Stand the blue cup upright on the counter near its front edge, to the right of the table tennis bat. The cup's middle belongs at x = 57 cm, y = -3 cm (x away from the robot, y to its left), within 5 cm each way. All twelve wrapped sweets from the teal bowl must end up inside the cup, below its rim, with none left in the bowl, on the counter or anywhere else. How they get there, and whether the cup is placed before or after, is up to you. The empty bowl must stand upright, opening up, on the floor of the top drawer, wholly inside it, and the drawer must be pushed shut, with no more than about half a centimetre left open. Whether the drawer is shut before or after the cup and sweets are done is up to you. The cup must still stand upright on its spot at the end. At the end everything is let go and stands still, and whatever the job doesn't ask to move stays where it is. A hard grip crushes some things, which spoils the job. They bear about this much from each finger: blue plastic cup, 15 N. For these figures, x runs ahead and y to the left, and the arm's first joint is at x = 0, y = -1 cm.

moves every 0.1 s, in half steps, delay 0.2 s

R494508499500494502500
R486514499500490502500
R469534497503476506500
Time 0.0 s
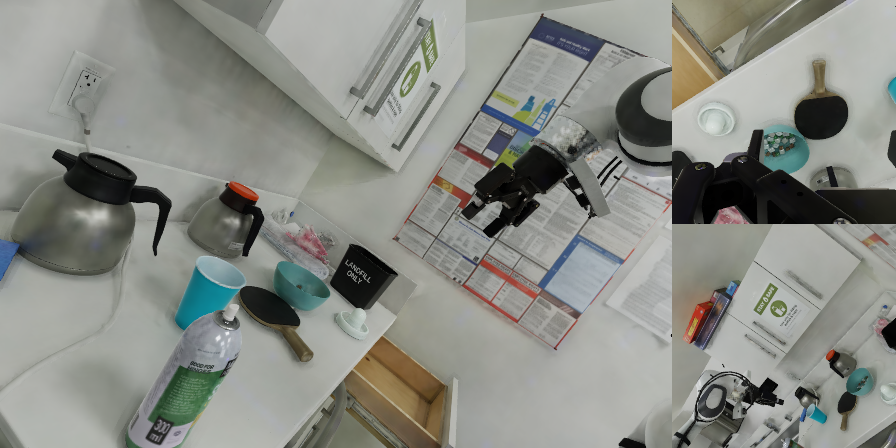C509 R569495407484597518417496445089e663442310

R453550498506462509500
R441566498506452511500
R437574497504448511500
R434576495504446513500
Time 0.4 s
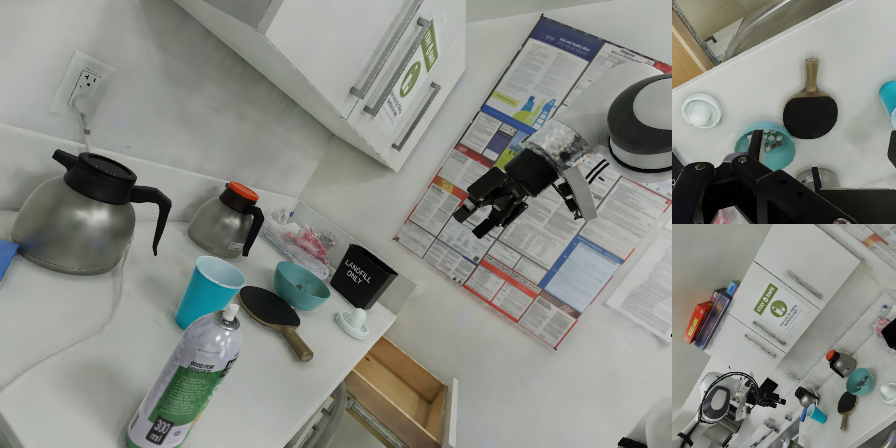C509 R563500406479596518426496433089e664441312

R432576496504444513500
R432574496506444513500
R432574496507446515500
R449552499504460511500
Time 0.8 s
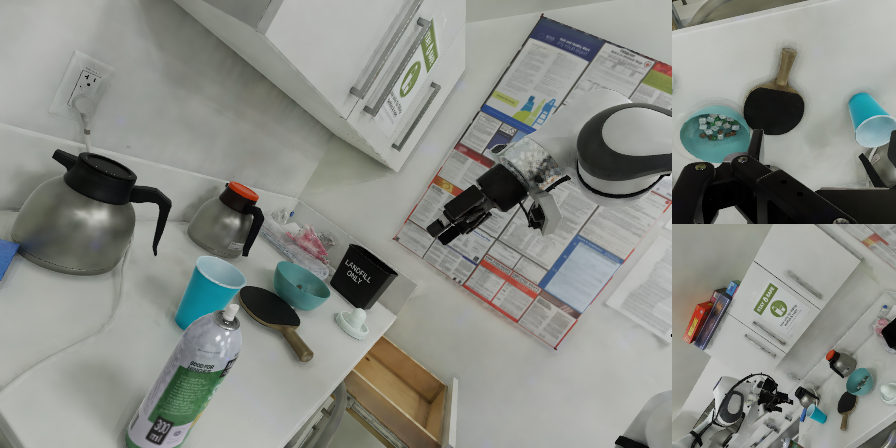C509 R553512405470595513447495415089e664438320

R451554499504464513500
R445554500505462515500
R451550499505466515500
R447558499505468517500
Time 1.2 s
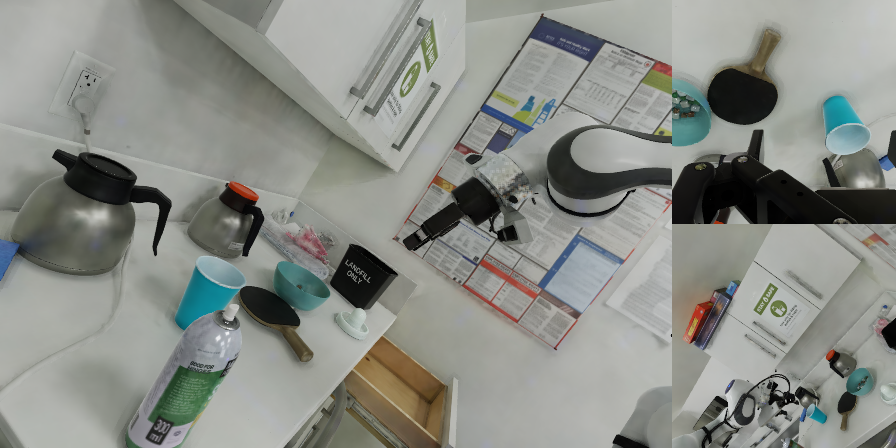C509 R545520404463592508466495406089e661436328

R441562500505468519500
R441560500507468519500
R439566501508470521500
R437568501507472525500
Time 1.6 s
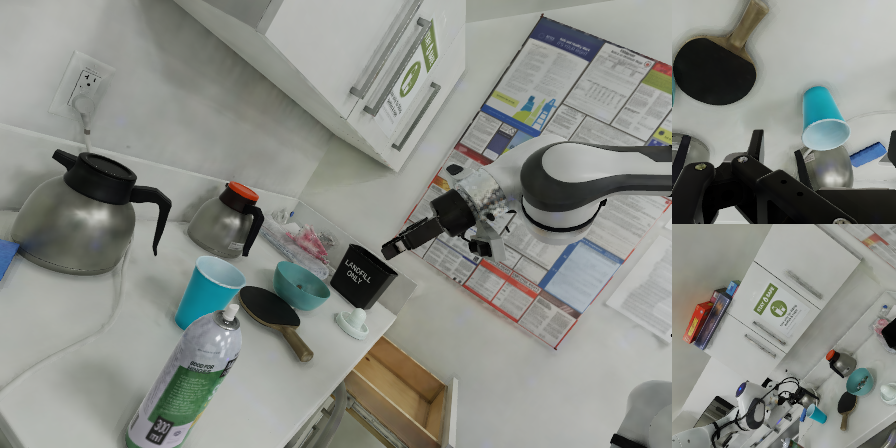C509 R537529403454589503482494402089e657434337

R436572503507474527500
R436574505507478529500
R438570507509482527500
R451550513509488519500
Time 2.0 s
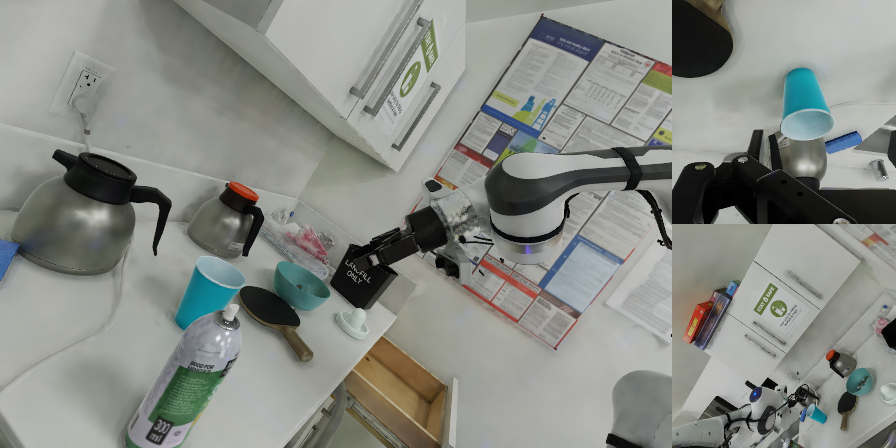C509 R527540402441581497496493400089e649433347

R450542517509490519500
R457524520511494516500
R469512520510496512500
R458524516507494517500
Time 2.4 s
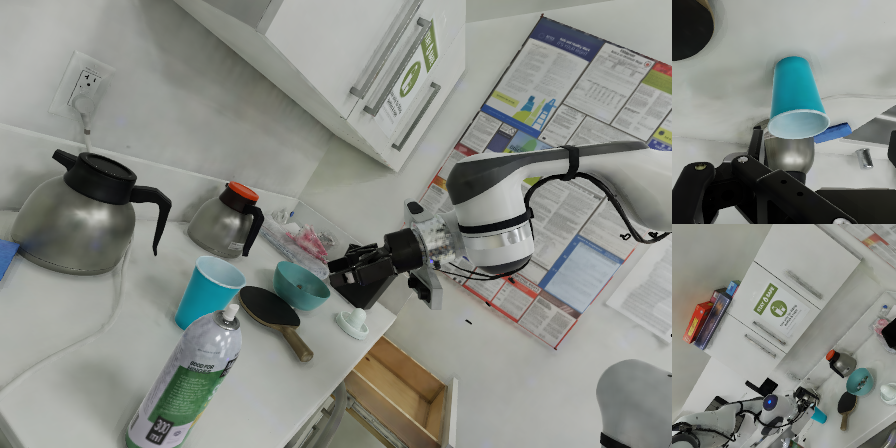C509 R521548401433574494502494400089e638433354

R443538512505492526500
R433554512506490532500
R445544520508492523500
R447544522510494521500
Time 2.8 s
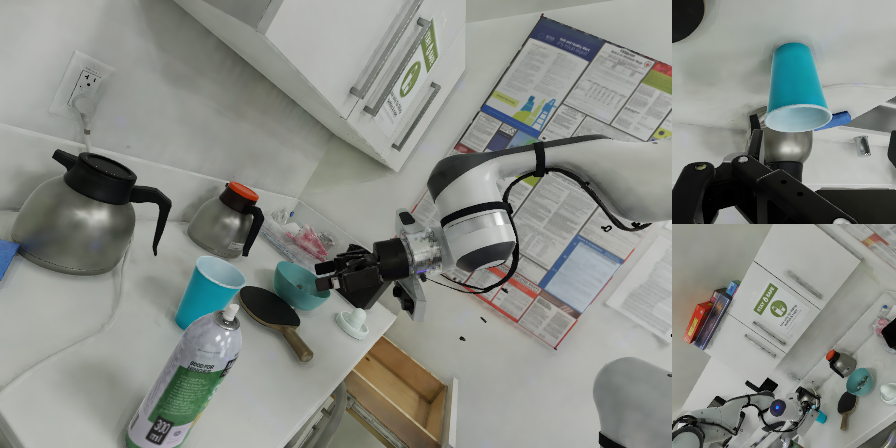C509 R515553399426566492505494400089e628433353

R446538518508494521500
R450534515506494521500
R459532519507494519500
R465528520507496517500
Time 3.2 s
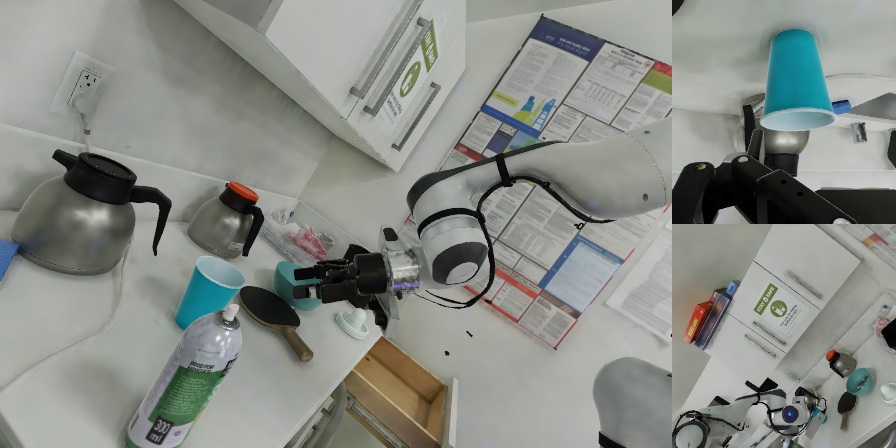C509 R509560399420559491508496400089e615436350

R469520520507496515500
R473514517504498513500
R476510514504498513500
R478508512504498513500
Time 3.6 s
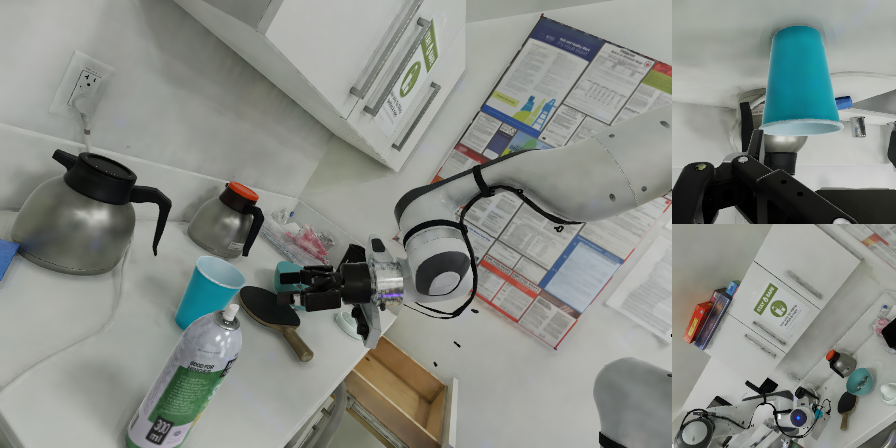C509 R505564400417554490510498401089e605439348

R478508512504498511500
R477508510504498511500
R481504509504498509500
R485500509503498508500
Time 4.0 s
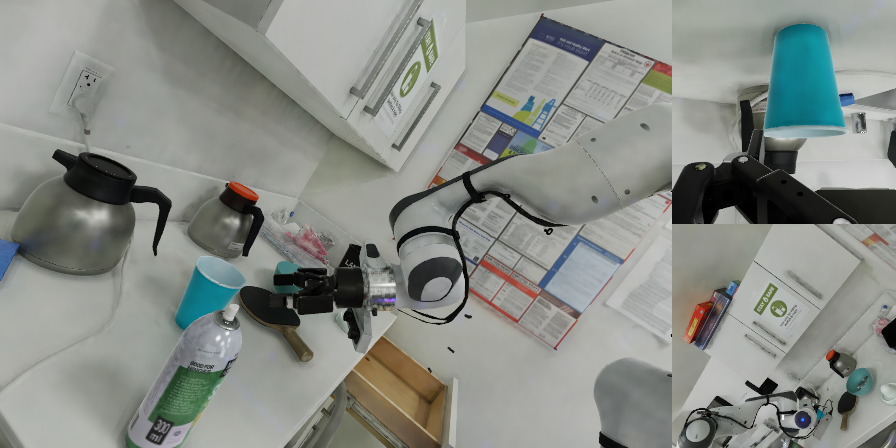C509 R503566400415551490510498401089e601441347

R490496510503498508500
R492492510503498508500
R492492510503500508500
R492492510503500506500
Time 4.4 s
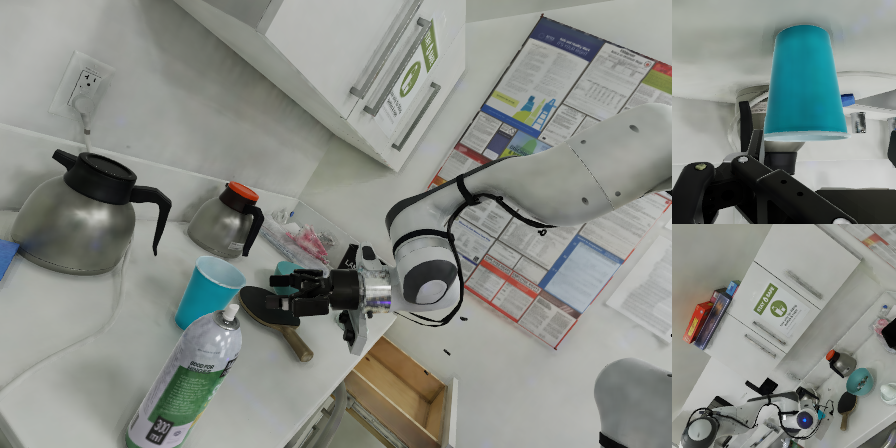C509 R502567400414551490511499401089e599442347

R493494507
R496496503
hold
hold
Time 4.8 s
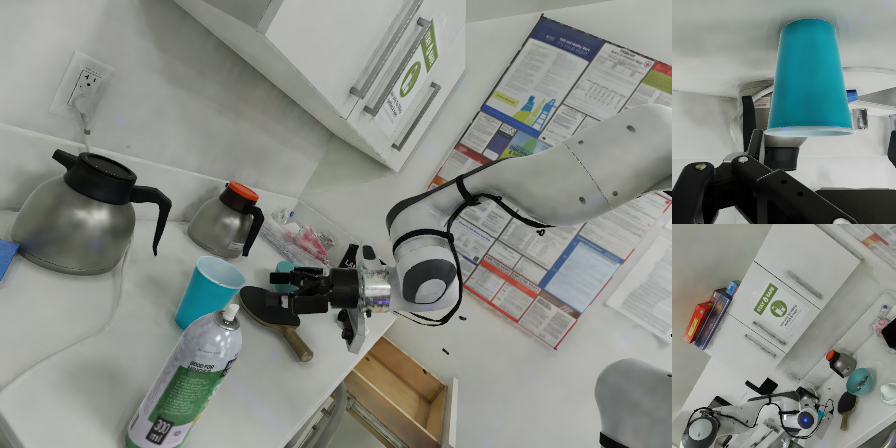C509 R501566402413549490511500401089e599442348

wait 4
R494508499
R487516498
R469538497
R453558498
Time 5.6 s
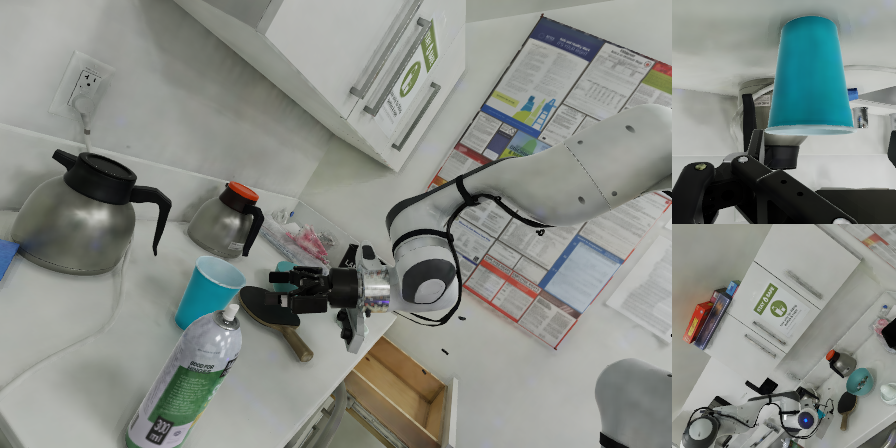C509 R501567401413548490511500401089e597443348

R439568499
R433574498
R431566498
R431554500
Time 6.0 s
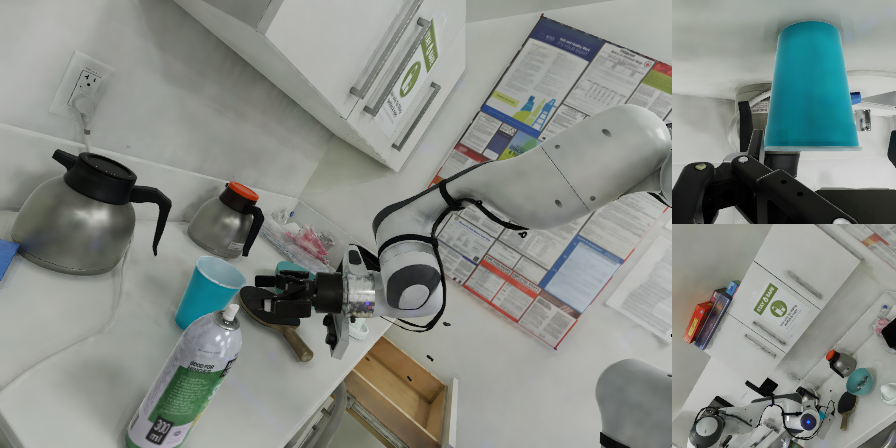C509 R494574400413547490511500401089e590449346

R433544502
R438536503
R450528503
R460522503e467536488
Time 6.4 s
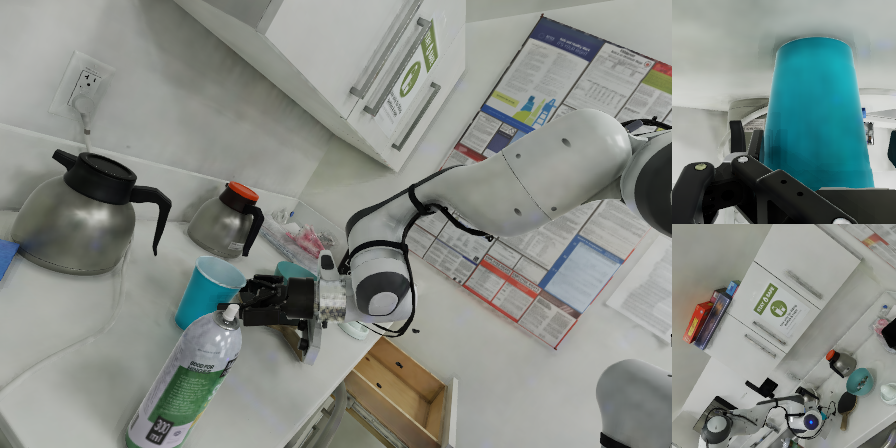C509 R485581399413548490512502401089e581456344

R474514505496502499495e478524490
R484506503496502499495
R492500501
R494496499
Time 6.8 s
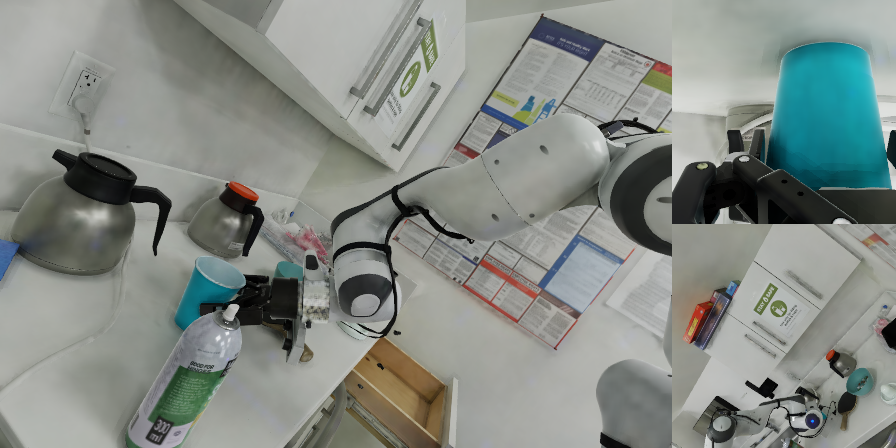C509 R480584399413548490512502401084e577460344

R496496499
R496496499
R498496498
hold
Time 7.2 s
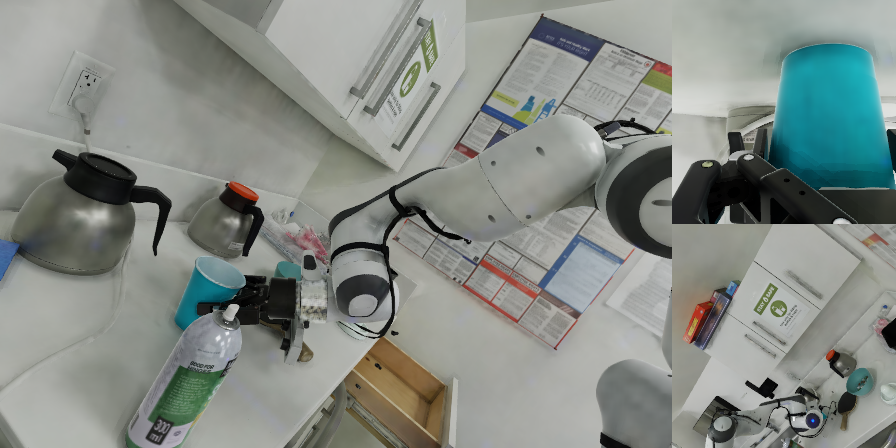C509 R480584399413548490511501401084e577461344

hold
hold
R502498500
R502492502
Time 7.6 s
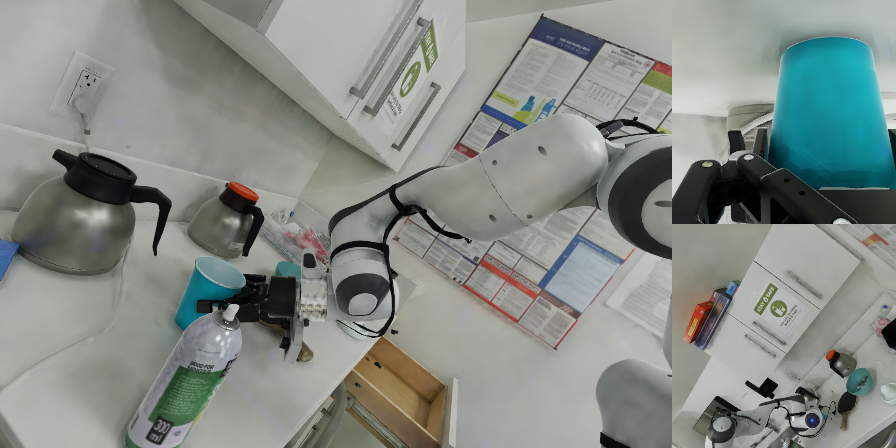C509 R479583399413548490511500401084e577461343

R502476502
R502462500
R504434497
R505410495
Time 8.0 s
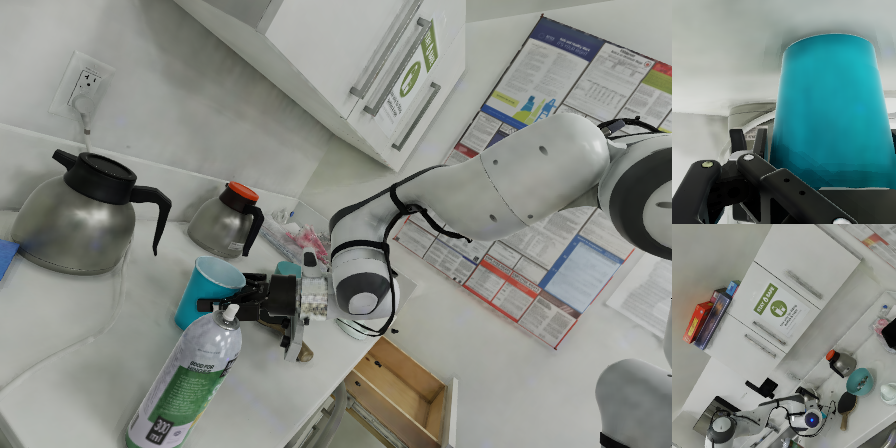C509 R479582400413548491511500401084e577460342

R509412496
R513422494
R519450491
R521474490
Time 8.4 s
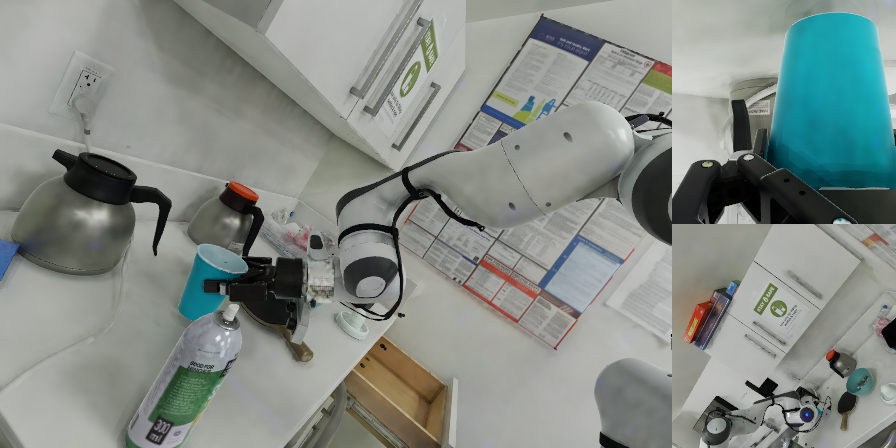C509 R477571400412547490511500401084e581456342

R523490490
R521496492
R519494493
R517492493
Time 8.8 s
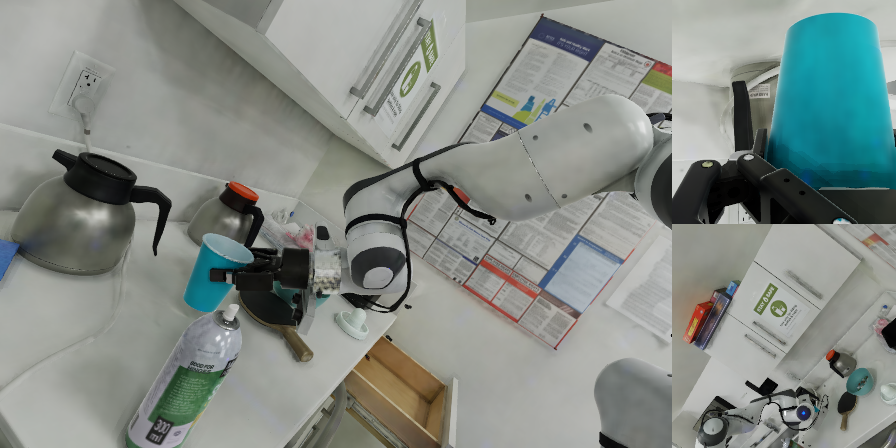C509 R477569400412547490511500401084e584453342

R513490494
R509490494
R505494495
R504498497
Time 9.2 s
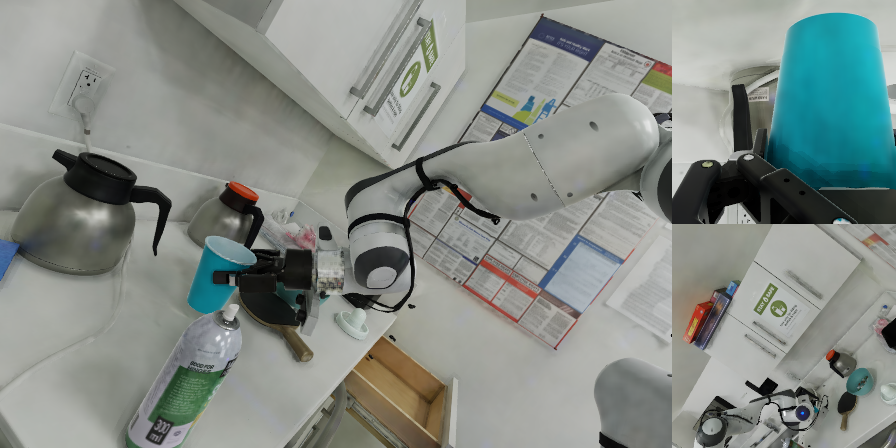C509 R479568400413548490511500401084e585452342

hold
R498504498
R496504501
R496504503
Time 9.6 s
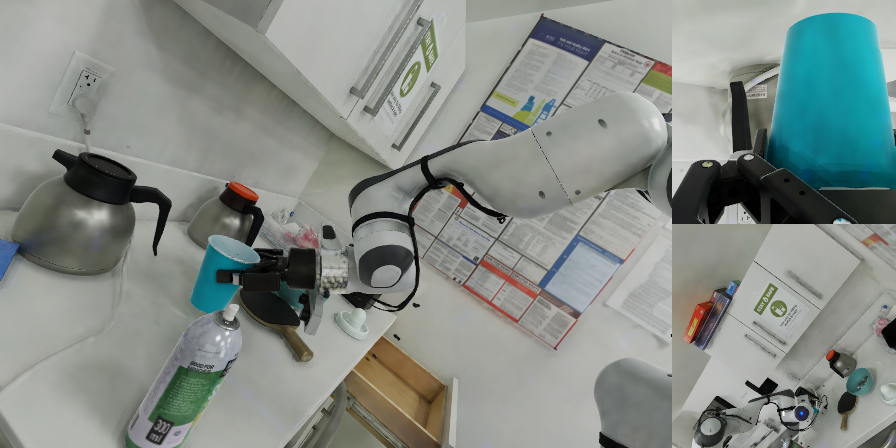C509 R480568399413548490511499401084e586451343

R497502505
R497502507
R497502507
R497502507
R497502505
R496502503
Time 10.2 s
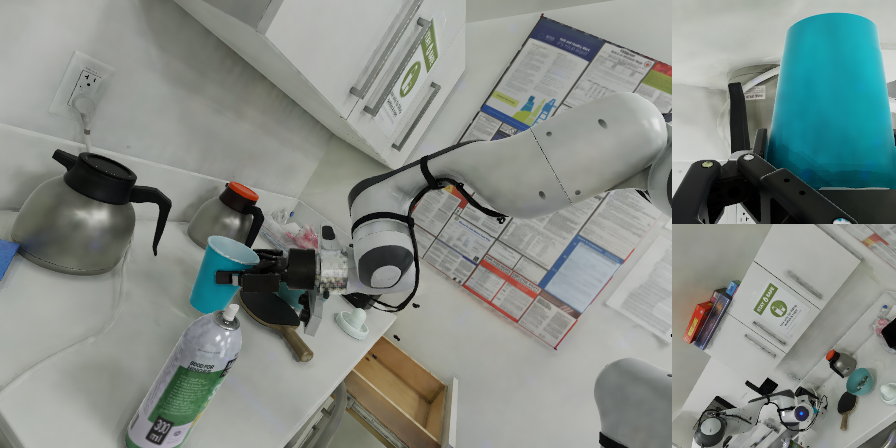C509 R480568399413548490511499401084e586451343

R496502501
R496502501
R496502503
R496502503
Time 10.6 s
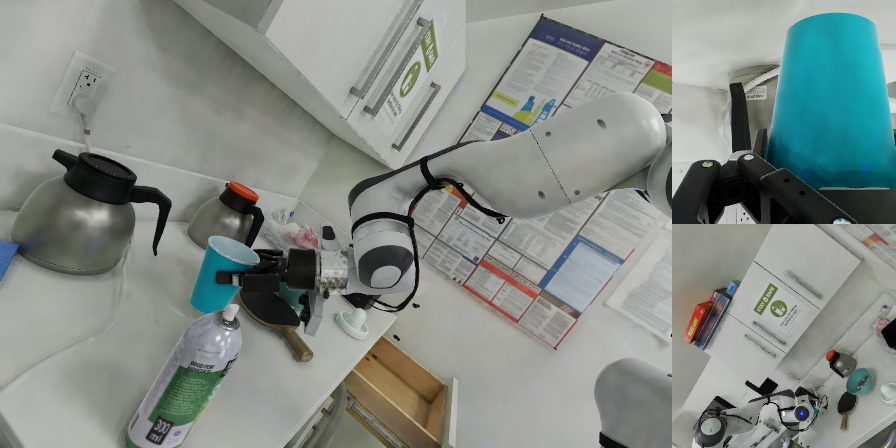C509 R480568399413548490511500401084e586451343

R498502502
hold
hold
hold
hold
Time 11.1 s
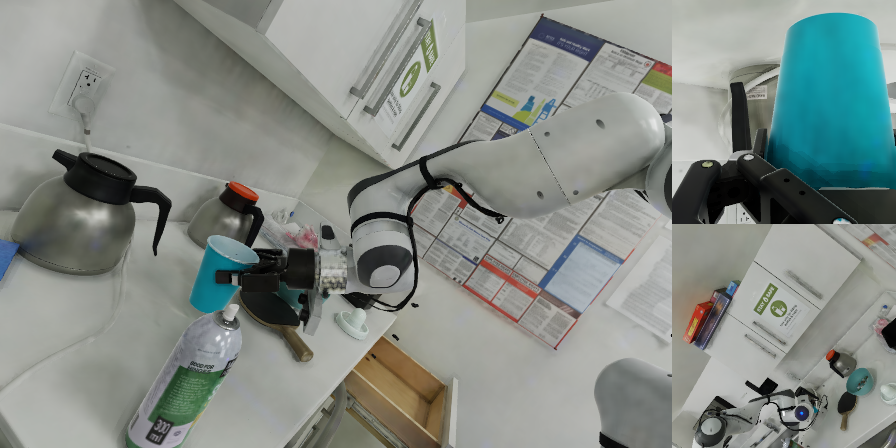C509 R480568399413548490511500401084e586451343

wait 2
R510500508
R521500517
R545500535500504500500
R565498547
R573498548498504500500
R579492547496504503500
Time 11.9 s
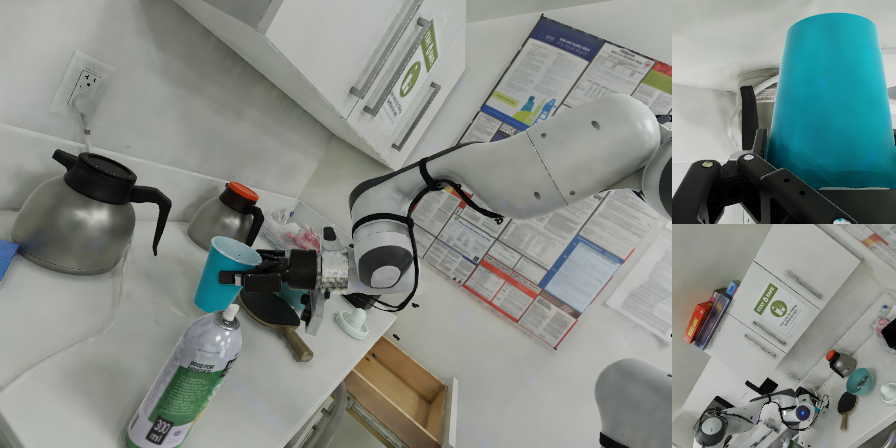C509 R483569404413549493509501400084e586451344

R583486542497502505500
R586482540497502505500
R588480539497502507500
R588478539497502507500
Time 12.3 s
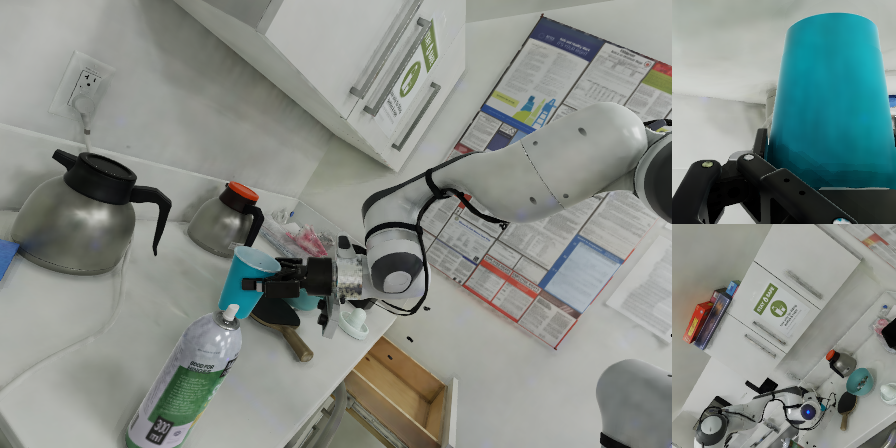C509 R493571414414551496505501400084e587450348

R588480539497502507500
R588480539497504507500
R588480539497504507500
R586480538495504507500e546476532
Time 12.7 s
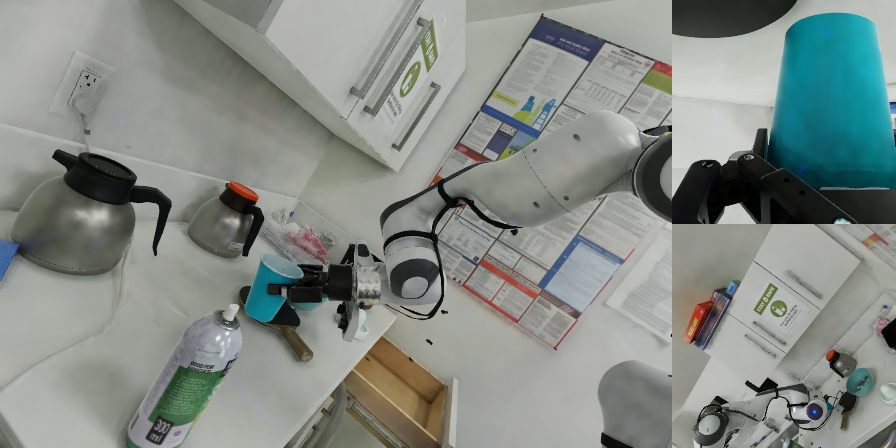C509 R505571424414550500501502400084e590449352

R584480538495502507500e544476533
R584480540497502507500
R584478540497502507500
R582480540497504507500
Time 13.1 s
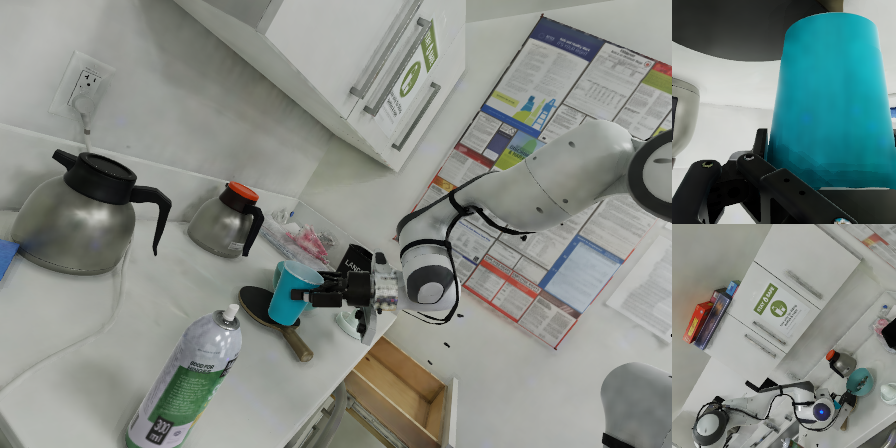C509 R517571433414551503498501400084e593448357

R582480538497504507500
R580482537497504507500
R580484539497504507500
R580486539497502505500
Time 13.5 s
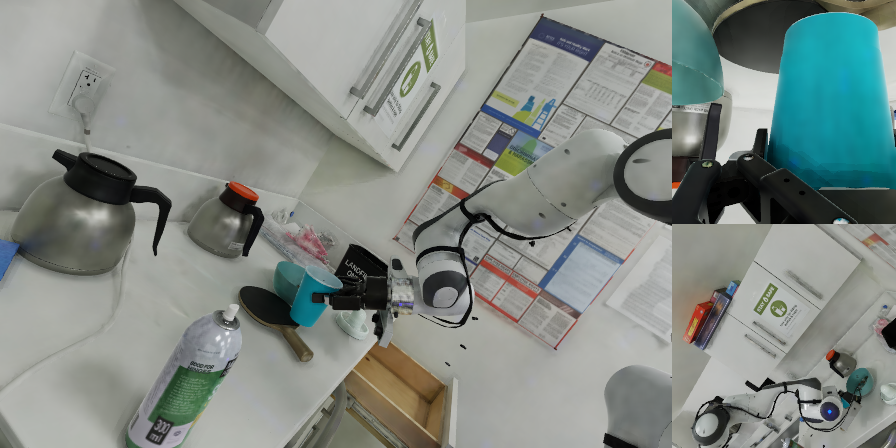C509 R529570443414550506494501400084e596447361

R580488541497502505500
R581500543497502505500
R579510545499504504500
R572518542
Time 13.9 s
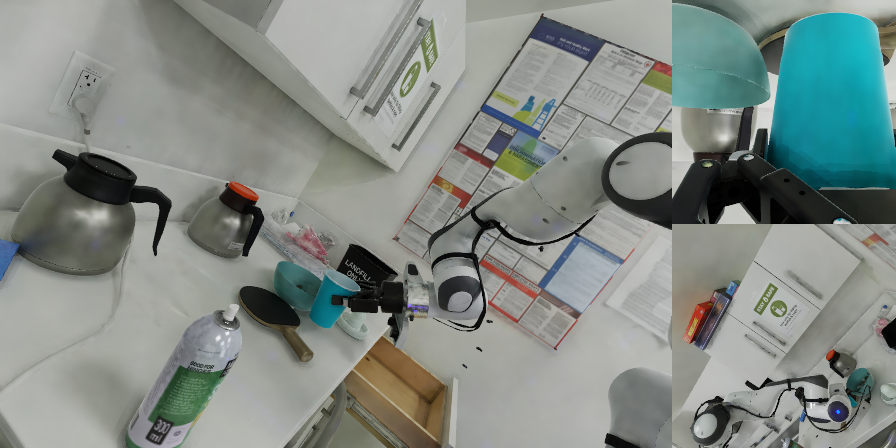C509 R541569451413549509490501400084e597448366

R547514526
R524528512e483524527
R506536501
R499542496
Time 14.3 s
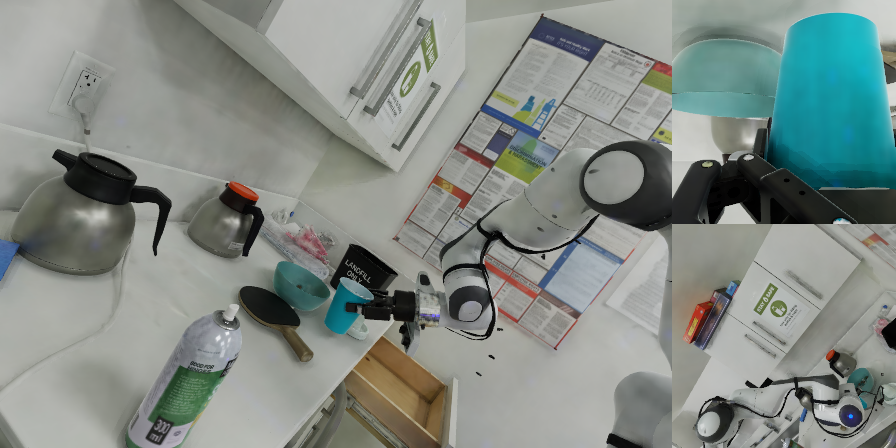C509 R551571457413548512487501401084e597450371

R497542496
R498532500
R498524502
R498518502
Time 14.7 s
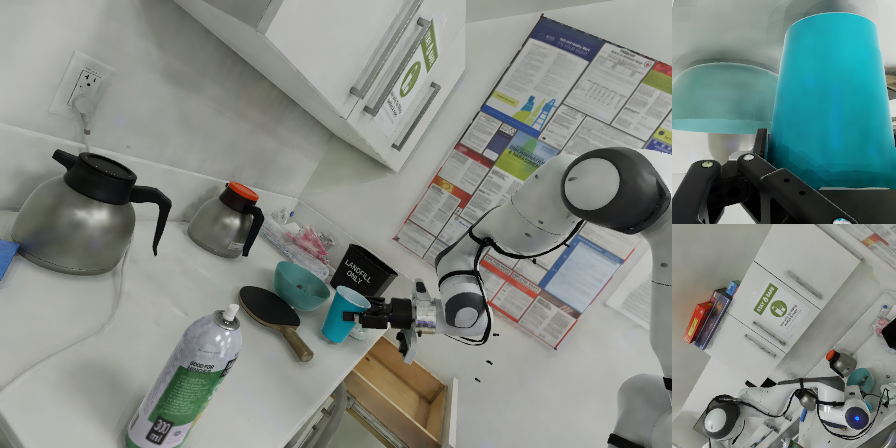C509 R551578456414550509489501401084e594453374

R499514504
R498514502
R498508502
R498508502e480518502
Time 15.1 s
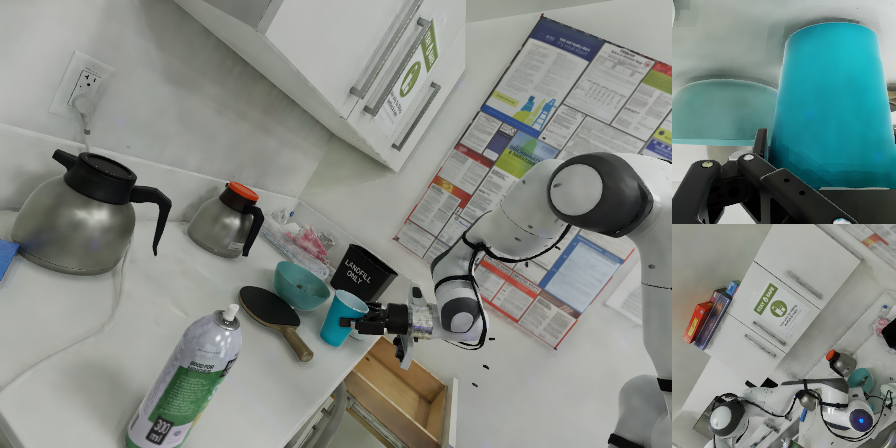C509 R552581457414550509490500401084e592456375

R498508502e480518502
R498504502499502504505
R498500502501502504505
R498496500
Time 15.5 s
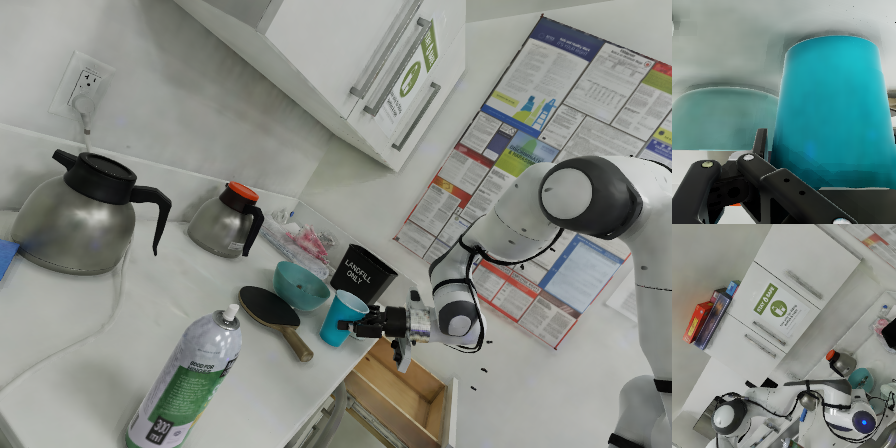C509 R552584457414550509489500401085e590458376

R496492501
R496492499
R496492499
R498494498
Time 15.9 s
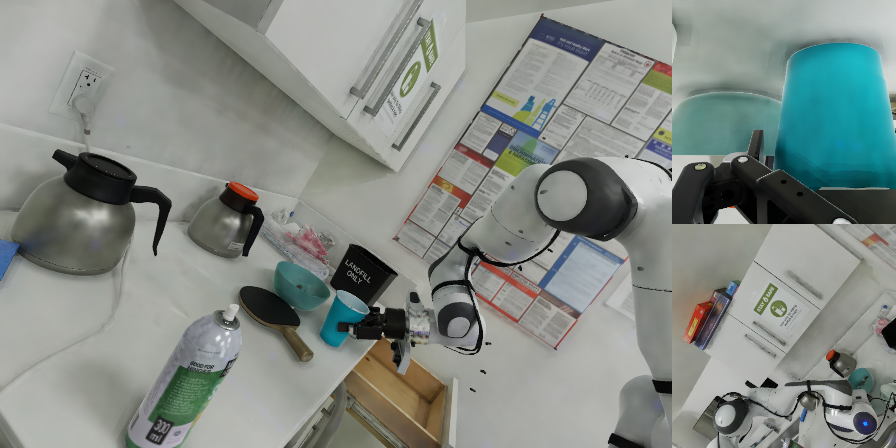C509 R552584457413549510489500401089e590459377

R502496498
R502498498
R502498498
R501500496
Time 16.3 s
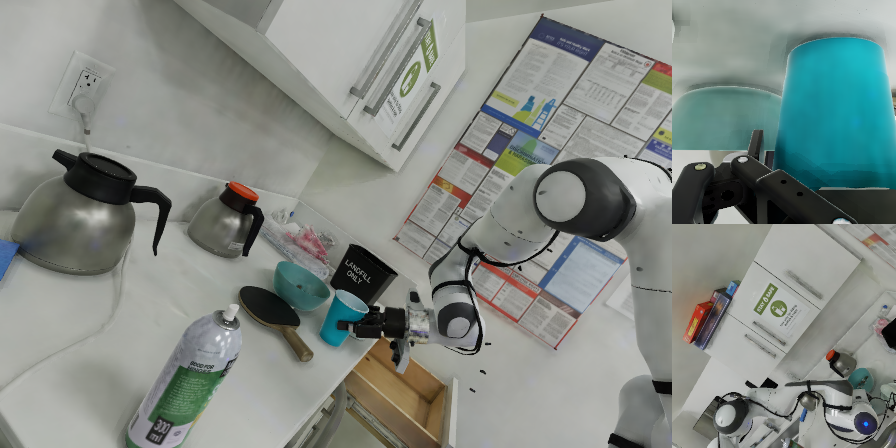C509 R551583457413548510489500401089e589459376

R501500496
R503500495
hold
hold
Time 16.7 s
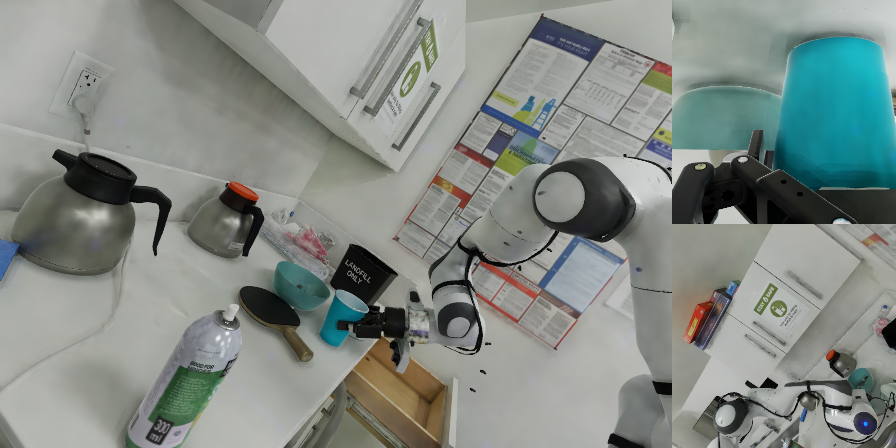C509 R551583457413548510489500401089e589459376

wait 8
R500496498
R501496496
R513488492
R524482486
R540472483
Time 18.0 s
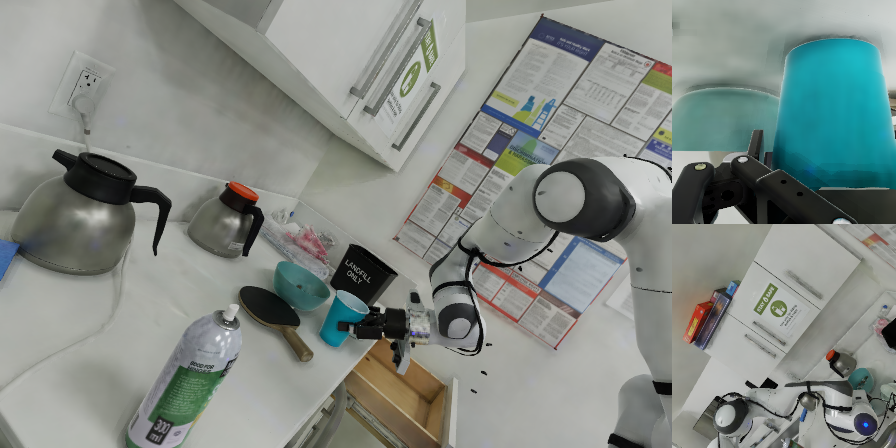C509 R552583457413548510489500401089e589459376

R551466479
R565456476
R575450477e546456486
R563454479e540462487
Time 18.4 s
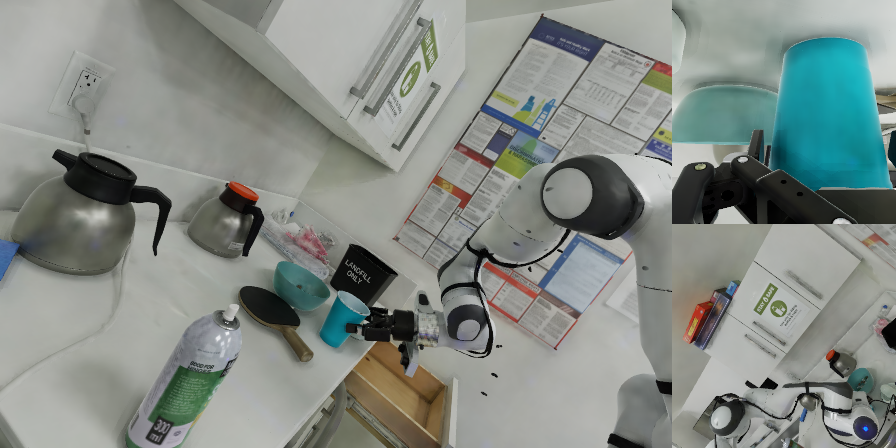C509 R558580455413548511488501401089e592456375

R546436484498508498500
R528420487497518494500
R500402490496530491500
R476388492492540489500
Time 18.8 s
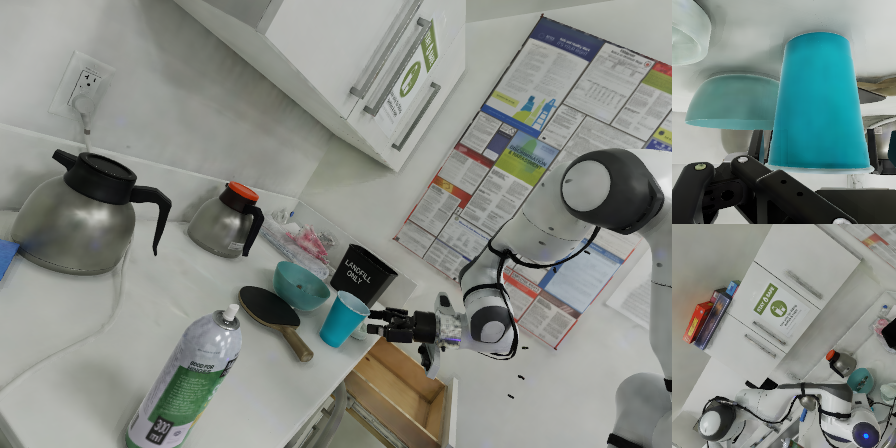C509 R568572455414548515484502401089e600448370

R460380491491548494500
R456376490489552498500e836444495
R444370494488554502500e774470512
R431348502489556504500e692486507
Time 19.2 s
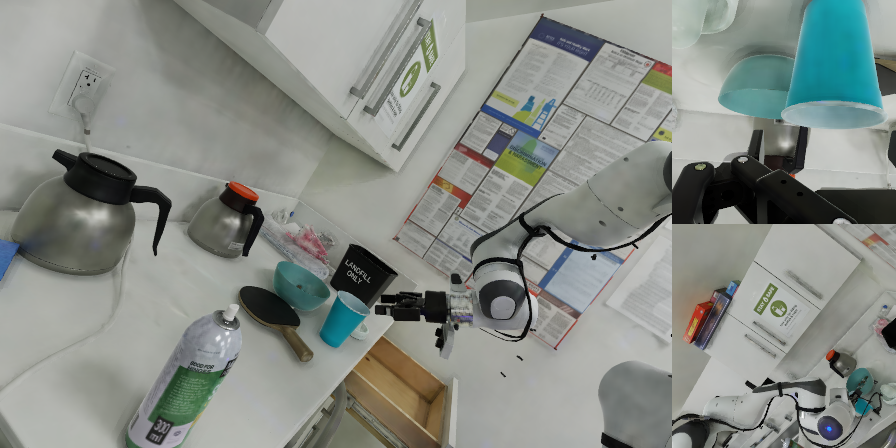C509 R566561456426559532466507406089e620437359

R447362509495538507492
R452392525497530494492
R453428535495528483494
R451452535494526479500
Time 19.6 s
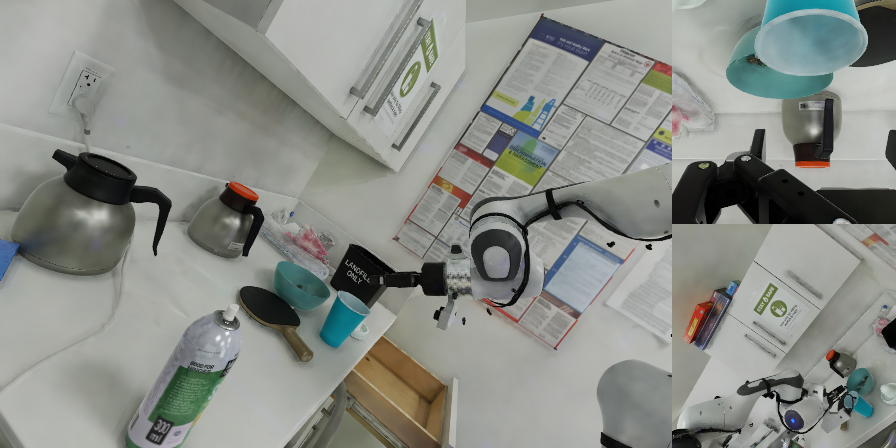C509 R555546453433561543446501416080e640434360

R445470532493520475491
R445480534495518474491
R456486540498516476494
R461486541500518478500
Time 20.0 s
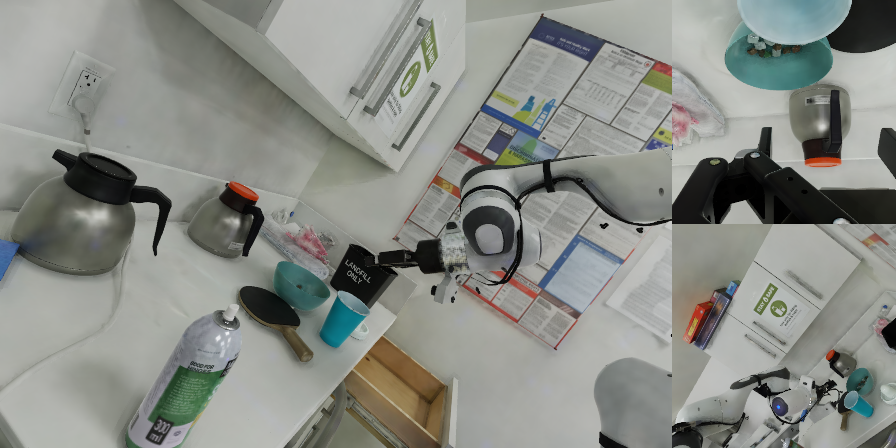C509 R548542454441569543441500419071e636434359

R468488536501516484500
R471490533501516486500
R473490529501514486500
R453488531497514480491
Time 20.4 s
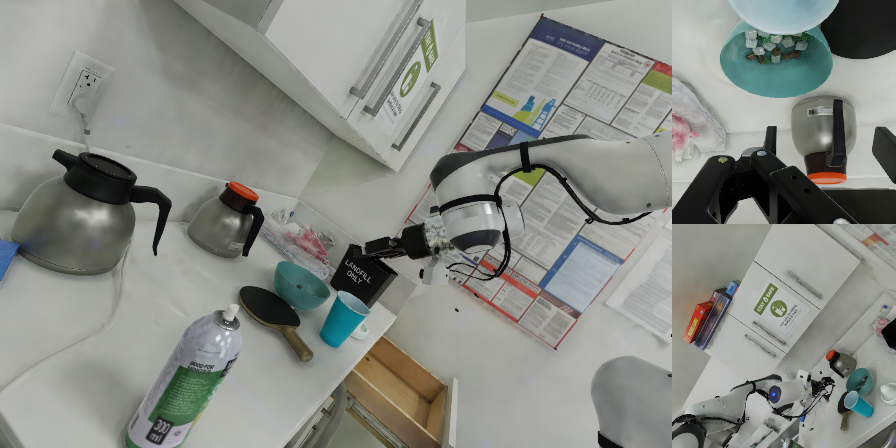C509 R542542456449575543438503422071e626434355

R428490529492516475491
R418488533493518473494e348542419
R406480543496518466492e325562415
R399482548497518462491
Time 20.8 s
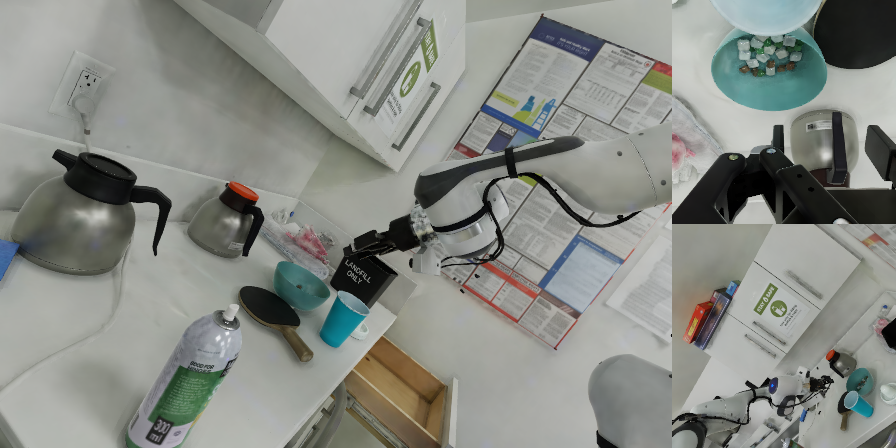C509 R535544456457582537436501423062e615436351

R405486549497518462493
R406502553497520462492
R405520551497520460491
R411528550496518464491
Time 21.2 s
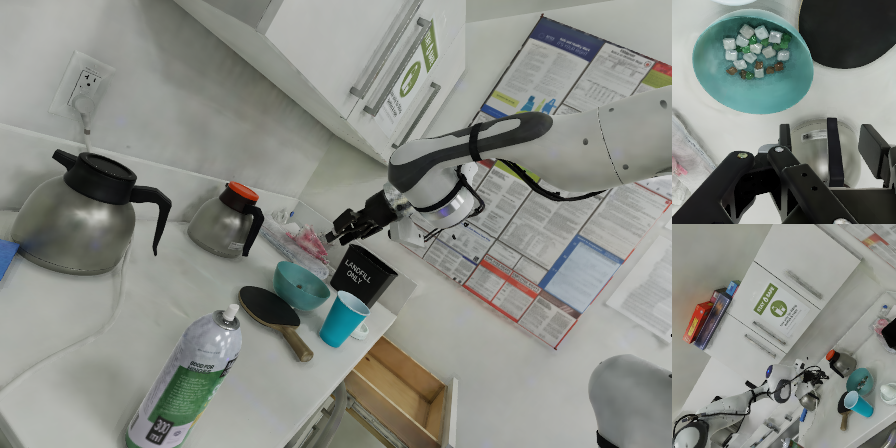C509 R522542457472590533432506427054e597444343

R431552547499514470500
R451574543502512477500
R468588538503512481500
R473566531504510487500
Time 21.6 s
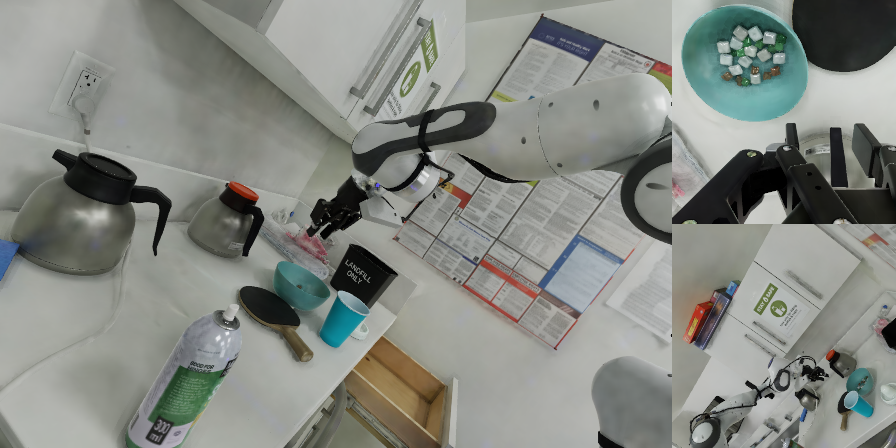C509 R513549461487594530429512431045e582455343

R472560525505508491500e462548527
R469550520503506495500e470540528
R471548517502506498500
R473542521504506497500
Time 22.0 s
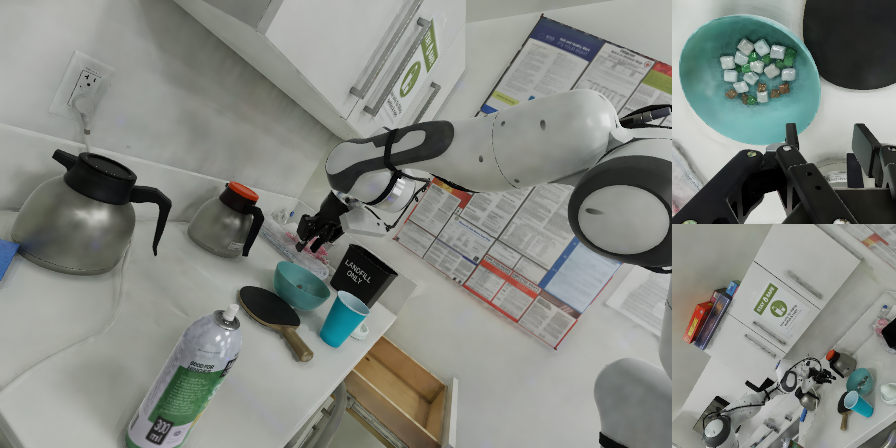C509 R513560463494595530428517433045e575463345

R473536521506506499500
R473530519506504499500
R471520517506504501500
R469518518506504501500
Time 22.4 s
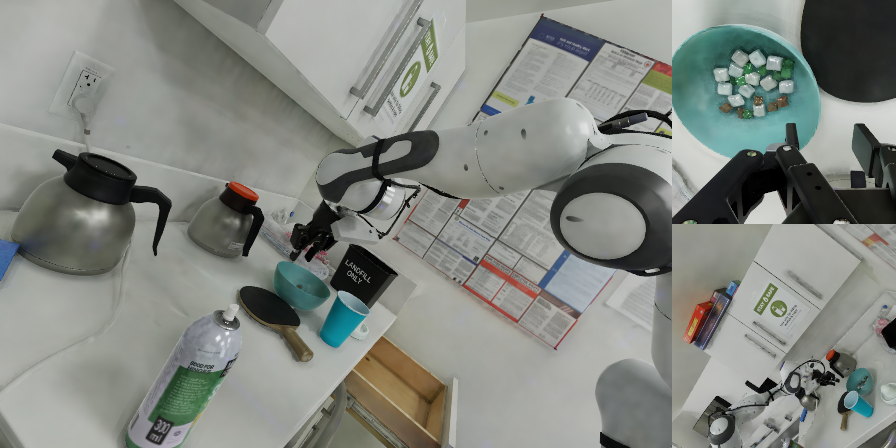C509 R514565463496596529427517434045e573465347

R469518520507504503500
R471520519507502503500
R471522519507502503500
R471522519507504503500
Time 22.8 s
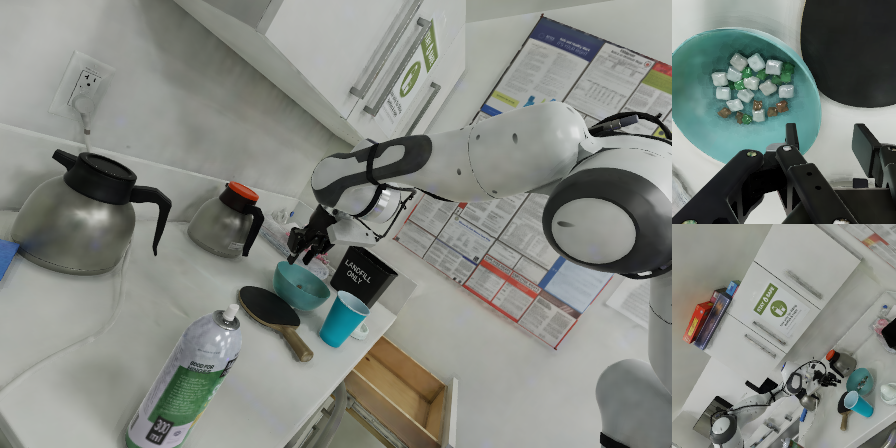C509 R514568463498596529427518434045e572467347

R469516518507502503500
R469512518507502503500
R469508518507502503500
R469506518507502505500
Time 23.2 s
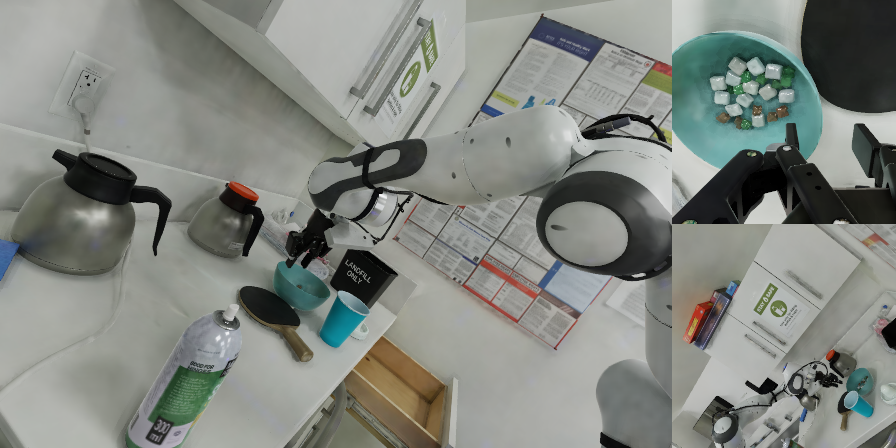C509 R514570464498596529427519435045e571468348

R470504515505502505500
R470504515505502505500
R476504514505502503500
R484504511
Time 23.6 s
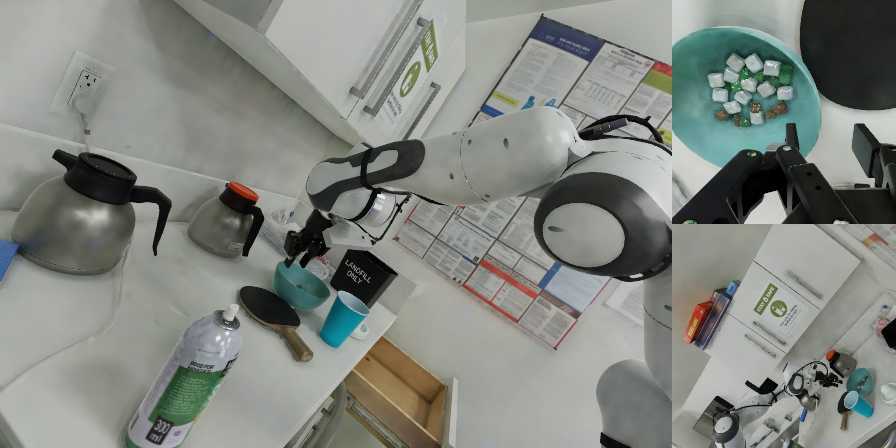C509 R512570464497595530426518435045e571469348

R493504507
R498502502
hold
hold
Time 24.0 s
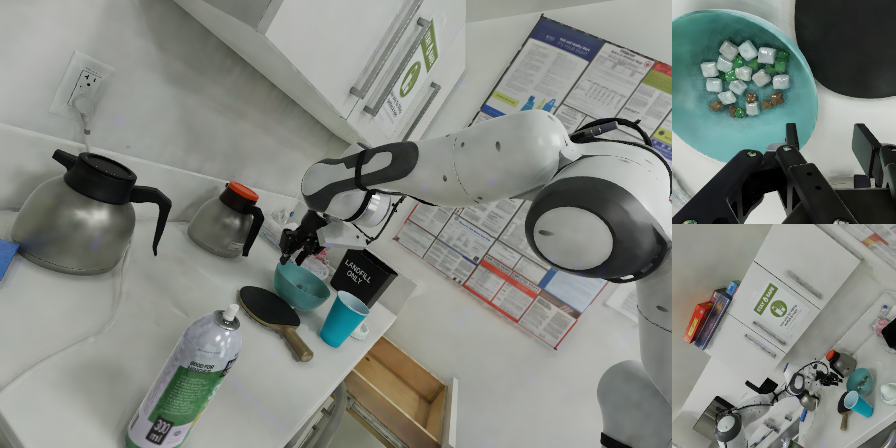C509 R510571466497595532426519436045e570470350

R502496498
R502496498
R502496498
R502498498
R504498497
R504498497
R504498497
R504510499
R506522499
R507548505
R506572511
R505584519
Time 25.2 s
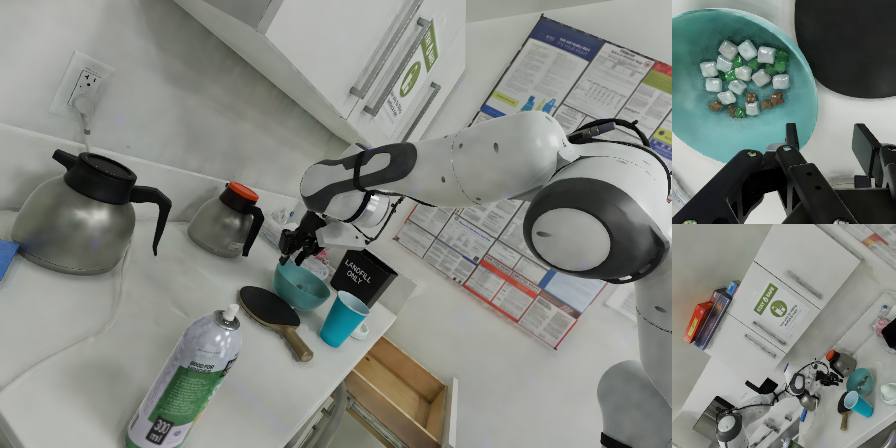C509 R510572466497595531426519436045e569471350

R502586524
R498568525
R494550521
R491530516502496500460
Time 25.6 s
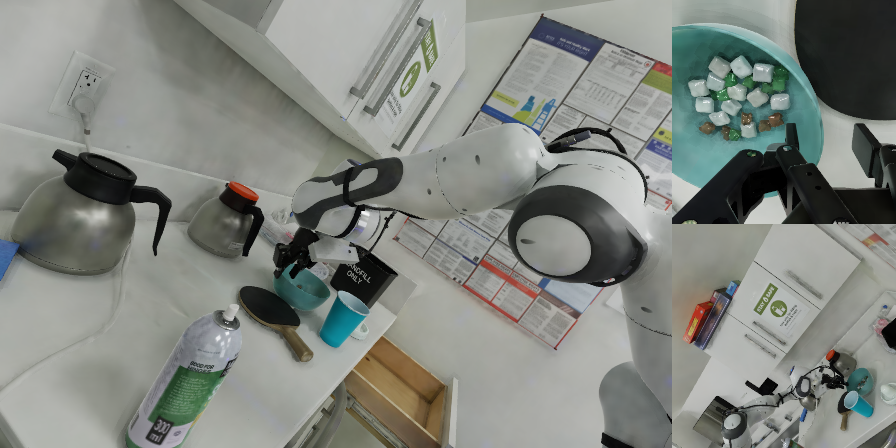C509 R512583467498595531425519437045e568475353

R490516512500496502460
R489510508500496502460
R491508506500496502468
R495510505500496500477
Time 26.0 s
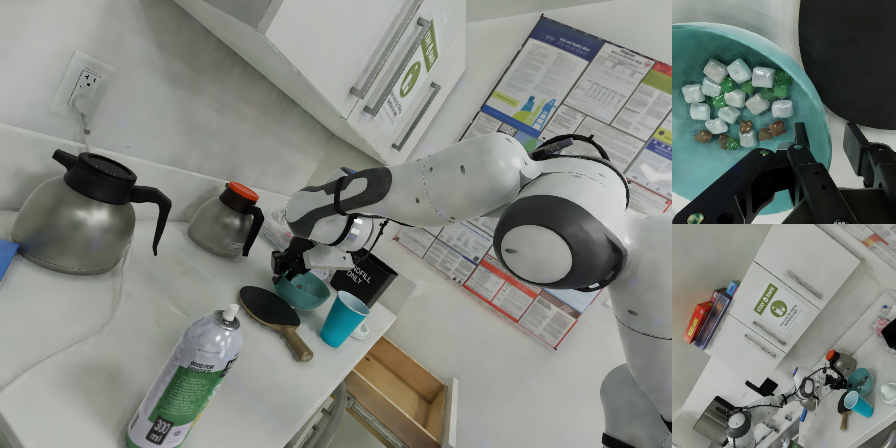C509 R511586469498595532425519437024e567478354

R495512505500496500486
R497512505500498500494
R498512502500498500495
R500512502500498500495
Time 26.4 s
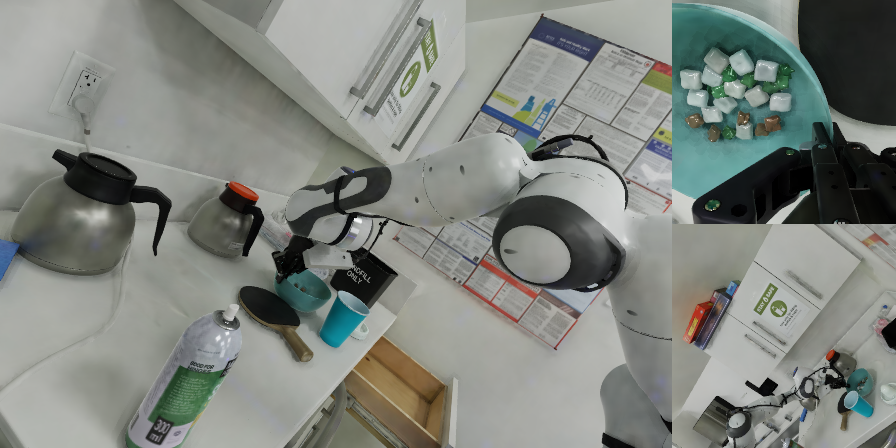C509 R511585469497595532425519436006e567478355

R500512500
R502510500
R502510500
R502510500
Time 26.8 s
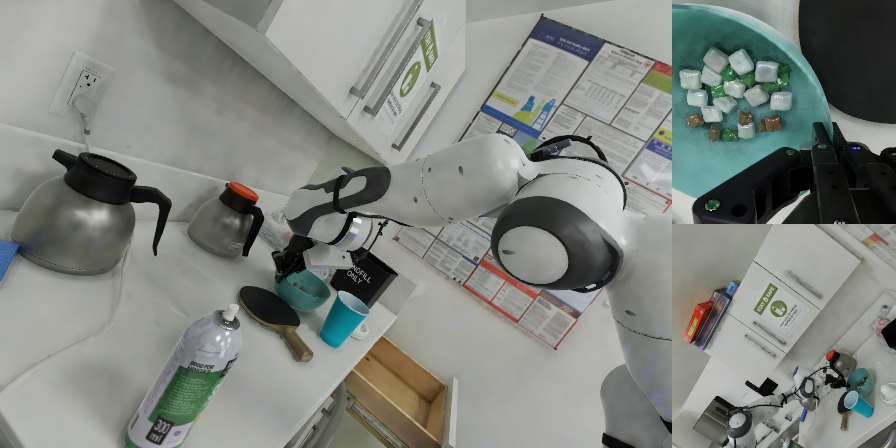C509 R510585470496595532426519436006e566478355

R500502502
R500494502
R497468505
R495444507
R495410505
R500382502e532440494
R507364493e541426489
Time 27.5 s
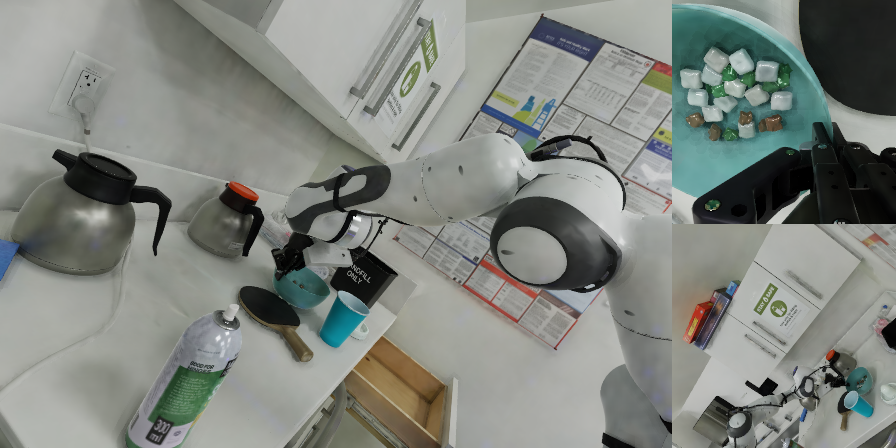C509 R509582472495594533426519436006e567477355

R511358484495504497495
R514380477493506497495
R518406475493506497495
R518442476495506497495
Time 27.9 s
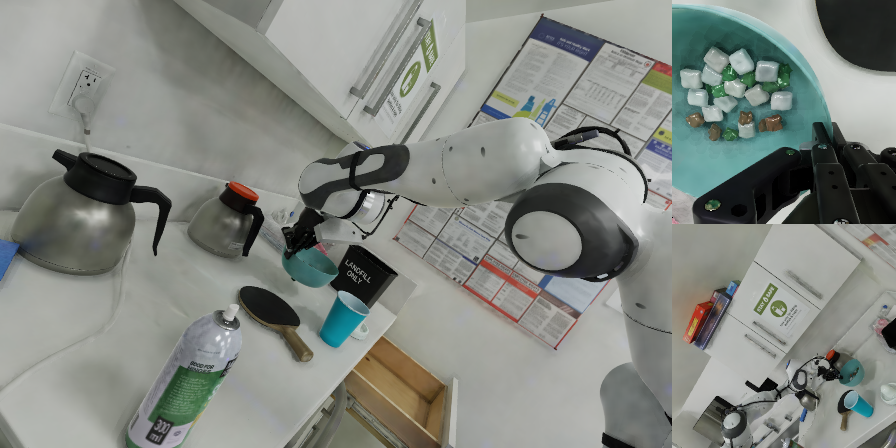C509 R507565474495594534427519435006e570472355

R521464480495506495495
R521478482497506494495
R521480482497506494495
R521480482497506494495
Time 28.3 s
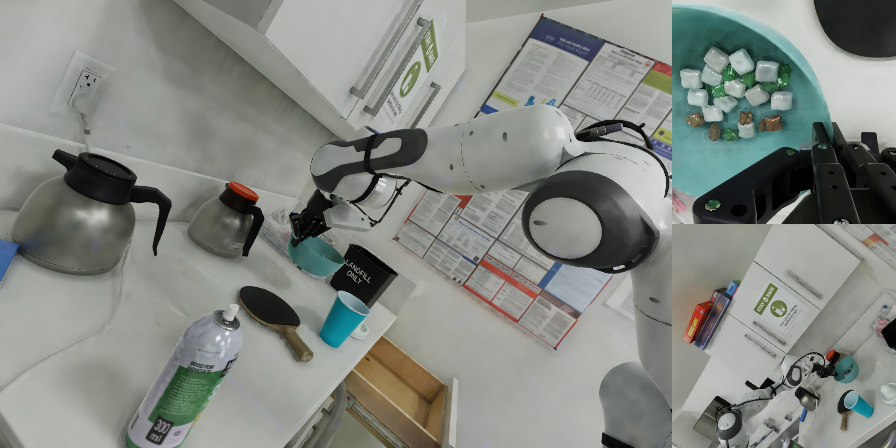C509 R507561473494594533427518434006e572468354

R521480482497506494495
R517480483497506496495
R514484485
R510492490
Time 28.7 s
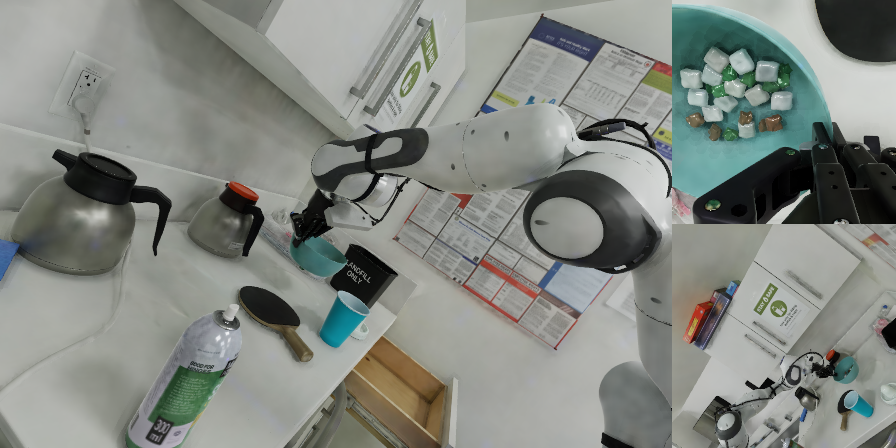C509 R508559472497595533426520436006e572468353

R507498495
R504502499
hold
R496502503
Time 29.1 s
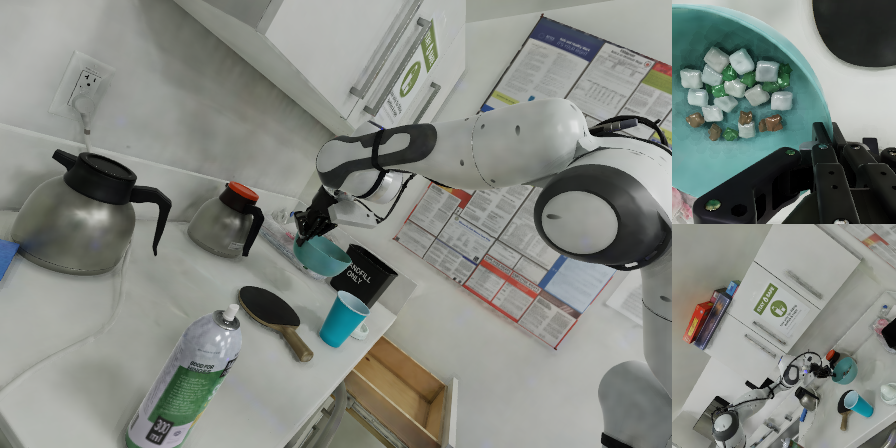C509 R510558470497595531425519436006e574466352

R494502503
R494502503
R494502503
R496502503
R496502503
R496502503
R496502503
R503492495498498502495
R512482486495498507495
R531456460488496514495
R554430436480496522495
R570412412471494530495
R577404395464490537495
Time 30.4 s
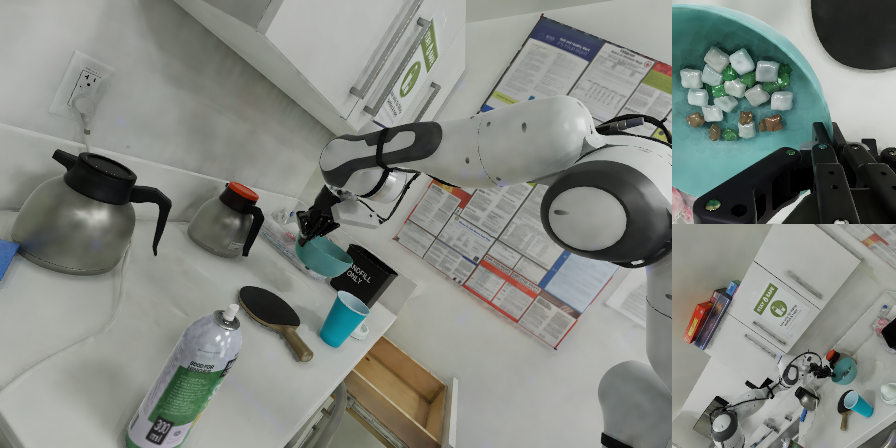C509 R512554468495595530425516436006e578461352

R574418389457488542495
R568432390453488547495e688384528
R557446398451488547495e680408539
R549450408452486549495
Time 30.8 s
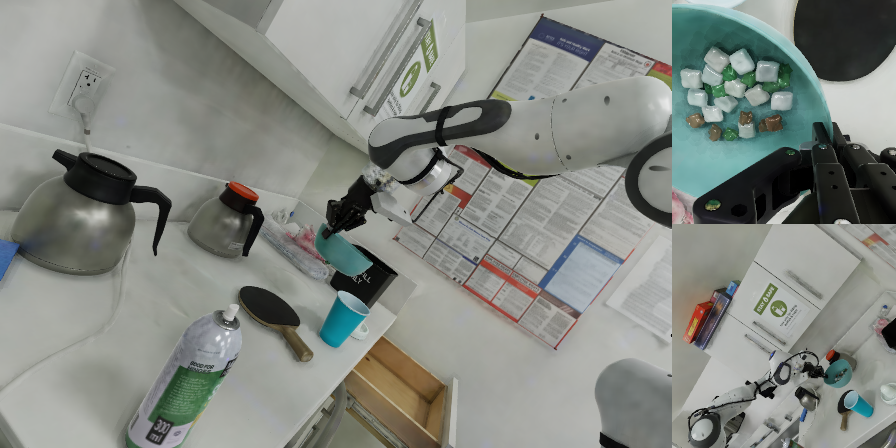C509 R522541458480597515425495434006e595446351

R538452418454486551495
R530452428456488550495
R527454434458490550495
R524456439460490548495
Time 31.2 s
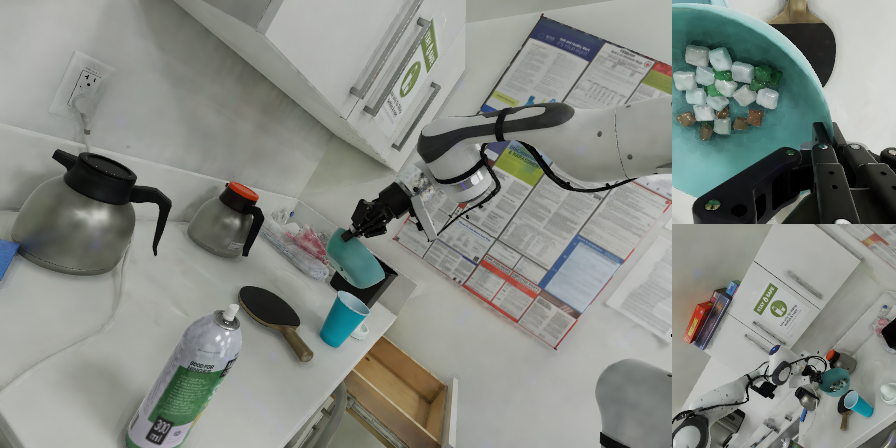C509 R530535448460591492432465436006e613437355

R524456443460490548495
R525456449462492547495
R528460463463494545495
R530464474463496545495
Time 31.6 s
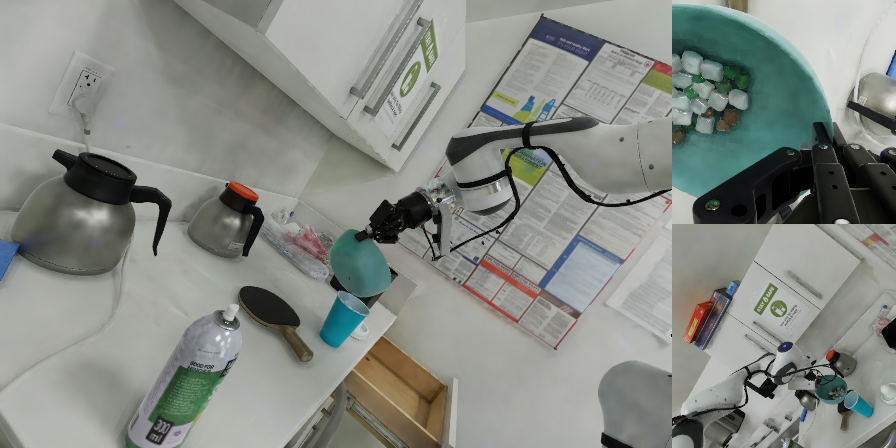C509 R535530439443577472445439444006e623435358

R531474501465498543495
R531488527468500538495
R531502547471502533495
R527510558475502529495
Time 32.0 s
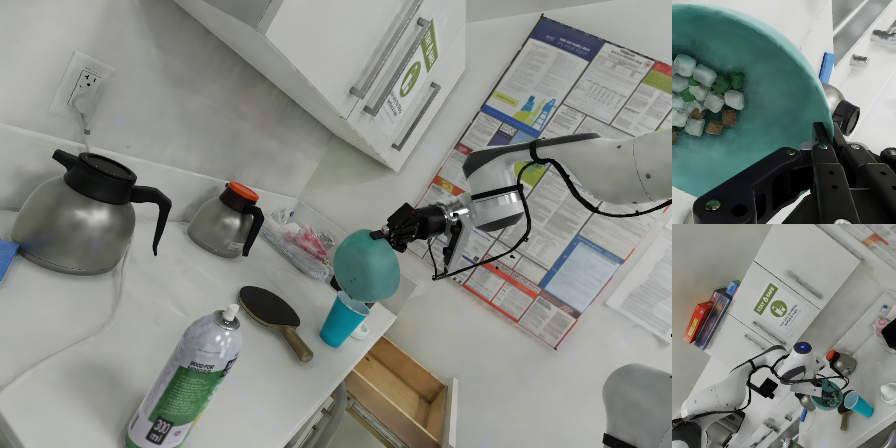C509 R540524435429555456462418458006e621437362

R519514562476500525495
R517514560478498524495
R514512554481498522495
R511508549483498519495
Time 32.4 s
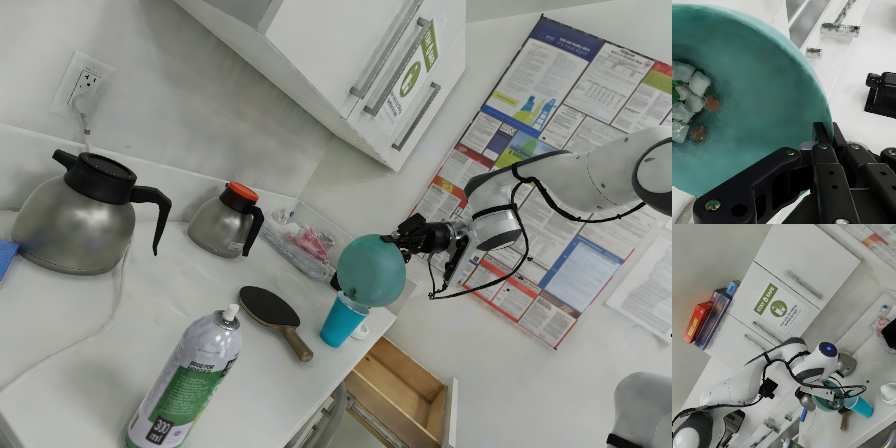C509 R546524440422538450473408472006e611442370

R510504545485500519495
R509500541487500519495
R511498541487500519495
R511498539487500519495
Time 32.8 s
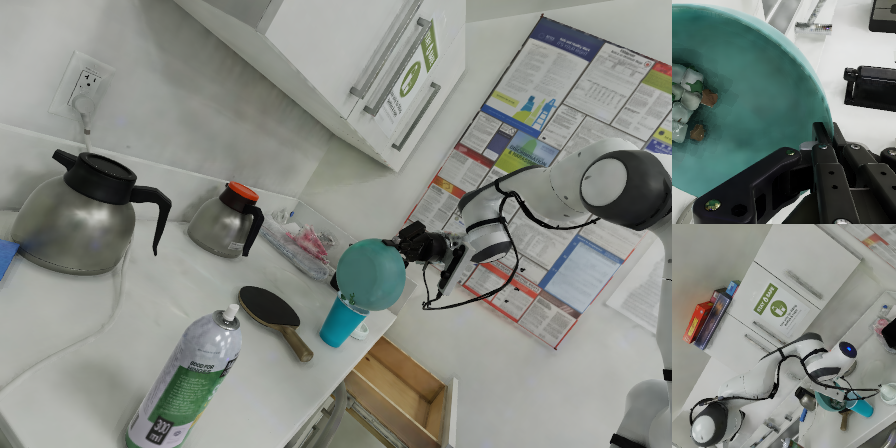C509 R549526445420527447480404481006e606449379

R511498539487500519495
R511498539489502518495
R513498538487502519495e504540554
R513498536487502519495
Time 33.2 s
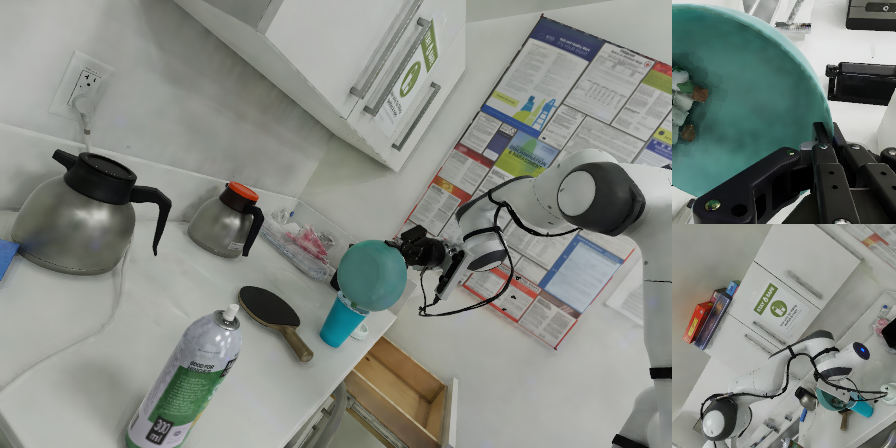C509 R551526448418518445486402488006e605454385

R515496538487502519495
R515496540485502519495
R515496540483500519495
R518498542481500520495
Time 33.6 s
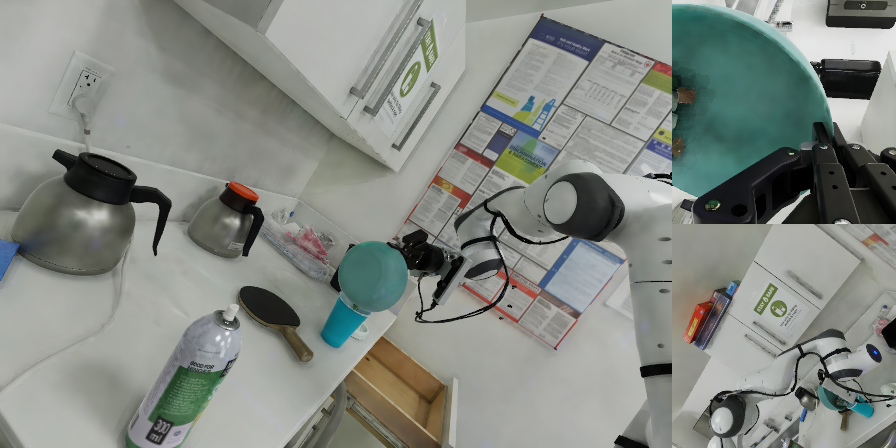C509 R554526451417509445493400494006e606458391

R518500544481500520495
R520500543481502518495
R522502545479502520495
R522504545477502520495
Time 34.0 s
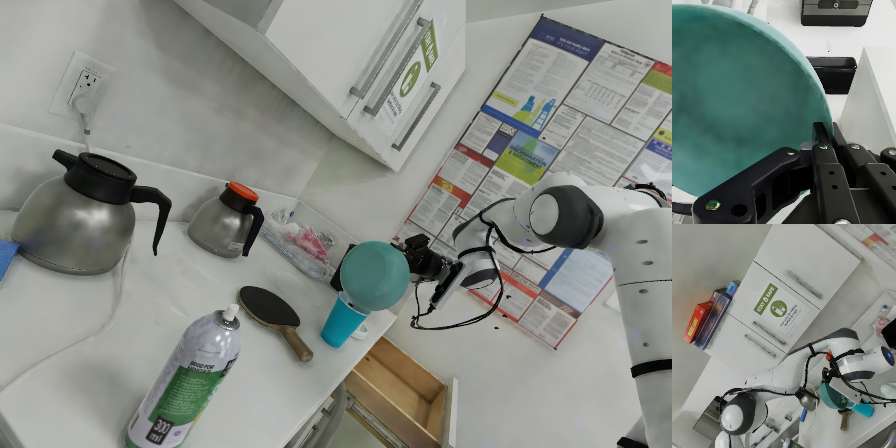C509 R556526454417498444501400502006e607463397

R519504539481500518495
R518506535483500517495
R516504534484500515495
R514504532486500515495
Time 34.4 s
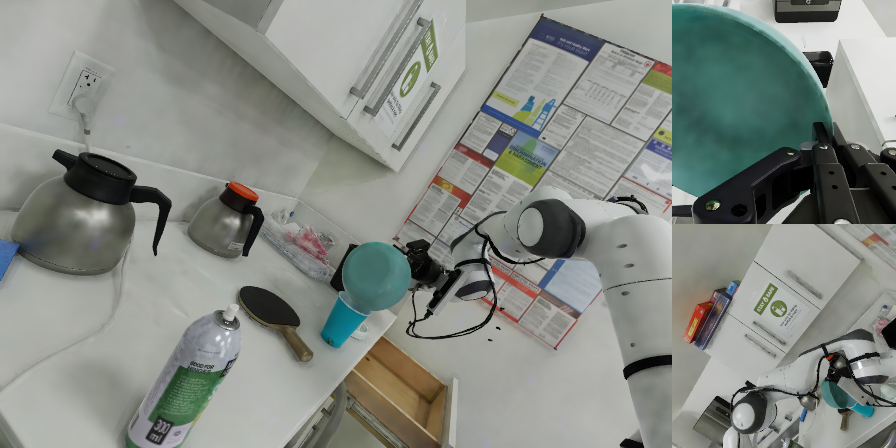C509 R559526458417487445508401511006e609469403

R514504532486502515495
R513502526490502512495
R513502526490502512495
R513500526490500512495
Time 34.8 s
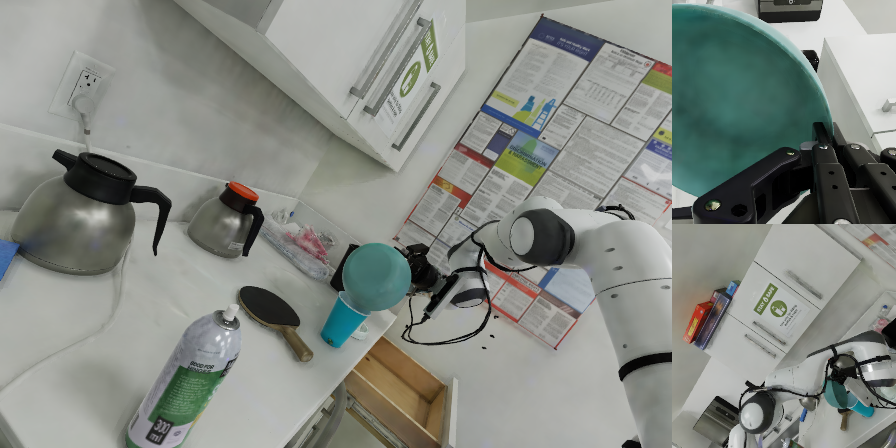C509 R561527460418480446513402516006e611473406

R510498523492500510495
R508500521494502509495
R507500517495502507495
R505498515495502507495
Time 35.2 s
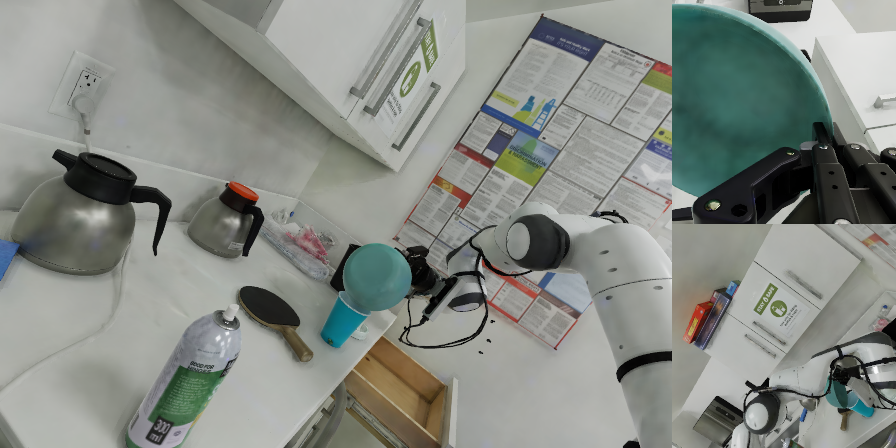C509 R562528462419477446515403518006e612476408

R505498515495502507495
R505498515495502507495
R506500513497502505495
R506502509
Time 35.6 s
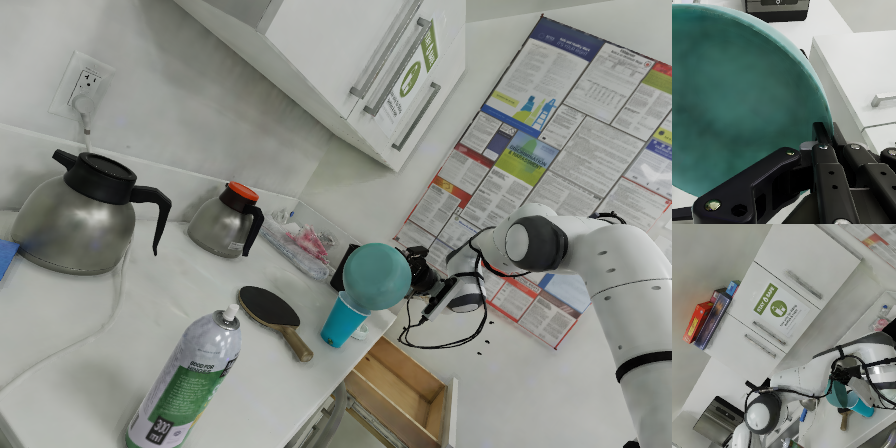C509 R562527462419475447517403519006e612477409

R503500504
hold
R496498499
R496498499
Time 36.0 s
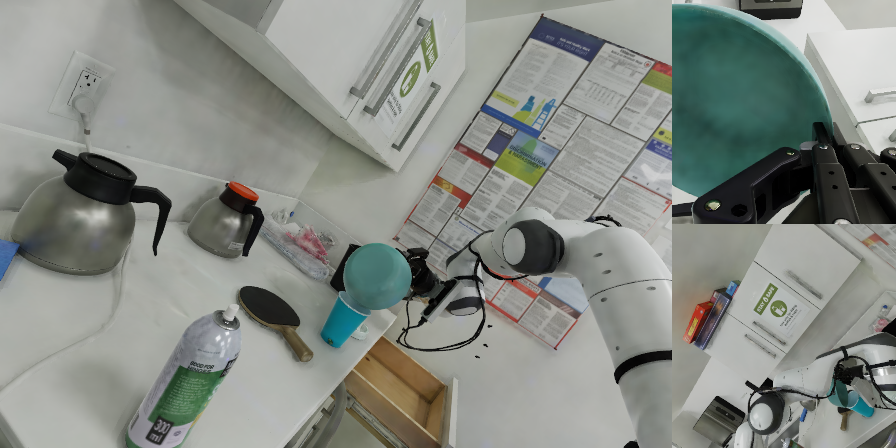C509 R563528464419474447518404520006e612478410

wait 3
R502496500503500495495
R504494501507500493495
R513484504517500483495
R519476505528502473495
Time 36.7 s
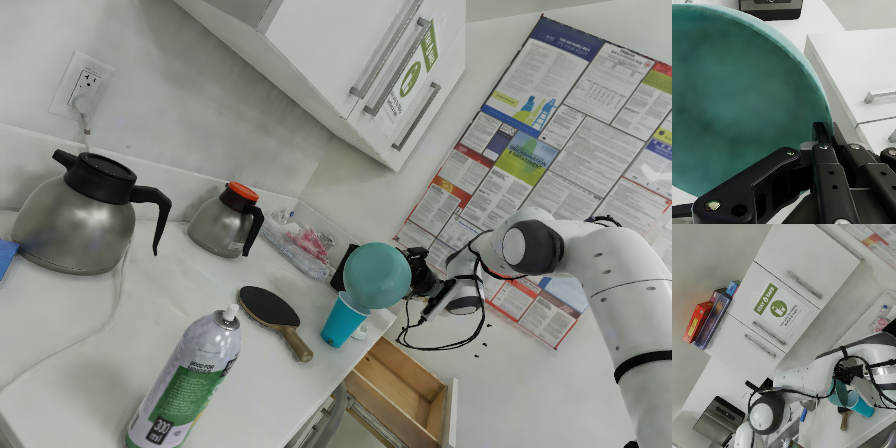C509 R563527464419474447518404520006e612477409

R523470506536502465495
R523466506544502460495
R525468506548502459495
R527476505548502459495
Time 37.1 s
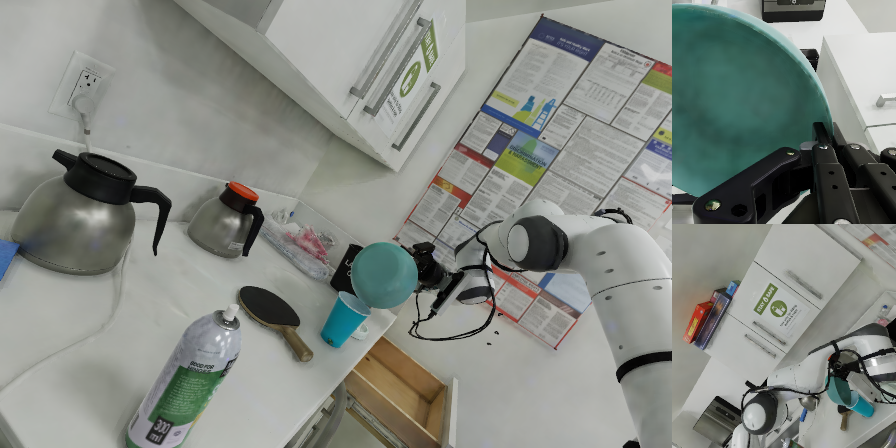C509 R566523466417491444505401508006e612473406

R532490509548502461495
R536502510548502461495e502432443
R545520514548502461495e501440447
R553532515548502463495
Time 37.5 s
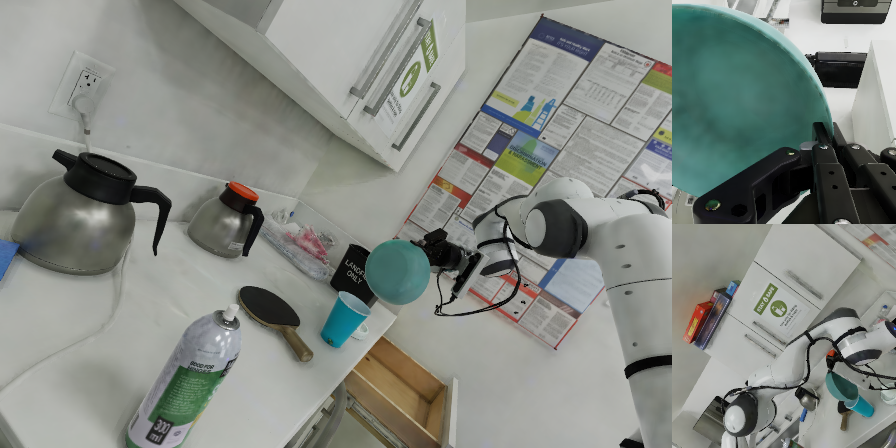C509 R570519467418519445485402488006e612464400

R562550517547500465495
R566566517545500468495
R555562511536500475495
R556568508534500476495
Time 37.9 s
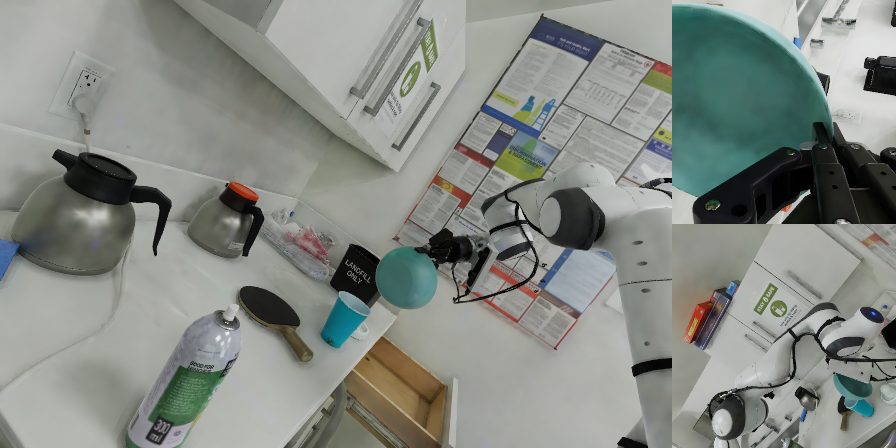C509 R578524471424544452468411469006e611459395

R561570510536498473495
R558562508534498476495
R561564510534498476495e493470463
R565566513536498473495e495470460
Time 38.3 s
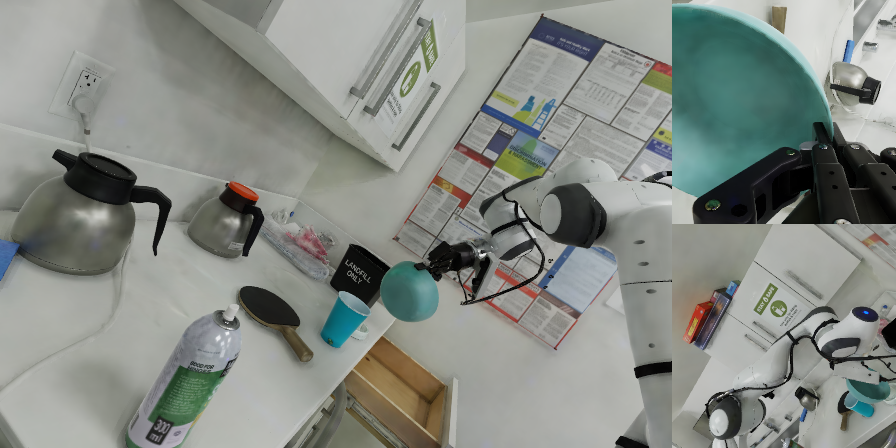C509 R585535474431560460456421457006e609458392

R563558509535496478495
R564558507534496476495
R567560509536496475495
R562554505532496476495
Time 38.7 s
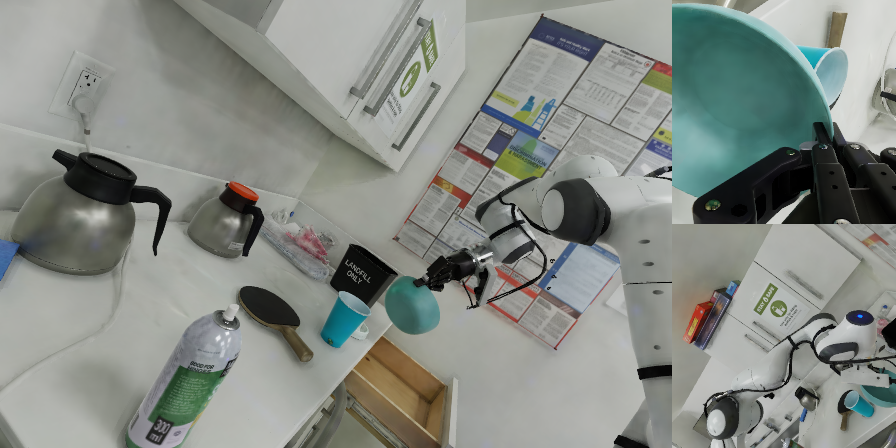C509 R593545478439573469447433448006e606456390

R564556507534494476495
R568560508536494473495
R566554507534492474495
R568558508534492472495e490482465
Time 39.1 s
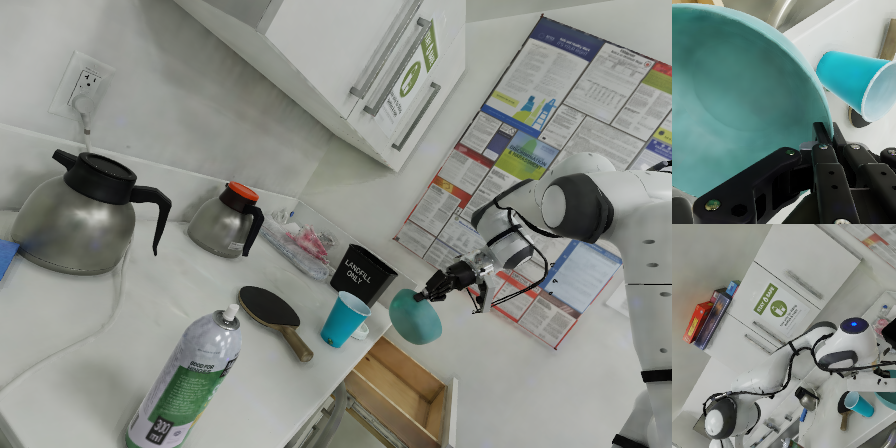C509 R600554481448583481439448440006e603456386

R573562511535492469495e489486470
R567554509532492472495
R567558509532492472495
R567562512535492469495
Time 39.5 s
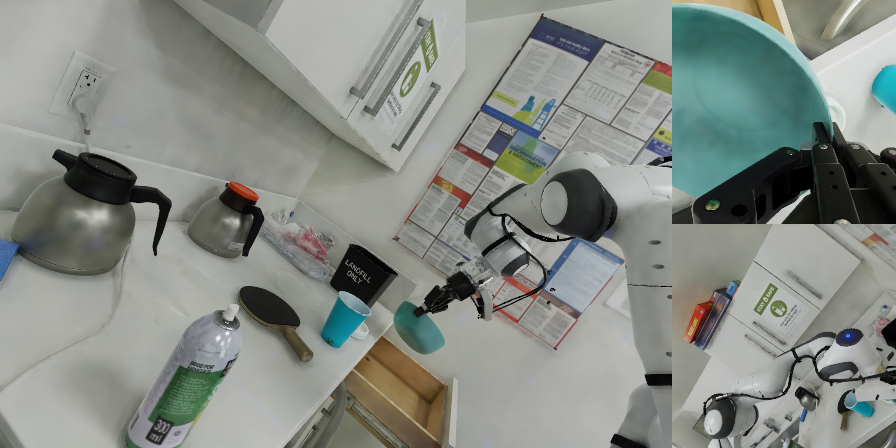C509 R608564484459591493433465434006e600456384

R559554512532492472495
R557564512533492470495
R556572517537490467495
R549560516531490470495
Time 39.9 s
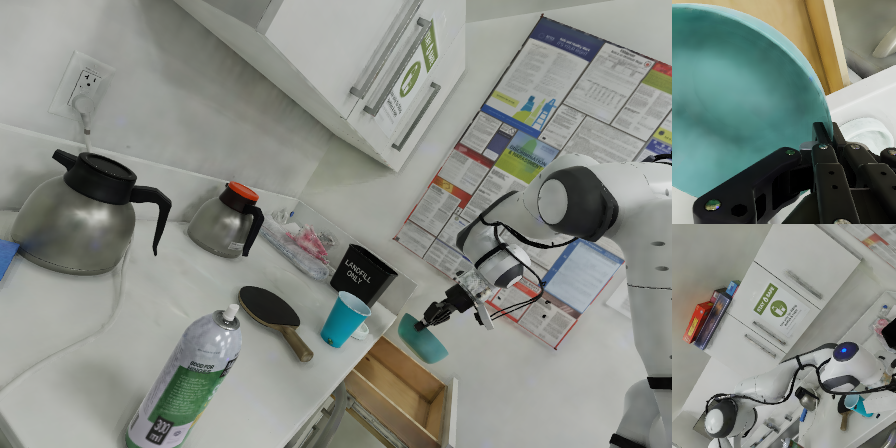C509 R615573485470595505430482431006e596457382

R544568510531490468495e471522497
R541574511531492468495e470528503
R534568510531492470495
R532574507524492473495
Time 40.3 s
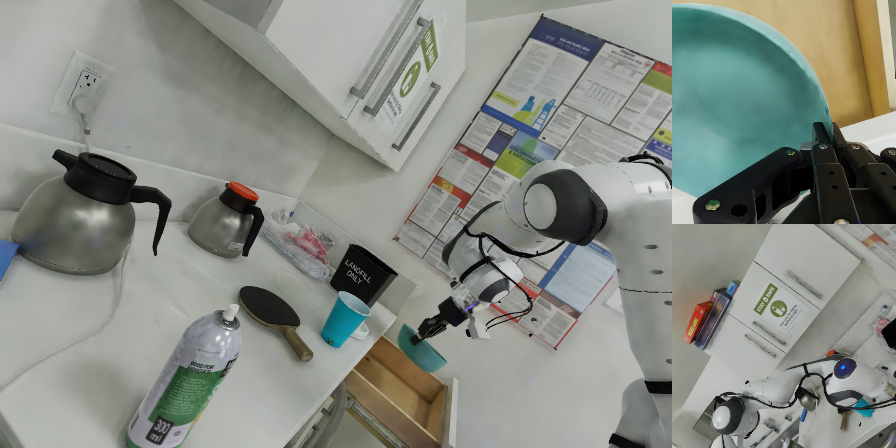C509 R618584487482596519429500430006e591461382

R534578508518490476495
R534584510515490479495
R535558514511490484495
R532558519510490486495e501540538
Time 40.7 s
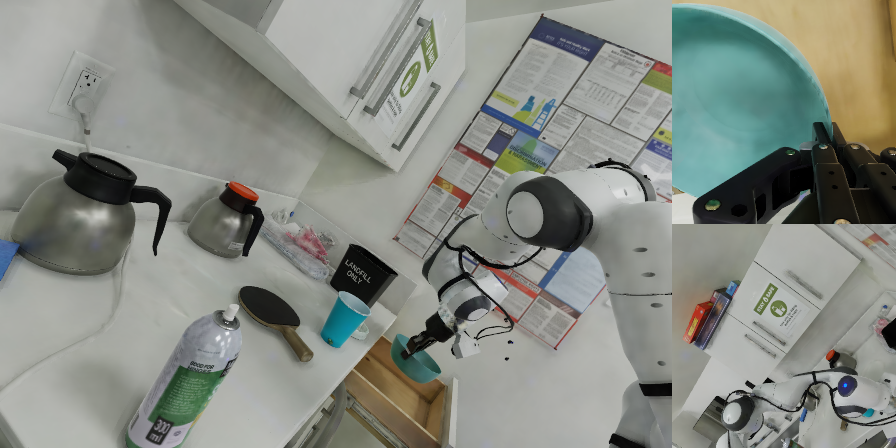C509 R619598486489596527429511431006e587467384

R527560524510490488495
R523570524508490490495
R522554522508490488495
R524550522508492488495
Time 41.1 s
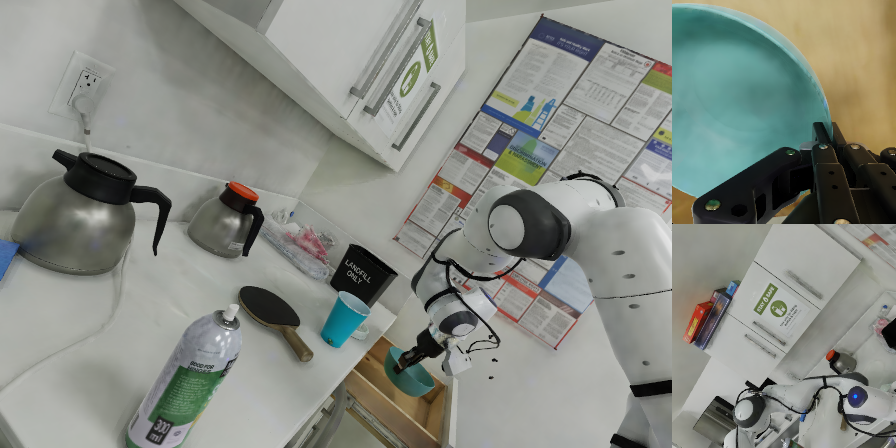C509 R620609486490596528429512431006e585474389

R524544520508492488495
R522540520508490488495
R524534518508490486495
R524526518508490486495
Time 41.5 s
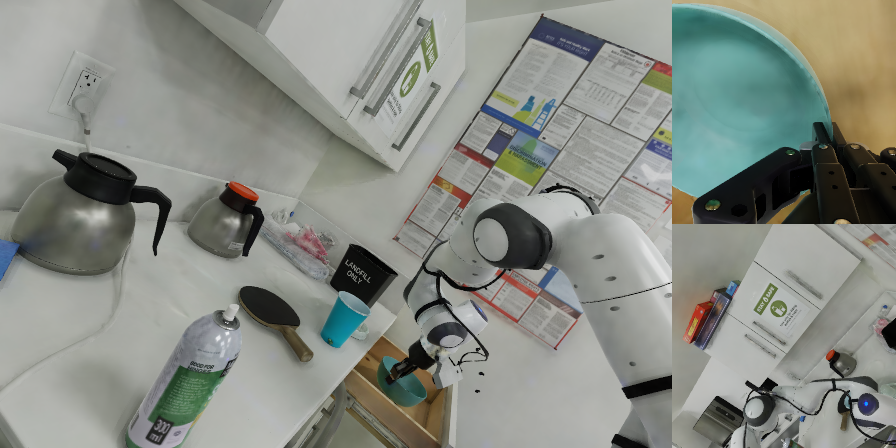C509 R620618486490596528429512431006e585481393

R524514518508490488495e509514517
R522508519506490489495e511508514
R524504518506490489495
R524504518506492489495
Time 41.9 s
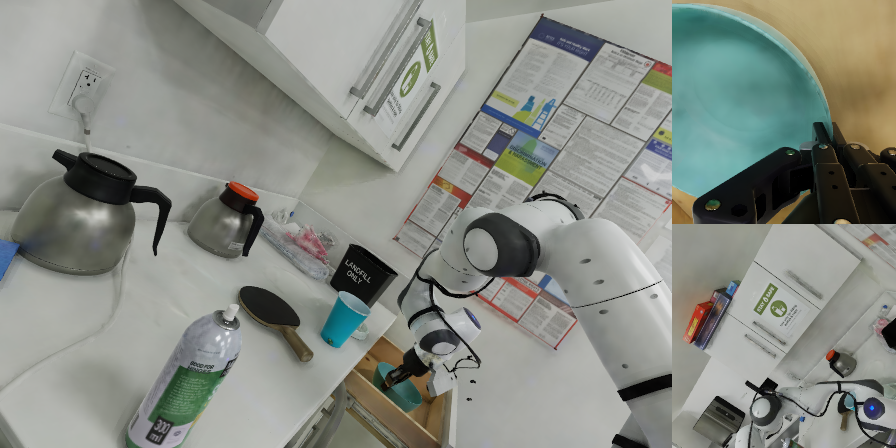C509 R620624486490596528429513431006e584485394

R523506516506492489495
R521510513506490491495
R522510508506490491495
R522510508505490491495
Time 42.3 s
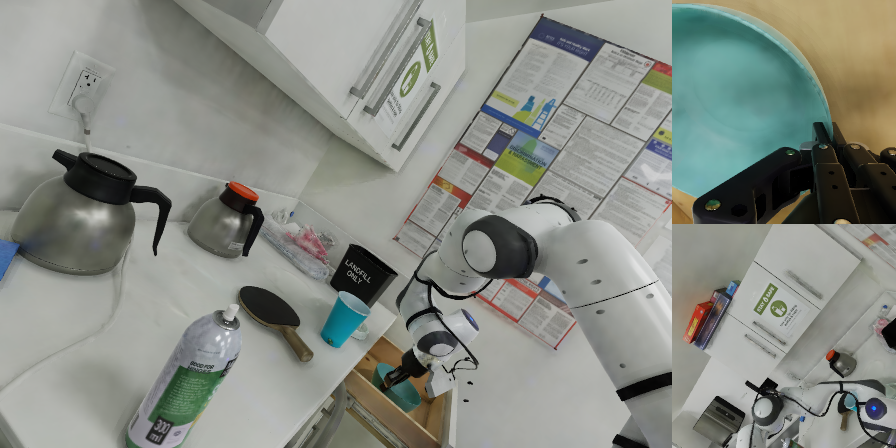C509 R620625488491595529429514431006e585486396

R521508506504490489534
R521508506502492489534
R521506506502492489532
R522500508504492489523
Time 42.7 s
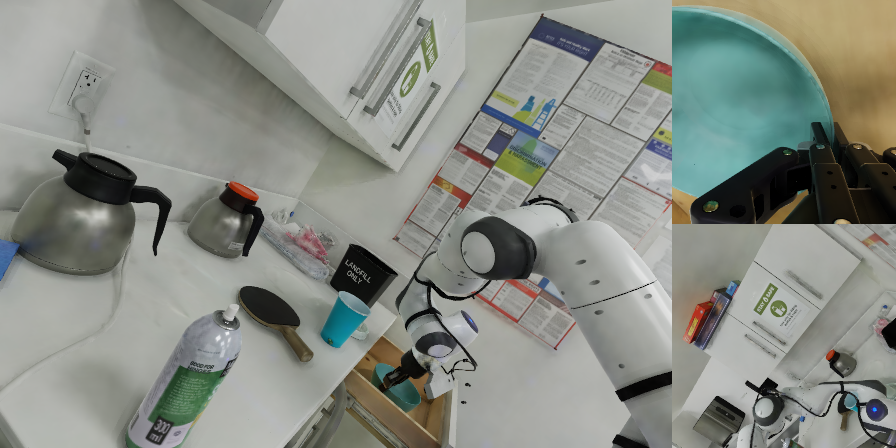C509 R620626487491595529429514431017e585487396

R522494510505492491515
R520492511505492491506
R518492509505492493500
R511494506503494495500
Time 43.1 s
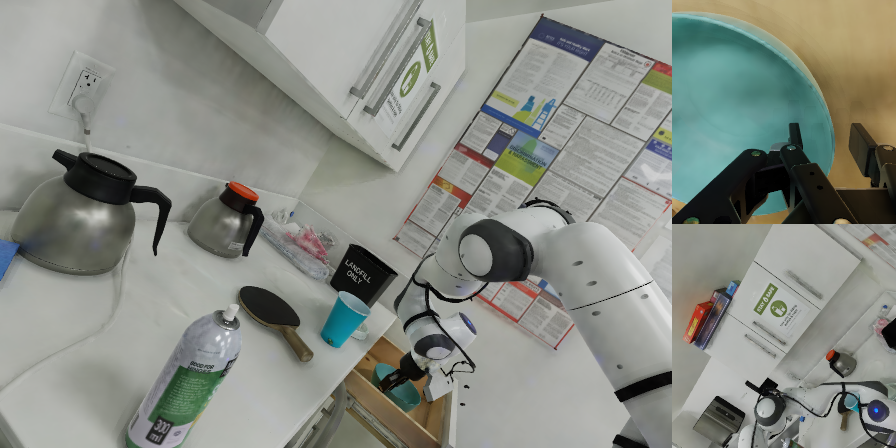C509 R621627488492595529430516430041e585488396

R504496501
hold
R496496499
R496496499
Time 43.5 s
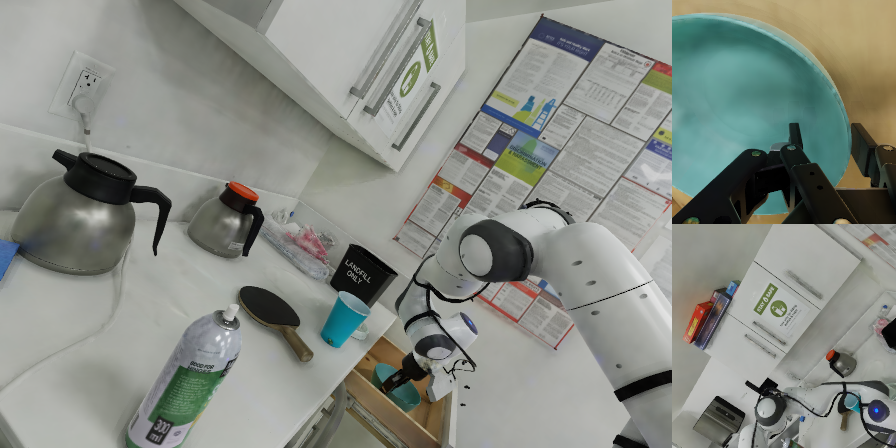C509 R623627489494595530433518428041e585488397

R498496498
R498496498
R498496498
R498496498
R500496498
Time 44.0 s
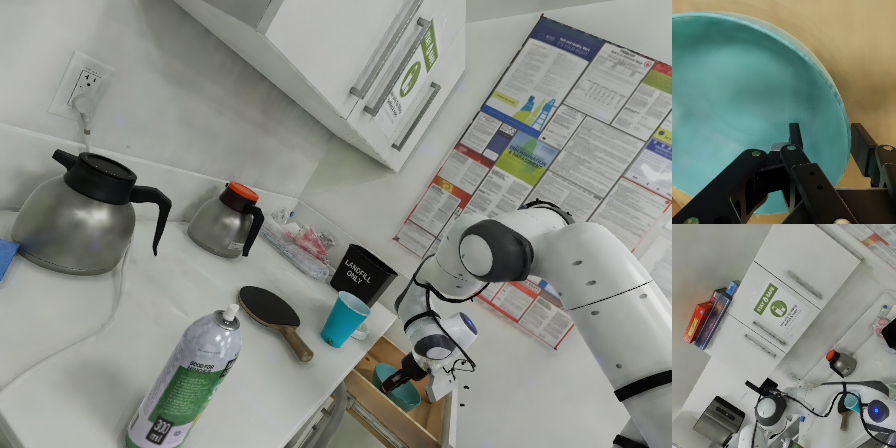C509 R623626489493595531433518428041e585488397

R499498496
R501498496
R501500496
R501500496
R501500496
R501500496
hold
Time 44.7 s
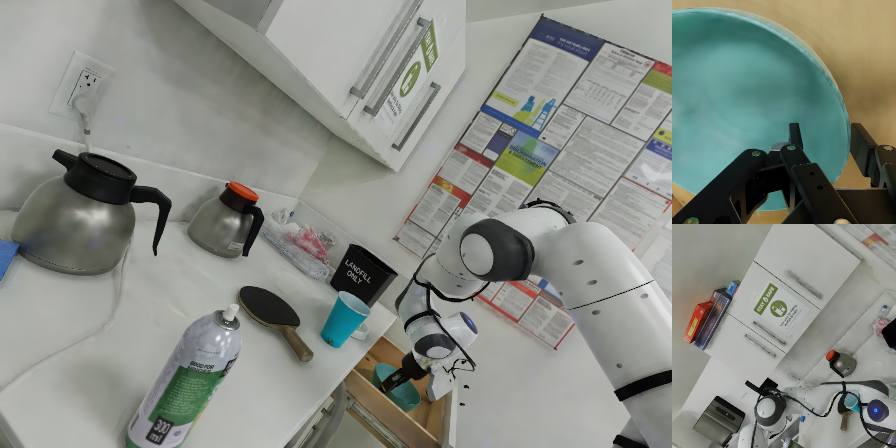C509 R623626489493595531432518429041e585487397

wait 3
R499488496
R501476492
R507440483
R516408473
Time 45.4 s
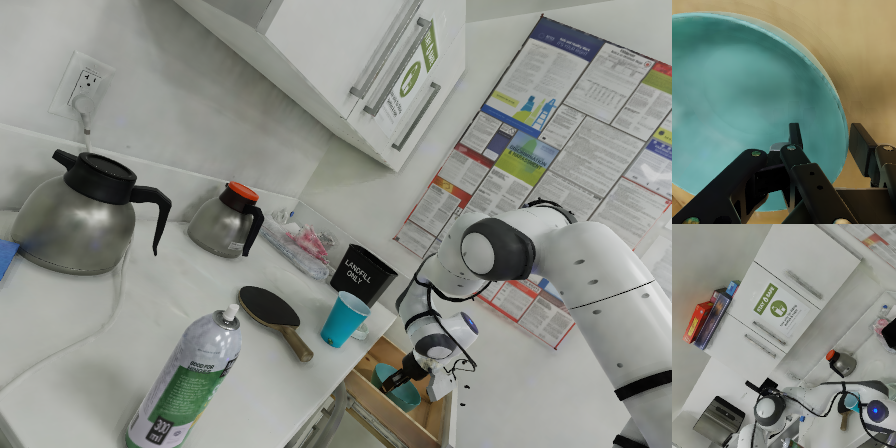C509 R623625488493595531432518429041e586485396

R541380470501496506500
R561366467504496511500
R575390464503494518493
R578418460502492524493
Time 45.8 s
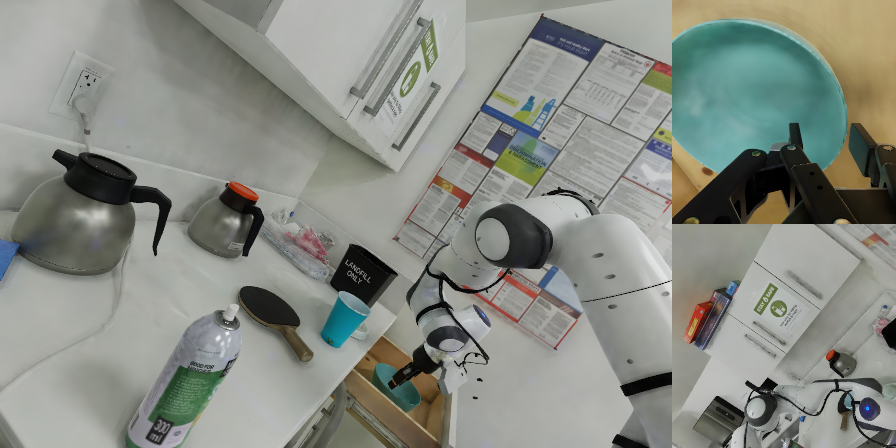C509 R628612487493594533433520429041e589476394

R576442460503490526495e588424503
R554462472502492520500e568448504
R555474476503492520491
R557480478503490520491
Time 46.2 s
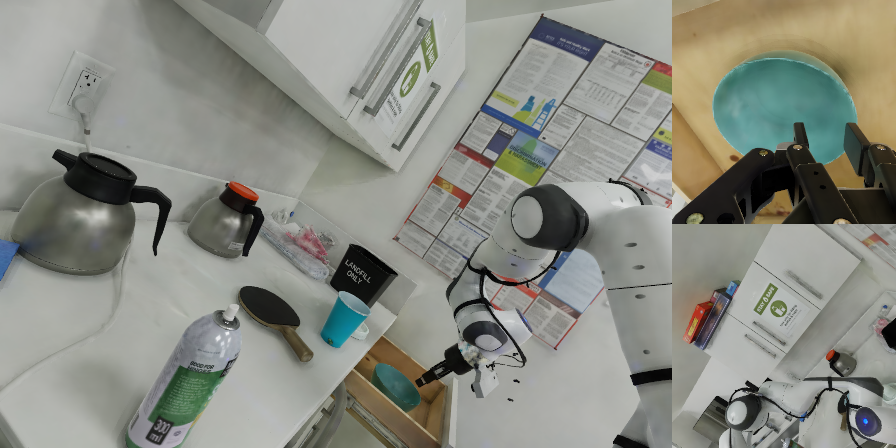C509 R642602481484592535433515428034e599465393

R571486475504490522494
R560488481503492518500
R566490482505492517491
R570490482505492519491
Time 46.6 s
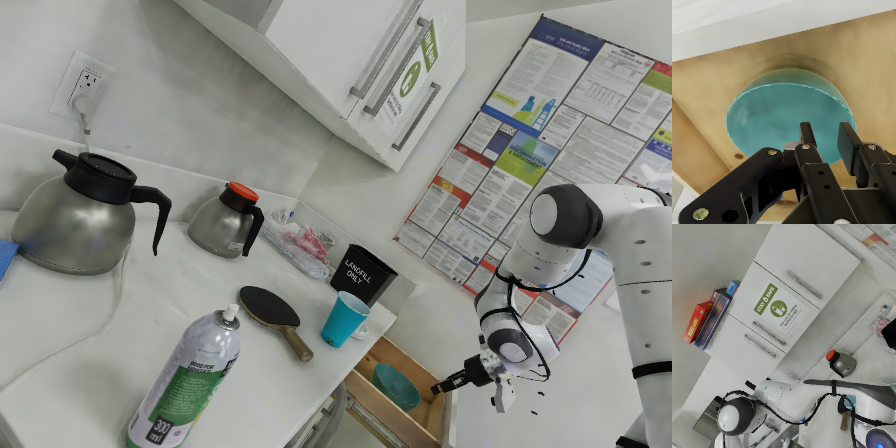C509 R651601477475590536434511426025e608461395

R577490478506490521493
R566492482503492518500
R571494479503492518491
R574496481503492518491
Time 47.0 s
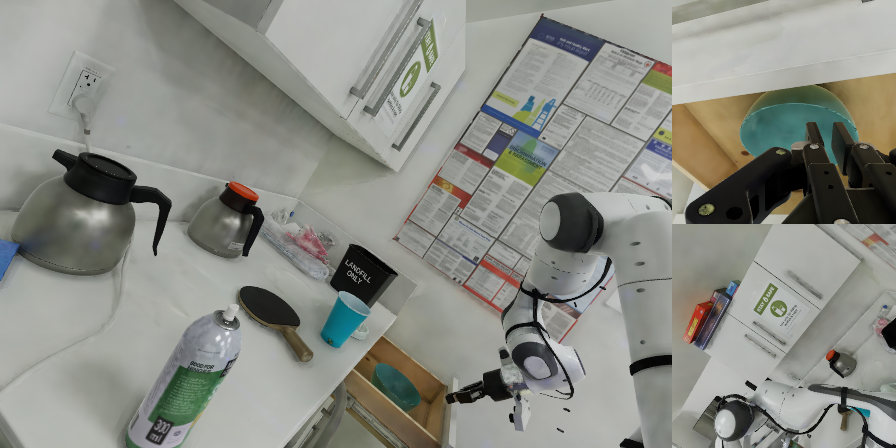C509 R662600474465585539435508424016e617461399

R584500479503490518494
R571502485502492514500
R569526488500490514494e559548548
R565552487501488516494
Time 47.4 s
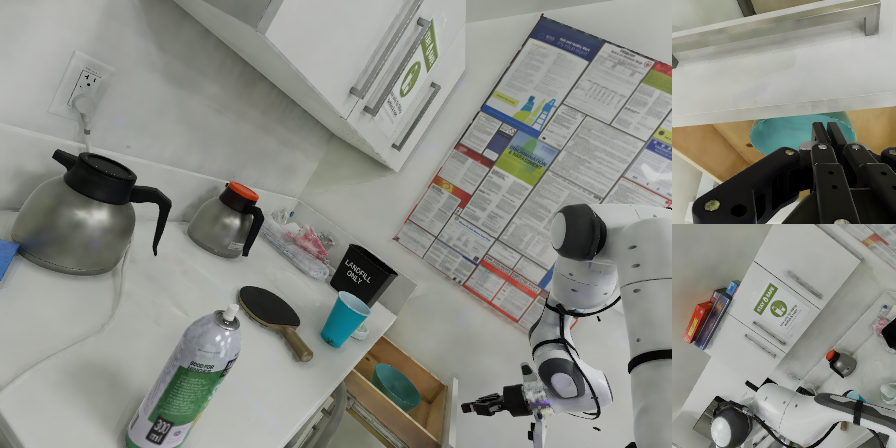C509 R672599470457580542436506423007e627462403

R559568488499488516500
R543592490497488517500
R526608495497490515500
R510606500494490511500
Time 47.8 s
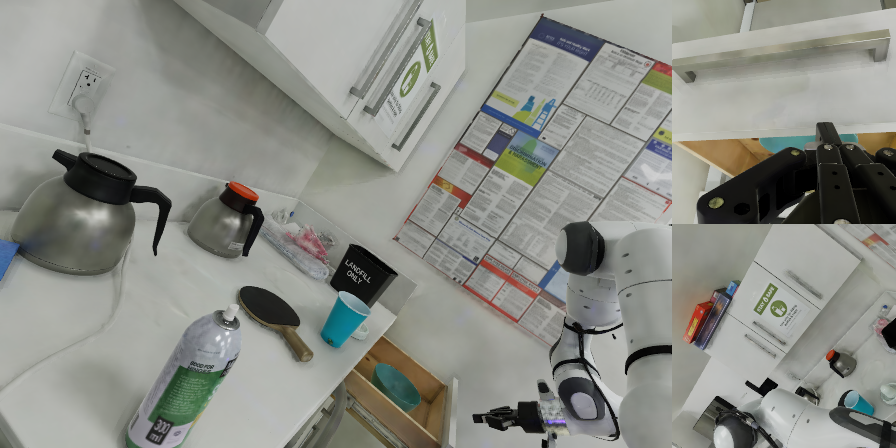C509 R680603468450575544438505421001e636467408

R480594516495492509500
R458580528495494507500
R439556535495494505500
R431538537494496503500
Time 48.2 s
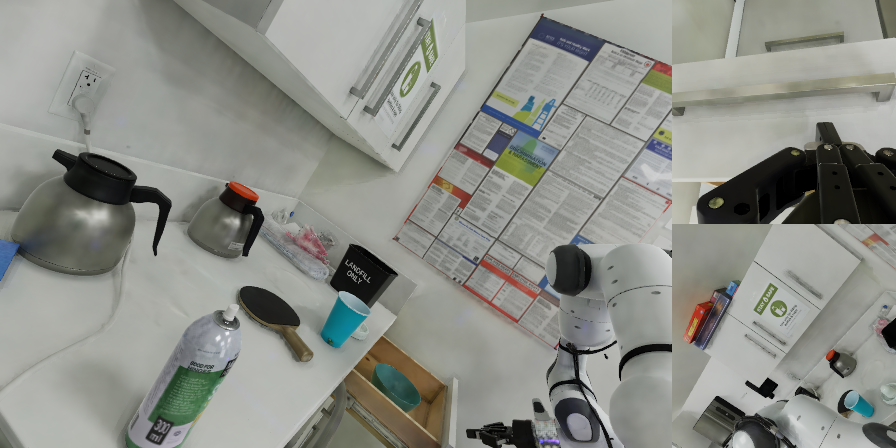C509 R679615469445572543441503420001e641475413

R427528537494498501500
R425524538492500499500
R418522539492502501500
R406520543490502502500
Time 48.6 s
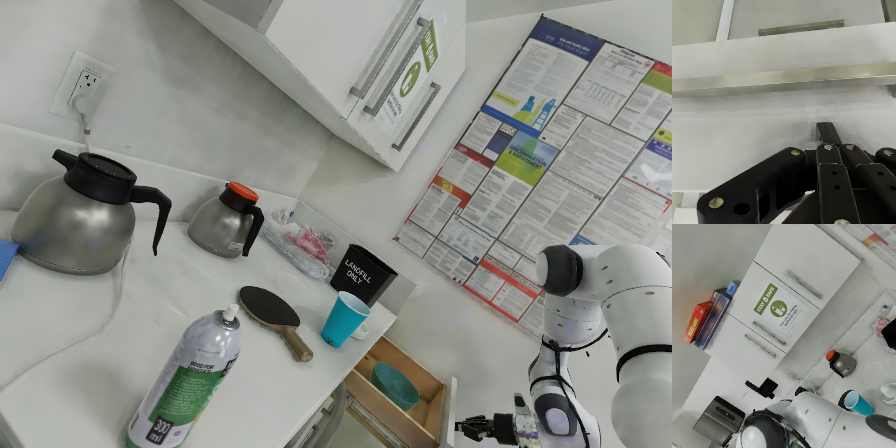C509 R669617475443571543443504418001e637478414

R400516544490502502500
R400514544490502502500
R400512544492502501500
R402512546492502501500
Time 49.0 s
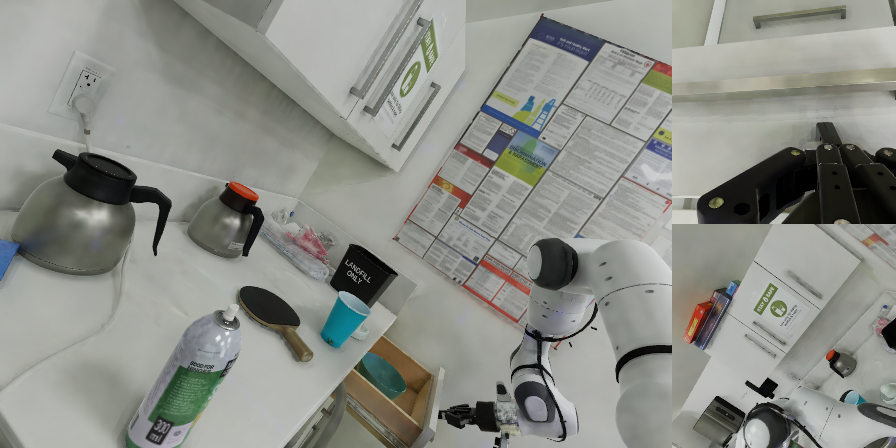C509 R656618481443571542443503418001e630478414

R406512543492504501500
R406512545492504501500
R404512545492504501500
R406512545492504501500
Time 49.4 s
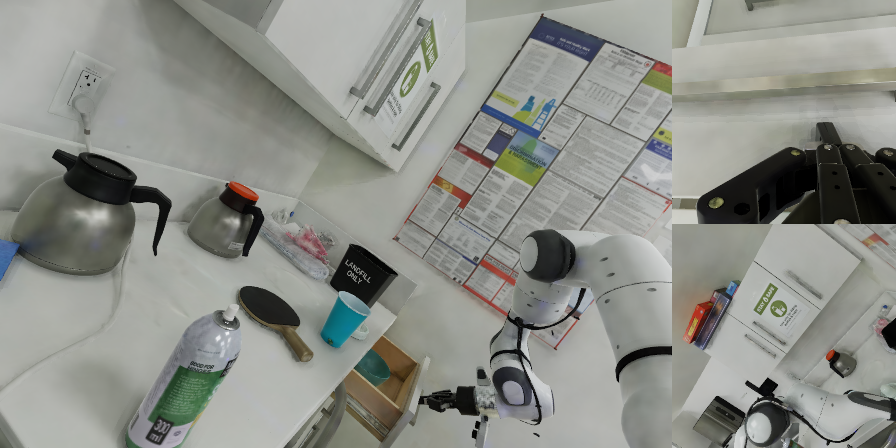C509 R643618487443571542443503418001e624477413

R405512547492504501500
R403512548492502503500
R405512549492502503500
R403514550494502503500
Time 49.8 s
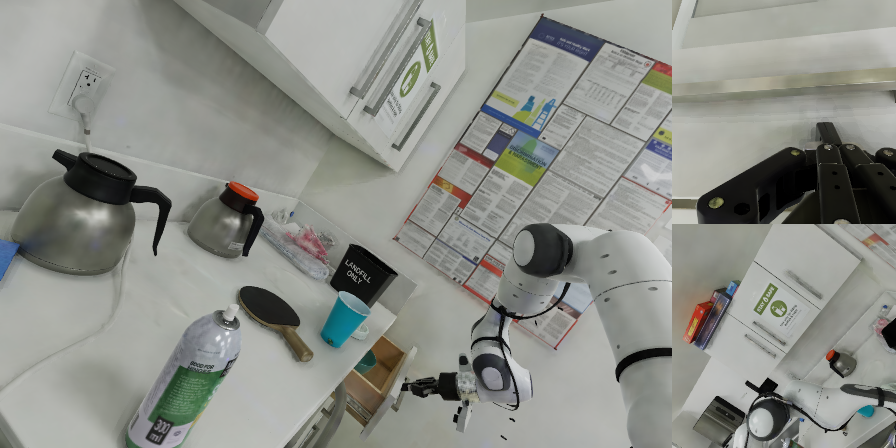C509 R630618492444572541443503418001e619477411

R403516550494504501500
R407518547494504501500
R427522537494504501500
R437524534492502501500
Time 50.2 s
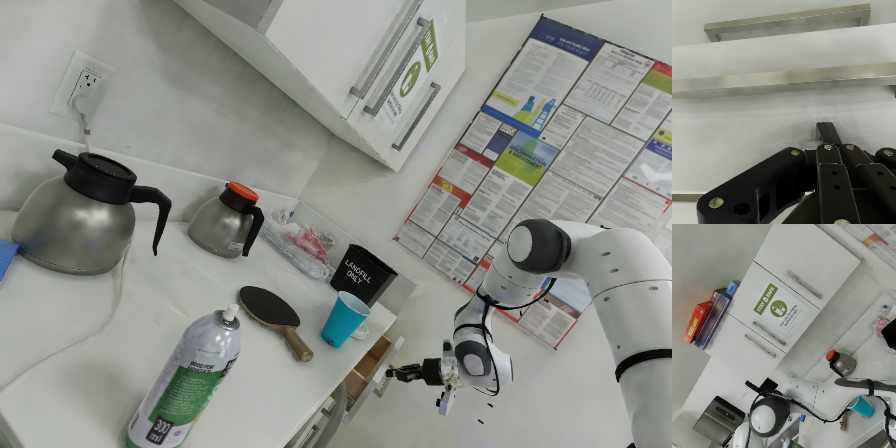C509 R617617499444571542443503418001e614478410

R448528529492502501500
R456530528492502501500
R467530522494504501500
R469530520494504499500
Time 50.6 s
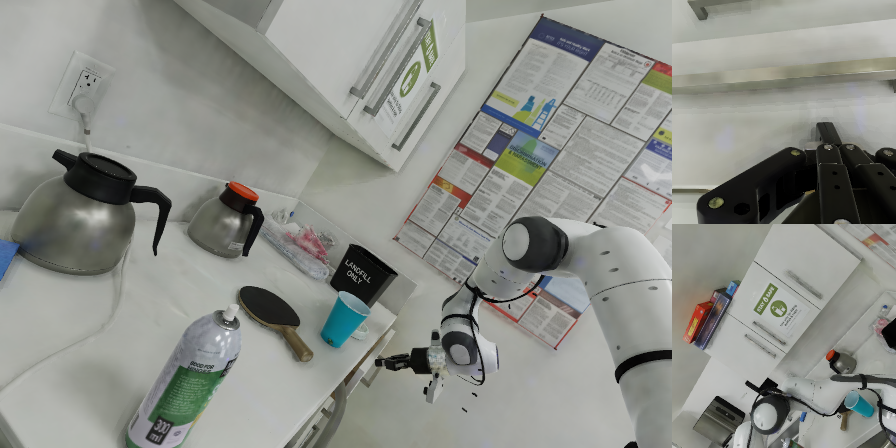C509 R609616502443571541443502418001e611478409

R471530517494504499500
R471530517492502499500
R469530518492502499500
R471530517494502499500
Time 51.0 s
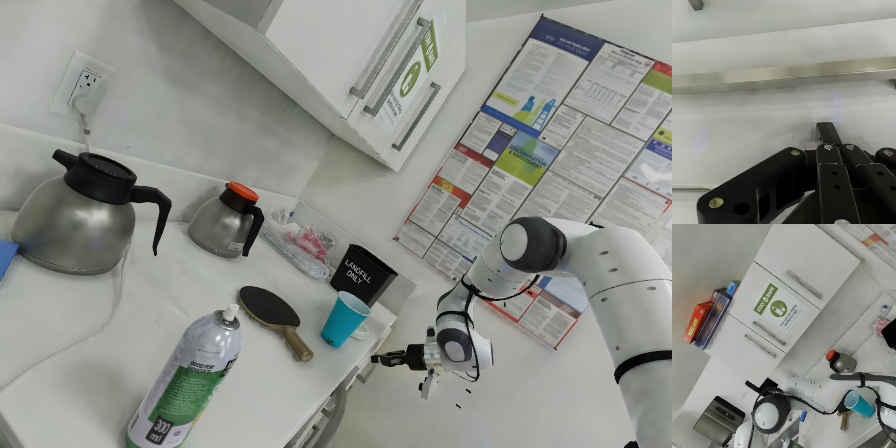C509 R606616504443571542443502418001e610479409

R471532517494502499500
R470532515494502499500
R476532514494502499500
R482532511494504499500
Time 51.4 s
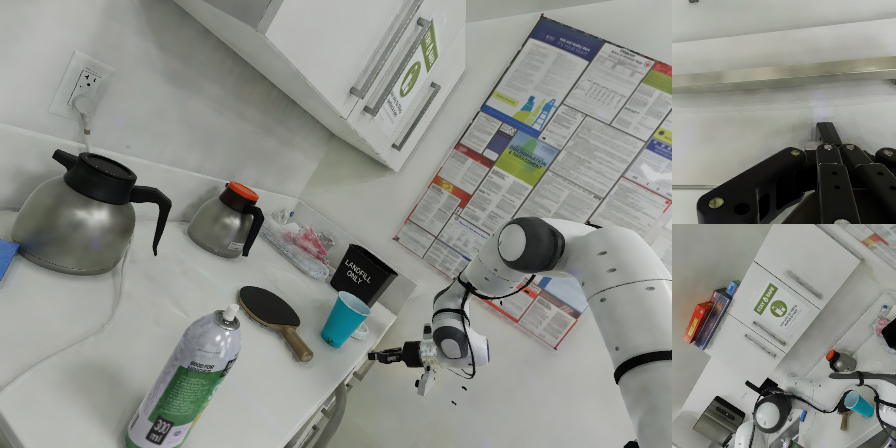C509 R604616505443571542443502418001e609480409

R485532509492504499500
R485530509492504501500
R485530509494502501500
R485530509494502501500
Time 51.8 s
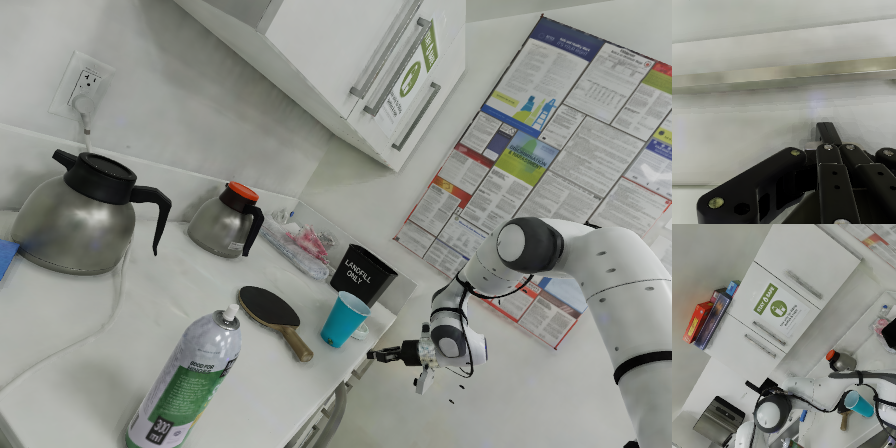C509 R603616506443571542443502418001e609480409

R485528507
R483524505
R482516503
R482512501
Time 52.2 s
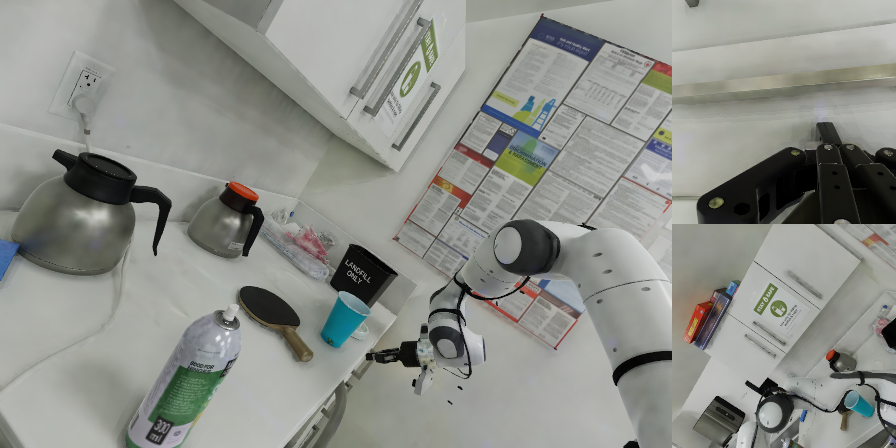C509 R603618506444572542441501419001e608482410

R482510501
R482510501
R482510501
R482510501
R482510501
R482510501
R482510501
R482510501
R482510501
R486506499496498501514
R489502498496498501505
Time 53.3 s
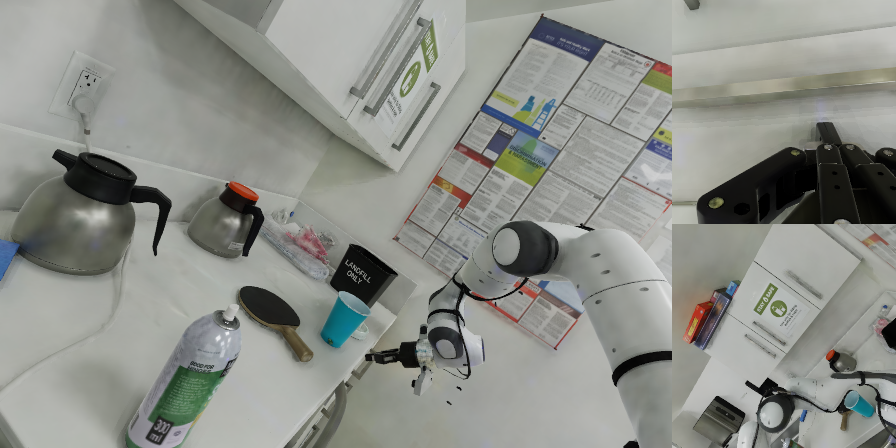C509 R604618506444572542441501419001e608482410

R502492489496498503517
R511484482496496503509
R526472475496498503528
R537464467496496503519
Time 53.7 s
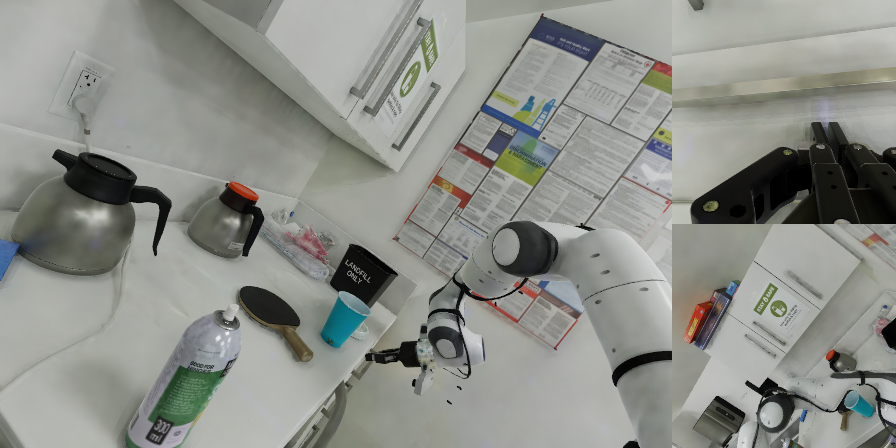C509 R605618507445572542441502419018e609482410

R547456457496496503533
R554454448494496503527
R555452444494496503534
R553452442495496505526
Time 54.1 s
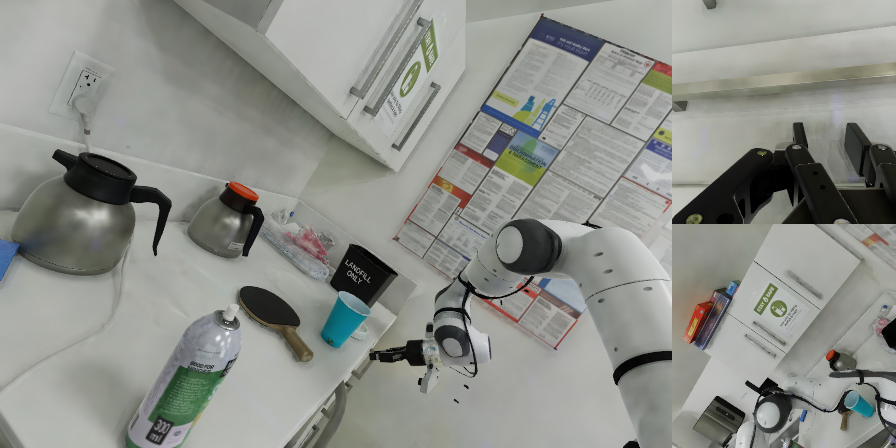C509 R609614507445572543441503420043e610479409

R551452442495496505537
R549454443495496505528
R540462448497496505520
R530470452497496505512
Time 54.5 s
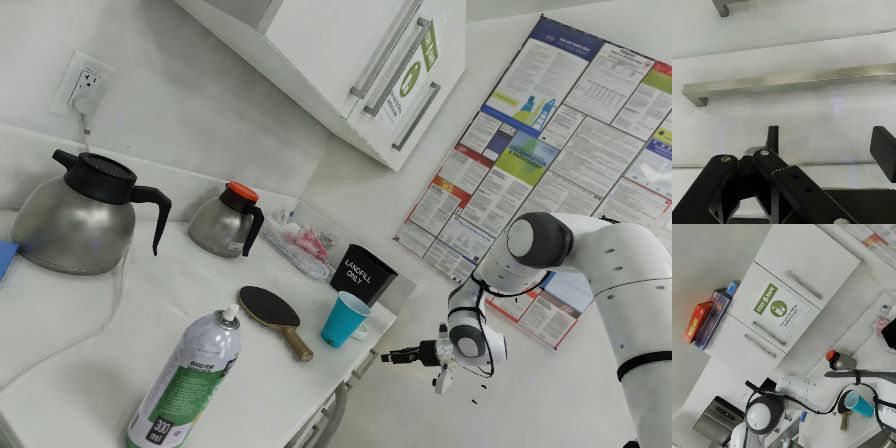C509 R616608504446573542440502420077e612474407

R519480458497494505500
R513488461497494505500
R510492466497494505500
R510494466496494503500
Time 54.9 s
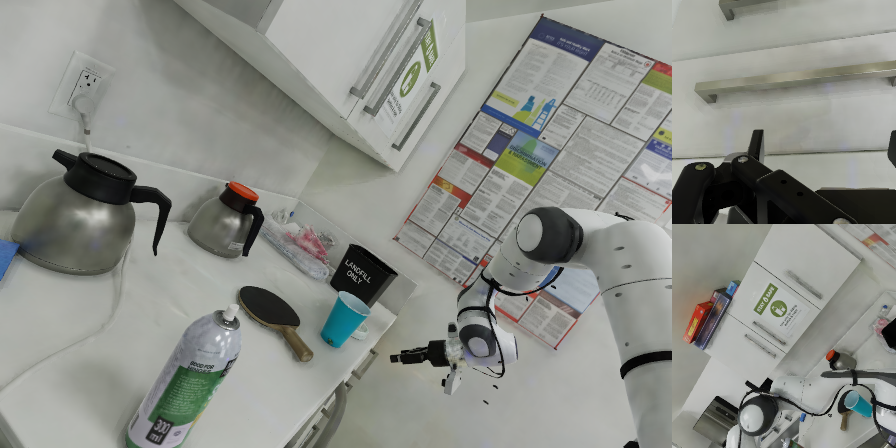C509 R619605502446572543440502420089e613471406

R511494468496494503500
R511492468496494503500
R510492474
R507492483
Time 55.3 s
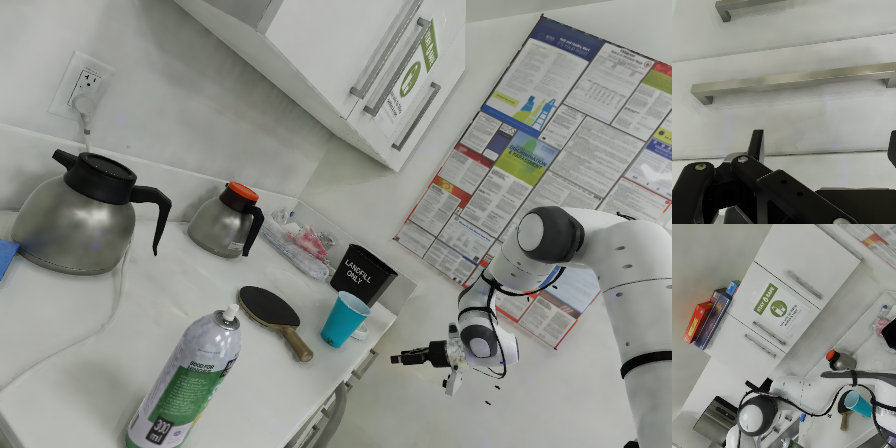C509 R620605500445573541441501419089e614470406

R503494491
hold
hold
R498502502
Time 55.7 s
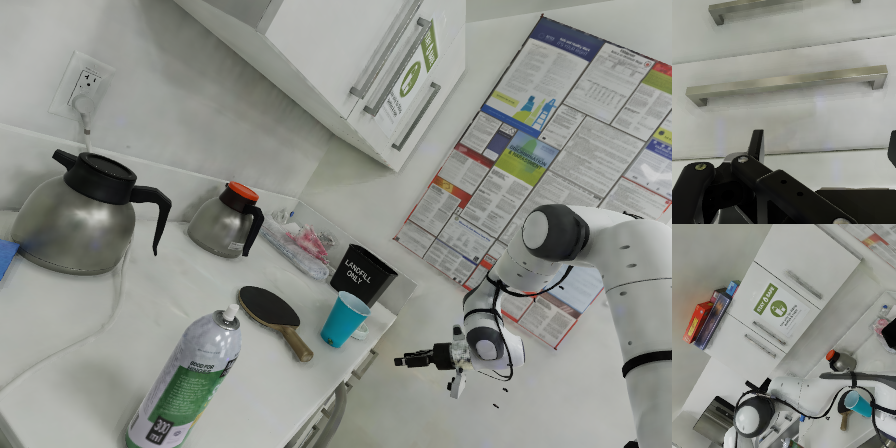C509 R621604498443572540442499419089e615469405

R498504502
R498504502
R498504502
R498504502
R498504502
R498504502
R498504502
R500504502
R500504502
R500504502
R501504504
R501504504
R501504504
R503504504
R501504504
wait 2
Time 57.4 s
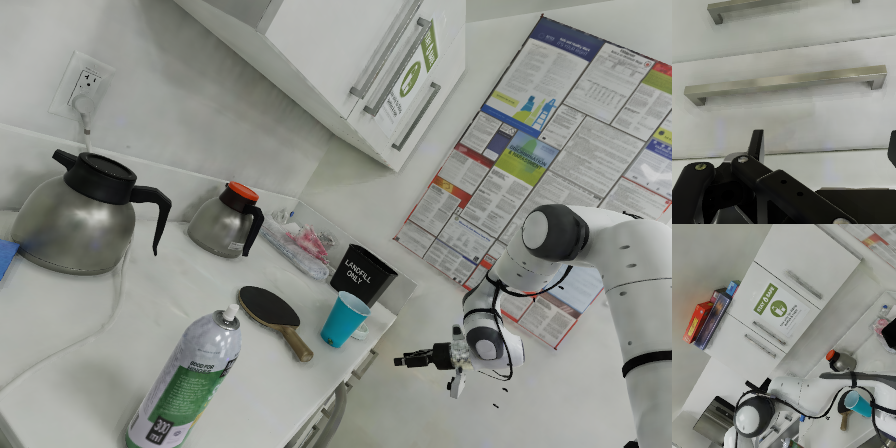C509 R620604498443572540442500418089e614469405

done
